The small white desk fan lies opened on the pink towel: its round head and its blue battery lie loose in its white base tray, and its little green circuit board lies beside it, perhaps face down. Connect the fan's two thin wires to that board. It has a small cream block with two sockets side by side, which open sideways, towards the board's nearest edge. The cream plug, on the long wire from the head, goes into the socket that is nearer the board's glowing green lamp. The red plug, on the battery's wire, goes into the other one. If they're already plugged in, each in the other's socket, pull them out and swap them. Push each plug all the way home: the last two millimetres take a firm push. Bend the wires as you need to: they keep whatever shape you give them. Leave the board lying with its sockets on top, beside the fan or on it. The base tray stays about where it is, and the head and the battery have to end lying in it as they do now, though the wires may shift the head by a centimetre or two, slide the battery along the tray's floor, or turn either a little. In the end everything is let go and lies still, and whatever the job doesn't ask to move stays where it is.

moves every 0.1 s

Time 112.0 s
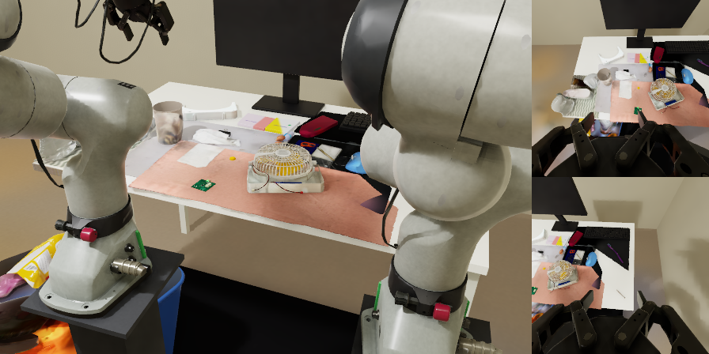C531 R608582481514587547596500472088e547536342 L436585533511589544596502472087e410534386

R487506504499501501471 L498500498497496498460
R474513508498501501470 L497501497494493496460
R462518513497502502471 L495501496492490495460
R464515512497502502488 L496499497492491495460
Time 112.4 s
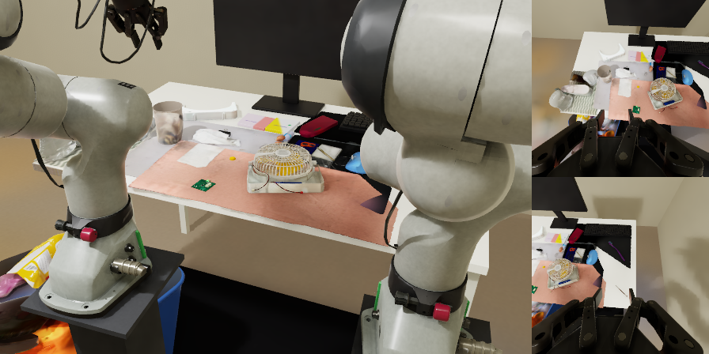C531 R602586482514589544596500471058e547536342 L436586532511591541597499477048e410534386

R462515514498502502500 L495498498492490494477
R460516515498502503500 L495498498491489494483
R456518517498502503500 L494499497490487493500
R464515515499502503500 L495499498491489494500
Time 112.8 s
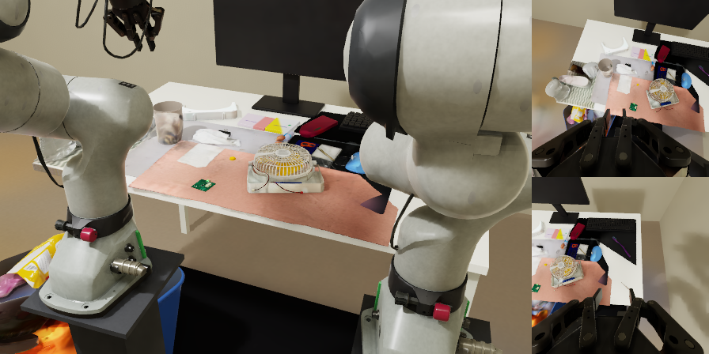C531 R593590484514590541595499470058e548535342 L435586531512593536599493485028e412532388

R463515516499502503500 L495499499491489494500
R461516516499502503500 L495500498491489494500
R456519518498502503500 L495501497490487493500
R464515515499502502500 L496500498492490494500
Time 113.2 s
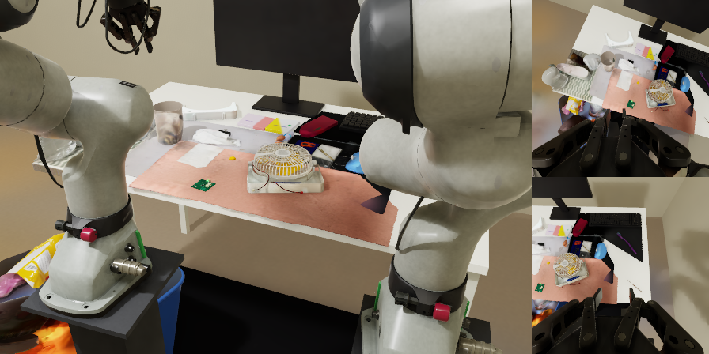C531 R582596488513592537595500468058e550531345 L433588530513595529599487498028e414529390

R463516516499502503500 L496500498491489494500
R461517516499502503500 L496501497491488494500
R455518518498503504500 L496502497490487493500
R463514515498502503500 L496501498492490494500
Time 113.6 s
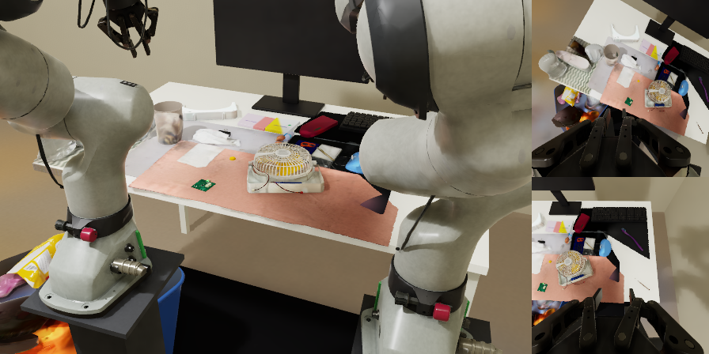C531 R572602491513593535594500467058e551528349 L432589528515596523598482509028e416526393

R461513516498502503500 L496502498492490494500
R458513518498502504500 L496503497491488493500
R453514520498502504500 L496504496490487493500
R460511518498502504500 L497502498492489494500
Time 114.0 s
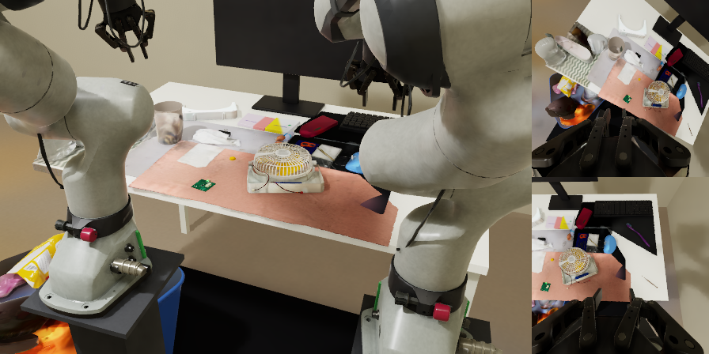C531 R562607494512594532594499465058e552523354 L431591527518597518596478520028e417524395

R459513518498502504500 L497503498492489494500
R457514519497502504500 L497504498491488494500
R452516520497503504500 L496505496490487493500
R458512517498502504500 L497503498492490494500
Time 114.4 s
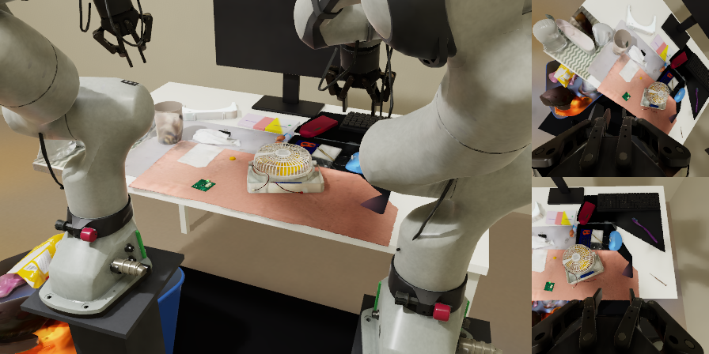C531 R554611497512595529593499464058e552519361 L430593526521597514592476530028e418522397

R457513517498502505500 L496504498492489494500
R456514518497502505500 L497505498491488493500
R453516519497503505500 L496507497490487493500
R460513517498503504500 L497505498492490494500
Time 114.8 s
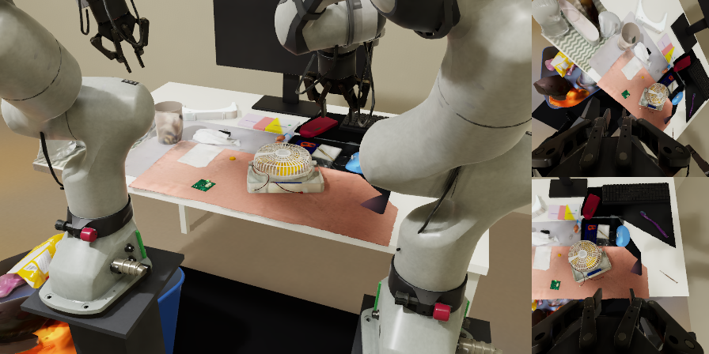C531 R543616500511596526593500463058e552515370 L429596525524597509587474542028e419520400

R460514518497503504500 L497505498492489494500
R460515519497503504500 L497506497491488494500
R457516521497503504500 L497508496490487493500
R465512519498503503500 L497506498492489494500
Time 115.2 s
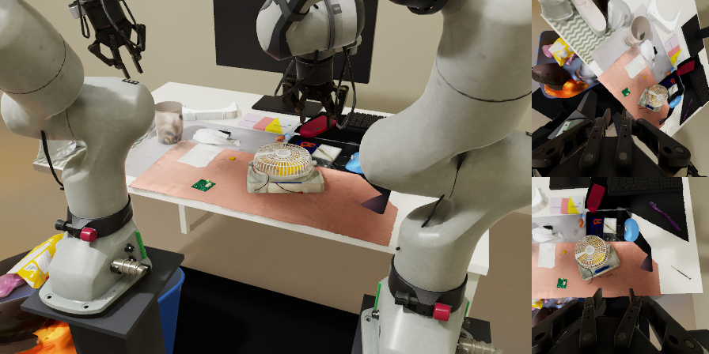C531 R531621502509597522592501461058e551511379 L428599524528596505581474552028e420519403

R464513520498503503500 L497507498492489494500
R463514521497503502500 L497509498491488493500
R460516522497503502500 L497510497490487493500
R466513520498502501500 L497508497492489494500
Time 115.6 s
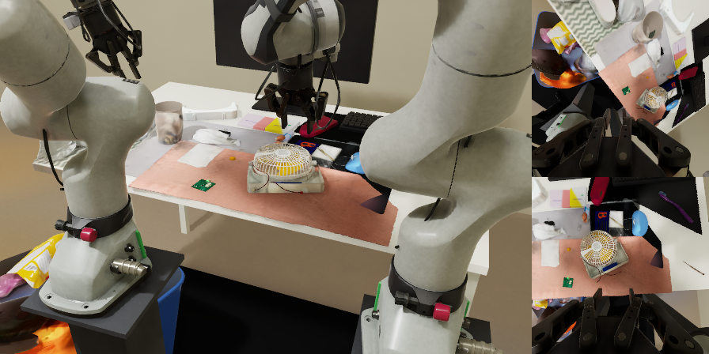C531 R519627506507598518591501459058e551509392 L426603523533594500573474563028e421516406

R464514521498502502500 L497510497492489494500
R463515521498502502500 L498511497492488493500
R458517522497502503500 L498514496491487493500
R464513519497502503500 L498511496492489494500
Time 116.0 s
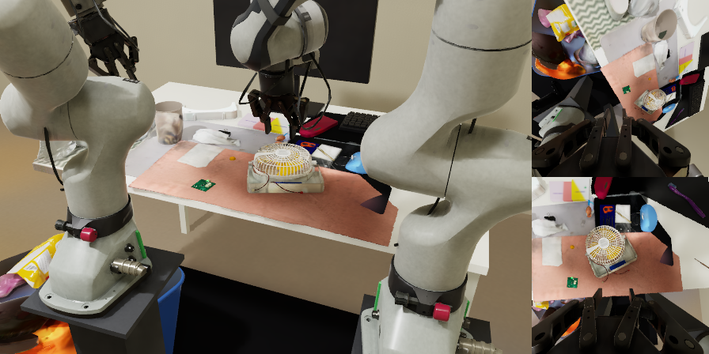C531 R510632509508598516591500458058e554508406 L425607523538592497564476572028e421514410

R461514520497502504500 L498513495492489494500
R459515521497502504500 L499515495491488493500
R455517521496503504500 L498517495491487492500
R462514516496503504500 L499514496493489494500
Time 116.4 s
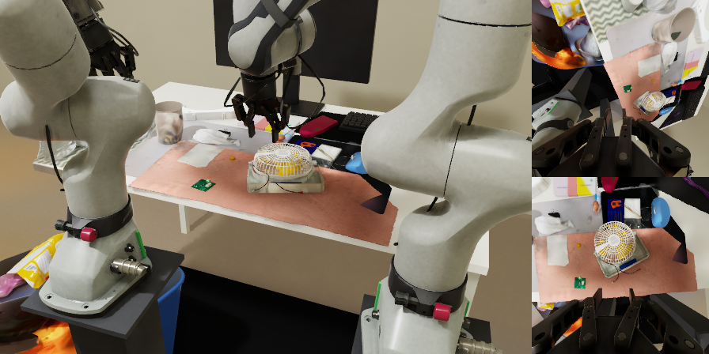C531 R500636513506599514590501456058e560510423 L424612521543590494556478580028e421513414

R460515515495502504500 L498515496492489494500
R459516516495502503500 L498517497492488494500
R456517518496503502500 L498519497491486493500
R464514515497502501500 L498516498493488494500
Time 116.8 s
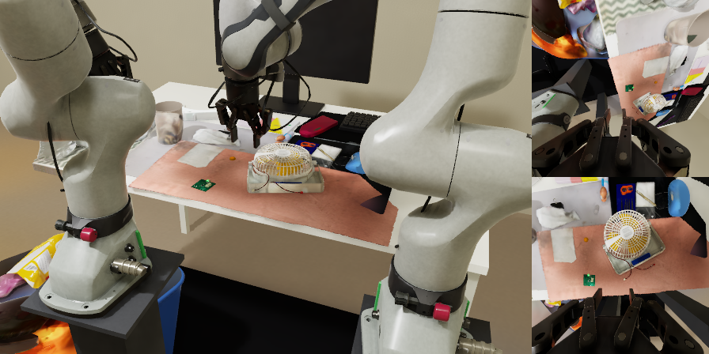C531 R489641516502600509589502455058e564516438 L423616520549587492546482587028e421511419

R463516516497502501500 L497518499493488494500
R463516518497502500500 L497520499493487494500
R459517520497503500500 L497522499492486494500
R466514517497503500500 L498519499494488495500
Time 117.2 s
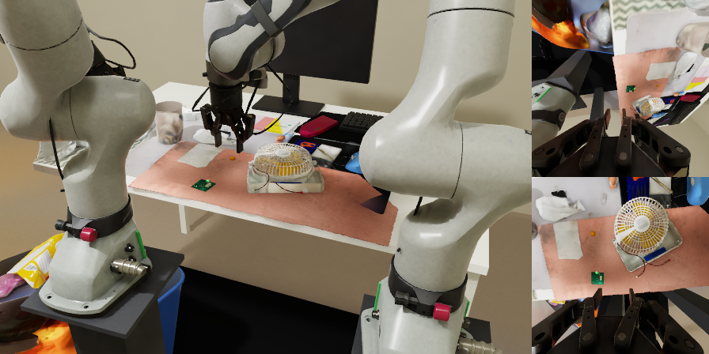C531 R478646519500600505589502454058e562523449 L422622519554584491536487592028e420509424

R464517518497503500500 L497521499493488495500
R464519519497503500500 L497523499492487494500
R462521520498503500500 L496525498491486493500
R466526518 L495530498490484492500
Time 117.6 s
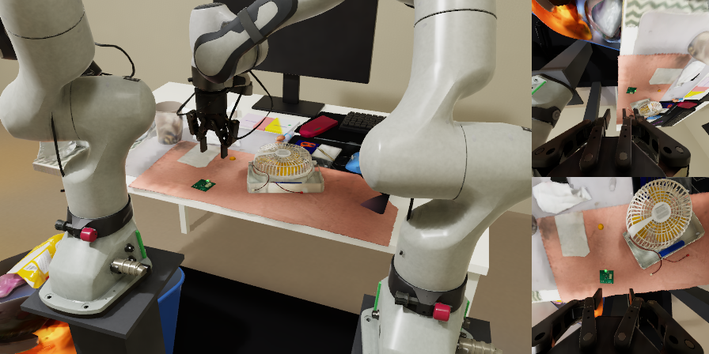C531 R469652522499600501588501452058e557531458 L421628518560580491525492597028e418508431

R473529515 L495531498490484492500
R480528513500501499500 L495530498490485493500
R488518511 L497522499493489495500
R492514511 L498512500496493497500
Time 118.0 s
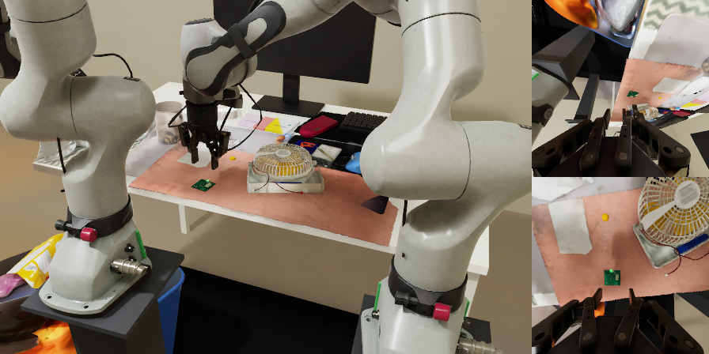C531 R463661523499600499588500452058e552539463 L420636516565575491513500599028e416507441

R495511510 L499504502499496499500
R497510509503501499500 L499499504
R496510508503501499500 L499497505
R495509507503501500500 L499497505
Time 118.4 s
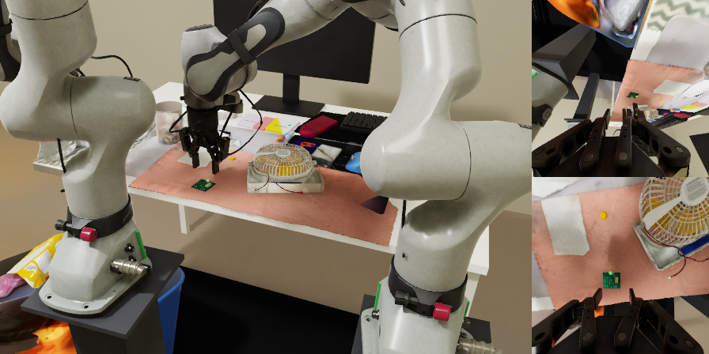C531 R464664524499600498588500452058e552541464 L420637517566575492511501599028e416507442

R494509507503501500500 L499497504
R494509508503501500500 L500498502
R494509508503501500500
R494506508503501500500
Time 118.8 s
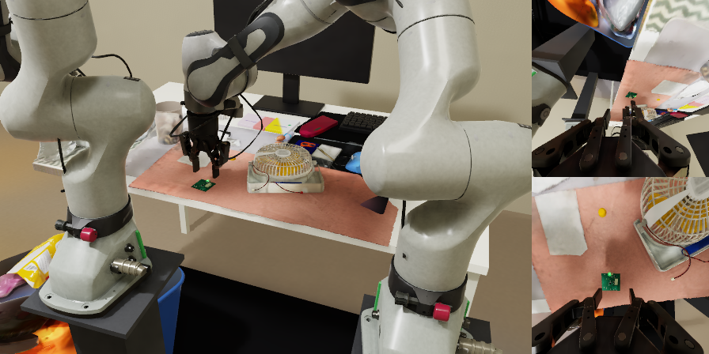C531 R464667524499600498588500452058e551542465 L419637517566575493510501600028e416507442

R494503508503501500500
R494501508503501500500
R495499508503501500500
R495499506
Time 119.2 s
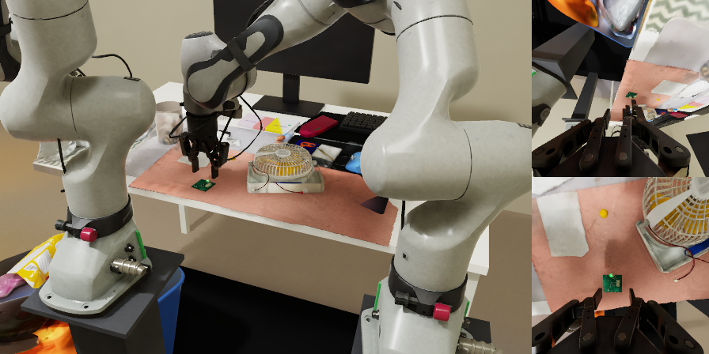C531 R463668525499600499587500451058e551543466 L419637517566575493509501600028e416507442

R497500504
R499500502
hold
hold
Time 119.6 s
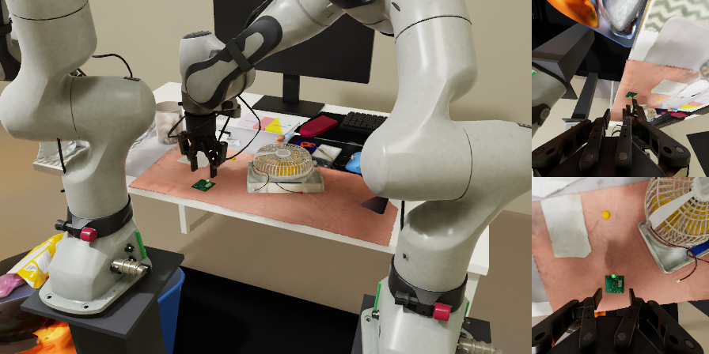C531 R462668526499600500587501451058e550544466 L419637517566575493510500600028e416507442

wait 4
R497507499
R494513498
R494513498
R494516498
R495515499
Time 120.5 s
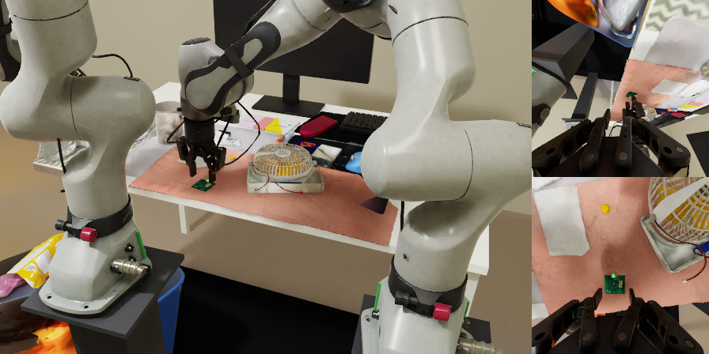C531 R461672525499600500587501451058e549545467 L420637517566575493510500600028e416507442

R496512500
R497511501
R498509501
R498509502
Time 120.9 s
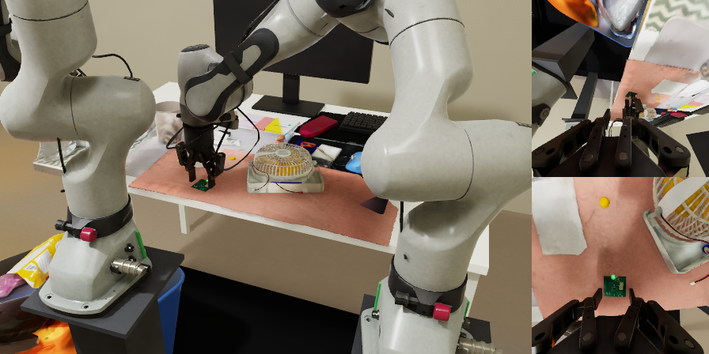C531 R461675525499600500587501451058e548547468 L419637517566575493510500600028e416507442

R499506502
R499506501
R499505501
R499505501
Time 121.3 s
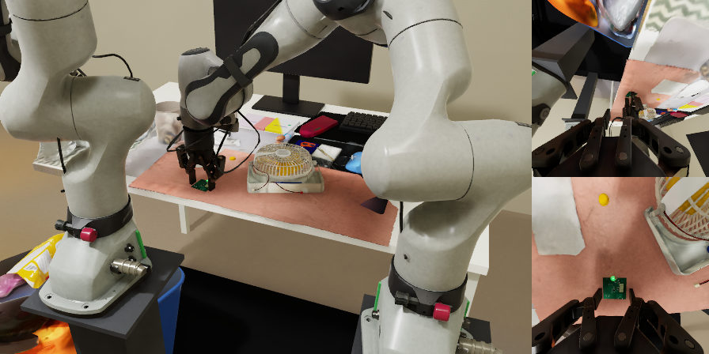C531 R461677525499600500587501451058e547549468 L419637517566575493510500600028e416507442

R499505501
R498503501
R498502501
R499502501
R499502501
R499502501
R499502500
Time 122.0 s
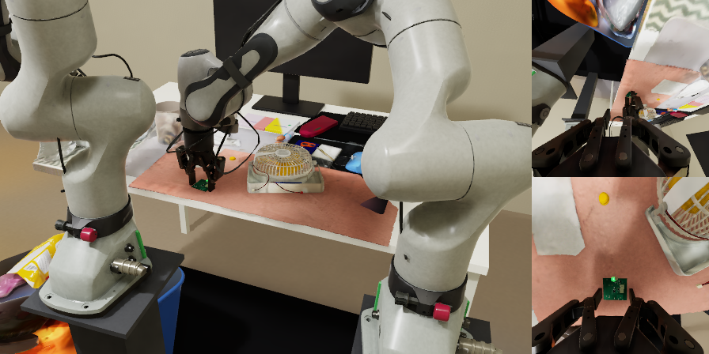C531 R460678525499600500587501451058e547549468 L419637517566575493510500600028e416507442

hold
hold
hold
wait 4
R500501500500500500460
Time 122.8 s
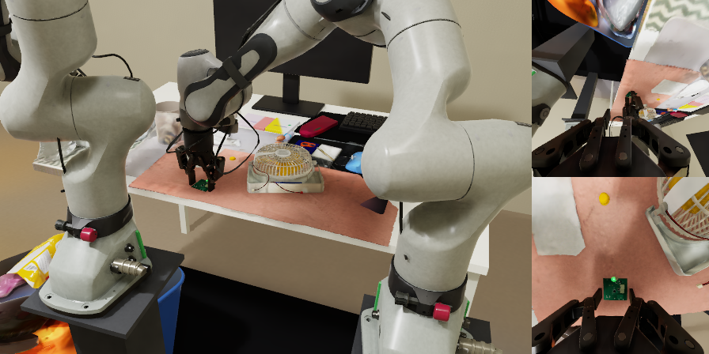C531 R460678525499600501587501451058e547549468 L419637517566575493510500600028e416507442

R500500500500500500460
R500501500500500500460
R501500497500500500460
R501500497500500500460
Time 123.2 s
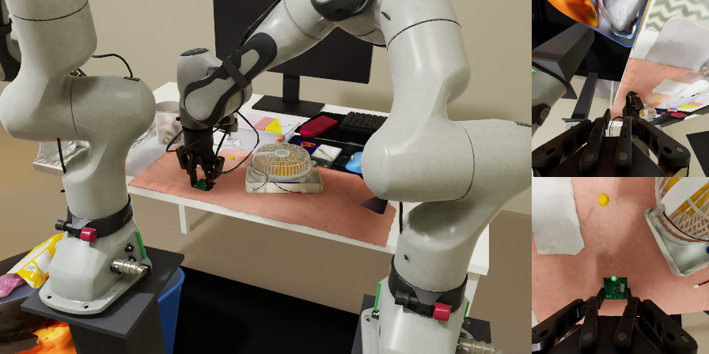C531 R460677526499600501587501451048e547549468 L419637517566575493510500600028e416507442

R501500497500500500460
R501500497
R501500497
R501500497
R501500497
R501500497
R501500497
R501500497
R501500497
R501500497
R501500497
R501500497
R505485494500493500490
R508471491500486500490
R509470491499485500490
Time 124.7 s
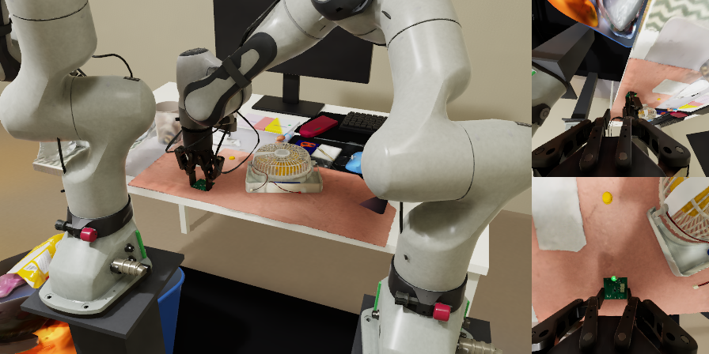C531 R459676525499600501590502456048e547548467 L419637517566575493510500600028e416507442

R520465485499481499490
R532464480499478499490
R543468473499476499490
R549473468499475499490
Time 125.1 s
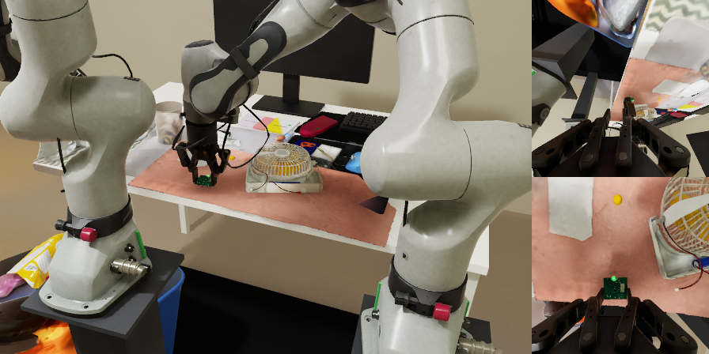C531 R464671520498600501597502475048e552542465 L419637517566575493510500600028e416507442

R542478473500480499490
R542481472500480499490
R542481471501478499490
R535482476501482499490
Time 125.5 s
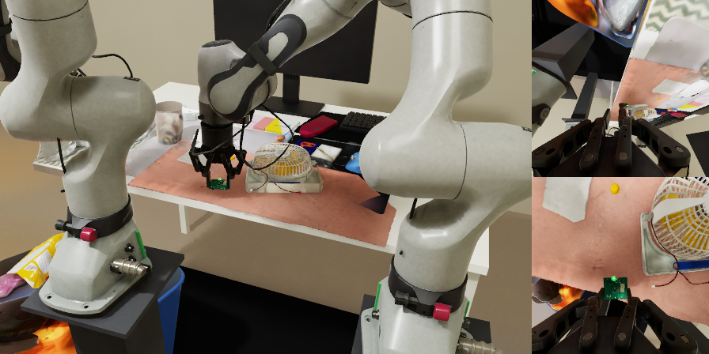C531 R474669512498600499600502493048e559535461 L419637517566575493510500600028e416507442

R539483476501480499490
R541483475501478498490
R538490478501480498490
R534496481502485498490
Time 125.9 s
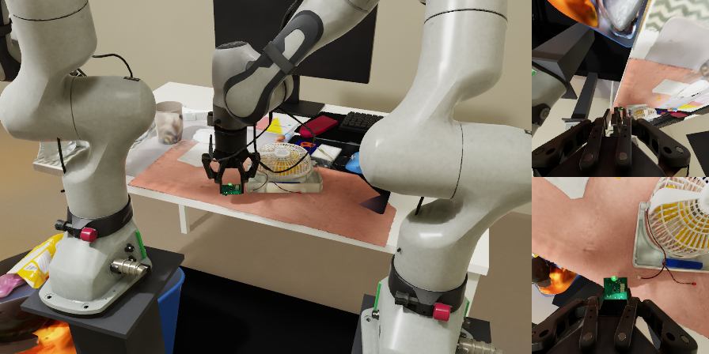C531 R483669505498600498599502511048e564530457 L419637517566575493510500600028e416507442

R525504489502490498490 L509505500
R517510495502493499490 L519509500
R514510503502495499490 L527513501
R513509509502497499490 L533514502
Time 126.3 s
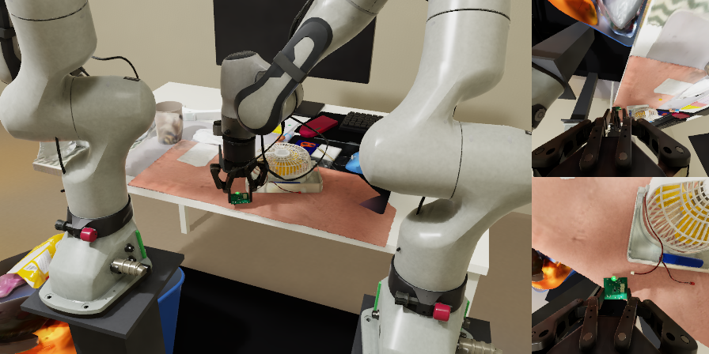C531 R488673502498600499599502516048e565529456 L424639517566575493510501600028e417507442

R512505512 L535515502
R511502514 L535515502
R509500513 L534515502
R508500513 L534515502
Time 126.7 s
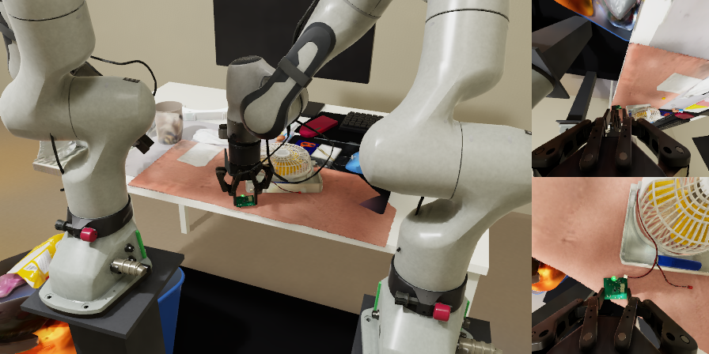C531 R490675503498600500599502516048e566530457 L432643517566575493510500600028e417507443

R505500511501497499490 L531515502
R503500510500497499490 L528514502
R501499509500497500490 L523513502
R500498509501497500490 L515511503
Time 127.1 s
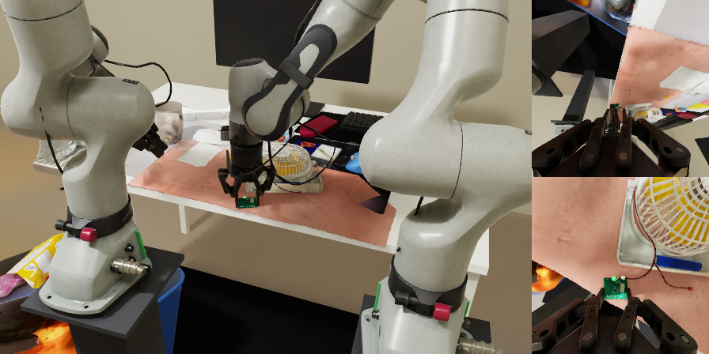C531 R491677503498600499599502516047e566531458 L441646517566575494509500600028e418507444

R500497510501497500490 L513510503
R501497510501497499490 L511510503
R501497510501497499490 L512510503
R501497510501497499490 L512510502
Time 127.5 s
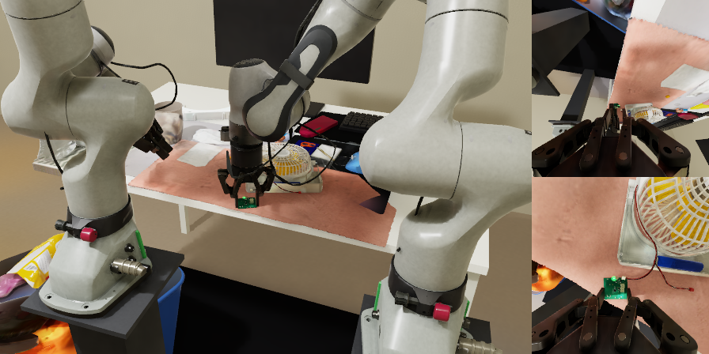C531 R491677504498600499599502516048e566531458 L444647517566575494509500600028e418507445

R501497510501497499490 L512510502
R501498510 L512510502
R501498509 L511510502
R501498507 L508509502
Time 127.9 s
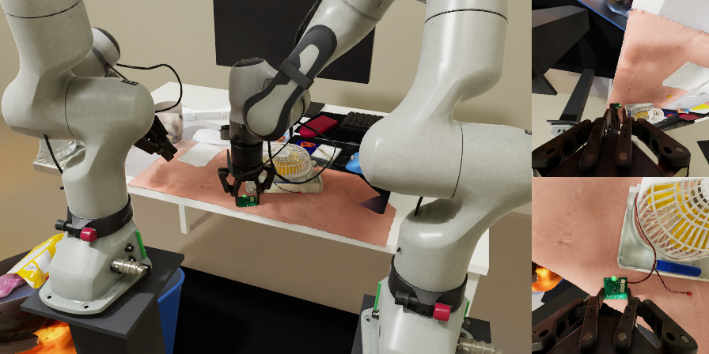C531 R491677505498600500598502518048e566531458 L446648517566575494508501600028e419507446

R500499503 L505507502
L503506502
L503506503
L503505503
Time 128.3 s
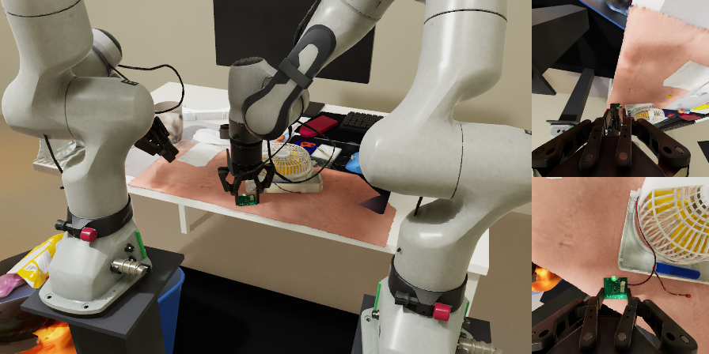C531 R491677506499600500598501519048e566531459 L448650517566575494509501600028e419507448

L501504502
L500502503
L499500504
L499499504
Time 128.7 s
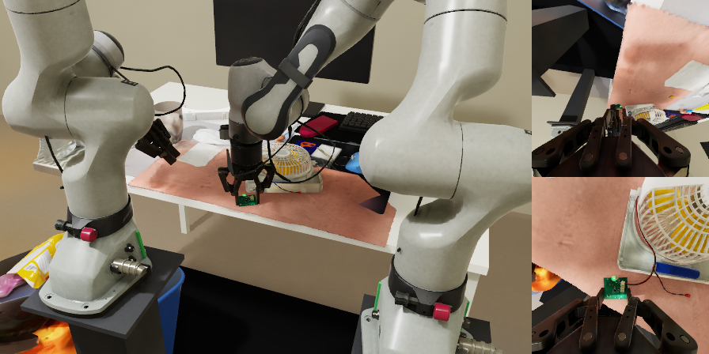C531 R491677506499600500598501519048e566531459 L448651518566575493510501600028e419507450

L499498502
hold
hold
L501499499
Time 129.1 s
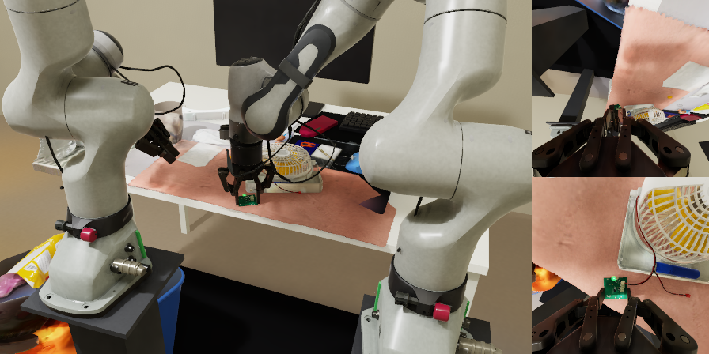C531 R491677506499600500598501519048e566531459 L447651518566575493509500600028e419507450

L501499498
L501499498
L501499498
L501499498
L501499499
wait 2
R500498500500500500514
R500497500500500500511
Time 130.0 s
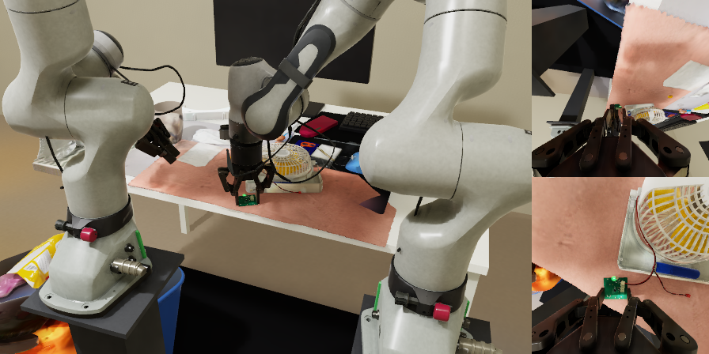C531 R491677506499600500598501519050e566531459 L448651518566575493510501600028e419507450

R500497500500501500511
R501497500500501500505
R501484500
R502471499
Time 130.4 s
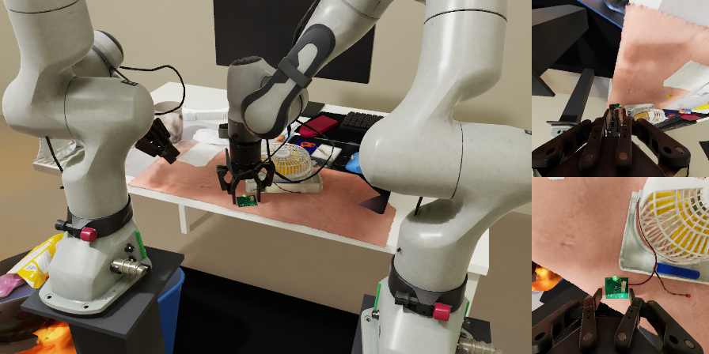C531 R490676506499600501598501519058e566530458 L448651518566575493510501600028e419507450

R503458499
R506449499
R508460498
R510474496
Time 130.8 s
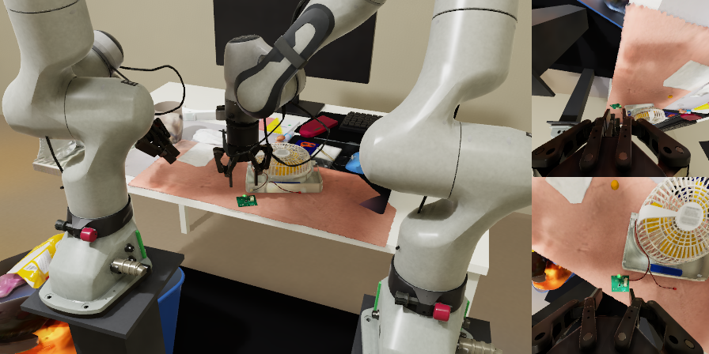C531 R489664508499600501598501518058e568526453 L448651518566575493510501600028e419507450

R510489492
R509497490
R508499489
R507498491
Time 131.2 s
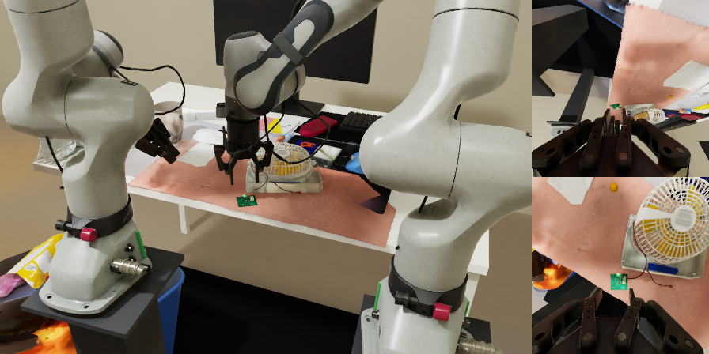C531 R490663508499600501598500518058e567525452 L448651518566575493510501600028e419507450

R507497494
R505496497
R502496498
R499497499
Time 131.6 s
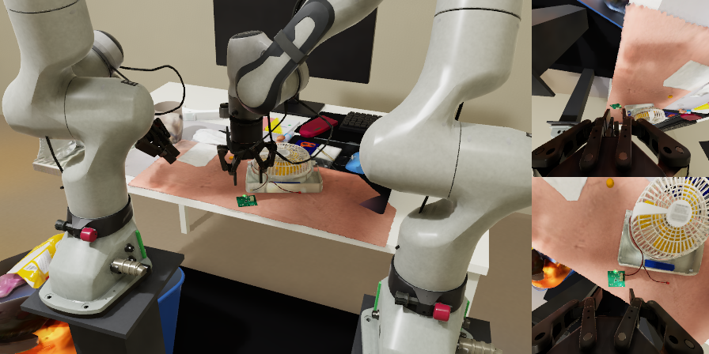C531 R492662506500600500598500518058e567523450 L448651518566575493510501600028e419507450

R498499500
R498500501
R498501501
R498502501
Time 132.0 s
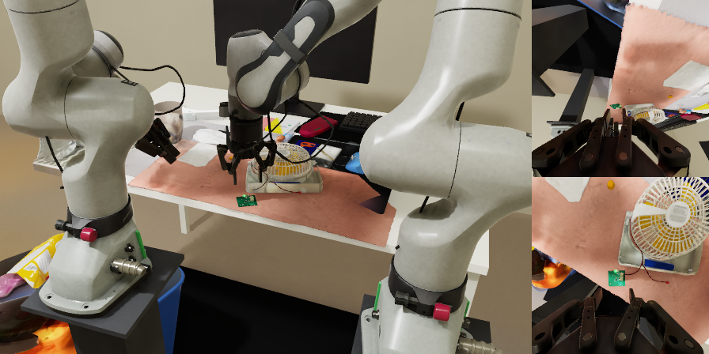C531 R492662506499600501598500518058e567522449 L448651518566575493510501600028e419507450

R498502501
R498502501
R499502501
R499502501
R499502501
R500502502499492500460
R501503504499484500460
R502503505499479500460
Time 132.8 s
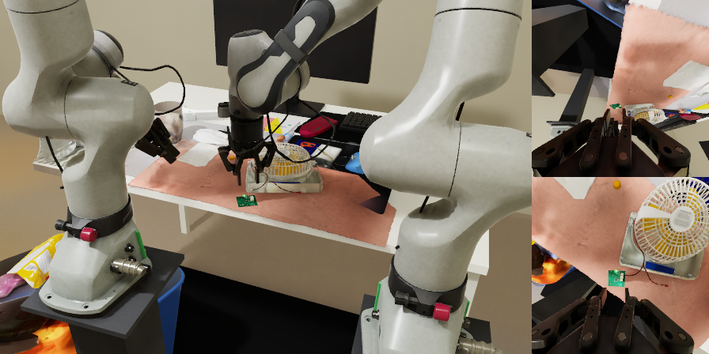C531 R492662506499600501596501527033e567522449 L448651518566575493510500600028e419507450

R503503506499476500469
R502503507499475500484
R502503508500474500493
R502502509500474499500
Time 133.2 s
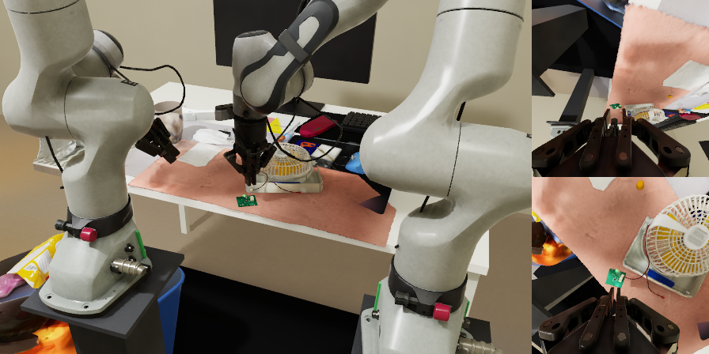C531 R494663506498600499586502550009e569523450 L448650518566575493510500600028e419507450

R503502511501474499500
R503502511501474499500
R503502512501474498500
R503503511501473498500
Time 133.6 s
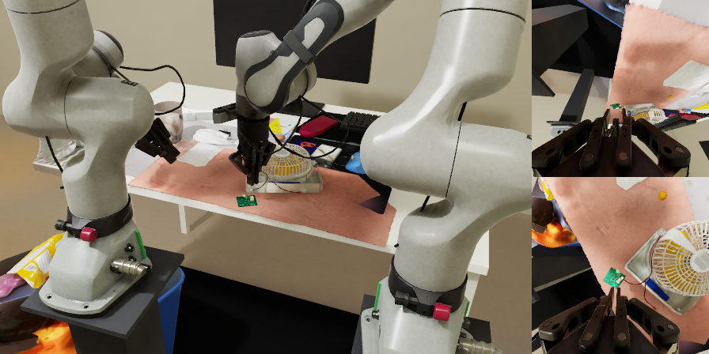C531 R495663508497600499570503571009e571524451 L448650518566575493510500600028e419507450

R503502511501473498500
R503502511501473498500
R504502512501474498500
R504502512501474498500
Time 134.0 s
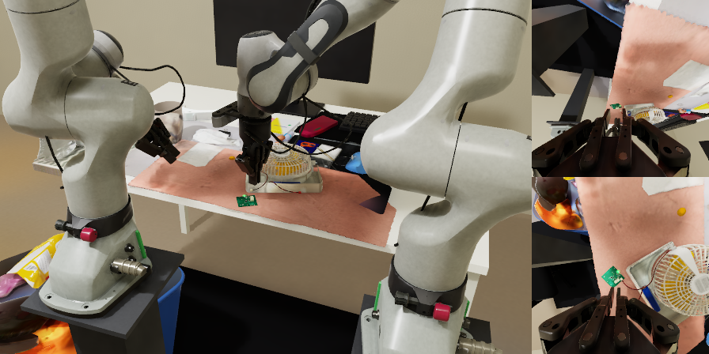C531 R496663509498600499552502586009e573526453 L448650518566575493510500600028e419507450

R504503512501474498500
R504503512501474498500
R504503512501474498500
R504502512501474498500
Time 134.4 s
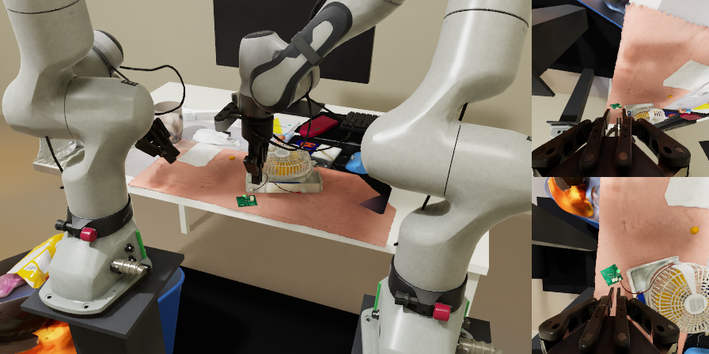C531 R498664511498600499524502597009e575527454 L448650518566575493510500600028e419507450

R504502512501473498500
R504502512501473498500
R504502512501474499500
R504503513501474499500
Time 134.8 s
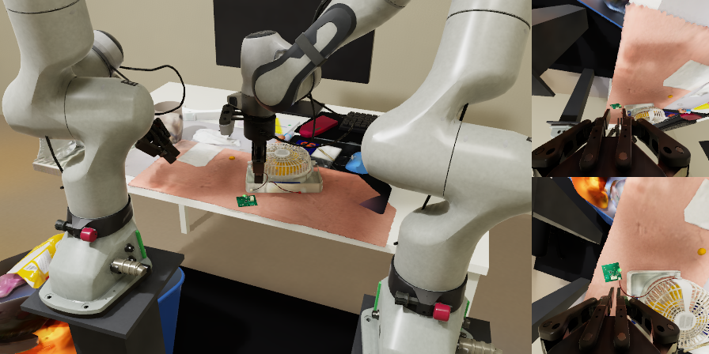C531 R499664512498600498497502600009e577529456 L448650518566575493510500600028e419507450

R504503513501474498500
R504503513501474498500
R504502512501474498500
R503502511501481498500
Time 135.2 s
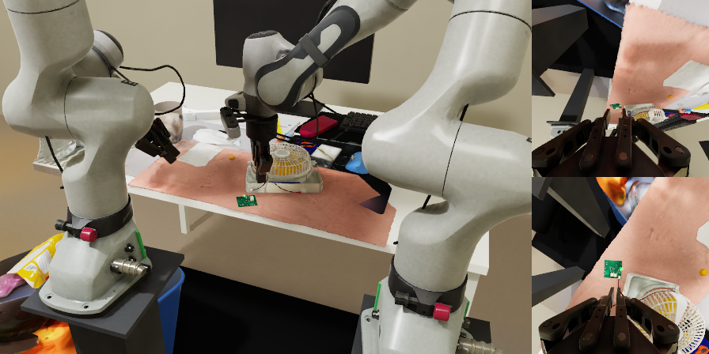C531 R500665514498600498472501596009e579531457 L448650518566575493510500600028e419507450

R502501509501489498500
R501501508501495498500
R501501508501497498500
R501501508501498498500
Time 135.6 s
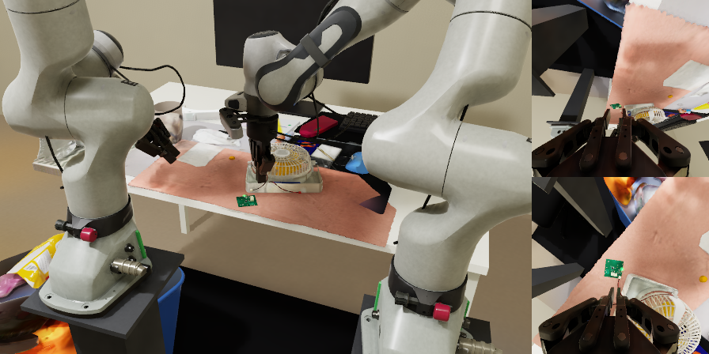C531 R500665514498600498466502594009e580531458 L448650518566575493510500600028e419507450

R502501508501498498500
R501501507
R500501504
R499501502
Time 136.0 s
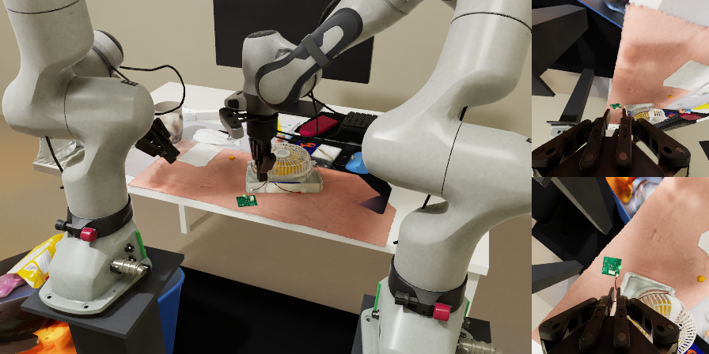C531 R500665516499600498464501593009e581533459 L448650518566575493510500600028e419507450

hold
hold
hold
hold
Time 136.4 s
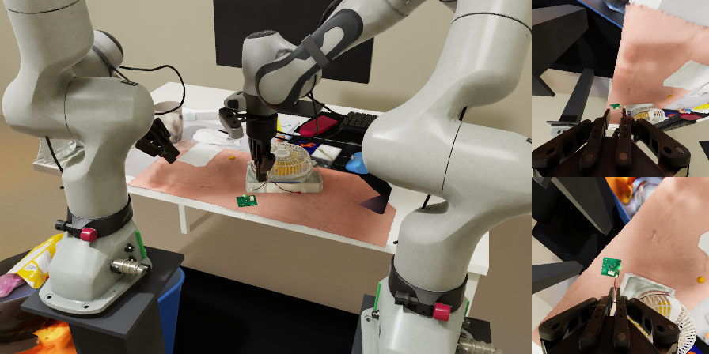C531 R500665516499600498464502593009e582534460 L448650518566575493510500600028e419507450

hold
hold
hold
hold
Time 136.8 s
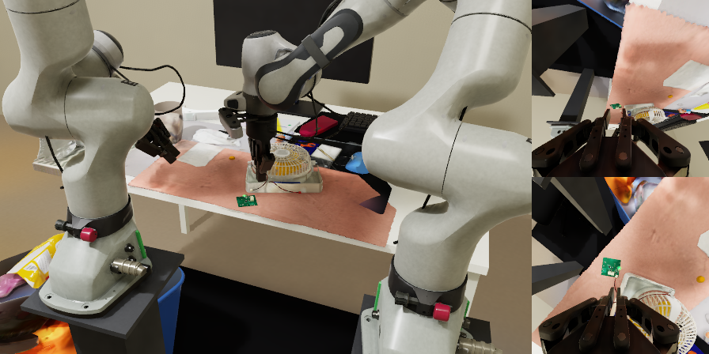C531 R500665516499600498465502594009e581534460 L448650518566575493510500600028e419507450

hold
R500503498502495496500
R499506496504490492500
R497509494504489492500
R496511495503491493500
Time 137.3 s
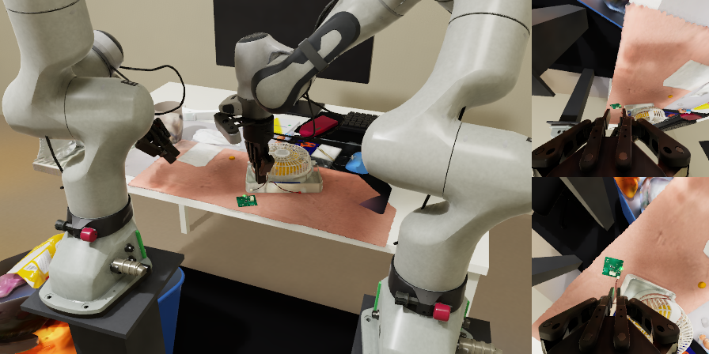C531 R499666515504600501457501590009e580534460 L448650518566575493510500600028e419507450

R498510498502494495500
R501510501502497497500
R503509503
R502508504
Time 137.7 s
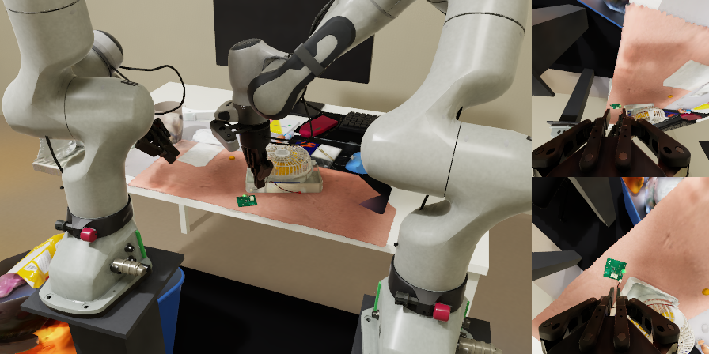C531 R499669514508600502454501589009e577534461 L448650518566575493510500600028e419507450

R501508503
R499507503
R497507502
R497507502
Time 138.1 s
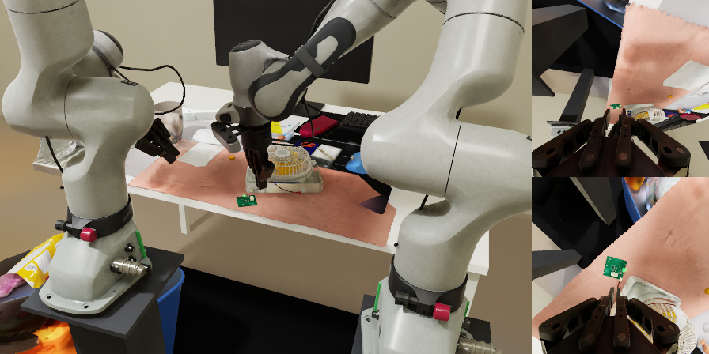C531 R500669514508600503454501589009e577534461 L448650518566575493510500600028e419507450

R496506502
R496505502
R496505502
R496505502
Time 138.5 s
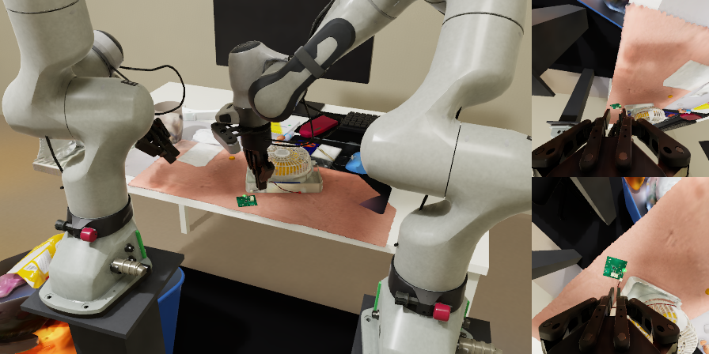C531 R500670514508600503454501589009e576534461 L448650518566575493510500600028e419507450

R496504502
R497503502
R498501502
hold
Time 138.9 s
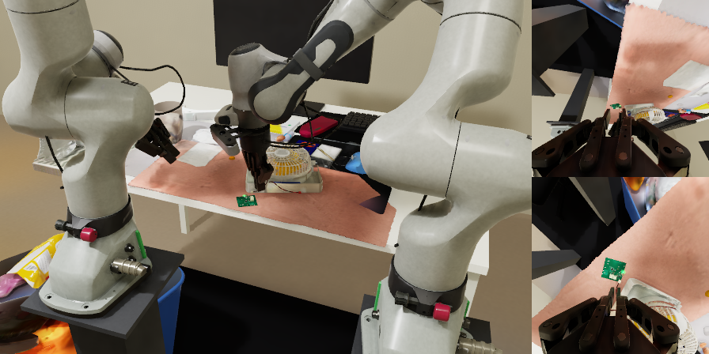C531 R499671515508600503454501589009e575535462 L448650518566575493510500600028e419507450

hold
hold
hold
R500502500
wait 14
R500501499
R500502499
R500503499
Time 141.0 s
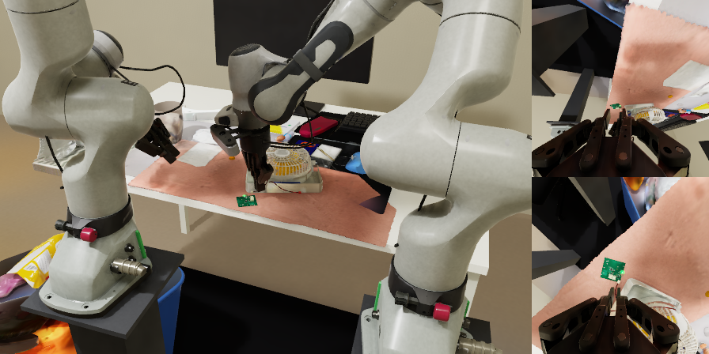C531 R499671515508600503454501589009e575535462 L448650518566575493510500600028e419507450

R500504499
R500504500
R500502500
hold
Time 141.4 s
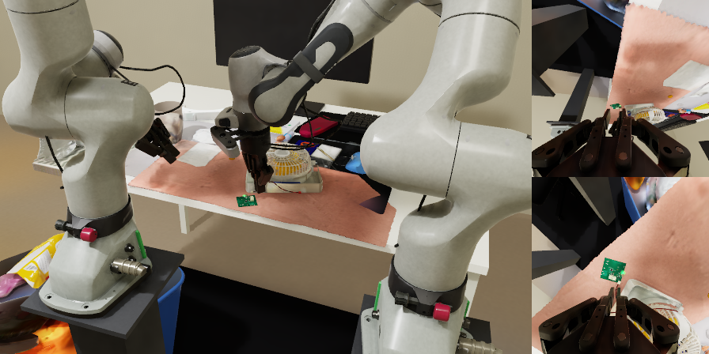C531 R499673515508600503454501589009e575536463 L448650518566575493510500600028e419507450

hold
hold
R500500500500500500491 L513506496499498500500
R500500500500500500491 L526512492499496500500
R500500500500500500491 L537517490499494500500
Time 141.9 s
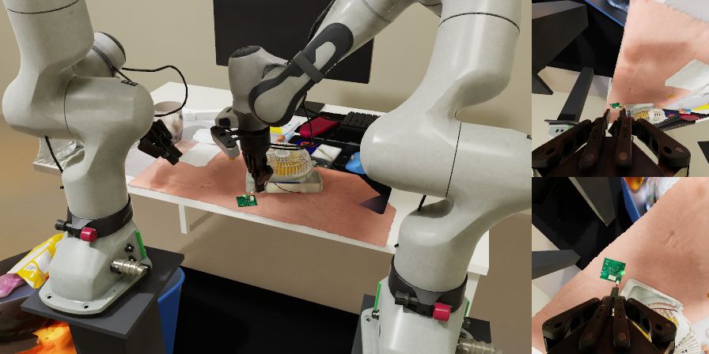C531 R499672515508600503454501589002e575536463 L449651517567574494508501600028e419507450

L544521488499494501500
L546523488499495501500
L543524488499496501500
R503500497499500501498 L542526488499496501500
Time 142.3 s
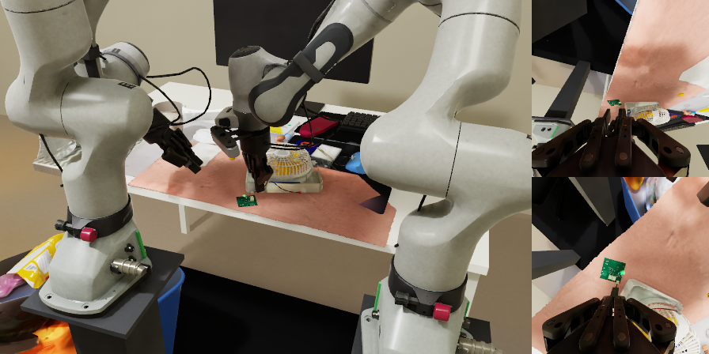C531 R499672515508600503454501589002e575536463 L464655514568573499499502600028e423507452

R506500495498499503498 L541529488498496501500
R508500492497498504498 L539530488498496502500
R511500490496497505498 L540531488498496502500
R513500486495496506498 L541532488498496502500
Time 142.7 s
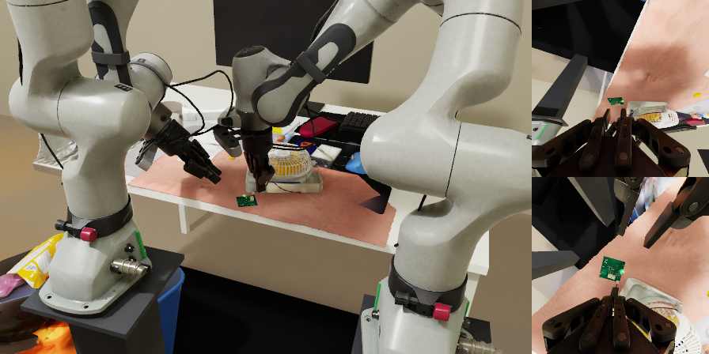C531 R500673515505600503454500589002e577536462 L476661510568573502493504600028e427507457

R512499484495496506498 L538529491498496502500
R510499483495497505498 L534529494498497503500
R509500482496497504498 L530528497498499503500
R507500483496498503498 L522524499
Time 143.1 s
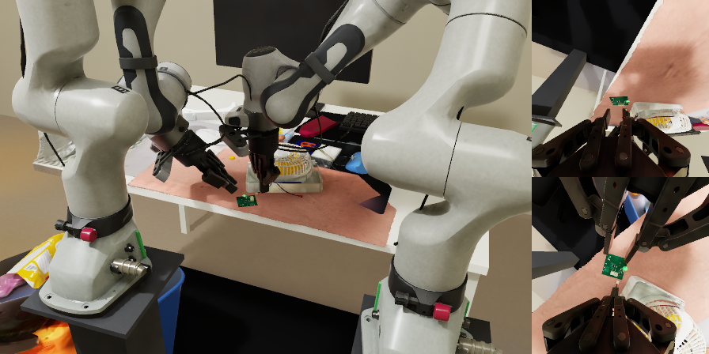C531 R502673515502600502452499588002e580536462 L485665508568573504489505599028e433509463

R506501484496498502498 L516523501
R506502485496498501498 L512522502
R506502485496498501498 L509520502
R506501485496498501498 L508518501
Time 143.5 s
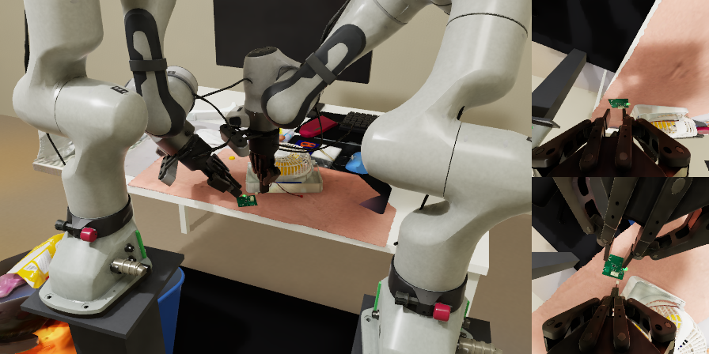C531 R502673515501600502452498588002e580535462 L487669508568574503488506599028e436510468

R506501485496498501498 L507516500
R506501485496498501499 L507515499
R506501485496498501499 L507516499
R505501486496498501499 L507516499
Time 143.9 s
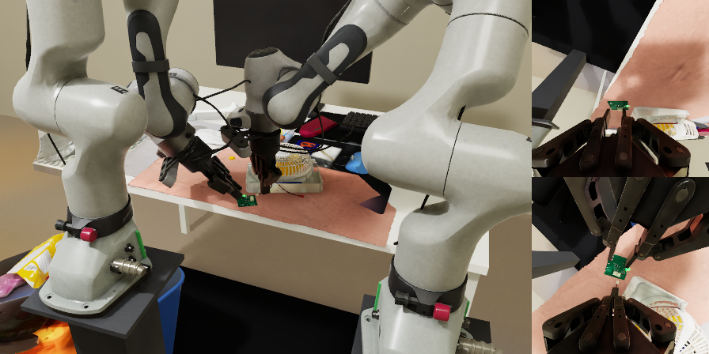C531 R503674513501600501451500587002e581535462 L487670508567574503488506599028e437511470

R504500489497499501499 L507518499
R501499494 L507519499
R499498498 L507519499
R498497501 L507520499
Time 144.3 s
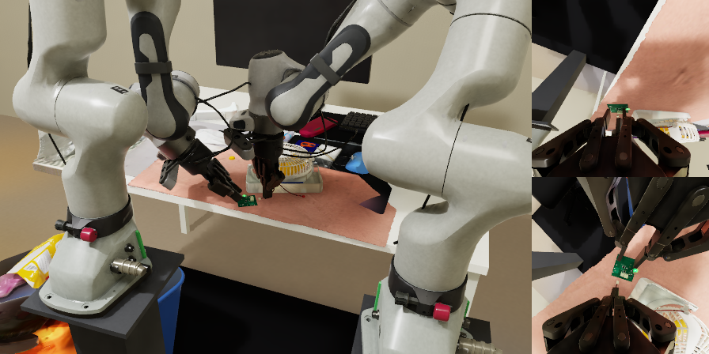C531 R504674510500600498451502587002e582535461 L487672508567574503488506599028e438512472

R498497503 L507520499
R498497504 L508520499
R499497504 L508517499
R500497504 L508514499
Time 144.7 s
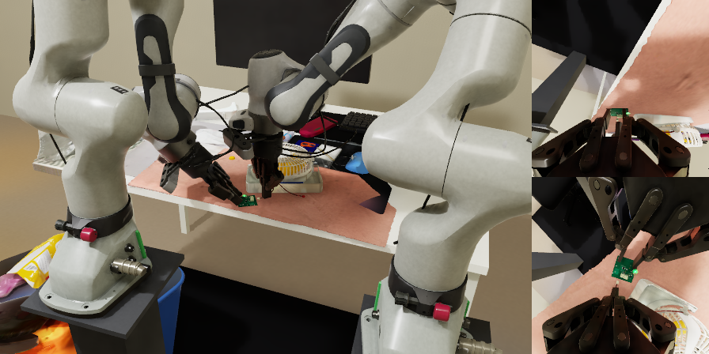C531 R503674510499600498451502587002e582535461 L488674508567574503489506599028e439513475

R500497504 L507512499
R501498504 L506512498
R501498504 L506512498
R501498504 L506512498
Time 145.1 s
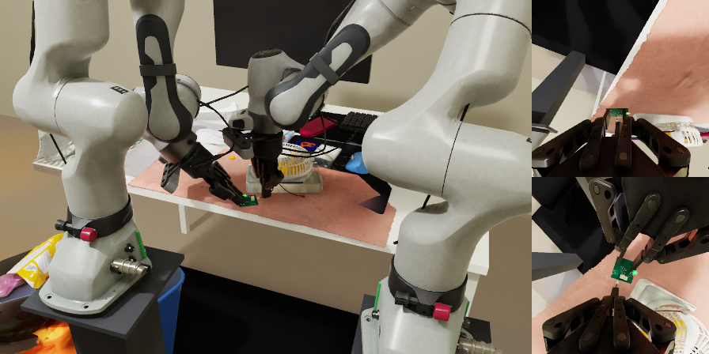C531 R503674510499600498451501587002e582535461 L488674508567574504489505599028e439513475

R501498503 L505512498
R500499502 L503512497
L500511496
L498511495
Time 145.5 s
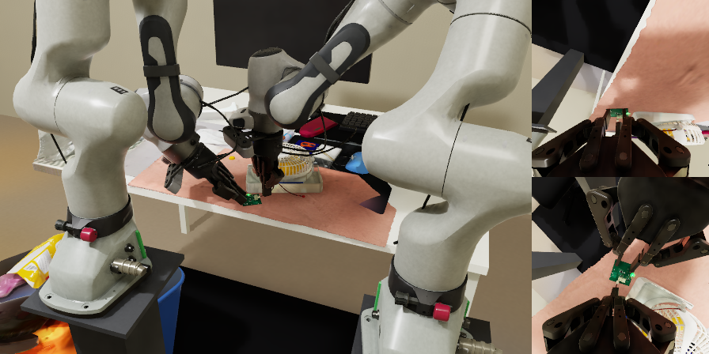C531 R504673511500600499451501587002e582535461 L490674509568573504489505599028e440514476

L497511495
L497511495
L497511495
L497511495
L497511495
L497511495
L497511495
R502501500 L496511495
R502501500 L496511495
R503502501498501503499 L496511495
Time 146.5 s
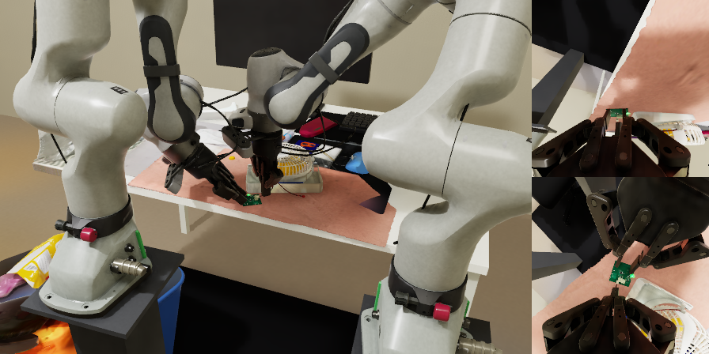C531 R503673511500600499451501587002e582535461 L490674509568573504489505599028e440514476

R505503502496501506499 L496511495
R506503503495501509499 L496511495
R505503504494502512499 L496511495
R501504505495502511499 L496511495
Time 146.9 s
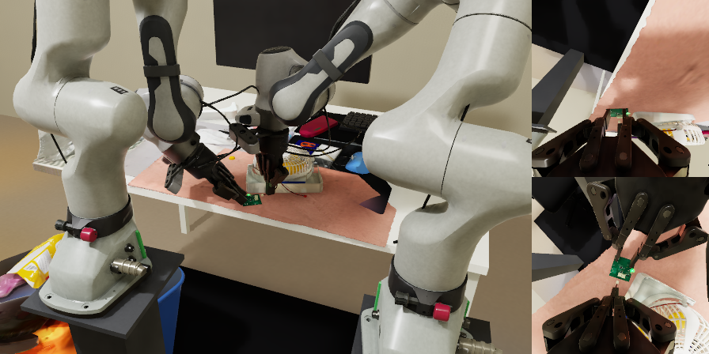C531 R506673513496600495452502588002e584535461 L490674509568573504489505599028e440514476

R496505505496501509499 L496511495
R492504503498500507499 L496511495
R489504501498500506499 L496511495
R490504500498500505499 L496511495
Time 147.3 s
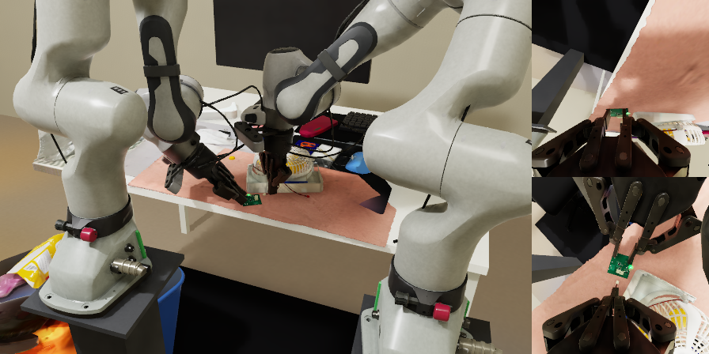C531 R507674514493600494452502588002e587537461 L490674509568573504489505599028e440514476

R490504500498500505499 L496511495
R491504501499500505499 L496511495
R491504500499500504499 L496511495
R491504500499500504499 L496511495
R491504500499500504499 L496511495
R491504500499500504499 L496511495
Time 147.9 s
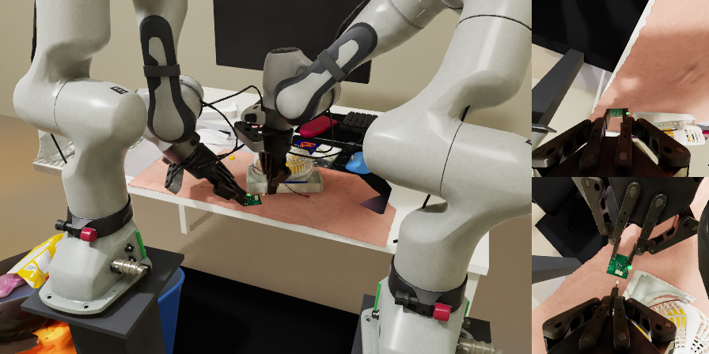C531 R507674514493600494453502588002e587537462 L490674509568573504489505599028e440514476

R492504500499499504499 L496511495
R494503499499499503499 L496511494
R497502499 L496511494
L496511494
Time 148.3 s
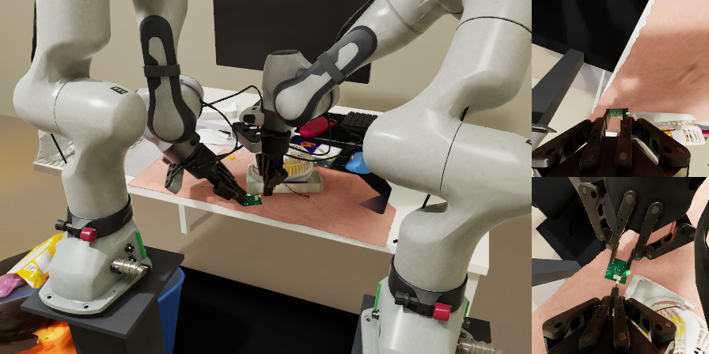C531 R504675514489599492452502588002e588539463 L490674509568573504489505599028e440514476

R502499501 L496511494
R504498501 L496511494
R504498501 L496511494
R503499501 L496511494
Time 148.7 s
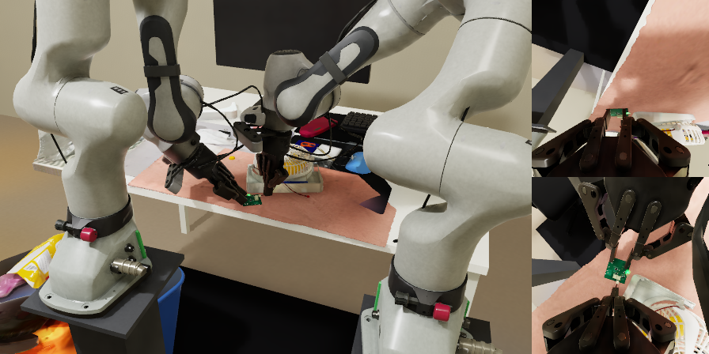C531 R504675514488599492452501588002e589540463 L490674509568573504489505599028e440514476

R502499500 L496511494
R502499499 L496511494
R501499499 L496511494
R502500498 L496511494
R502500498 L496511494
R502500498 L496511494
R502501498 L496511494
R501501498 L496511494
R501502498 L495511494
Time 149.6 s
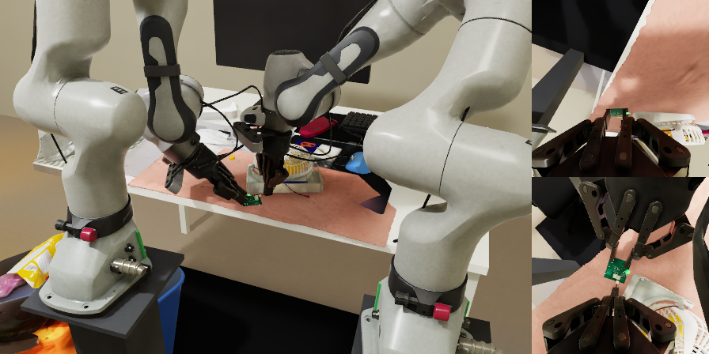C531 R504675514489599493452501587002e589540463 L490674509568573504489504599028e440514476

R501502498 L495511494
R501502499 L495511494
R500502499 L495511494
R499502500 L495511494
R498502500 L495511494
R497502500 L495511494
R496502500 L495511494
R495502499 L495511494
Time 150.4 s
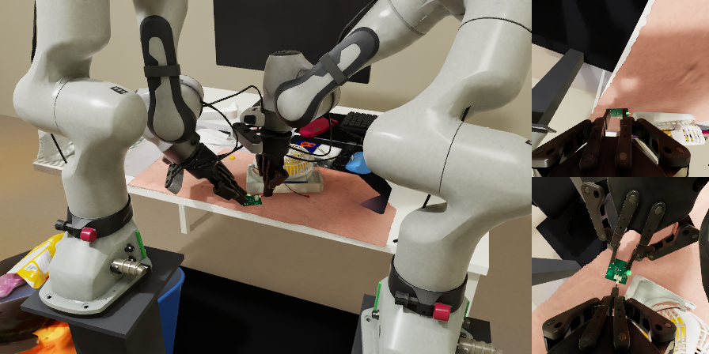C531 R504675514489599492451501587002e589540463 L490674509568573504489504599028e440514476

R496502500 L495511494
R496502500 L495511494
R497502501 L495511494
R497502501 L495511494
R497502501 L495511494
R497502501 L495511494
R497501501 L495511494
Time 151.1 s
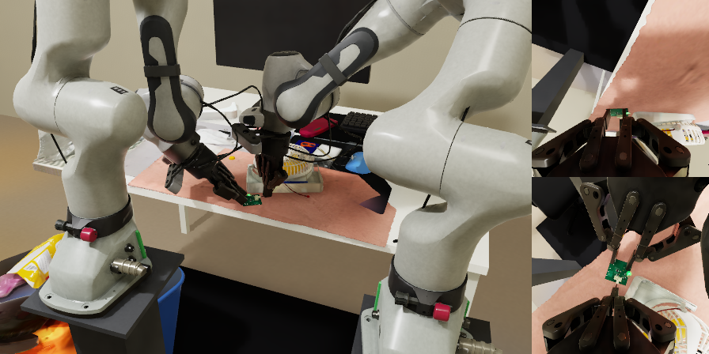C531 R504676513489599492452501588002e589540464 L490674509568573504489504599028e440514476

R497501501 L495511494
R497500501 L495511494
R497500501 L495511494
R497500501 L495511494
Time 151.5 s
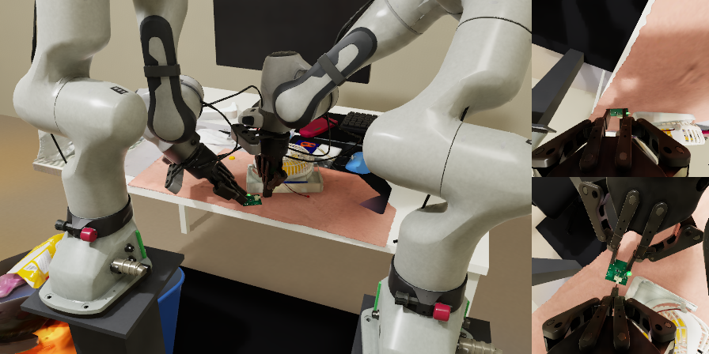C531 R504676513490599493452502588002e588540463 L490674509568573504489504599028e440514476

R497500501 L495511494
R497500501 L495511494
R497500501 L495511494
R497500501 L495511494
R499499502 L495511494
R500499503 L495511494
R500499503 L495511494
R500499503 L495511494
R500499503 L495511494
R500499503 L495511494
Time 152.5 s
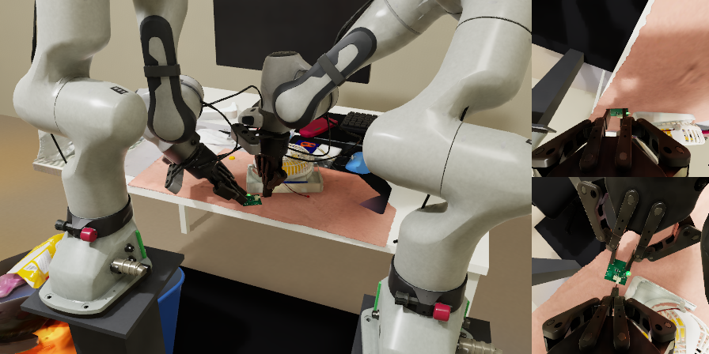C531 R503676514490599493452501588001e587540463 L490674509568573504489504599028e440514476

R500499502 L495511494
R502500501 L495511494
L495511494
L495511494
L495511494
L495511494
L495511494
L495511494
L495511494
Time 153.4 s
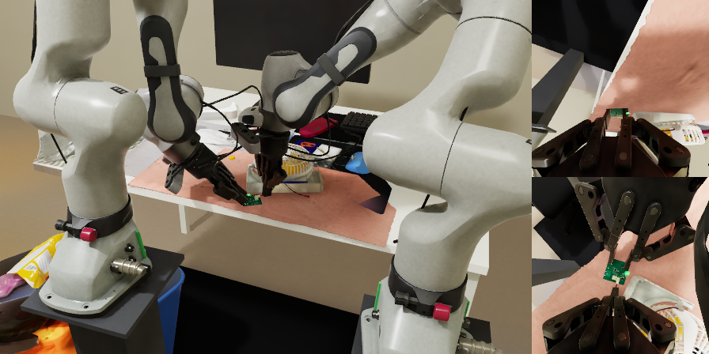C531 R503676514489599493452501588001e587540464 L490674509568573504489504599028e440514476

L495511494
L495511494
L495511494
L495511494
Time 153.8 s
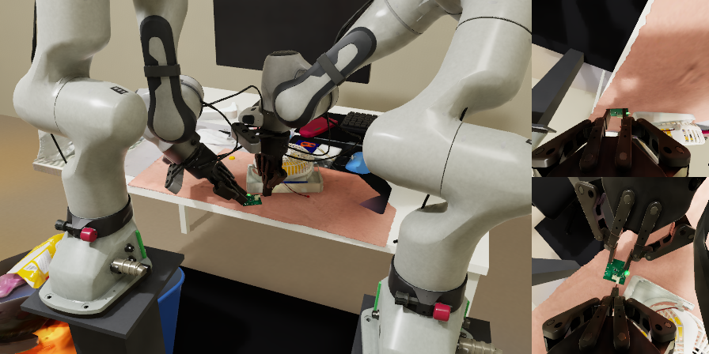C531 R504676515489599493452501588001e588540464 L490674509568573504489504599028e440514476

L495511494
L495511494
R500499498 L495511494
R499500497 L495511494
R498500496 L495511494
R497500496 L495511494
R496500496 L495511494
R495500496 L495511494
R495499496 L495511494
R496499496 L495511494
R496499496 L495511494
R496499496 L495511494
R496499496 L495511494
R496499496 L495511494
R496499497 L495511494
R497500498 L495511494
R498500498 L495511494
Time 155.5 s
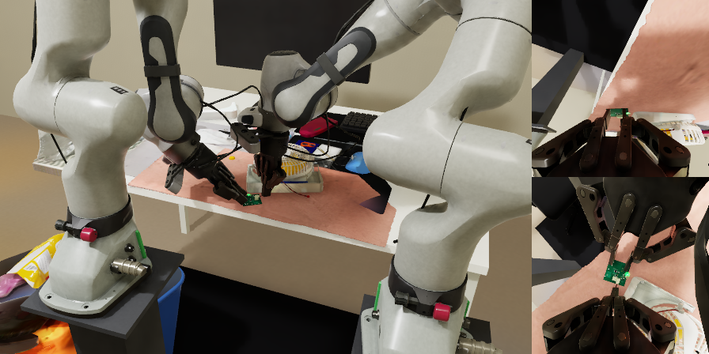C531 R503676514489599492451501587001e588540464 L490674509568573504489504599028e440514476

R498500499 L495511494
R498500499 L495511494
R498500499 L495511494
L495511494
L495511494
L495511494
L495511494
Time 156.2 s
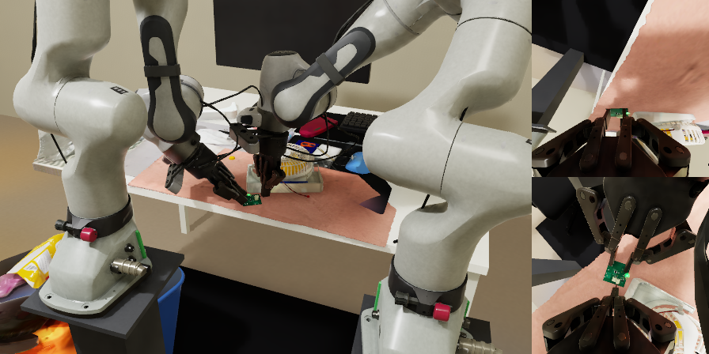C531 R502676514489599492452501588001e587540464 L490674509568573504489504599028e440514476

L495511494
R498500499 L496511494
R497500499 L496511494
R495500499 L497511494
R493499498 L498511495
R491499498 L498511495
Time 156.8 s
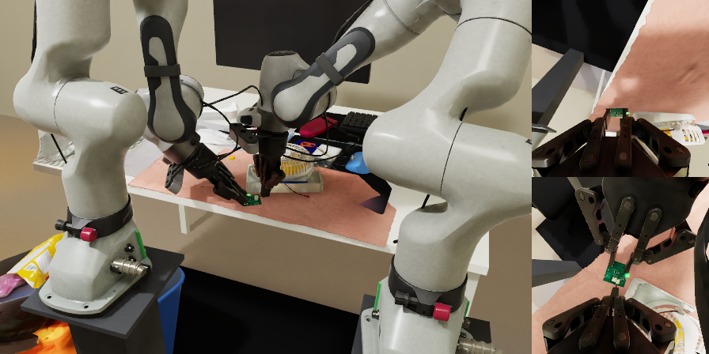C531 R502676514489599492452502588001e587540464 L490674509568573504489504599028e440514476

R490499498 L498511495
R490499498 L498511495
R490499499 L498511494
R493499500 L497511494
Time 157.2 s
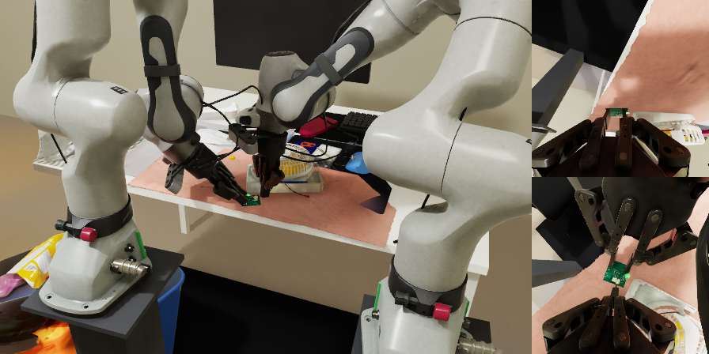C531 R502676513490599492452502588001e587540464 L490674509568573504489504599028e440514476

R496499500 L497511494
R499499501 L496511494
R501499501 L495511494
R501499501 L495511494
R501499501 L495511494
R501499501 L495511494
R501499501 L495511494
R501499501 L495511494
R501499501 L495511494
R501499501 L495511494
R501498501 L495511494
R501498501 L495511494
R501498501 L495511494
R501498501 L495511494
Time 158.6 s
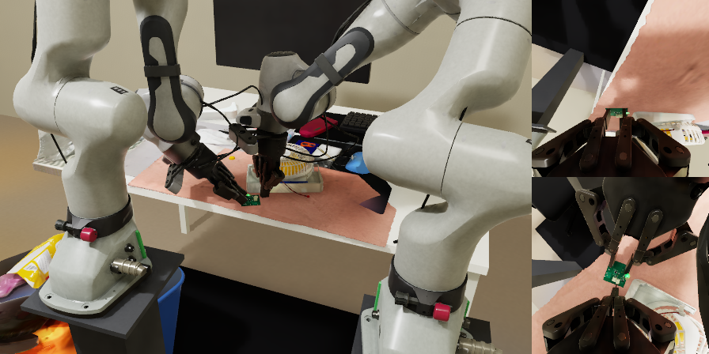C531 R502676513489599493452501588001e587540464 L490674509568573504489504599028e440514476

R501498501 L495511494
R501498501 L495511494
R499499500 L496511494
R497499499 L496511494
R495499498 L497511494
R492499498 L498511494
R490499497 L498511494
R489499497 L498511494
R489499497 L498511494
R489499497 L498511494
R489500497 L498511494
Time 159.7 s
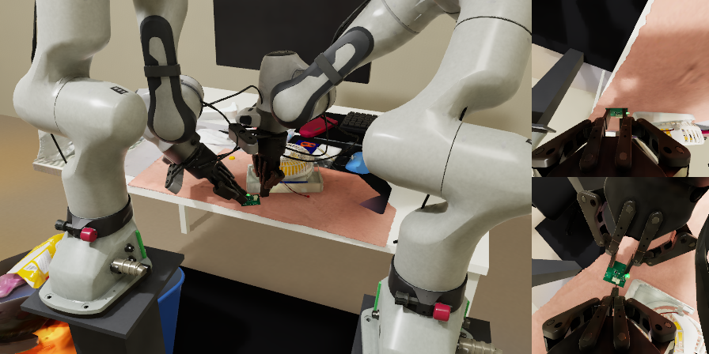C531 R502675513489599493452501588001e586539464 L490674509568573504489504599028e440514476

R489500497 L498511494
R489500497 L498511494
R489500497 L498511494
R489500497 L498511494
R489501497 L498511494
R490501497 L498511494
R490501497 L498511494
R490501497 L498511494
R490501497 L498511494
R490501497 L498511494
R491501497 L498511494
R492501496 L498511494
R495500497 L497511494
R497500497 L497511494
R499501497 L496511494
R501501498 L495511493
R501501498 L495511493
R501501498 L495511493
R501501498 L495511493
R501501498 L495511493
R501501498 L495511493
R501501498 L495511493
R501501498 L495511493
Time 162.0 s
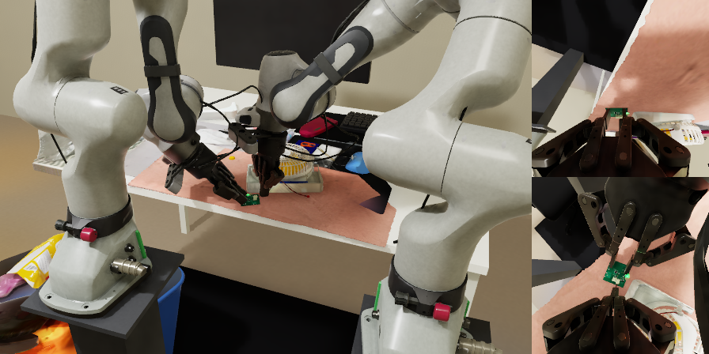C531 R502675513489599493452501588001e586539463 L490674509568573504489504599028e440514476

R501501498 L495511493
R501501498 L495511493
R501500498 L495511493
R501500498 L495511493
R501500498 L495511493
R501500498 L495511493
R501500498500500500514 L495511493
R501500499500500500507 L495511493
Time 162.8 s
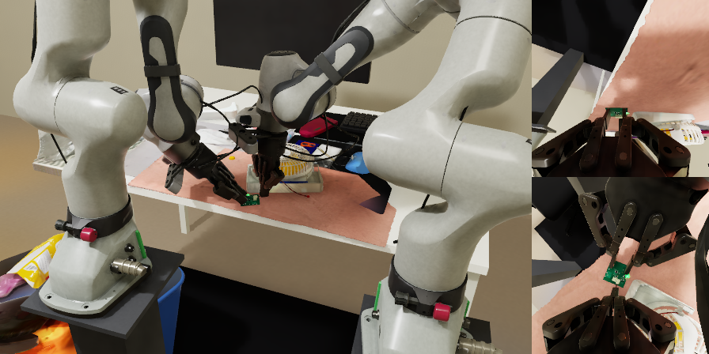C531 R501675513489599493452501588007e586539463 L490674509568573504489504599028e440514476

R501500499500500500506 L495511493
R503500502500500499495 L495511493
R505499504 L495511494
R505499504 L495511494
R505496504 L495511494
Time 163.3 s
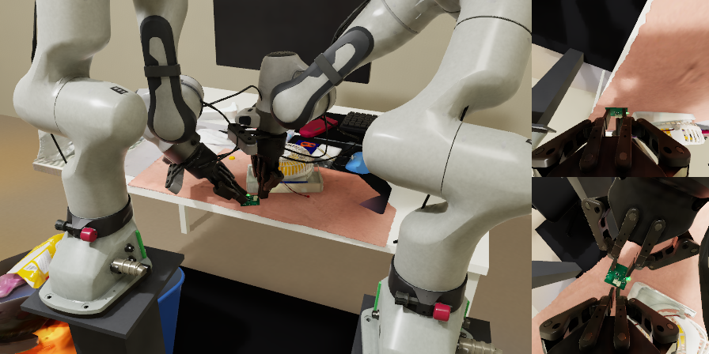C531 R501675512488599493452501588008e586539463 L491674509568573504489504599028e440514476

R504493504 L495511494
R503487503 L495511494
R502481502 L495511494
R503475501 L495511494
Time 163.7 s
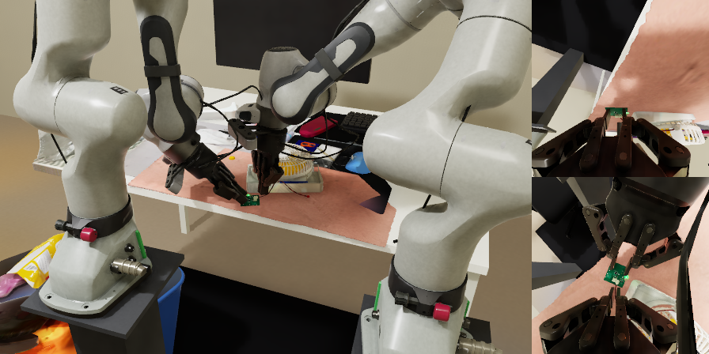C531 R501672513488599493453501588008e587537462 L491674509568573504489504599028e440514476

R504472500 L495511494
R505479500 L495511494
R506488499 L494511493
R506495499 L494511493
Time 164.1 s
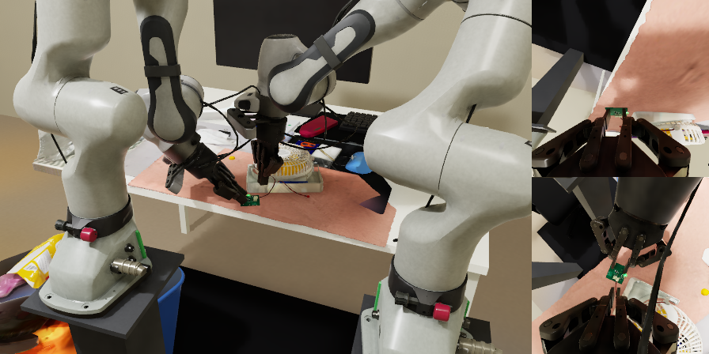C531 R501666513488599493453501589008e587534459 L491674509568573504489504599028e440514476

R504499499 L494511493
R503499500 L494511493
R503499501 L494511493
R503499501 L494511493
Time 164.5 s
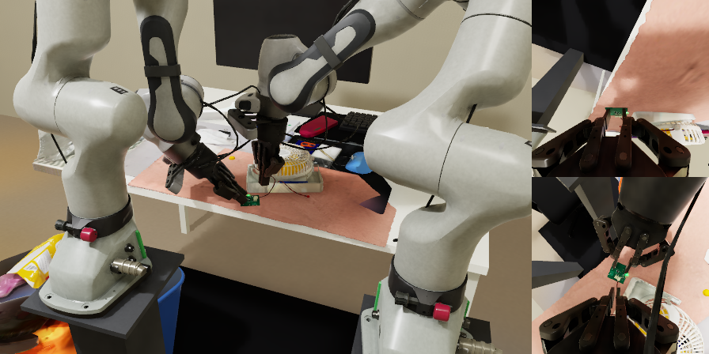C531 R501666512489599493453501588008e587534459 L491674509568573504489504599028e440514476

R502499502 L494511493
R501499501 L494511493
L494511493
L494511493
L494511493
L494511493
L494511493
L494511493
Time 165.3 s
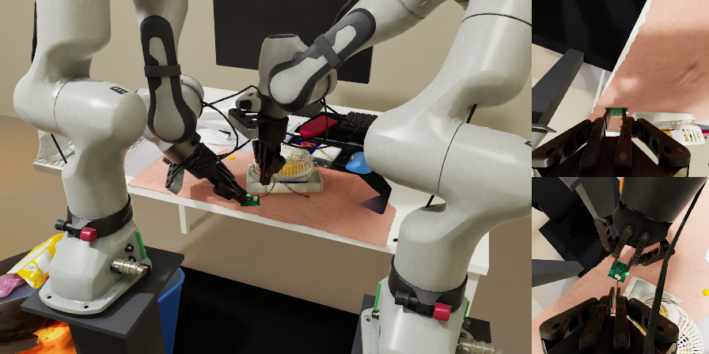C531 R502666513489599493452501588008e587533458 L491674509568573504489504599028e440514476

R509500501500507499532 L494511493
R518501501500514497532 L494511493
R527502502501520496531 L494511493
R533503501502523495518 L494511493
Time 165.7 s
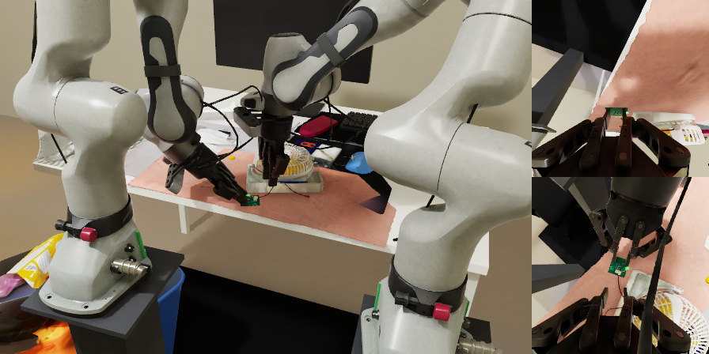C531 R506666513491599493462503593038e588532457 L491674509568573504489504599028e440514476

R535503500502524494506 L494511493
R534503500503525495500 L494511493
R523502500503518496500 L494511493
R520502500503517497500 L494511493
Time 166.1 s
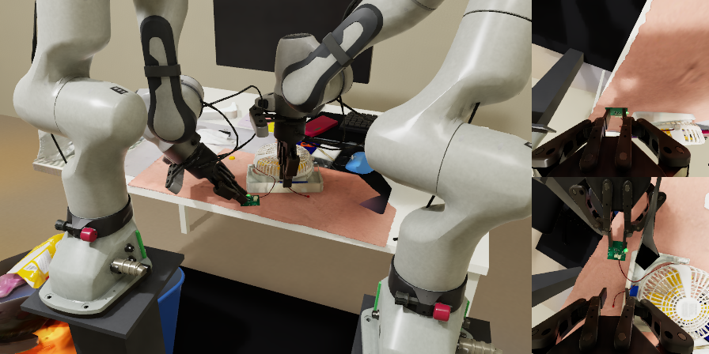C531 R516666514495600495482504598040e587528452 L491674509568573504489504599028e440514476

R518502500503516497500 L494511493
R517502500503516498500 L494511493
R513502500503512499500 L494511493
R511502500503511499500 L494511493
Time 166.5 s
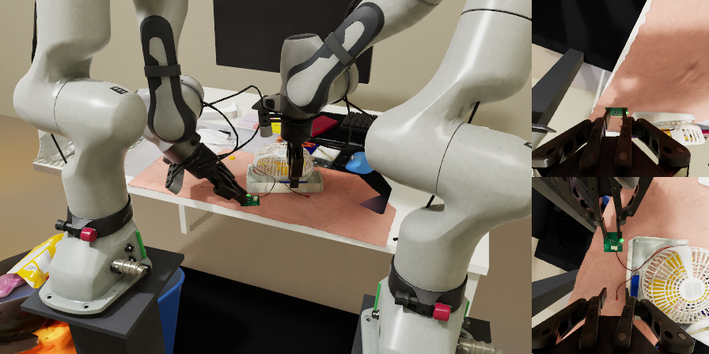C531 R521666513498600496494503600040e585525450 L491674509568573504489504599028e440514476

R510502501502510499500 L494511493
R509502501502510499500 L494511493
R509502501502510500500 L494511493
R509503501503510499500 L494511493
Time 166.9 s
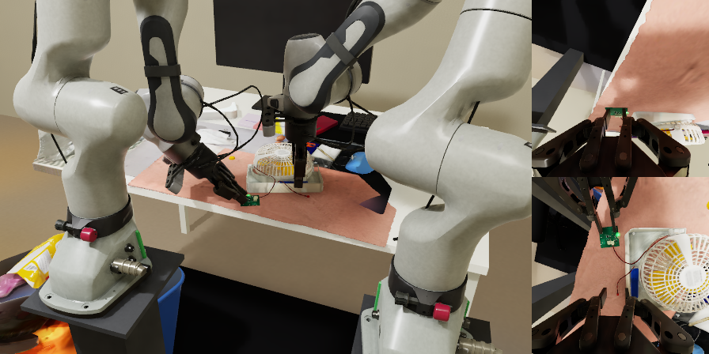C531 R524666514499600497502503600040e585524448 L491674509568573504489504599028e440514476

R510503501503510499500 L494511493
R507502501503508500500 L494511493
R503502501502505500500 L494511493
R500502500502504501500 L494511493
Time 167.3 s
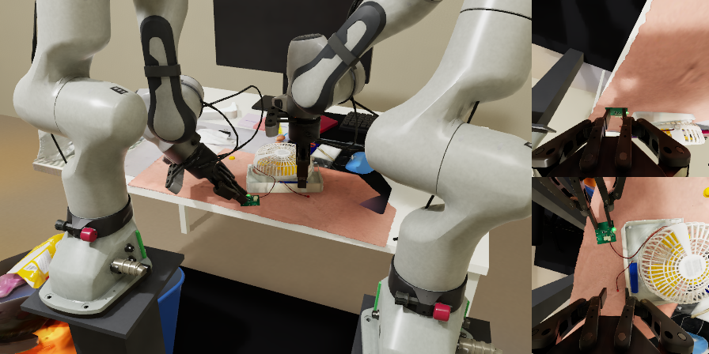C531 R526666514500600497507503600040e584523448 L491674509568573504489504599028e440514476

R499502500502503501500 L494511493
R499502500502503501500 L494511493
R499502501502503501500 L494511493
L494511493
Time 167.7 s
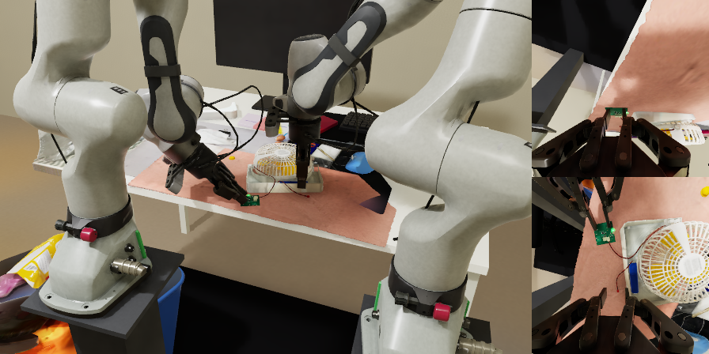C531 R526666514499600498509502600040e584523447 L491674509568573504489504599028e440514476

L494511493
L494511493
L494511493
L494511493
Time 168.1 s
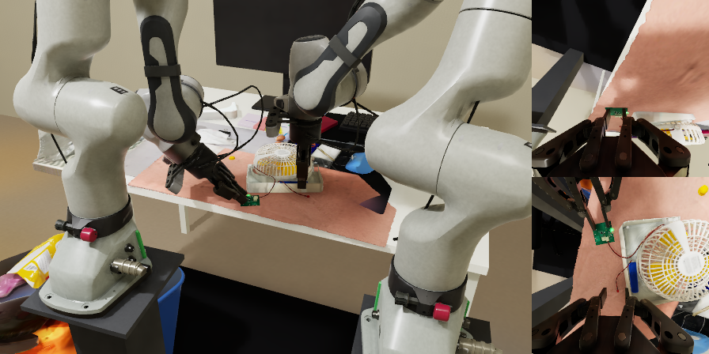C531 R526667514499600499510501599040e584523447 L491674509568573504489504599028e440514476

L494511493
L494511493
L494511493
L494511493
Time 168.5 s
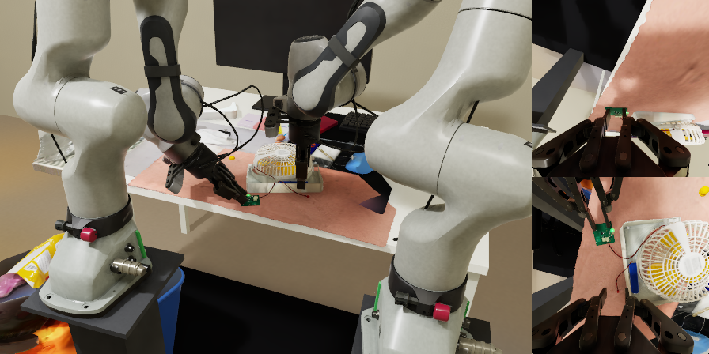C531 R526667513499600499510501599040e583523447 L491674509568573504489504599028e440514476

L494511493
L494511493
R500504501501497506474 L494511493
R499508501501494513474 L494511493
R500512499501491519475 L494511493
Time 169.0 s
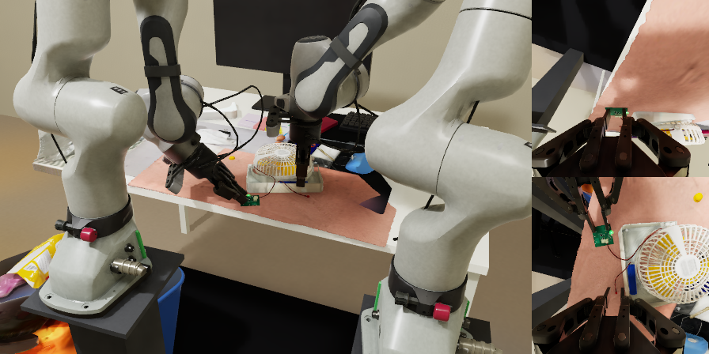C531 R525667515495600501508499600019e585523447 L491674509568573504489504599028e440514476

R501515496500490523491 L494511493
R498517495498492521500 L494511493
R492516495497494518500 L494511493
R487511497497495513500 L494511493
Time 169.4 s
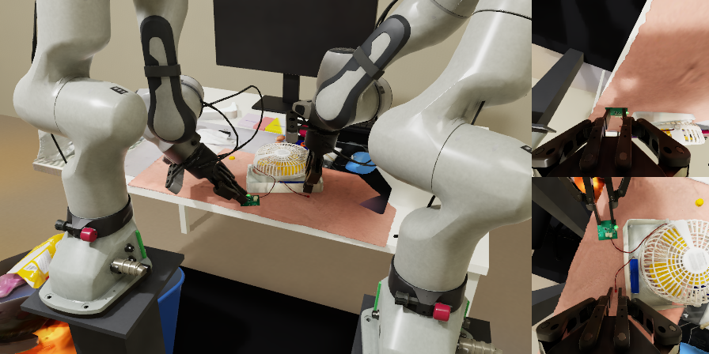C531 R529671514482598501502500600014e594526448 L491674509568573504489504599028e440514476

R485509499498496509500 L494511493
R487507501499497507500 L494511493
R490505503500497505500 L494511493
R493505504500497504500 L494511493
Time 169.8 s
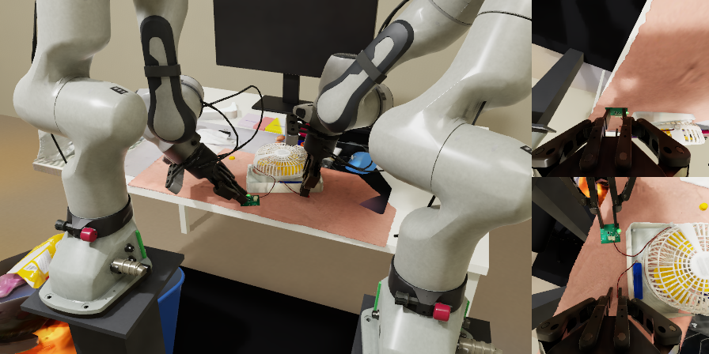C531 R527673513477597499501501600014e597529450 L491674509568573504489504599028e440514476

R494506504500497504500 L494511493
R493507504500497504500 L494511493
R493508504500497504500 L494511493
R492507503500497503500 L494511493
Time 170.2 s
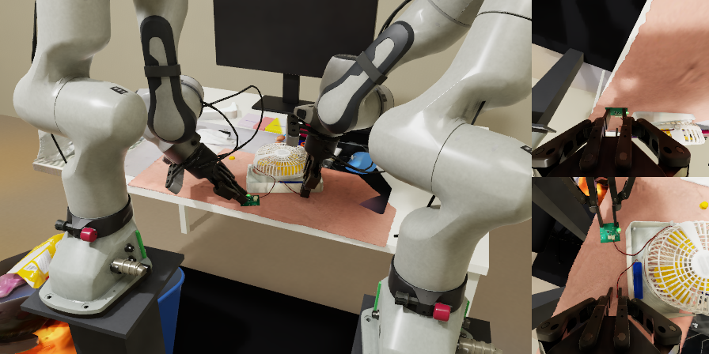C531 R527674513476597499501501600014e597530450 L491674509568573504489504599028e440514476

R492506504500497503500 L494511493
R492505504500497503500 L494511493
R493504505500498503500 L494511493
R494504505500498503500 L494511493
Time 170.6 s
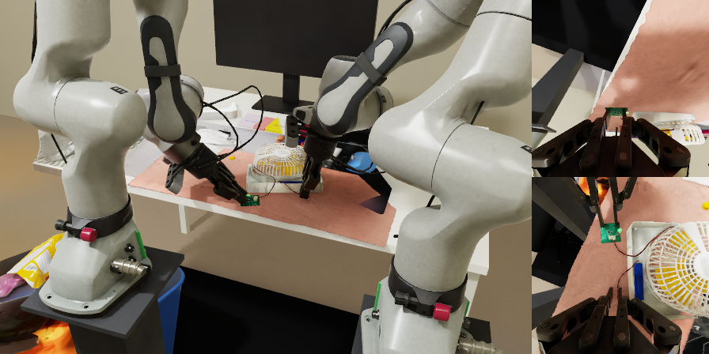C531 R527675513476597499500501600014e597530451 L491674509568573504489504599028e440514476

R494504505500498503500 L494511493
R495503504500498503500 L494511493
R497502502 L494511493
L494511493
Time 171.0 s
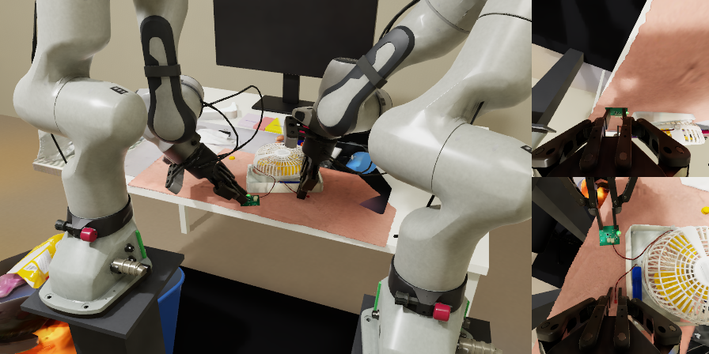C531 R525676514473596498498501600014e599533453 L491674509568573504489504599028e440514476

L494511493
R503498499 L494511493
R503498499 L494511493
R503498499 L494511493
R503498499 L494511493
R502498498 L494511493
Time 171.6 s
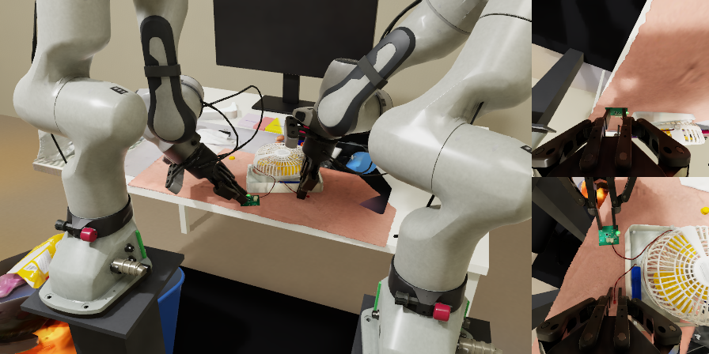C531 R525676514473596498498501600014e599533453 L491674509568573504489504599028e440514476

R501498498 L494511493
R500498498 L494511493
R500498498 L494511493
R500498498500500499486 L494511493
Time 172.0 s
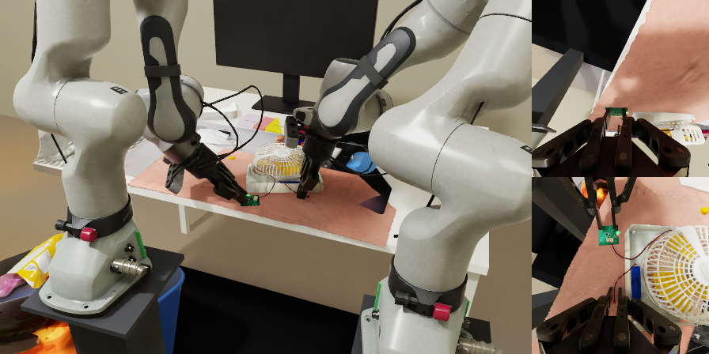C531 R525676514473596499498501600014e599533453 L491674509568573504489504599028e440514476

R501498498500500499486 L494511493
R501499498500500499486 L494511493
R502499498 L494511493
R502499497 L494511493
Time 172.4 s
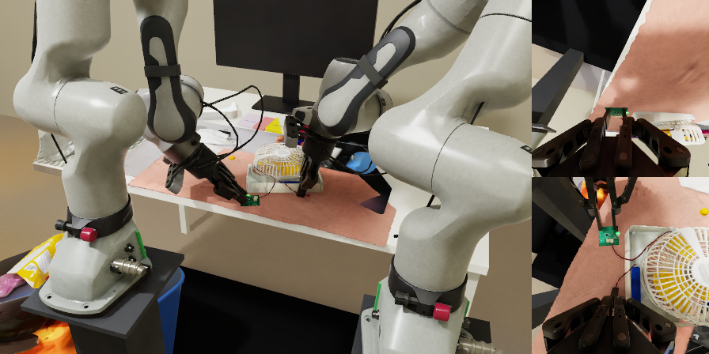C531 R525676514473596499498501600002e599533453 L491674509568573504489504599028e440514476

R502500497 L494511493
R502500498 L494511493
L494511493
L494511493
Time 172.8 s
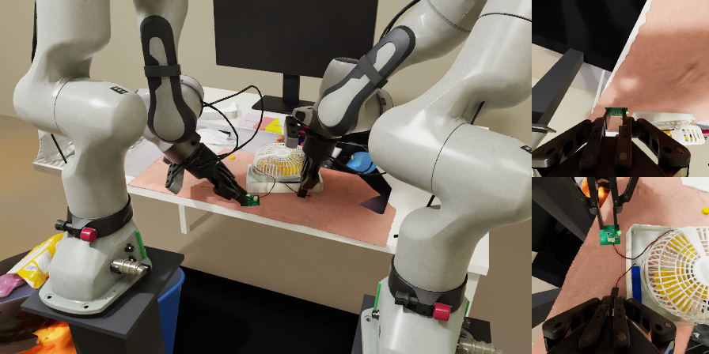C531 R525675514474596499498501600002e599532452 L491674509568573504489504599028e440514476

L494511493
L494511493
L494511493
R498499498499509500499 L494511493
R497498497499518499499 L494511493
R495497496499524498499 L494511493
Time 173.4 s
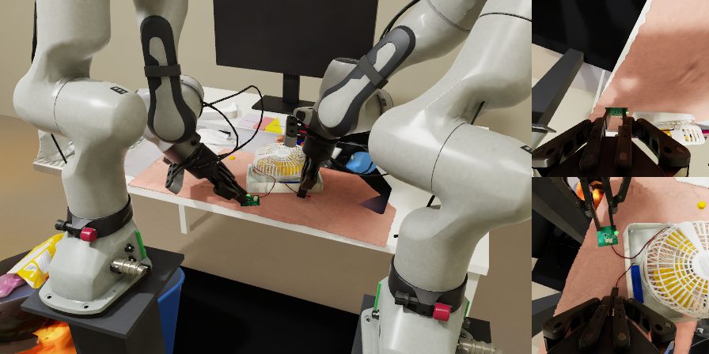C531 R525675513473596500507502600002e598531452 L491674509568573504489504599028e440514476

R496496496500527497499 L494511493
R496496496500528496499 L494511493
R496495497500528496499 L494511493
R496494498500529496499 L494511493
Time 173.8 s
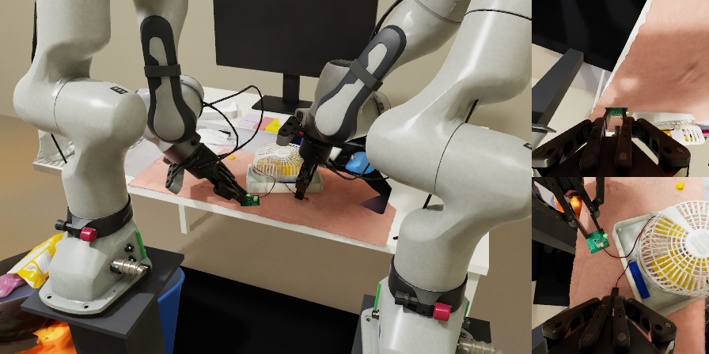C531 R524675511477597505534503594002e590527450 L491674509568573504489504599028e440514476

R496493498500529496499 L494511493
R496494498501529497499 L494511493
R496494499501529497499 L494511493
R495494499500529498499 L494511493
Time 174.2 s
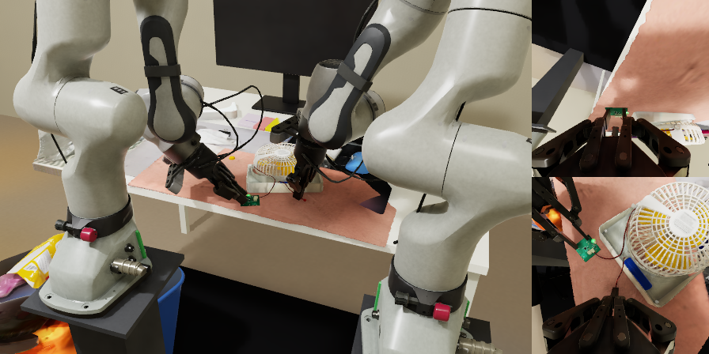C531 R523674509483598510560502580002e579522447 L491674509568573504489504599028e440514476

R495495499500529498499 L494511493
R494495499500529498499 L494511493
R494496498499529499499 L494511493
R492497498499529499499 L494511493
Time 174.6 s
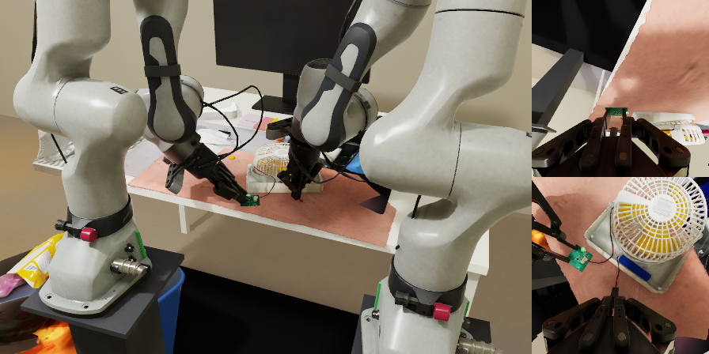C531 R521673508488598513580501559002e571519444 L491674509568573504489504599028e440514476

R492497498499529500499 L494511493
R493499498498529499499 L494511493
R493499497498529499499 L494511493
R494500497498529499499 L494511493
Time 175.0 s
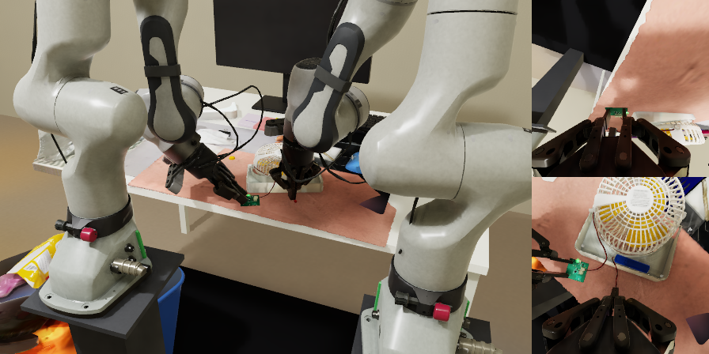C531 R519673507493599515594502533002e565518442 L491674509568573504489504599028e440514476

R494500497497529498499 L494511493
R494500498497529498499 L494511493
R494500499497529498499 L494511493
R493500501497528499499 L494511493
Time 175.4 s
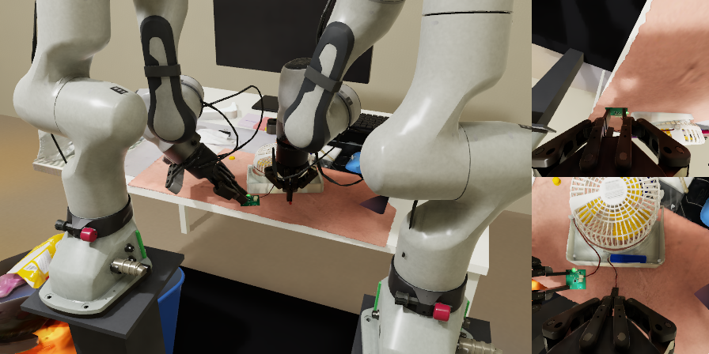C531 R517672505497599514600502505002e561517440 L491674509568573504489504599028e440514476

R492500502497528499499 L494511493
R491501503497528500499 L494511493
R491502504497529500499 L494511493
R491502504497529500499 L494511493
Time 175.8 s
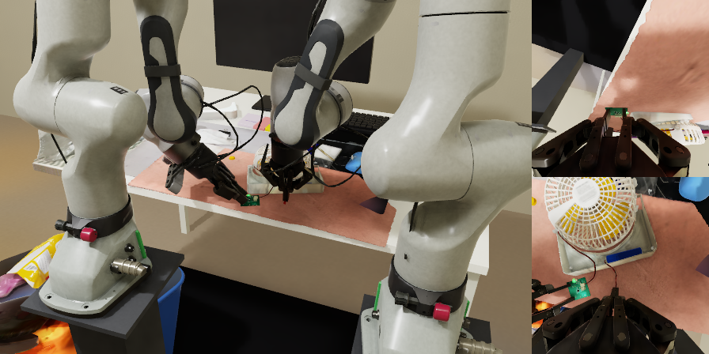C531 R515672504500599512597503476002e558517439 L491674509568573504489504599028e440514476

R491503504496529500499 L494511493
R490503503496528500499 L494511493
R489504503496528500499 L494511493
R489504503496528500499 L494511493
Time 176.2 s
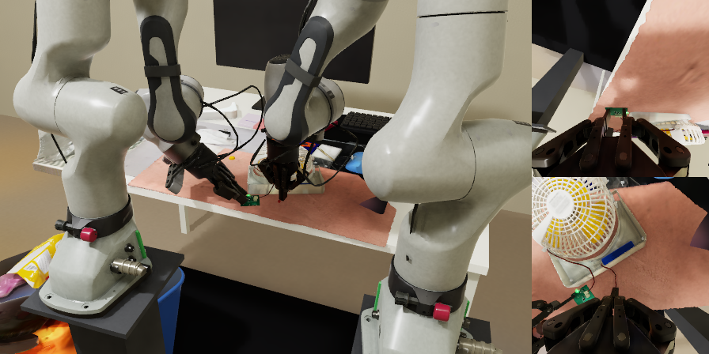C531 R513671504502600509586503449002e556517438 L491674509568573504489504599028e440514476

R489505504496528500499 L494511493
R488506504496528501499 L494511493
R488507505496529501499 L494511493
R488509505496529501499 L494511493
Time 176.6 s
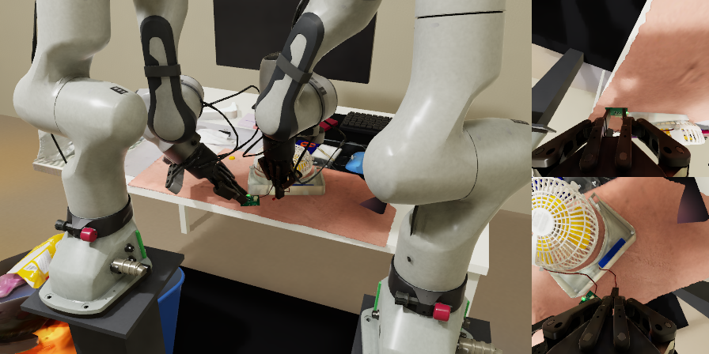C531 R511670505503600507567503426002e555517438 L491674509568573504489504599028e440514476

R488510505496529501499 L494511493
R487511505497528502499 L494511493
R486512505497528502499 L494511493
R486513505496528502499 L494511493
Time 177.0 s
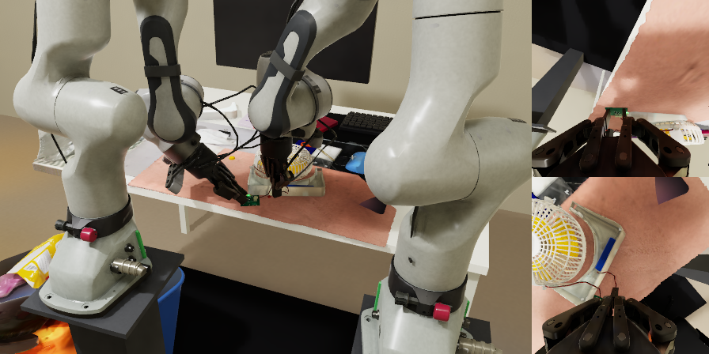C531 R509670505502600505543504410001e553517438 L491674509568573504489504599028e440514476

R486513505496528502499 L494511493
R486513506496528502499 L494511493
R486513505496528502499 L494511493
R488513504496520501499 L494511493
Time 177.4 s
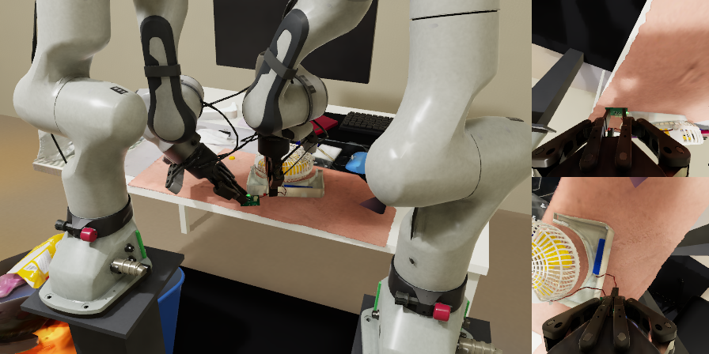C531 R507670506500600504517504401001e552518438 L491674509568573504489504599028e440514476

R491513503497512500499 L494511493
R493513503497506500499 L494511493
R494512502497503499499 L494511493
R493512502497502499499 L494511493
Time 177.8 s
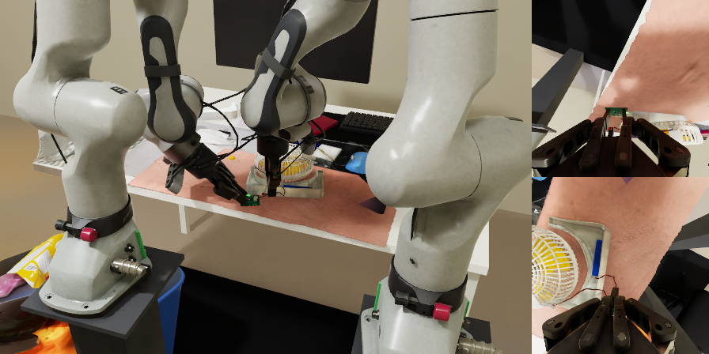C531 R507671506500600503510503401001e551519439 L491674509568573504489504599028e440514476

R493512502497502499499 L494511493
R493511502 L494511493
R495509502 L494511493
R498505501 L494511493
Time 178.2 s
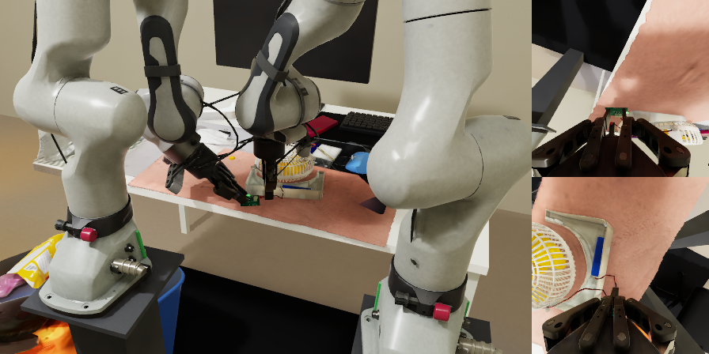C531 R505673507501600501509501400001e549520441 L491674509568573504489504599028e440514476

L494511493
R502499499 L494511493
R502497499 L494511493
R502497499 L494511493
R502497499 L494511493
R502497499 L494511493
R502497499 L494511493
R502497499 L494511493
R502497499 L494511493
R502497499 L494511493
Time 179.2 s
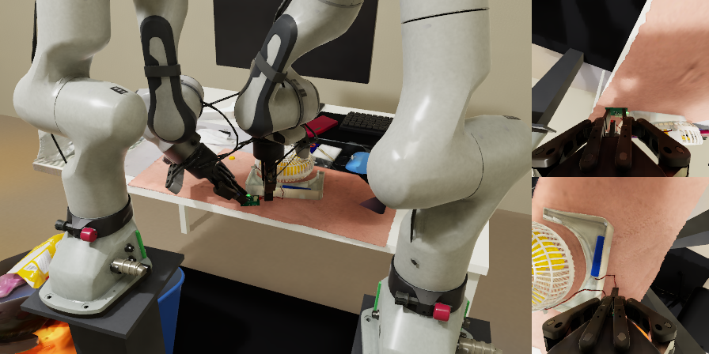C531 R505674507501600500509500400001e548521442 L491674509568573504489504599028e440514476

R501497499500499501515 L494511493
R501497499500499501515 L494511493
R501498499500499501514 L494511493
R501499499 L494511493
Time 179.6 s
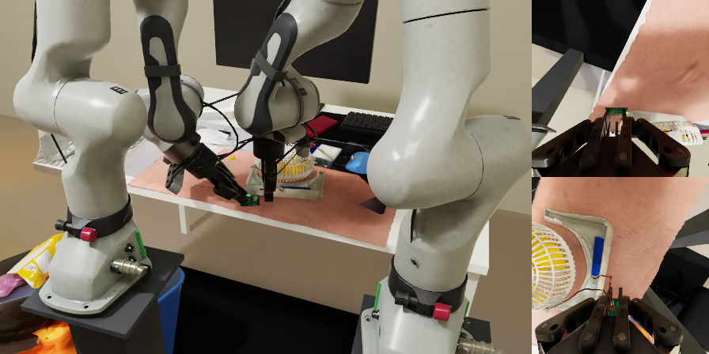C531 R505673507501600501508500400016e549521441 L491674509568573504489504599028e440514476

L494511493
L494511493
L494511493
L494511493
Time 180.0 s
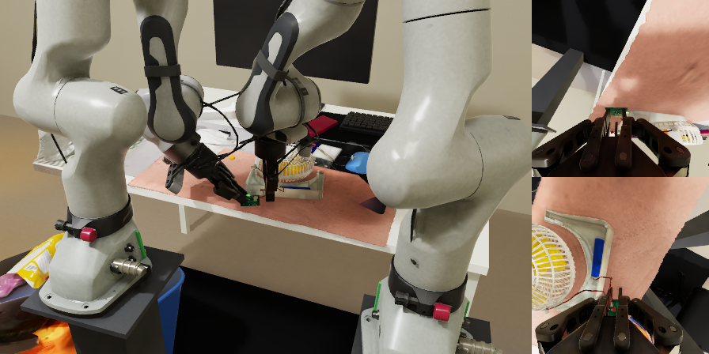C531 R505673507500600500509500400016e549520441 L491674509568573504489504599028e440514476

L494511493
L494511493
L494511493
L494511493
L494511493
R501494501 L494511493
R501487501 L494511493
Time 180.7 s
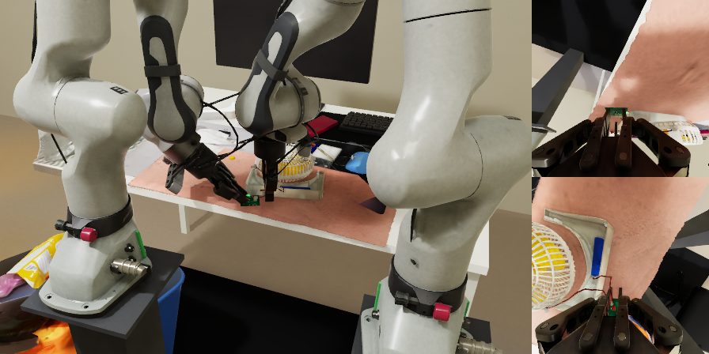C531 R505673507500600500509500400016e549520441 L491674509568573504489504599028e440514476

R506479501 L494511493
R511474499 L494511493
R511479498 L494511493
R508486497 L494511493
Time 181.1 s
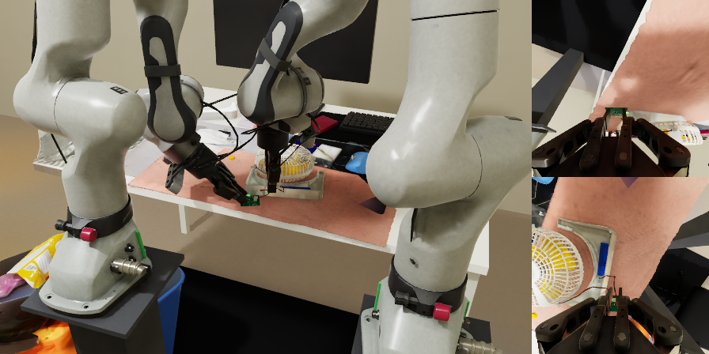C531 R507667508499600501509501400016e552518437 L491674509568573504489504599028e440514476

R504493496 L494511493
R501498496 L494511493
R501501497 L494511493
R501500498 L494511493
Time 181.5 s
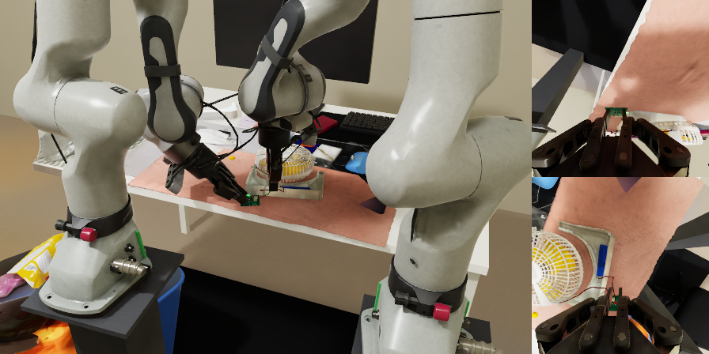C531 R507666507500600501509501400016e552517436 L491674509568573504489504599028e440514476

L494511493
L494511493
L494511493
L494511493
L494511493
L494511493
L494511493
R499500501501478500500 L494511493
R499500501501455500500 L494511493
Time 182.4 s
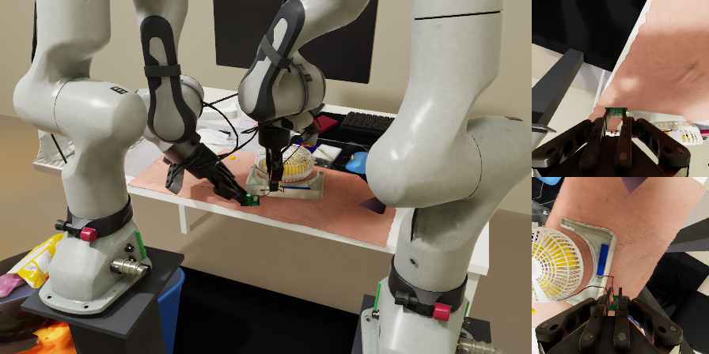C531 R507666507500600501521501402016e553517436 L491674509568573504489504599028e440514476

R500500501501438500500 L494511493
R502500501501431499500 L494511493
R503501501501428499500 L494511493
R503501501502427498500 L494511493
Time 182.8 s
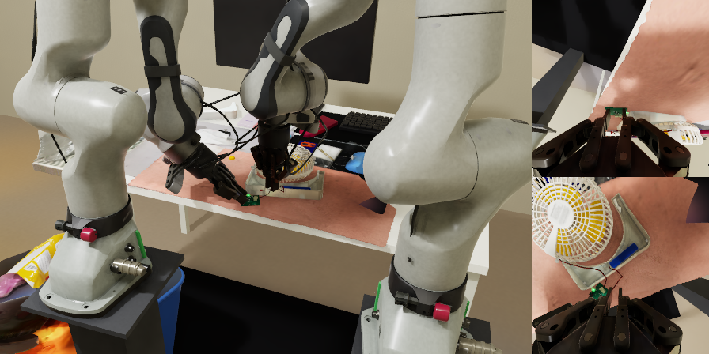C531 R507666506498600500573501432016e554517437 L491674509568573504489504599028e440514476

R503501502502426498500 L494511493
R502502502502426498500 L494511493
R502502502502426499500 L494511493
R501503503502426499500 L494511493
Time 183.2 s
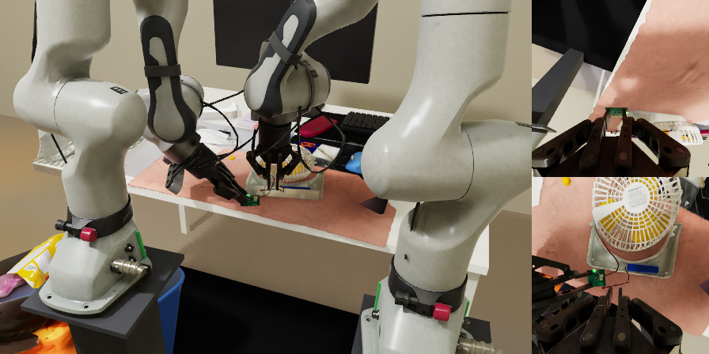C531 R507665506498600499599502513016e557516437 L491674509568573504489504599028e440514476

R501504504502425499500 L494511493
R500505504502425499500 L494511493
R499506505501425499500 L494511493
R497507505501426499500 L494511493
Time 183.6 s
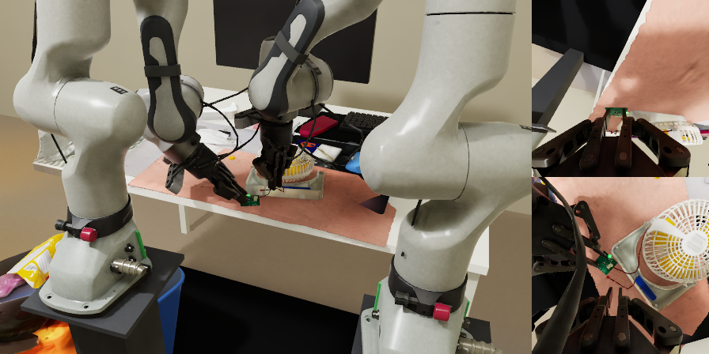C531 R509664505499600499561502579016e560516438 L491674509568573504489504599028e440514476

R496507506501426499500 L494511493
R495507508501426500500 L494511493
R494507508500448500500 L494511493
R494507509500471500500 L494511493
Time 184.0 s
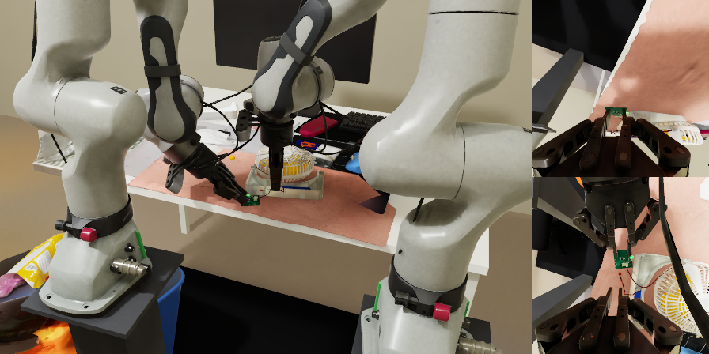C531 R509664504500600499502501600016e562517439 L491674509568573504489504599028e440514476

R494507509501487500500 L494511493
R493506509501494500500 L494511493
R493506509501496500500 L494511493
R494506509501497501500 L494511493
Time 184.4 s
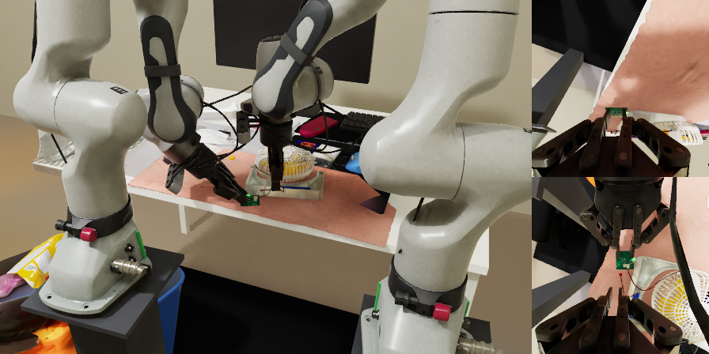C531 R509664505500600499492501600016e562517440 L491674509568573504489504599028e440514476

R494506508 L494511493
R496505506 L494511493
R497503504 L494511493
R498501501 L494511493
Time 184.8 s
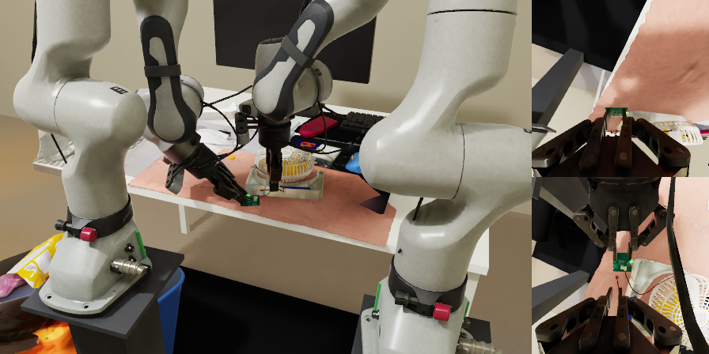C531 R508666507499600498490502599016e563519443 L491674509568573504489504599028e440514476

L494511493
R500498499 L494511493
R500498499 L494511493
R501498499 L494511493
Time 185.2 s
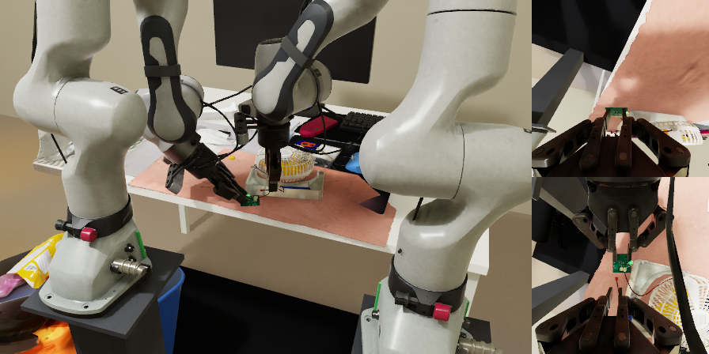C531 R507666507499600498490501600016e563519444 L491674509568573504489504599028e440514476

R502498499 L494511493
R502498499 L494511493
R502499499 L494511493
R503499498 L494511493
R503499498 L494511493
R502499499493498498500 L494511493
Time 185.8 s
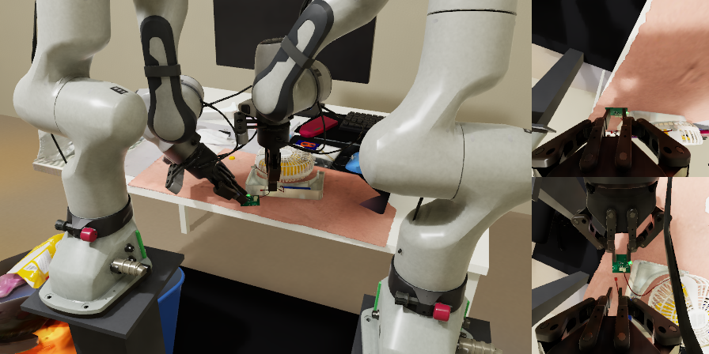C531 R507666507499600499491501600016e563519444 L491674509568573504489504599028e440514476

R501499500486495498500 L494511493
R498498502480493497500 L494511493
R491499506476492500500 L494511493
R485503507473492502500 L494511493
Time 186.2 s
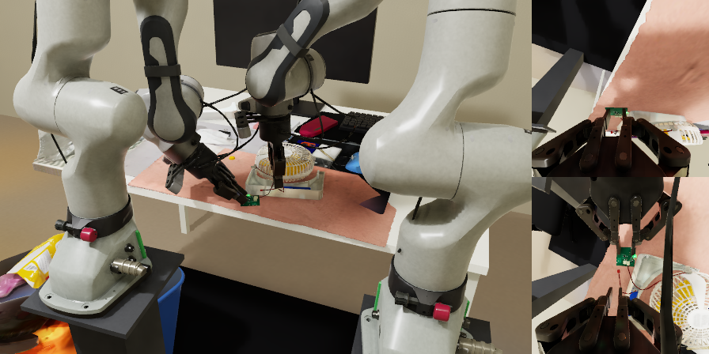C531 R511664507507599486486515598016e564522447 L491674509568573504489504599028e440514476

R482506506471492503500 L494511493
R480509504470492504500 L494511493
R479509503470492504500 L494511493
R478510500476494505500 L494511493
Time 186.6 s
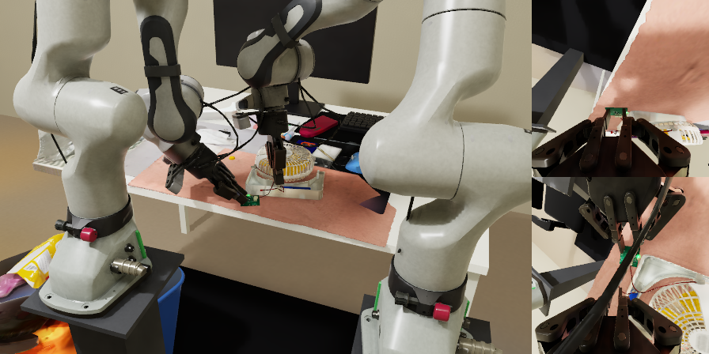C531 R511664509512593464480538590016e565531458 L491674509568573504489504599028e440514476

R478511498483496505500 L494511493
R481510495488498505500 L494511493
R485508492491498504500 L494511493
R488505492493498504500 L494511493
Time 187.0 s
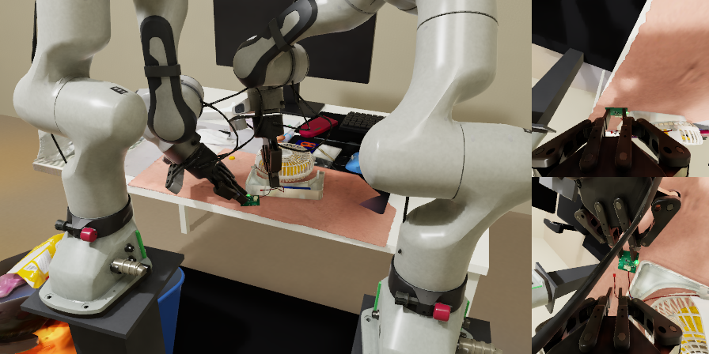C531 R509667510511590458479544587016e564537464 L491674509568573504489504599028e440514476

R490504492494498504500 L494511493
R490505492494498504500 L494511493
R491506492494498504500 L494511493
R491506492494498503500 L494511493
R491506492494499503500 L494511493
R491505492494499503500 L494511493
R491505492494499503500 L494511493
R491505493494499503500 L494511493
R492504494495499503500 L494511493
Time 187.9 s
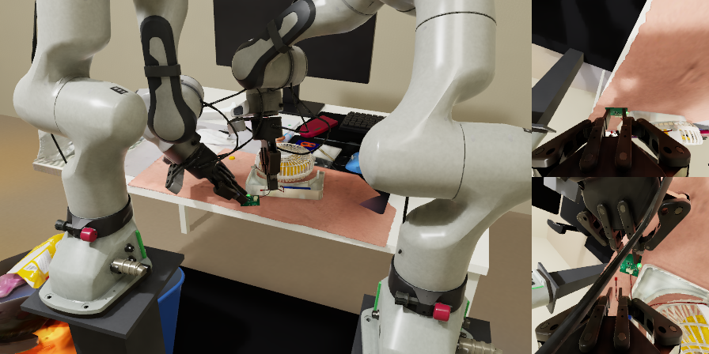C531 R507668508510589455477546586016e564538464 L491674509568573504489504599028e440514476

R494503498496499502500 L494511493
R496501500 L494511493
R498499502 L494511493
R500499501 L494511493
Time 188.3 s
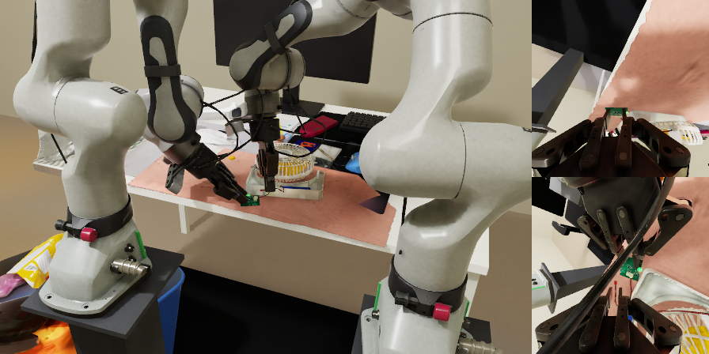C531 R506669507510588453476548584016e563539465 L491674509568573504489504599028e440514476

L494511493
L494511493
L494511493
L494511493
L494511493
L494511493
L494511493
L494511493
R501499499501500500484 L494511493
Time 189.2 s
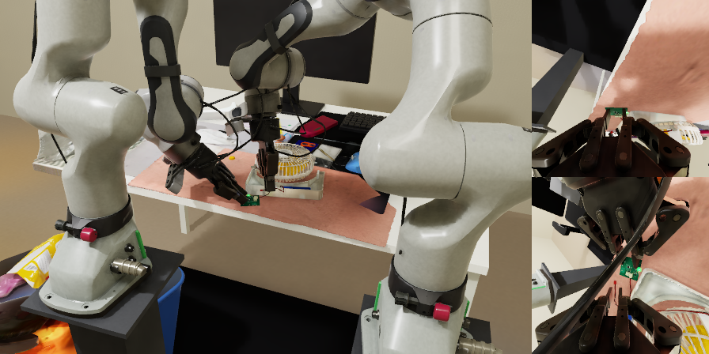C531 R506668508509587452476548584016e563540466 L491674509568573504489504599028e440514476

R501499499501500500484 L494511493
R501499499501500500485 L494511493
L494511493
L494511493
L494511493
L494511493
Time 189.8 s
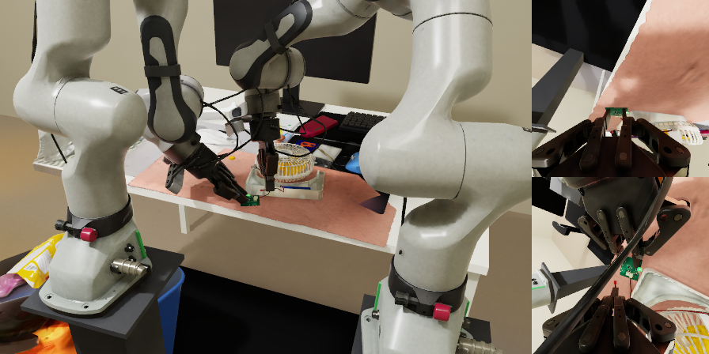C531 R506668508510587452476548584001e563539465 L491674509568573504489504599028e440514476

L494511493
L494511493
L494511493
L494511493
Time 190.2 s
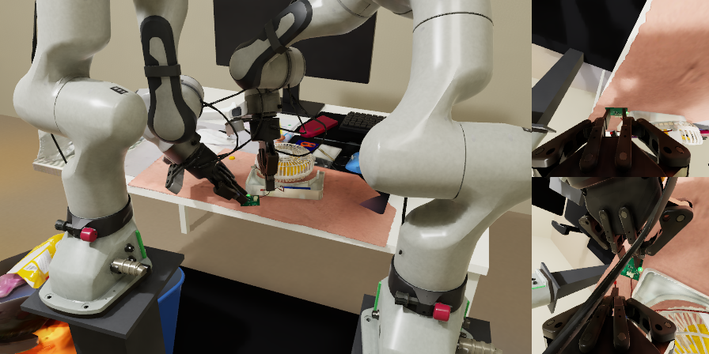C531 R506668507510588453476548584001e563539465 L491674509568573504489504599028e440514476

L494511493
R499503501506503501499 L494511493
R499505502513505502499 L494511493
R500506500518507502499 L494511493
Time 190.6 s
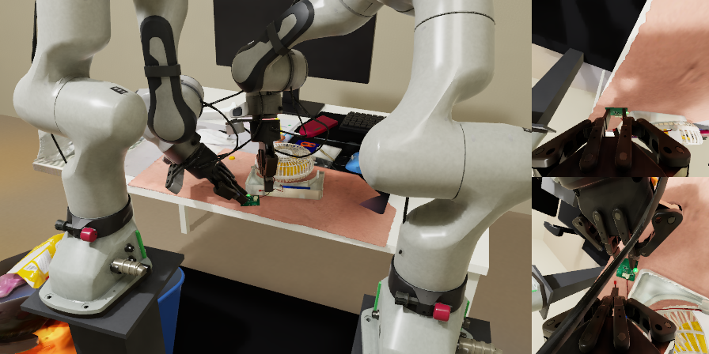C531 R505670509505591459477541588001e563537463 L491674509568573504489504599028e440514476

R502505497521508500499 L494511493
R504503496522508499499 L494511493
R506503497523507499499 L494511493
R507503499523507498499 L494511493
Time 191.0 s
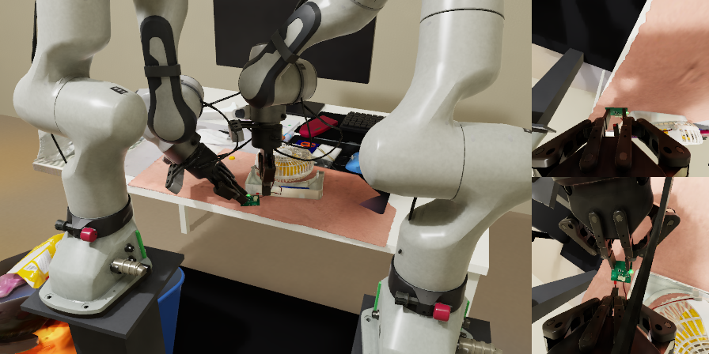C531 R503672509499598479485520597001e564529456 L491674509568573504489504599028e440514476

R507504500523507498499 L494511493
R506503500518505498499 L494511493
R503503500513503498499 L494511493
R501502501507501498499 L494511493
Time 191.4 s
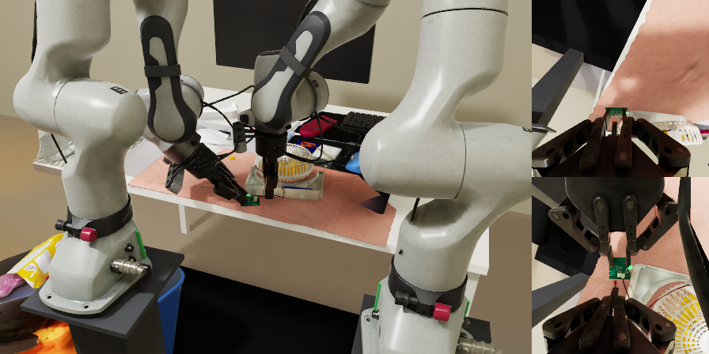C531 R505674508497600496490504599001e563524450 L491674509568573504489504599028e440514476

R499502503504500497499 L494511493
R498502504503499497499 L494511493
R498502504502499497499 L494511493
R498501504502499497499 L494511493
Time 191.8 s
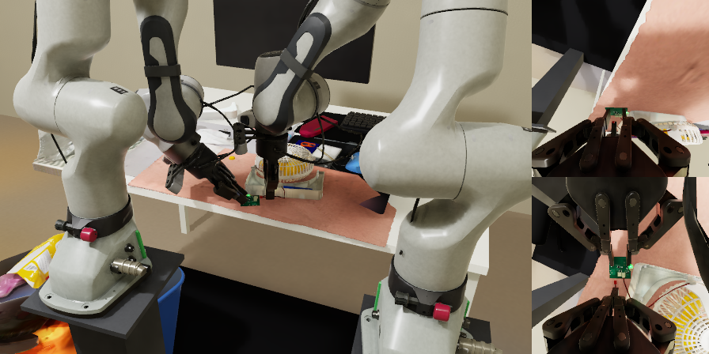C531 R506674508498600497491503600001e562524450 L491674509568573504489504599028e440514476

R497501504502499498499 L494511493
R497501504502499498499 L494511493
R497501504 L494511493
R497500504 L494511493
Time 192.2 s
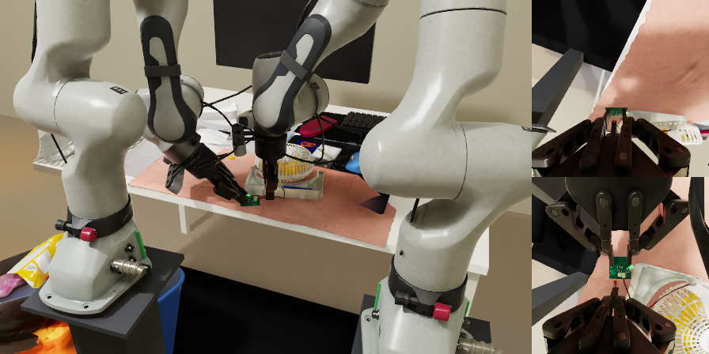C531 R506674508499600498490502599001e561524450 L491674509568573504489504599028e440514476

R498500504 L494511493
R498499504 L494511493
R499500504 L494511493
R500500503 L494511493
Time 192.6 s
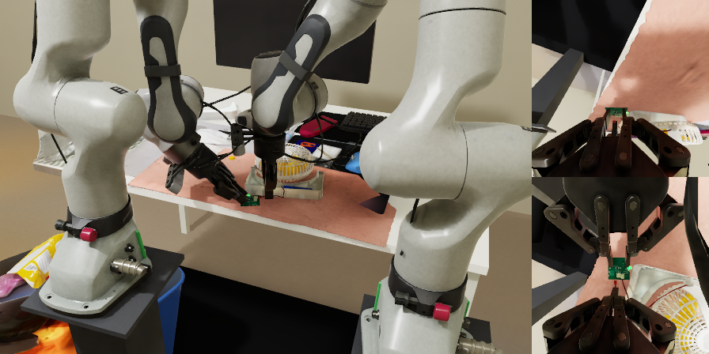C531 R505674509499600499490501599001e561524450 L491674509568573504489504599028e440514476

R500501502 L494511493
L494511493
L494511493
L494511493
L494511493
L494511493
R500502500500502497499 L494511493
R499502500500504494499 L494511493
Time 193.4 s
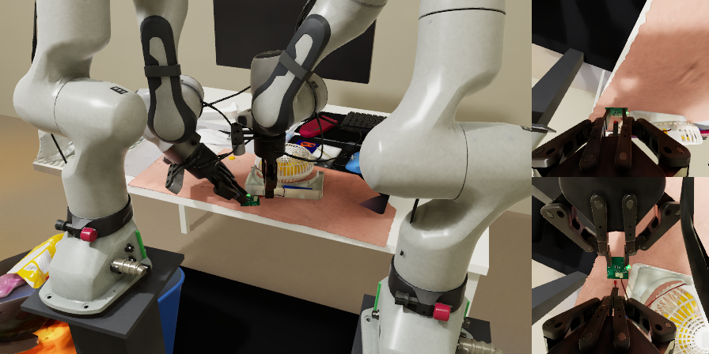C531 R506674509501600499491501600001e560524450 L491674509568573504489504599028e440514476

R498502501500505491499 L494511493
R496502501500506490499 L494511493
R496502501500504493499 L494511493
R497503501500503497499 L494511493
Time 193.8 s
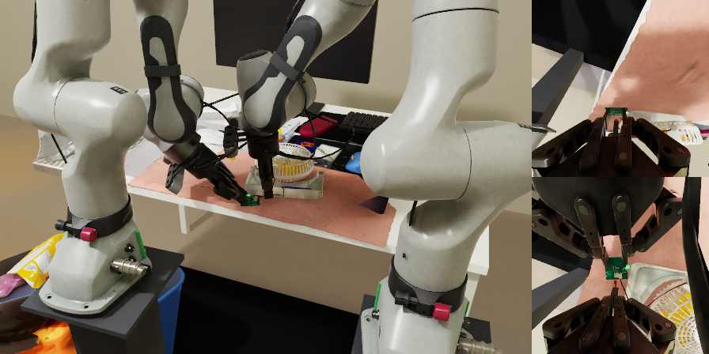C531 R505674509510600499496501600001e557525450 L491674509568573504489504599028e440514476

R499505501 L494511493
R501505501 L494511493
R501505500 L494511493
R499505500 L494511493
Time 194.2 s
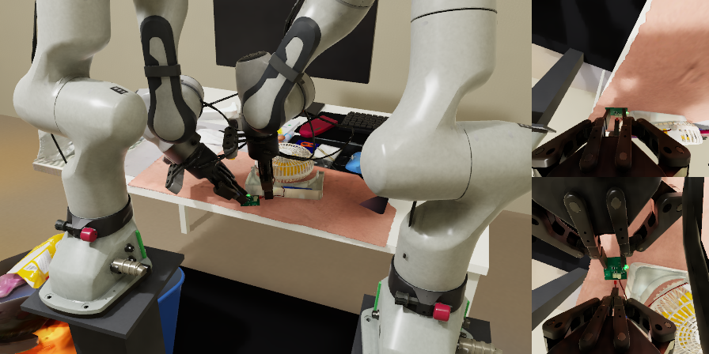C531 R505675510510599499497501600001e556525451 L491674509568573504489504599028e440514476

R498504499 L494511493
R498503499 L494511493
R498502499 L494511493
R498502499 L494511493
R498502499 L494511493
R498502499 L494511493
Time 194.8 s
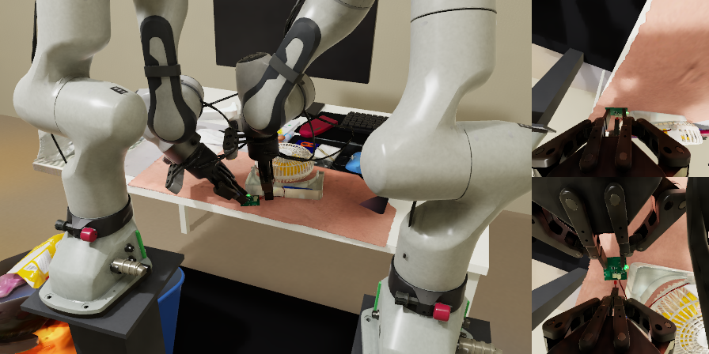C531 R505675509510599499497501600001e556525451 L491674509568573504489504599028e440514476

R498502499 L494511493
R498501500 L494511493
R498501500 L494511493
L494511493
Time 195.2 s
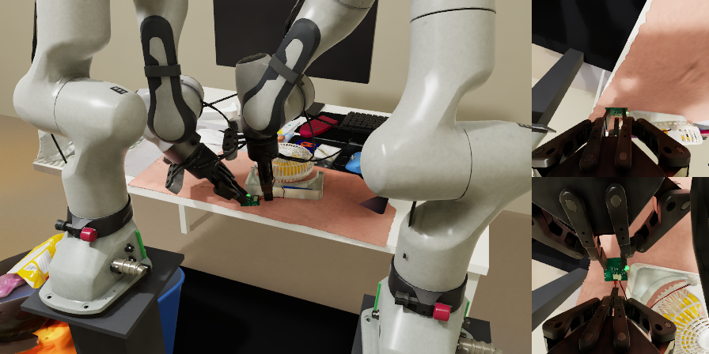C531 R505676509510599499497501600001e556526451 L491674509568573504489504599028e440514476

L494511493
L494511493
L494511493
L494511493
L494511493
R499499500 L494511493
R498500500 L494511493
R497500500 L494511493
R497500500 L494511493
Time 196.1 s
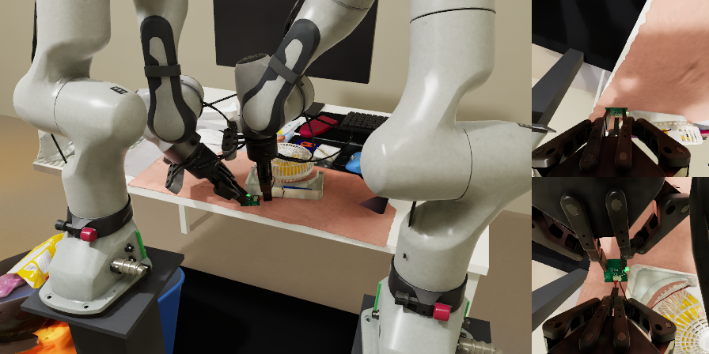C531 R504676509510600499497501600001e556526451 L491674509568573504489504599028e440514476

R497500500 L494511493
R496500500 L494511493
R496500500 L494511493
R496500500 L494511493
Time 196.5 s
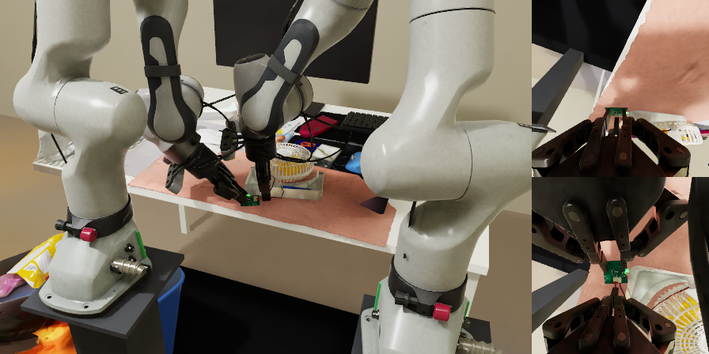C531 R504676509510600499497501600001e556526451 L491674509568573504489504599028e440514476

R497500500 L494511493
R498499500 L494511493
R498499500 L494511493
R498499500 L494511493
L494511493
L494511493
L494511493
L494511493
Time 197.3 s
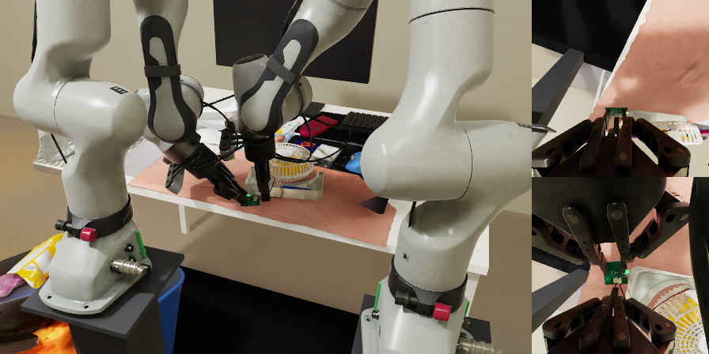C531 R503676509510600499497501600001e555526451 L491674509568573504489504599028e440514476

L494511493
L494511493
L494511493
L494511493
L494511493
L494511493
R498499500 L495511493
R496499499 L495511493
R494499499 L496511494
R493499499 L497511494
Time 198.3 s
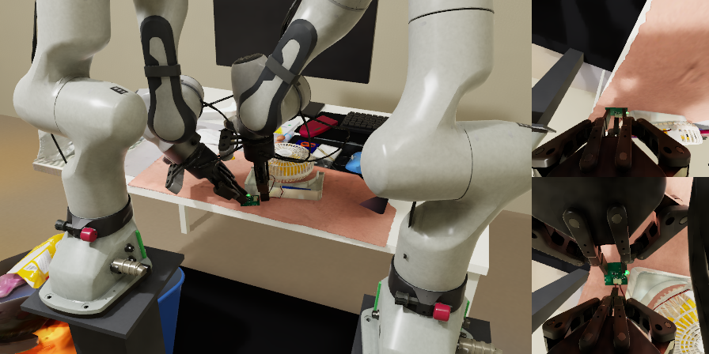C531 R503676509510599499497501600001e555526451 L491674509568573504489504599028e440514476

R491500499 L497511494
R489500499 L497511494
R489500499 L497511494
R489500499 L497511494
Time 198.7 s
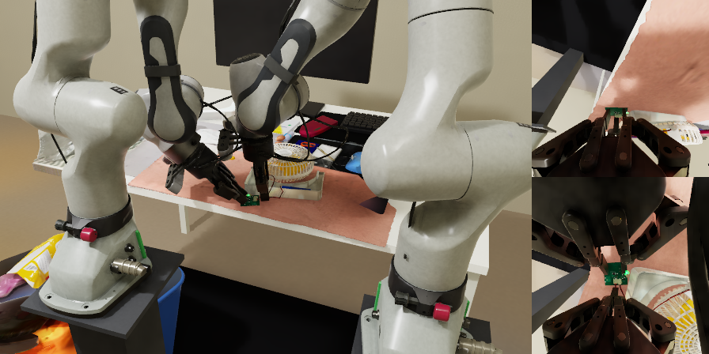C531 R503676509511599499497502600001e555526452 L491674509568573504489504599028e440514476

R489500499 L497511494
R489500499 L497511494
R490500499 L497511494
R490500499 L497511494
R490500499 L497511494
R490500499 L497511494
R491500500 L497511493
R491500500 L497511493
R491500500 L498511493
R491500500 L498511493
R491500500 L497511493
R491501500 L497511493
R492501500 L498511493
R492501500 L498511493
R492500500 L498511493
R492500500 L498511493
R492500500 L498511493
R492500500 L498511493
R492500501 L498511493
R492500501 L498511493
R494500500 L497511493
R496500499 L496511493498500502500
R498500499 L495511493498500502500
R500500500 L495511493498500502500
L495511493498500502500
L495511493498500502500
L495511493498500502500
L495511493498500502500
L495511493498500502500
L495511493498500502500
L495511492498501502500
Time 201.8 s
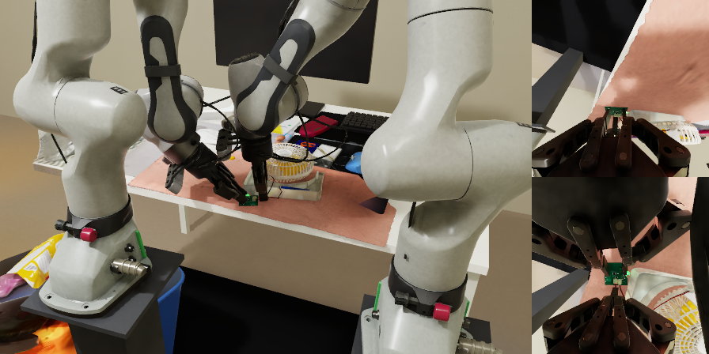C531 R502676509511599499497501600001e555526451 L491674510568573505488504599028e440514476

L495511492498501502500
L495511492498501502500
L495511492498501502500
R501499498 L495511491498501502500
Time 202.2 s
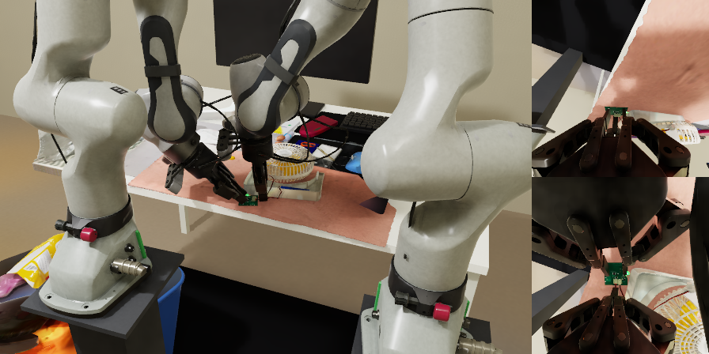C531 R502676509510600499498501600001e555526452 L490674510568573505488504599028e440514476

R501499498 L495511491498501502500
R501499498 L496511491497501502500
R501499498 L496511491497500502500
R501499498 L496511491497500502500
R501499498500499499514 L496511491497500502500
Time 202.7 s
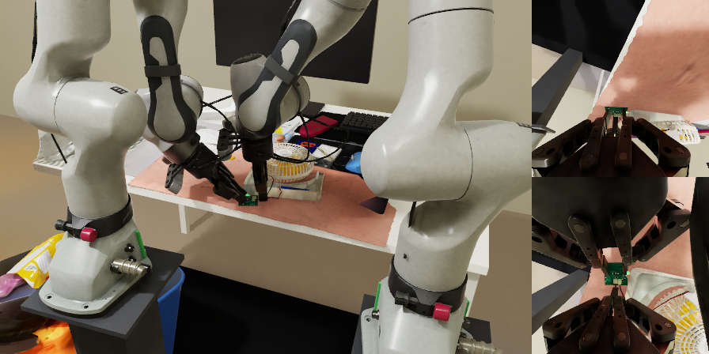C531 R502676509509600499497501600001e555526452 L490674510568573505488504599028e440514476

R501499498500499499505 L496511491497501502500
R501499498500500499505 L496511491497501502500
R502499501500500499494 L496511490497501502500
R504500500 L495511490497501502500
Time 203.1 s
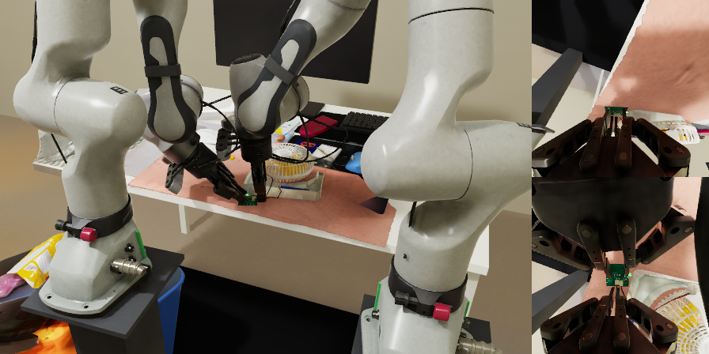C531 R501676508509600500496501600006e555526451 L490674510568573505488504599028e440514476

R505500500 L495511490497501502500
R505497500 L495511490497501502500
R505494500 L495511490497501502500
R505487500 L495511490497501502500
R505480500 L495511490497501502500
R506473499 L495511490497501502500
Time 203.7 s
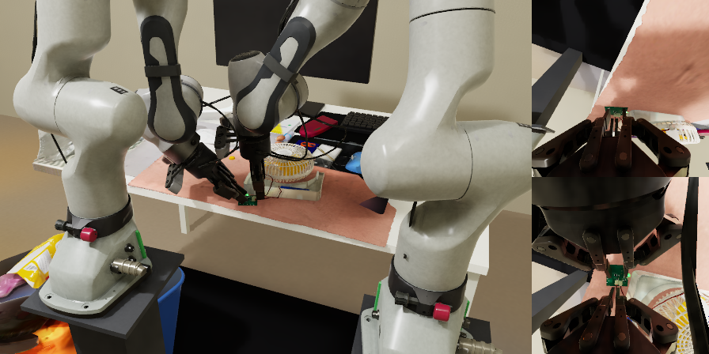C531 R500673509509600500496500600007e555525450 L490674510568573505488504599028e440514476

R508468499 L495511490497501502500
R509476498 L495511490497501502500
R510485497 L495511490497501502500
R510494495 L495511490497501502500
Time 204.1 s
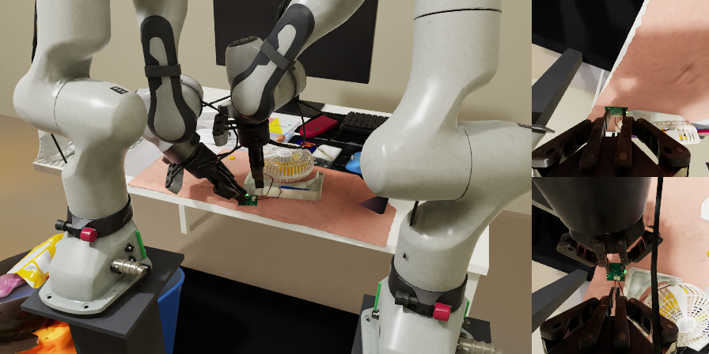C531 R499666510509600502496499600007e556522446 L490674510568573505488504599028e440514476

R510499494 L495511490497501502500
R510500493 L495511490497501502500
R508499495 L495511490497501502500
R506498497 L495511490497501502500
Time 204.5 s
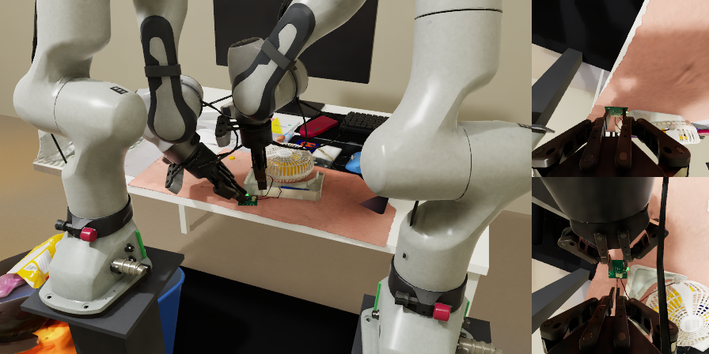C531 R501667509510599499496501600007e556522446 L490674510568573505488504599028e440514476

R503497499 L495511490497501502500
R501497499 L495511490497501502500
L495511490497501502500
L495511490497501502500
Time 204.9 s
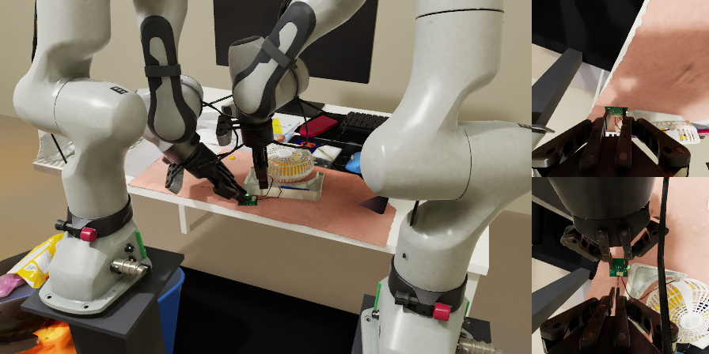C531 R502666508510599499497501600007e556521445 L490674510568573505488504599028e440514476

L495511490497501502500
L495511490497501502500
L495511490497501502500
L495511490497501502500
L495511490497501502500
L495511490497501502500
L495511490497501502500
L495511490497501502500
R505501503501508501515 L495511490497501502500
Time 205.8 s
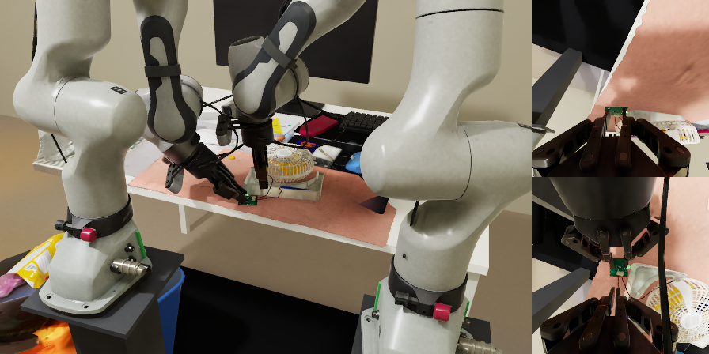C531 R502666508510599499497501600007e557521445 L490674510568573505488504599028e440514476

R510500504501516501515 L495511490497501502500
R516499506502522501514 L496509492497501502500
R519499507502526501500 L497506493497501502500
R520498507503527501500 L497504495497501502500
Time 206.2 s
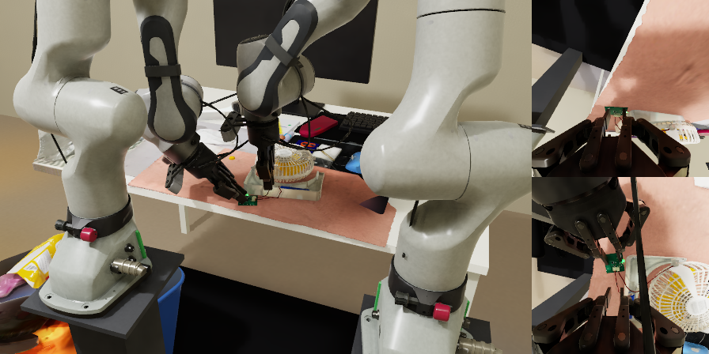C531 R506666509509600497517502599022e558521445 L490674510568573505488504599028e440514476

R520497507503527501500 L498501496497501502500
R519496507504527501500 L498498497497501502500
R518496507504528501500 L499495498497501502500
R518497507504528501500 L499491498497501502500
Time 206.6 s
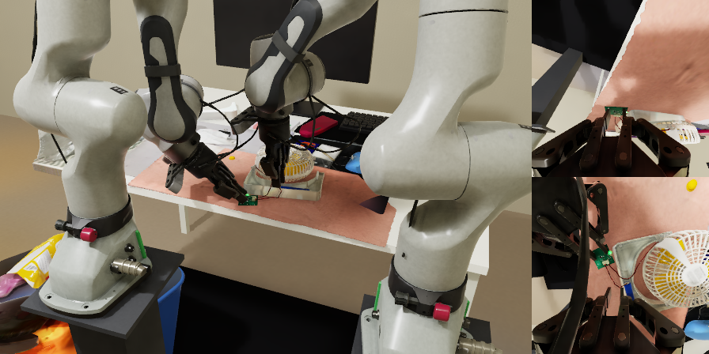C531 R512665511508600495542501591022e559520443 L491674510568573505489504599028e440514476

R518497507504528501500 L499487498497500503500
R518497508504528501500 L499483499498500502500
R518497508504528501500 L499479499
R518497508504528501500 L499480499
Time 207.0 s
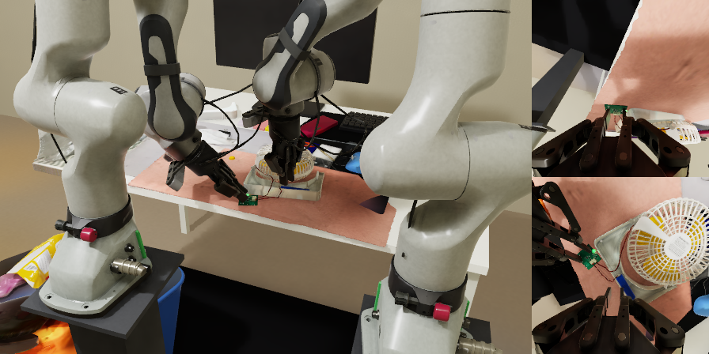C531 R517665513506600495565500576022e560519442 L491673511568574504489505599028e440514475

R518497507504527501500 L498482498
R519497507504527501500 L497485496
R519497507504528501500 L496487495
R519497507504528501500 L496488494
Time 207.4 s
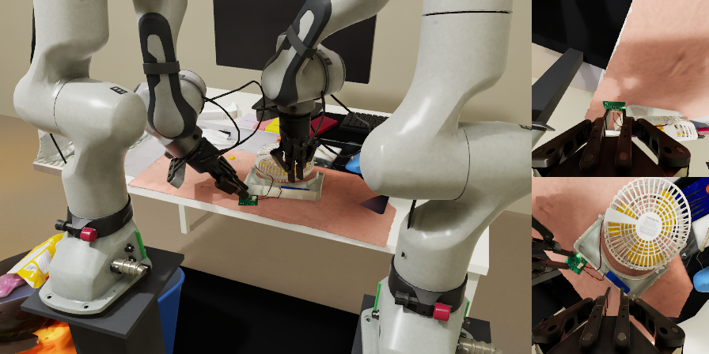C531 R522664515504600495583500556022e561518441 L491672511568574504489505599028e439513473

R519497507504528501500 L496488494
R518497507504528501500 L497488496
R518497508504528501500 L499489498
R518497508504527501500 L500491500
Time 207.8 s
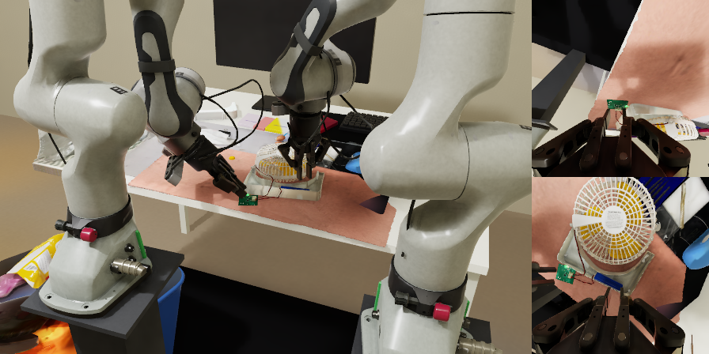C531 R528664516501600496595500531022e563517440 L490670510567574503489506599028e438512470

R519497508503527501500 L500495501
R518497507503526501500
R516497507503524500500 L501502501
R513498506503520500500 L501503501
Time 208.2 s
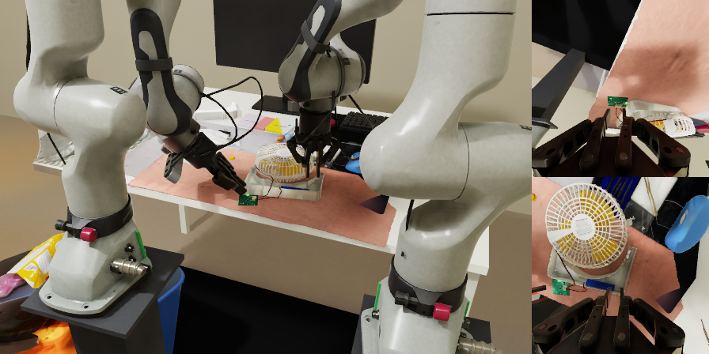C531 R533663518500600497600500508022e564516439 L490668510567574504489505599028e437511468

R508498504503514500500 L501503501
R507498504503513500500 L501503501
R508498504503513500500 L501503501
R510498505503515500500 L501503501
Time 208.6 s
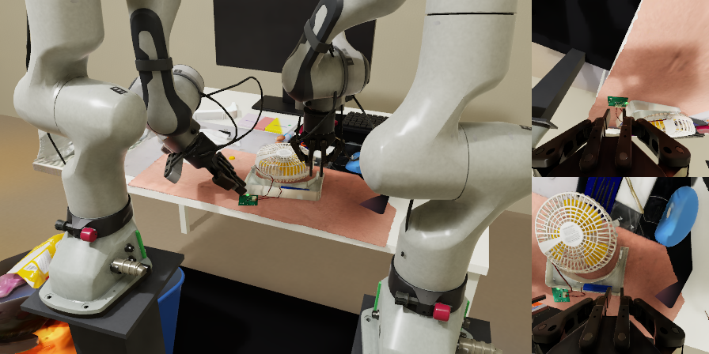C531 R534663519499600498600501497022e564516438 L490668510567574504489505599028e437511468

R510498505503515500500 L501503501
R508498504503511500500 L501503501
R505498503503507500500 L501503501
R502499502502504500500 L501503501
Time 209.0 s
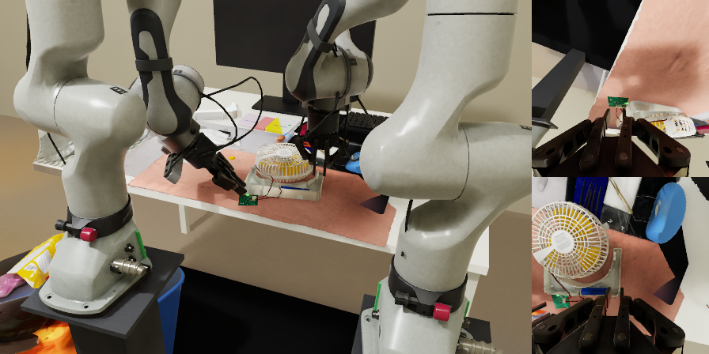C531 R537663519499600499599501487022e564516438 L490668510567574503489506599028e437511468

R501499502502503500500 L501503502
R501499502502503500500 L501502502
R501499502502503499500 L501501502
R502499502
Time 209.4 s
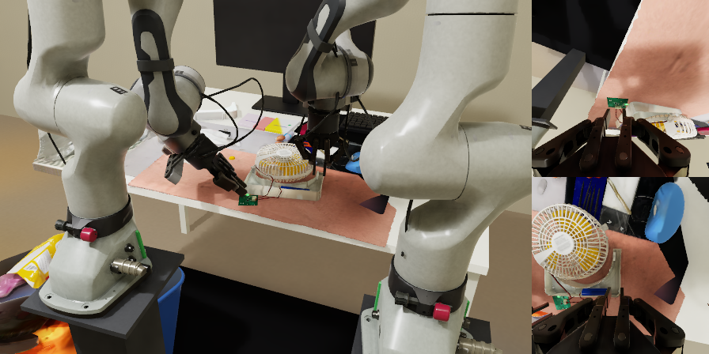C531 R537662520499600499599501485022e564516438 L490669510567574503489506599028e437511469

R501499501
hold
hold
hold
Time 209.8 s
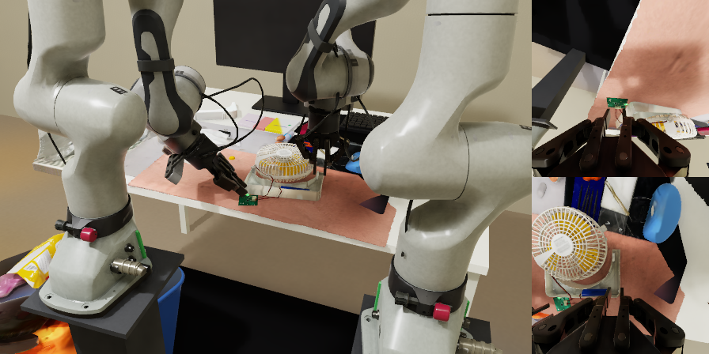C531 R537662520499600500599501483022e564515437 L490669510567574503489506599028e437511470

hold
hold
R502500501
R502500501
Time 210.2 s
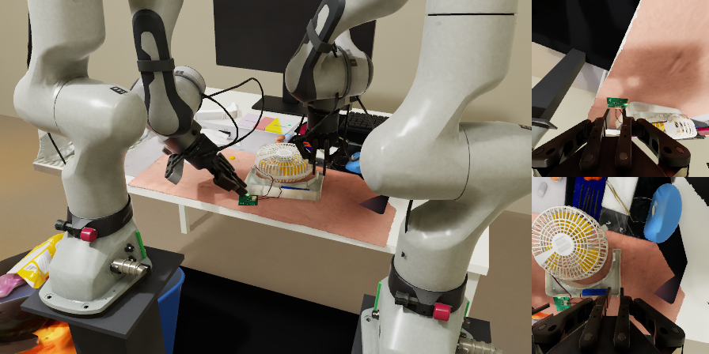C531 R537662520499600500599501484022e564515437 L490669510567574503489506599028e437511470

R502500501
hold
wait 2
R503505503
R506509506
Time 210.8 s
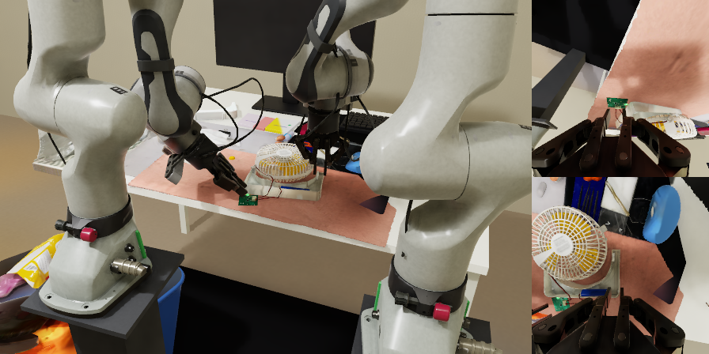C531 R537662520500600501599500484022e564516437 L490669510567574503489506599028e437511470

R507514508
R507518510
R504521509
R501522508
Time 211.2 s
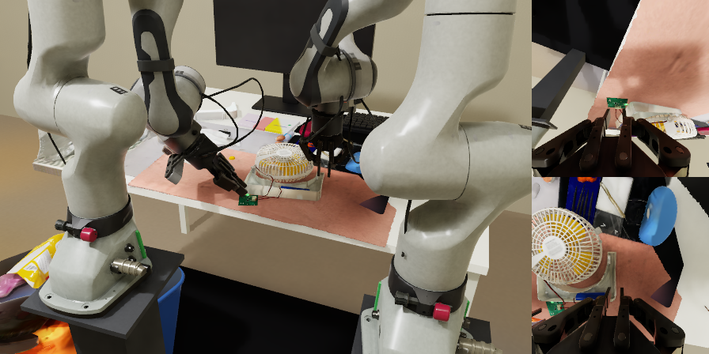C531 R540665521500600501599500484022e564516439 L490669510567574503489506599028e437511470

R499518507
R498516508
R498515508
R498514508
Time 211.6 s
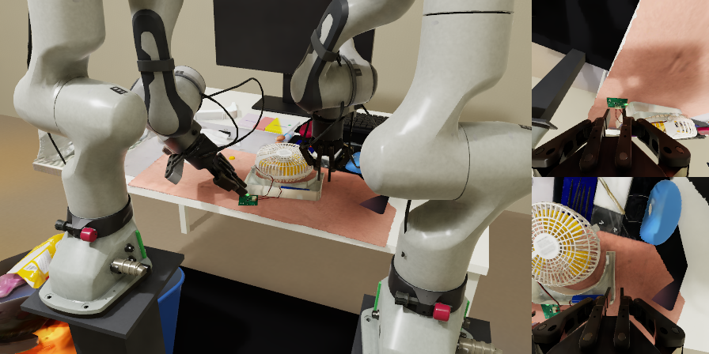C531 R540667521500600501599500484022e564518441 L490669510567574503489506599028e437511470

R498515508
R498516508
R497515508
R497513508
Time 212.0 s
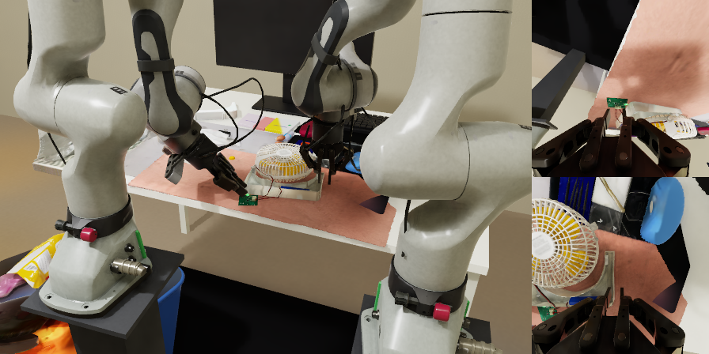C531 R540669521500600501599500484022e564518442 L490669510567574503489506599028e437511470

R497511509
R497509509
R497508509
R497508508
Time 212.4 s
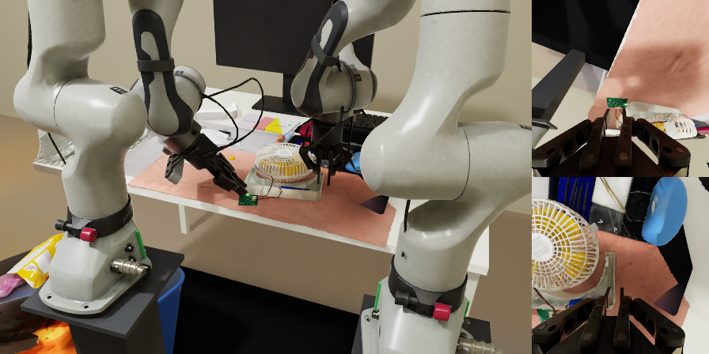C531 R540671522500600501599500484022e564519444 L490669510567574503489506599028e437511470

R498506505
R499504502
hold
hold
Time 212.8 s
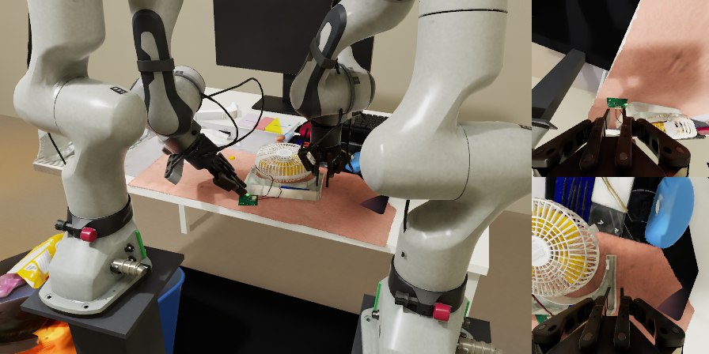C531 R539673523499600500599501484022e564521446 L490669510567574503489506599028e437511470

R501497499
R501497499
R501497498
R501497498
R501497498
R501497498
R501497498
R501497498
R501498498
R501499497
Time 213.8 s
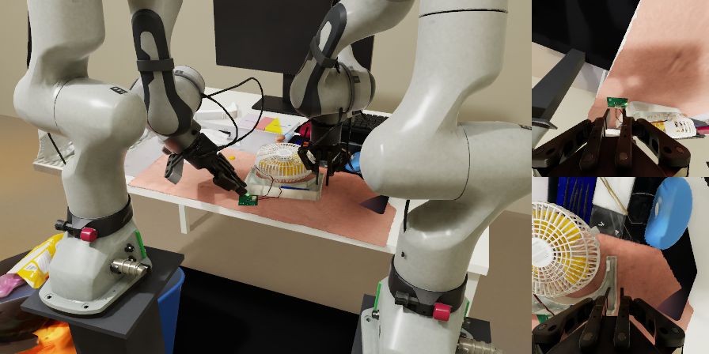C531 R539672524499600501599501484022e564521446 L490669510567574503489506599028e437511469

R501500496
R501500496499500500478
R501500496499500500479
R501500497500500500479
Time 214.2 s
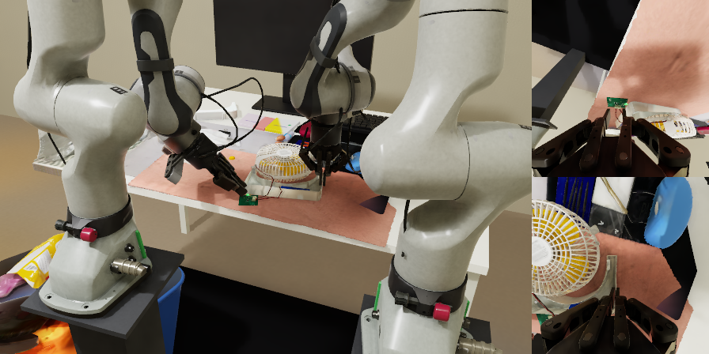C531 R539672523500600500599501484005e564521446 L490669510567574503489506599028e437511469

R500500498500500500495
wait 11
R499500504500499501499
R499500507500497501499
R498500510500496501499
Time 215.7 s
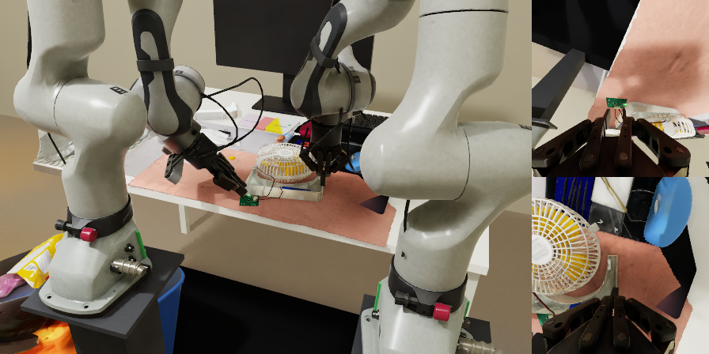C531 R540672522500600500599500484002e564520446 L490669510567574503489506599028e437511469

R498500512500494501499
R497500515500493501499
R497500517500492500499
R497501518500492500499
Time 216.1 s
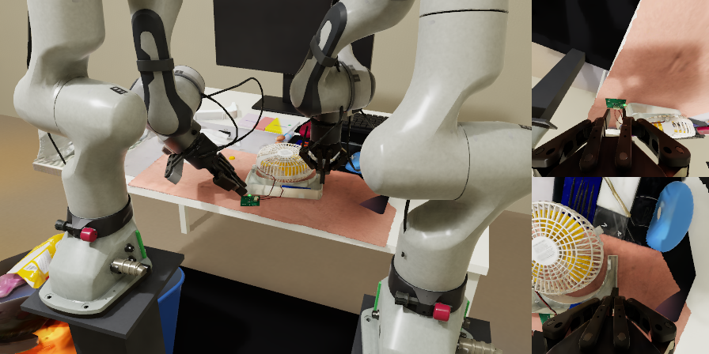C531 R539671524500600501599501489002e564520446 L490669510567574503489506599028e437511469

R497502518499492500499
R497504518498492501499
R496506518498492501499
R496507519498492501499
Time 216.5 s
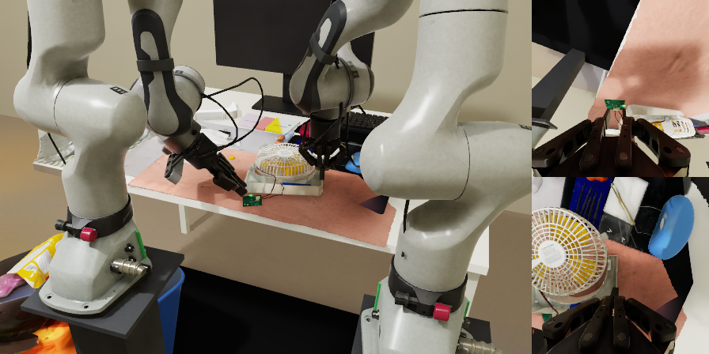C531 R539670527500600502600500494002e564521446 L490669510567574503489506599028e437511469

R496508519498492501499
R496508519498492501499
R496508519498492501499
R496508516498494501499
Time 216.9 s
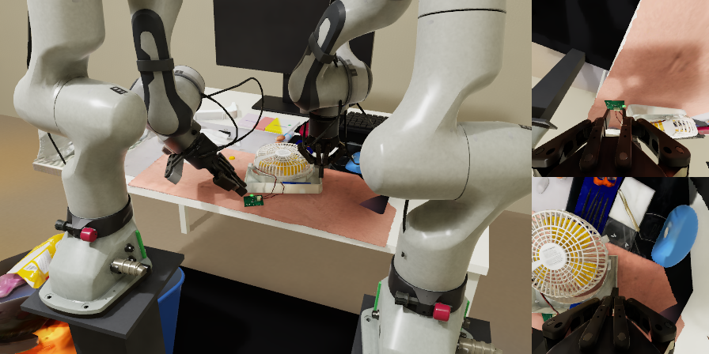C531 R539670530500600502600500500002e564522448 L490669510567574503489506599028e437511469

R497508513498495501499
R497507511498496501499
R497507509498497501499
R497506509498497501499
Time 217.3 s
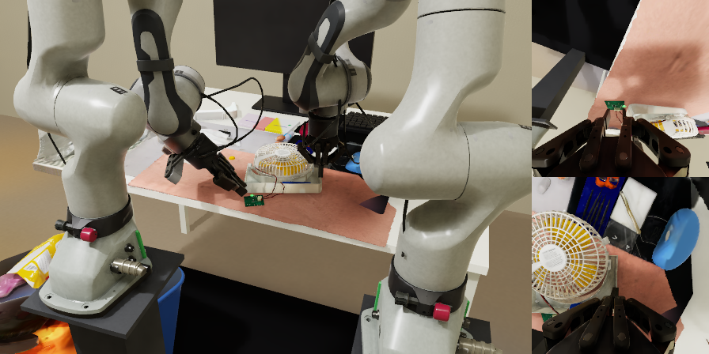C531 R539670531500600501600500501002e564523449 L490669510567574503489506599028e437511469

R497507508498497501499
R498506508499498501499
R498506506
R499504503
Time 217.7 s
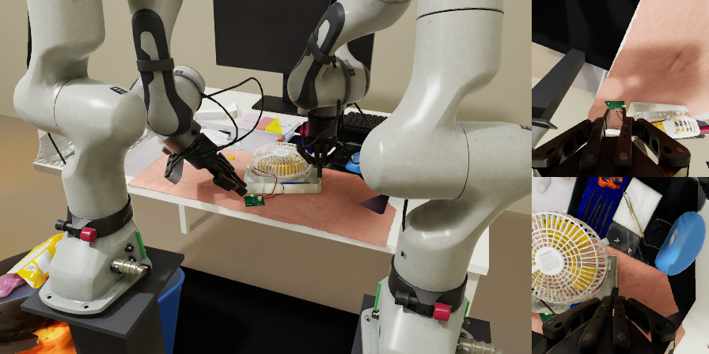C531 R538672533499600500600501503002e565524451 L490669510567574503489506599028e437511469

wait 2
R501499498
R501499498
R501499498
R501499498
R501499498
R501499498
R501499498
R501499498
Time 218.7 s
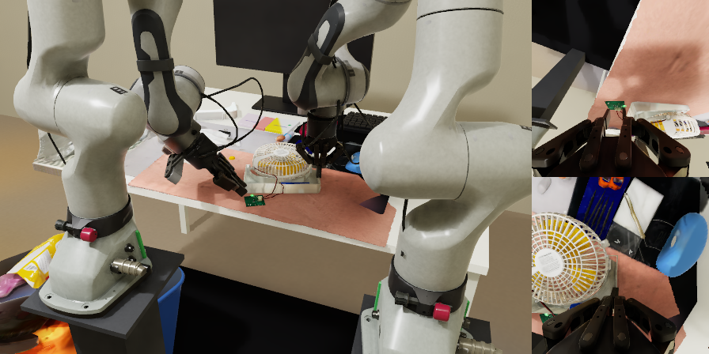C531 R538672533499600500600501503002e565525452 L490669510567574503489506599028e437511469

R501499499500500500523 L507502494
R501499500500500500523 L514503489
R501491500500500500522 L515506488
R501484500500500500510 L514509489
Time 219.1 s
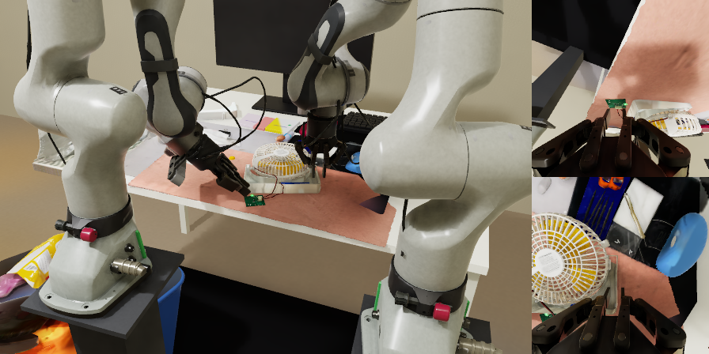C531 R538672533499600500600501503024e565524451 L493669509568573505487505599028e438511469

R502480502500505500500 L511511492
R503478504500511500500 L509513495
R504480507500519501500 L509512497
R504483510499524501500 L509511498
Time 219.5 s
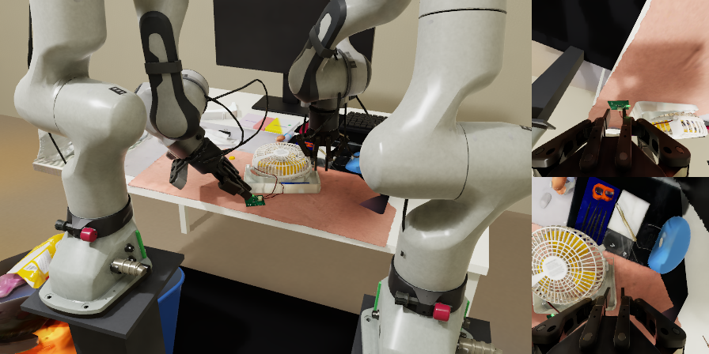C531 R539667535500600501600500494024e565523449 L494670508568573505487505599028e439512470

R504486512499527502500 L508510498
R503488514499528502500 L508509498
R502489515499529502500 L507509498
R501489514499529502500 L507510498
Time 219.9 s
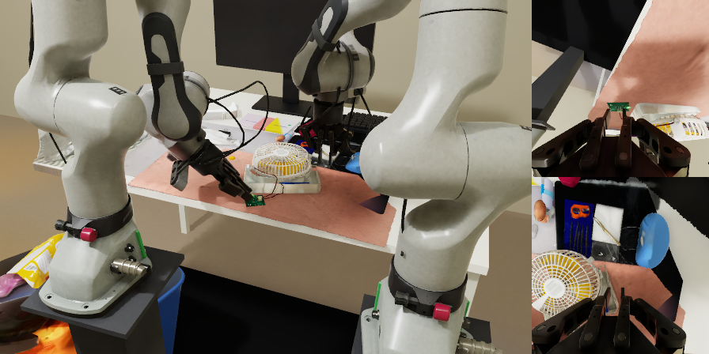C531 R542664537501600501596500472024e566522448 L494671508568573505488505599028e440512472

R500489515499529502500 L507511498
R498489515499529502500 L507512498
R496491517499528501500 L507513499
R493492519499528502500 L506514499
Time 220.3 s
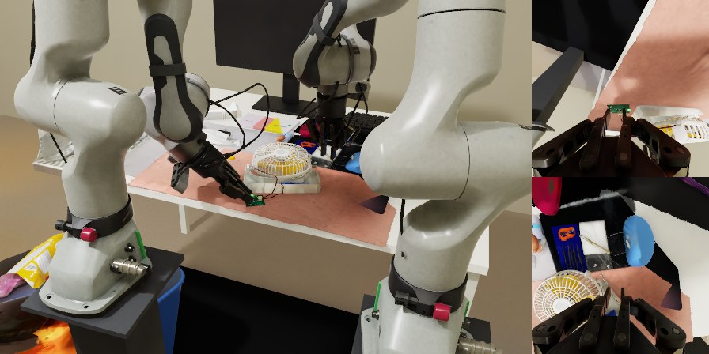C531 R544661542501600501583500444024e565522448 L494673508568573505488505599028e441513474

R488497524499528502500 L506512499
R484501528499527502500 L506510499
R480507531499525502500 L505507500
R478511531499523502500 L505506500
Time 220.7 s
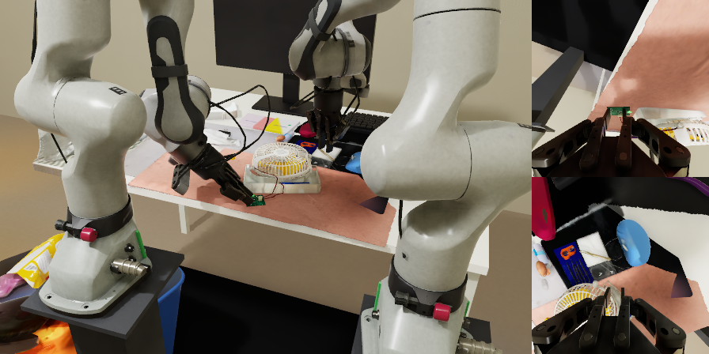C531 R542659547501600502567500426024e563524451 L495674508568573505488505599028e442514475

R478512529499520502500 L504506499
R483511522499514502500 L504506499
R485509519499512502500 L504506499
R487507517499511502500 L503506498
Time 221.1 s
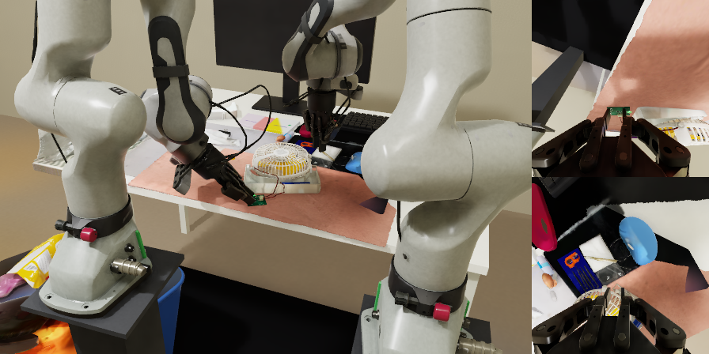C531 R539661552501600502558501418024e561528455 L495674508568573504488505599028e442514475

R487505516499510502500 L501506498
R486505515499510502500 L499506497
R486505515499509502500 L497506497
R486506514499509502500 L497506497
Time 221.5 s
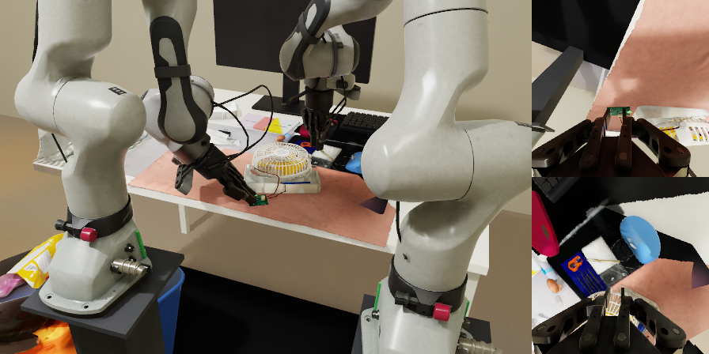C531 R537662555501600502551501414024e560530456 L496674509568573504489505599028e442515476

R487506514499509502500 L497506497
R488506512499508502500 L497506497
R490505510499506501500 L497506497
R491505508499505501500 L497506497
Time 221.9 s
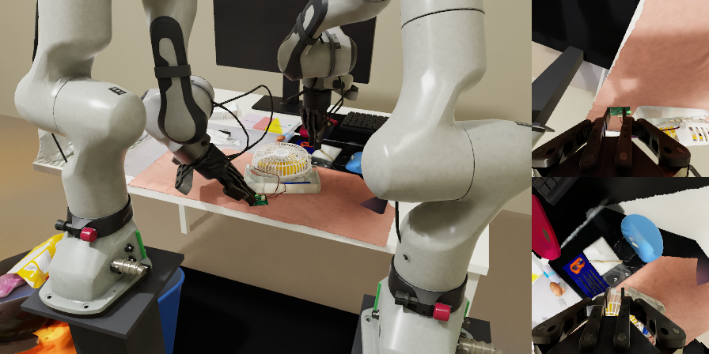C531 R536663557501600502547501412024e559531458 L496674509568573504489505599028e442515476

R491504506499504501500 L497506497
R492503505499503502500 L497506497
R492503505499503502500 L496506497
R493503505 L496506497
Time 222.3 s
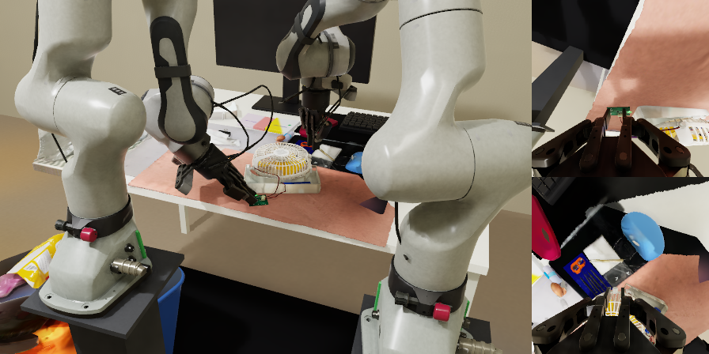C531 R535663558500600501545501411024e558532458 L497674509568573504489505599028e443515476

R495503504 L496506497
R497502502 L496506497
L496506497
L496506497
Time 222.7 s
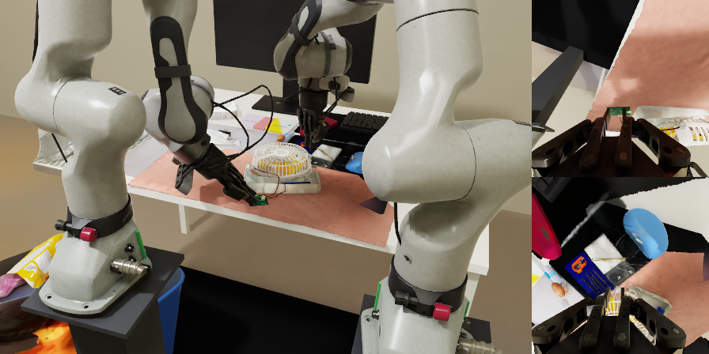C531 R534664559500600501545501410024e557533459 L497674509568573504489505599028e443515476

R502499499 L496506497
R501499499 L496506497
L496506497
L496506497
L496506497
L496506497
L496506497
L496506497
R501504499 L496506497
R501509498500501500500 L496506497
R501509498 L496506497
R501513498 L496506497
R501514499 L496506497
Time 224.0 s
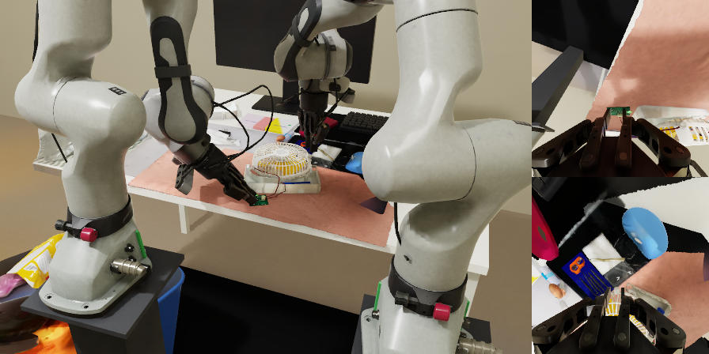C531 R534665558500600500544500410024e557534460 L497674509568573504489505599028e443515476

R501514500 L496506497
R501513501 L496506497
R500513502 L496506497
R500513503 L496506497
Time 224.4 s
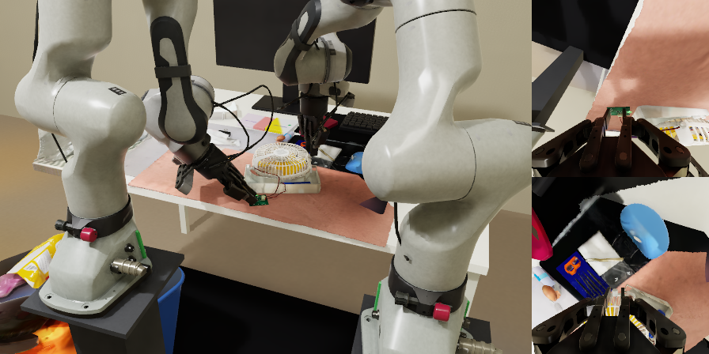C531 R534668558500600499544499410024e557535461 L497674509568573504489505599028e443515476

R500513503 L496506497
R500511503 L496506497
R500508504 L496506497
R500506504 L496506497
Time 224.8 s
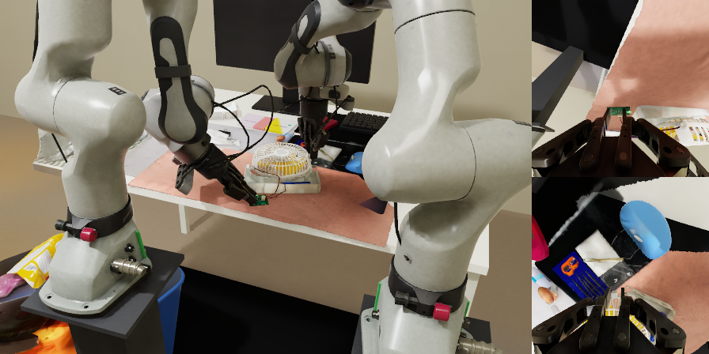C531 R534670557500600499544499410024e557536461 L497674509568573504489505599028e443515476

R500505504 L496506497
R500504504 L496506497
R500504504 L495506496
R500504503 L495506496
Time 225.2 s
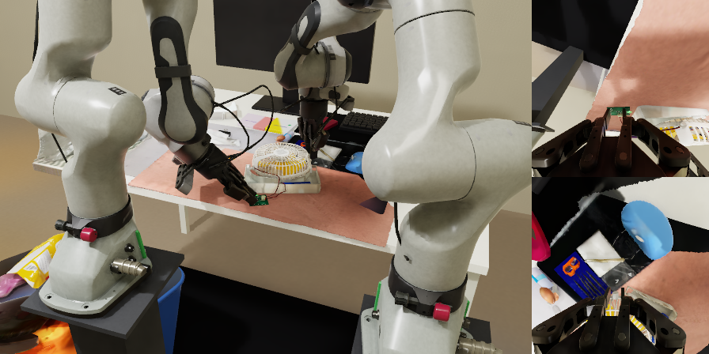C531 R534670558500600500544500410024e557536462 L497674509568573504489505599028e443515476

R501504501 L495506496
R501502500 L495506496
L495506496
L495506496
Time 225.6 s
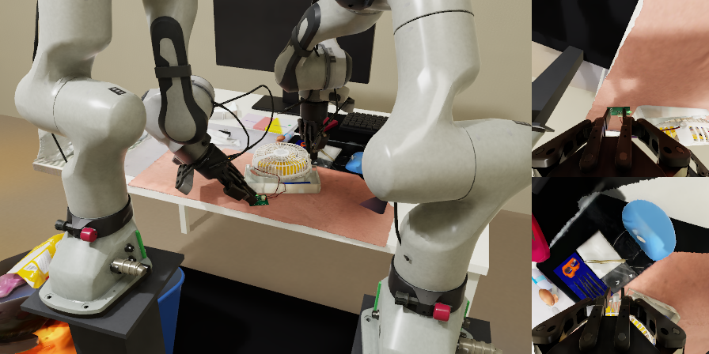C531 R534671559500600501544501410024e556536462 L497674509568573504489505599028e443515476

L495506496
L495506496
L495506496
L495506496
L495506496
L495506496
L495506496
R500499499500501500476 L495506496
R500499499500501500476 L495506496
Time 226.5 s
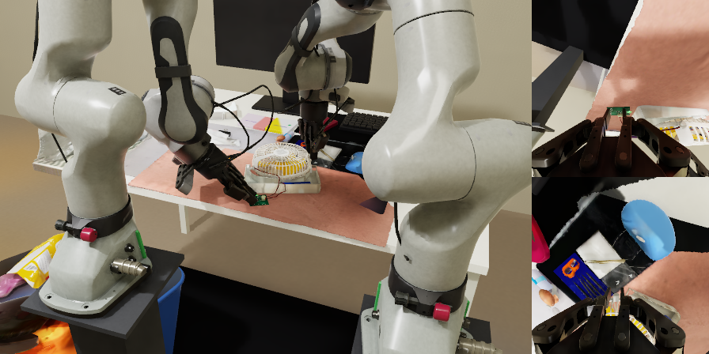C531 R534671559500600501543501410018e556536462 L497674509568573504489505599028e443515476

R500499499500500500477 L495506496
R500499499500500500488 L495506496
R500499499500500500488 L495506496
R500499499500500500488 L495506496
L495506496
L495506496
L495506496
L495506496
L495506496
L495506496
R499498500 L495506496
R499498500 L495506496
R500497499500501500490 L495506496
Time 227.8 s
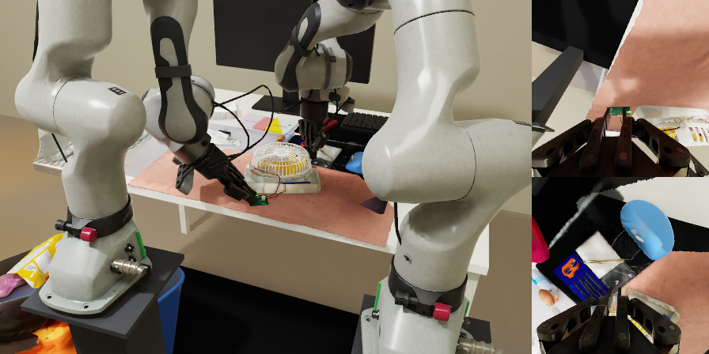C531 R534671558500600501543501410013e557536462 L497674509568573504489505599028e443515476

R500497498500503500490 L495506496
R501498496500505500490 L495506496
R501499495500507500490 L495506496
R501499493500508500490 L495506496
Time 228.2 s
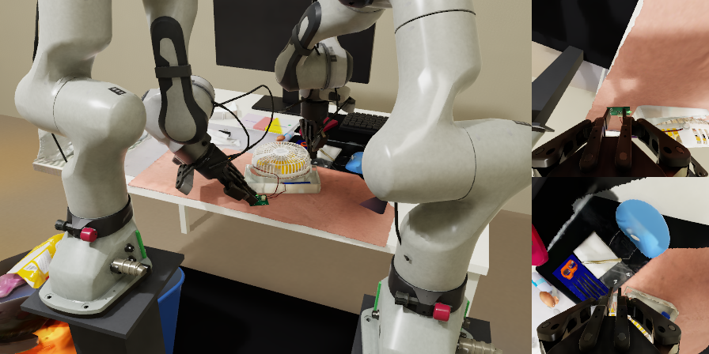C531 R535670557500600501538501408013e557535461 L497674509568573504489505599028e443515476

R502500493500509500490 L495506496
R502499492500510500490 L495506496
R501499492500510499490 L495506496
R501499493500509499490 L495506496
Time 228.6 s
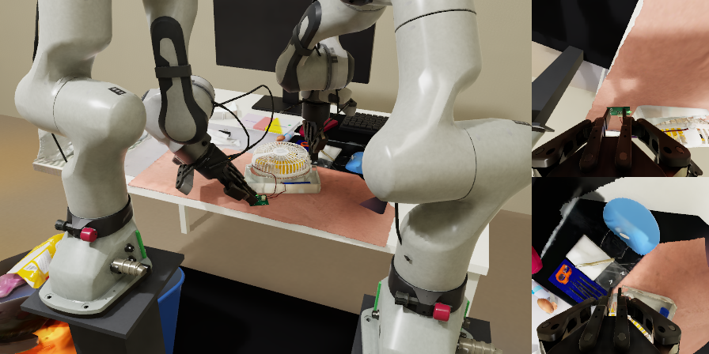C531 R535670555500600501529501404013e556534460 L497674509568573504489505599028e443515476

R500499493500509500490 L495506496
R500500494500507500490 L495506496
R501500495500506500490 L495506496
R500500498501504500490 L495506496
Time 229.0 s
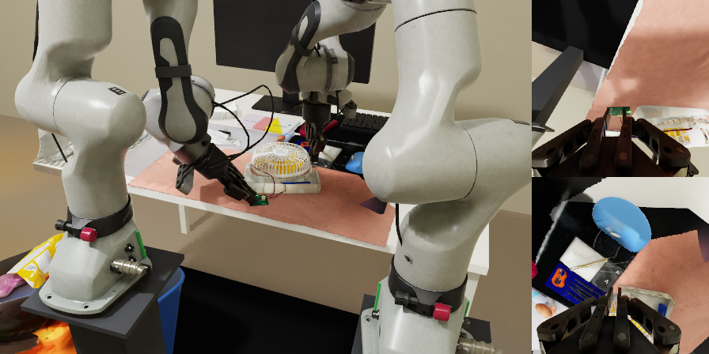C531 R536670553500600500521500402013e556533459 L497674509568573504489505599028e443515476

L495506496
L495506496
L495506496
L495506496
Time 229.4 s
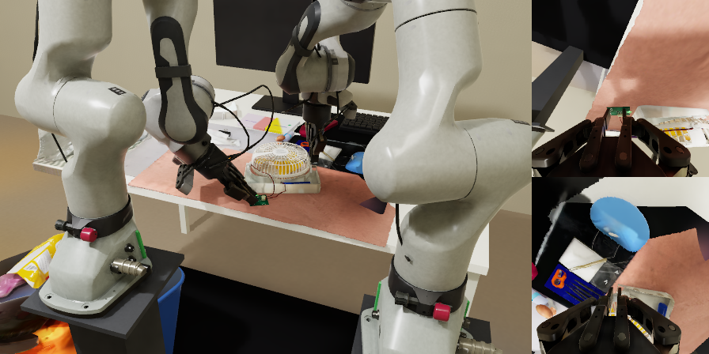C531 R536671553500600501520501402013e556533459 L497674509568573504489505599028e443515476

L495506496
L495506496
L495506496
L495506496
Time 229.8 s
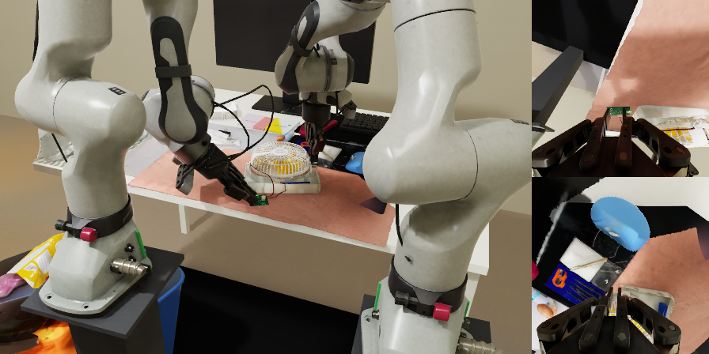C531 R535670553500600501520501402013e555533458 L497674509568573504489505599028e443515476

L495506496
L495506496
L495506496
L495506496
R500501500499500500514 L495506496
R500502500499500500514 L495506496
R500502500499500500514 L495506496
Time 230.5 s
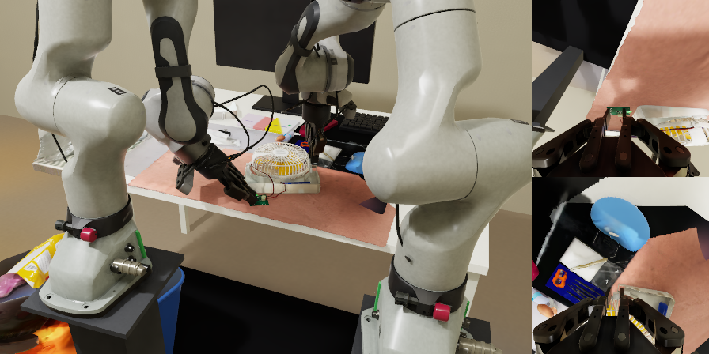C531 R535670553500600501520501402024e555533458 L497674509568573504489505599028e443515476

R500502500499500499505 L495506496
R501495500 L495506496
R502489500 L495506496
R504482497499498499500 L496503497
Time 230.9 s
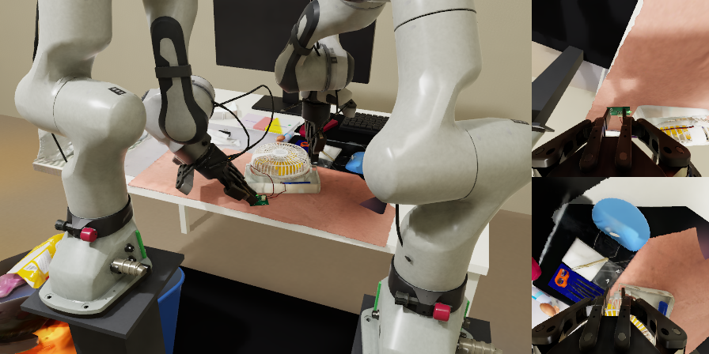C531 R535669554500600502519502402026e555532458 L497674509568573504489505599028e443515476

R506477492499496499500 L497501499
R508474481499488499500 L498497499
R511474471498481499500 L499493500
R509477462498476499500 L499489500
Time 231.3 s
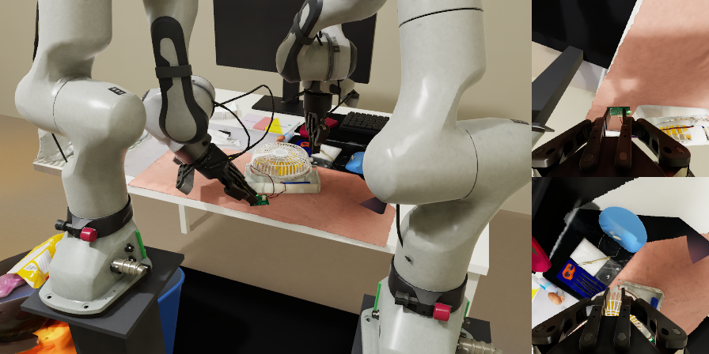C531 R536661551499600502528502404026e557527453 L497674509568573504489505599028e443515476

R507481458498474499500 L499484500
R499488457499472499500 L497477499
R493494457499472499500 L495470499
R489498460500472498500 L483462497
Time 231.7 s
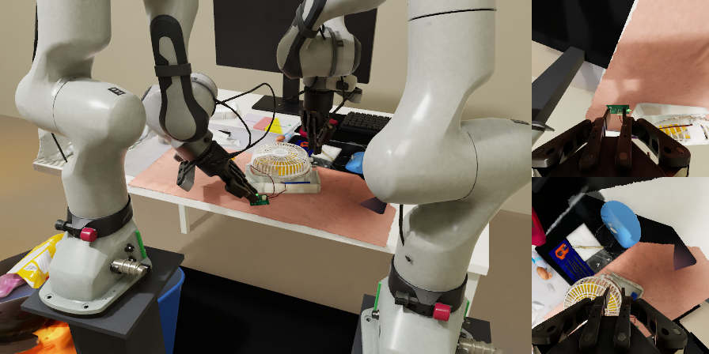C531 R534657539498600500550501414026e558521445 L497673509567574503489506599028e442513473

R488500463501472498500 L472455494
R494501474501478498500 L472460492
R495501476501479498500 L464459492
R495500477501478498500 L459459491
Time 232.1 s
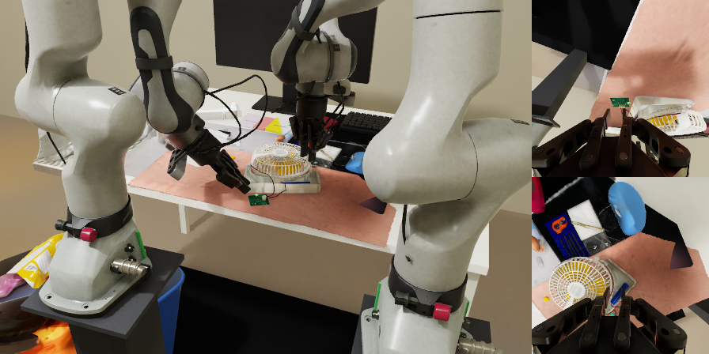C531 R529658530498600500567501425026e558518441 L491665508566575501490506599028e435509464

R496500481501480498500 L463463492
R494499479502479498500 L461461492
R493499477502477498500 L462460493499500498500
R496499482502482498500 L471467494
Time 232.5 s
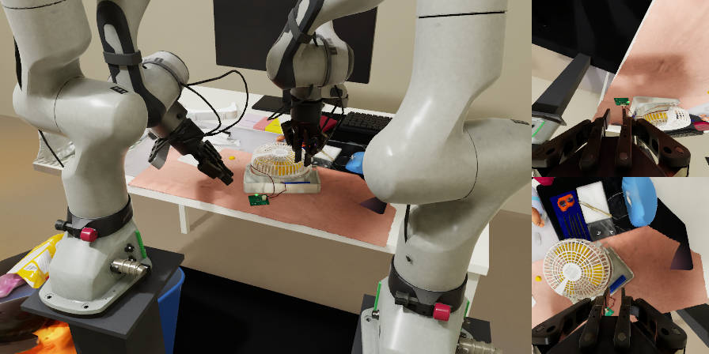C531 R526658525498600499577501436026e558517438 L482659507565576500491507599028e428507453

R500499488502487498500 L481474495500498497500e483499449
R504498496502492498500 L490483494e491500461
R506499500501493498500 L493489492
R506499501501494498500 L493491494
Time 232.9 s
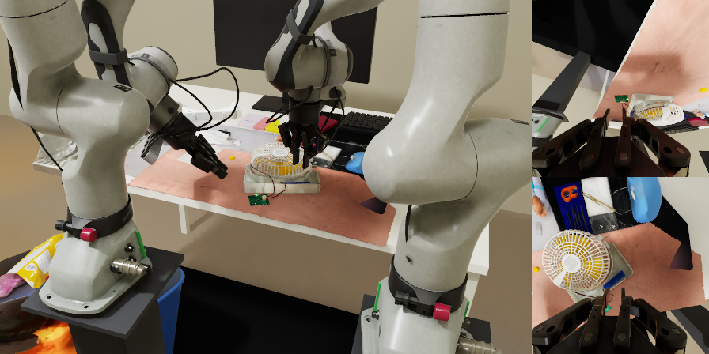C531 R525658522498600500581502442026e559516436 L479655507567574501491508599028e425506446

R506499501501494498500 L494491495
R505499501501496498500 L495490497
R503499500 L497490499
L497493497
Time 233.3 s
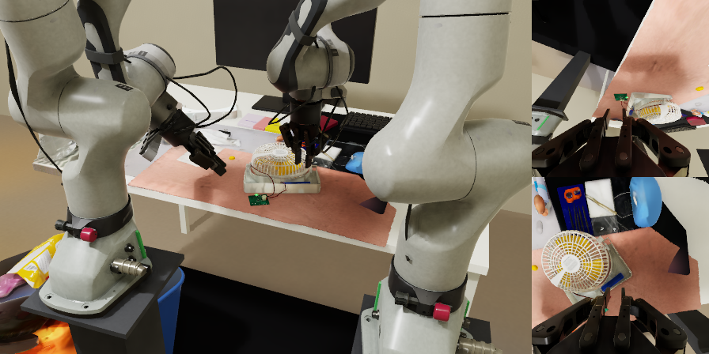C531 R526658522500600500584501445026e559516436 L478652508567574502490507599028e424506442

L497499493
L496504489
L495509486
L495511486497501502500
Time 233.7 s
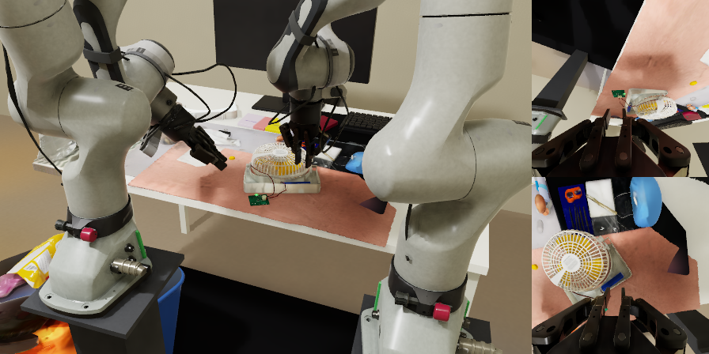C531 R526657522500600501584501446026e559515436 L479650509568573504490505599028e424507439

L495511487497500502500
L495510488497500501500
L496509491
L496508492
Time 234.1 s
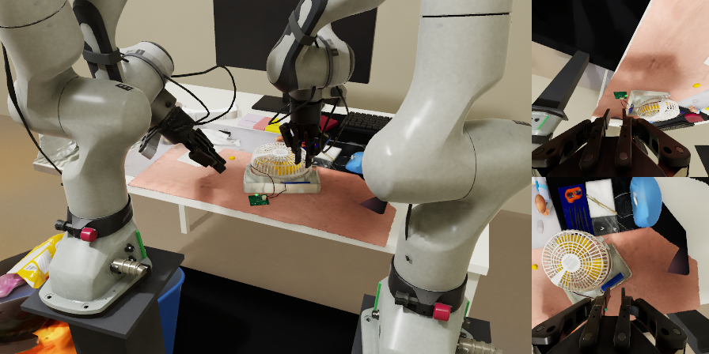C531 R526657522500600501584501446026e559515436 L478651508567574503490506599028e424507439

L497507493
L498505495
L499504496
L500503498
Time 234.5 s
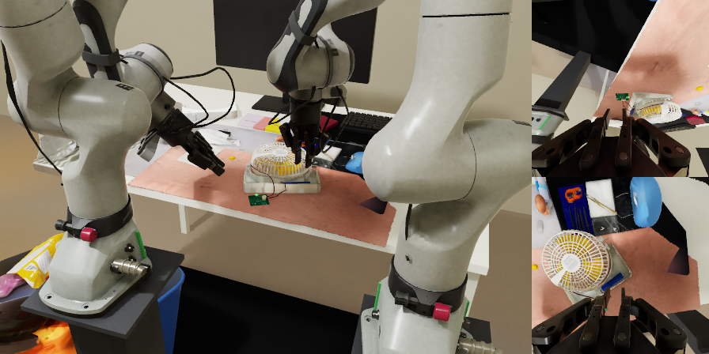C531 R526657522500600501584501446026e559515436 L478652506567574502490507599028e424507439

L500502499
hold
L501500502
L501499503
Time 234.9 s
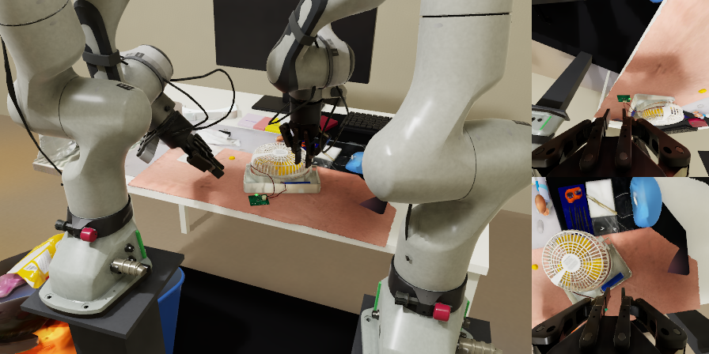C531 R526657522500600501584501446026e559515436 L477653505567574501490508599028e425507440

L501498504
L501498504
L501497504
L502497504
R491503489500493500500 L502497504
R482504478500486500500 L502497504
R474505467500480500500 L502497504
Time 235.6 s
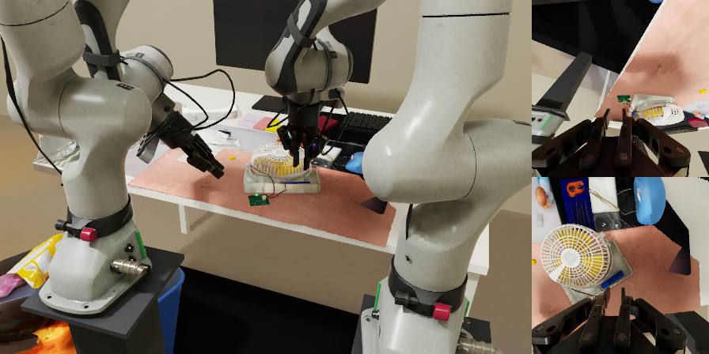C531 R524659519500600501587500451026e559515435 L477653505567574500490508599028e425507440

R470504461500476500500 L502497504
R470503459500475500500 L502497504
R471502460500474500500 L502497504
R472504463500475501500 L502497504
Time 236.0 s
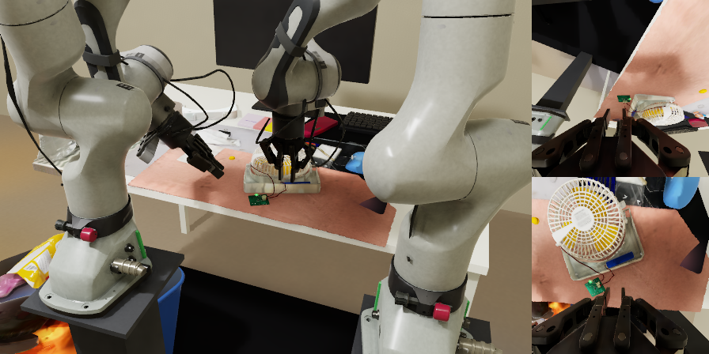C531 R516661509500600500595500469026e557514433 L477653505567574500490508599028e425507440

R473506465501476501500 L502497504
R482504476501483500500 L501497504
R484507480500486500500 L501497504
R485508484500488500500 L501498503
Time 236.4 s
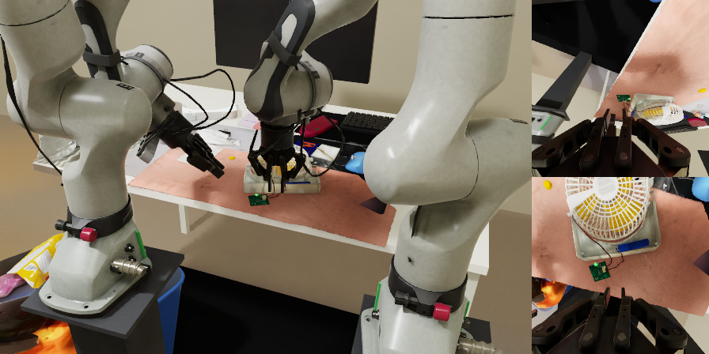C531 R509663500500600500599500488026e556514431 L477653505567574501490508599028e425507440

R484509486500488500500 L501498503
R487508490500491500500 L501498502
R487509491500492501500 L501498502
R488510493499493501500 L501498502
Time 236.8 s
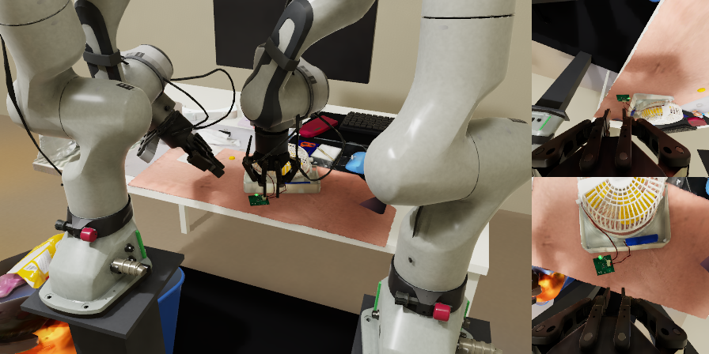C531 R506665496500600501600500494026e555514430 L477653506567574501490508599028e425507440

R488511493499493501500 L501499502
R488512494499493501500
R488512494499493501500
R488511494499493500500
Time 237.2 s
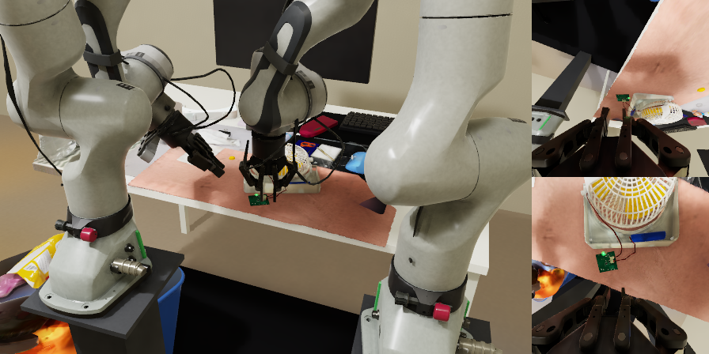C531 R504666495499600501600501498026e554514431 L477653506567574501490508599028e425507440

R488511494499493500500
R489509495499494500500
R491508498499496501500
R493506499499497501500
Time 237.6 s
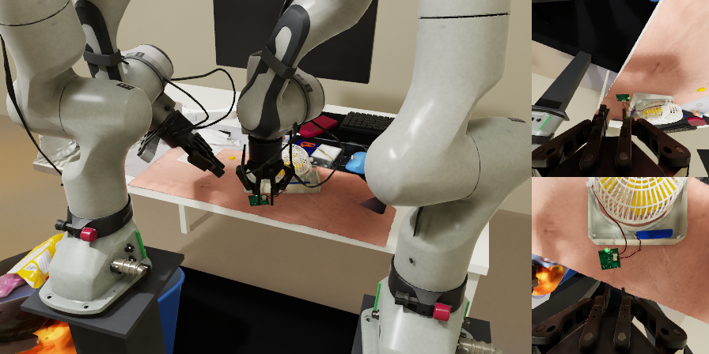C531 R503668493500600501600500502026e553515432 L477653506567574501490508599028e425507440

R494505500
R495505500
R495505500
R495504500
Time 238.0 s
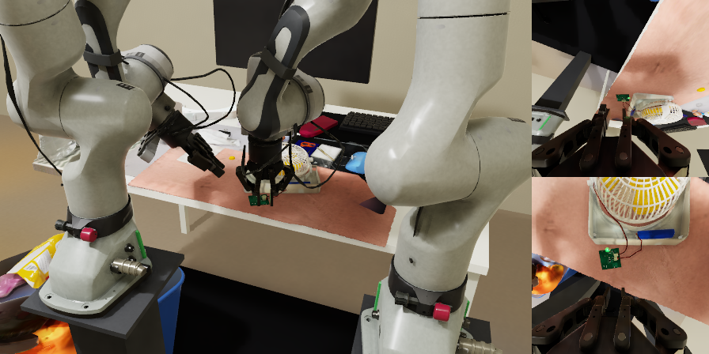C531 R503669493499600501600501503026e553515433 L477653506567574501490508599028e425507440

R495503501
R496502501
R496500502
R497499503
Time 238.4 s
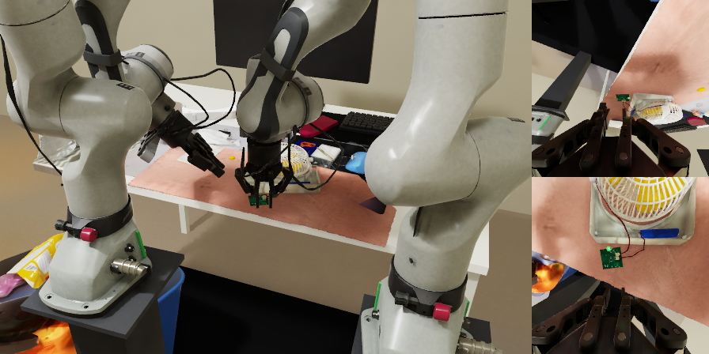C531 R502669492499600500600501504026e553515433 L477653506567574501490508599028e425507440

R498499502
hold
hold
hold
hold
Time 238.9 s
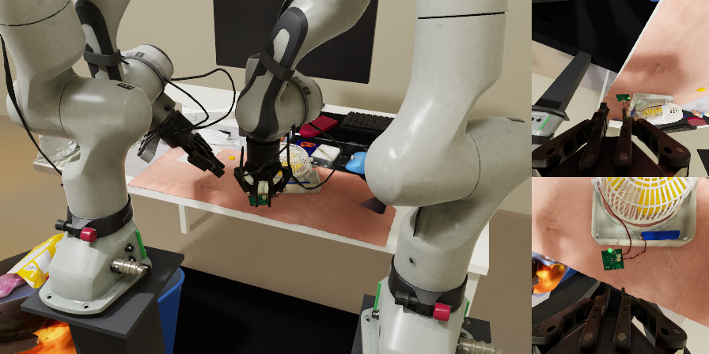C531 R501669493499600501600501504026e552515433 L477653506567574501490508599028e425507440

R507486499499501500540 L497494506500500500540
R513472499500500500540 L493489510500500500540
R514472500500500499540 L494489510500501500540
R521462500501500499540 L492485513500500500536
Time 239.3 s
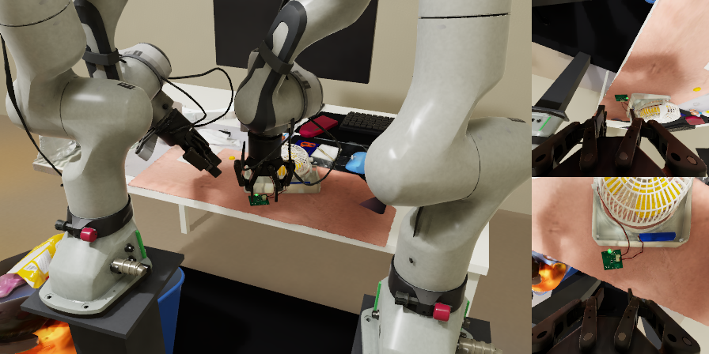C531 R502667494498600499600502504052e553515432 L476652507567574502490507599057e425507440

R526457499501500499527 L492482515499500500523
R524465497501500499515 L494482514499499500510
R529465495 L494480517
R531468493 L495479519
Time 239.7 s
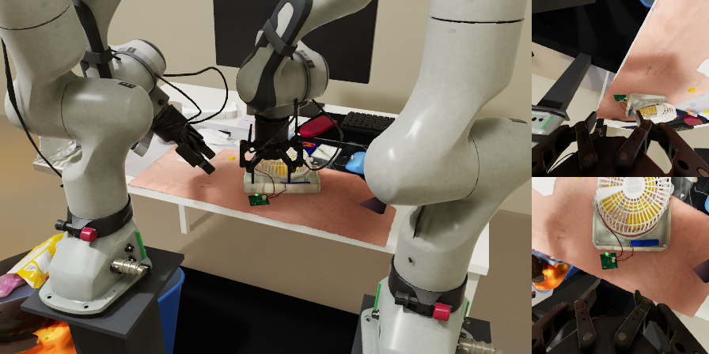C531 R507656496498600499600502505080e557511423 L473651509567575501490508599080e425507437

R532470492 L495478520
R528477493 L497480519
R526479493 L500482517
R524482493 L501485514
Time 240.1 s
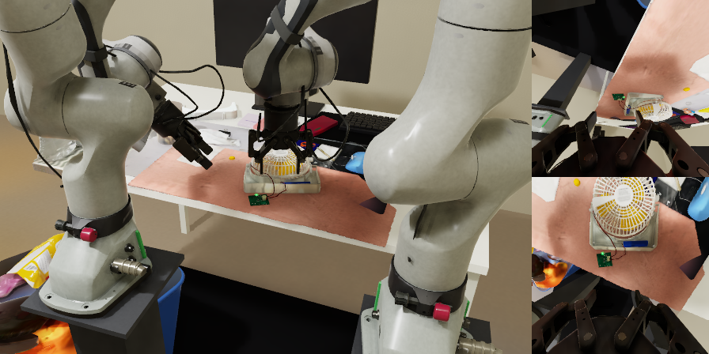C531 R511650495498600499600502505080e559509417 L472649510567574501490508599080e424507436

R524484494 L502487513
R523485495 L501487512
R522486495 L501487512
R521487495 L502488511
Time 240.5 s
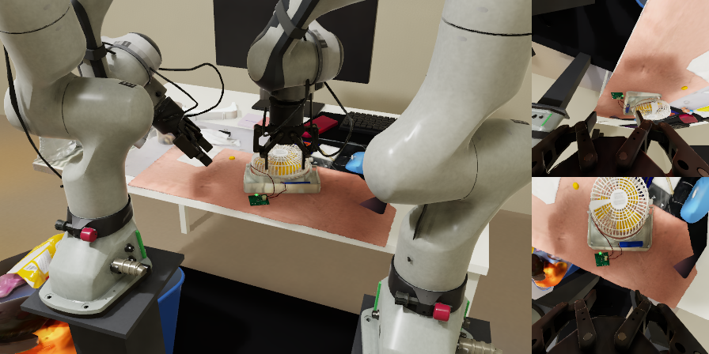C531 R514647496499600499600502505080e561508414 L472647512567574501490508599080e424507435

R520487495 L502492507
R520487495 L501496503
R519488494
R517490494 L501501498
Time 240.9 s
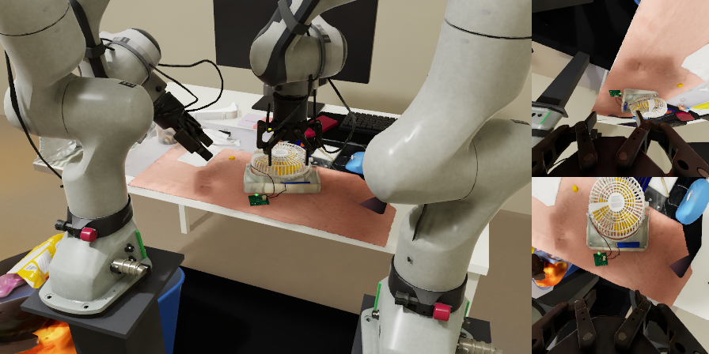C531 R516645496499600499600501505080e561508411 L472645514567574502489507599080e424507434

R516493494 L501502498
R514494494 L501502498
R514495494 L501502498
R513495494 L501502498
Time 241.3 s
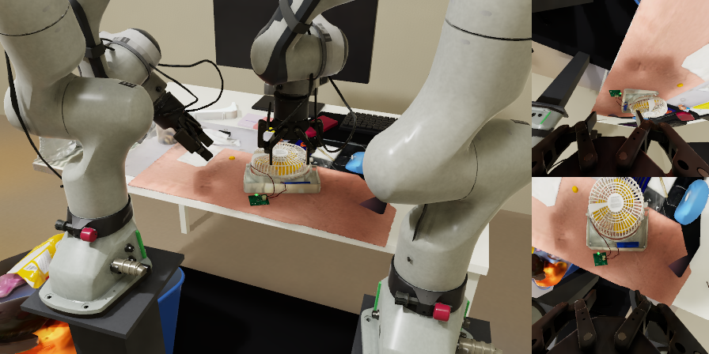C531 R516644496499600499600501505080e562507410 L472645514567574502490507599080e423507434

R513495494 L501502499
R512495495 L500502499
R508496496
R504497498 L499502500
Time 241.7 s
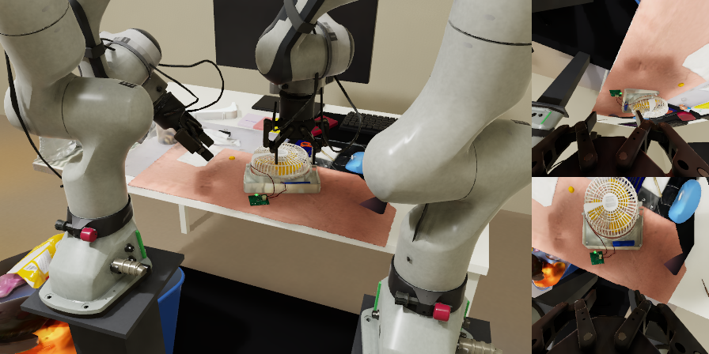C531 R520643494499600500600501504080e563507407 L472645513567574501490507599080e423507434

L499502500
hold
R498502501
R498502501
R498502501
R498502501
R498502501
R498502501
R498502501
R498502501
R498502502
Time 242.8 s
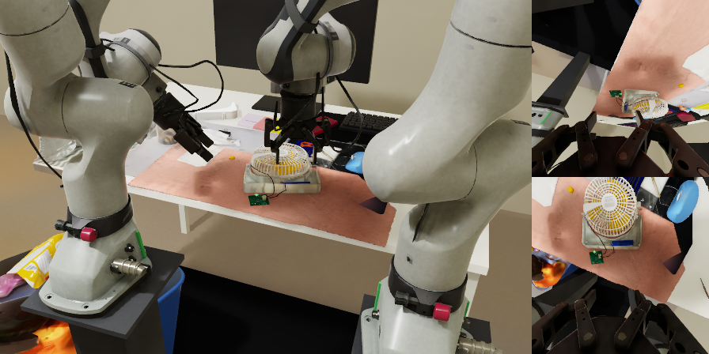C531 R520643494499600500600501504080e563507406 L472645513567574501490507599080e423507434

R498502502
R498501502
R498500503
R498499503
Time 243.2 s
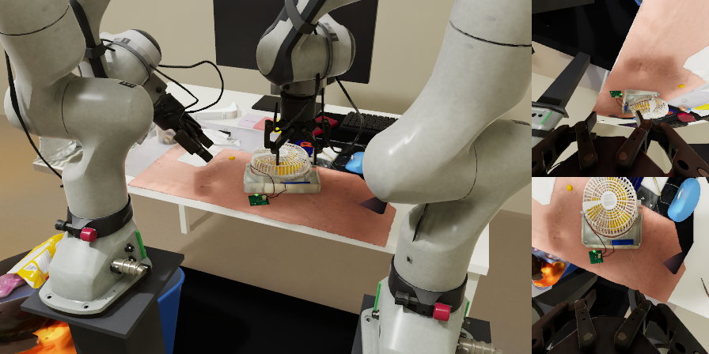C531 R520643494499600500600501504080e563507407 L472645513567574501490508599080e423507434

R498499503
R499499502
hold
hold
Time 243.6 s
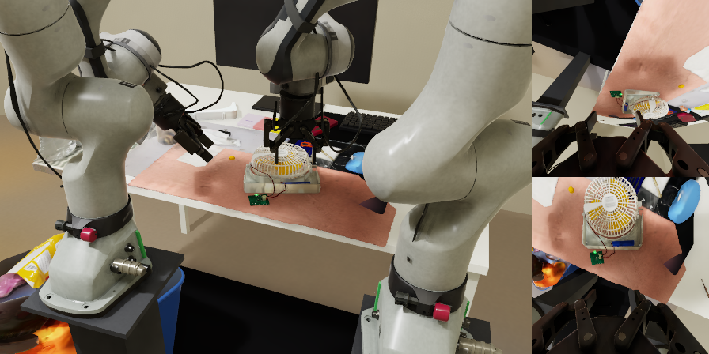C531 R520643494499600500600501504080e563507407 L472645513567574501490508599080e423507434

hold
hold
hold
hold
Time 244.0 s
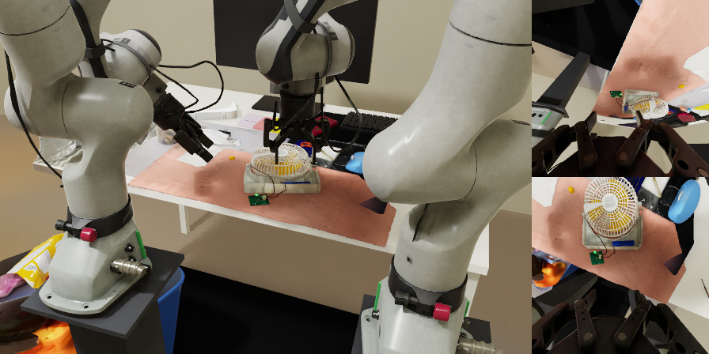C531 R520643494499600500600501504080e563507407 L472645513567574501490508599080e423507434

done
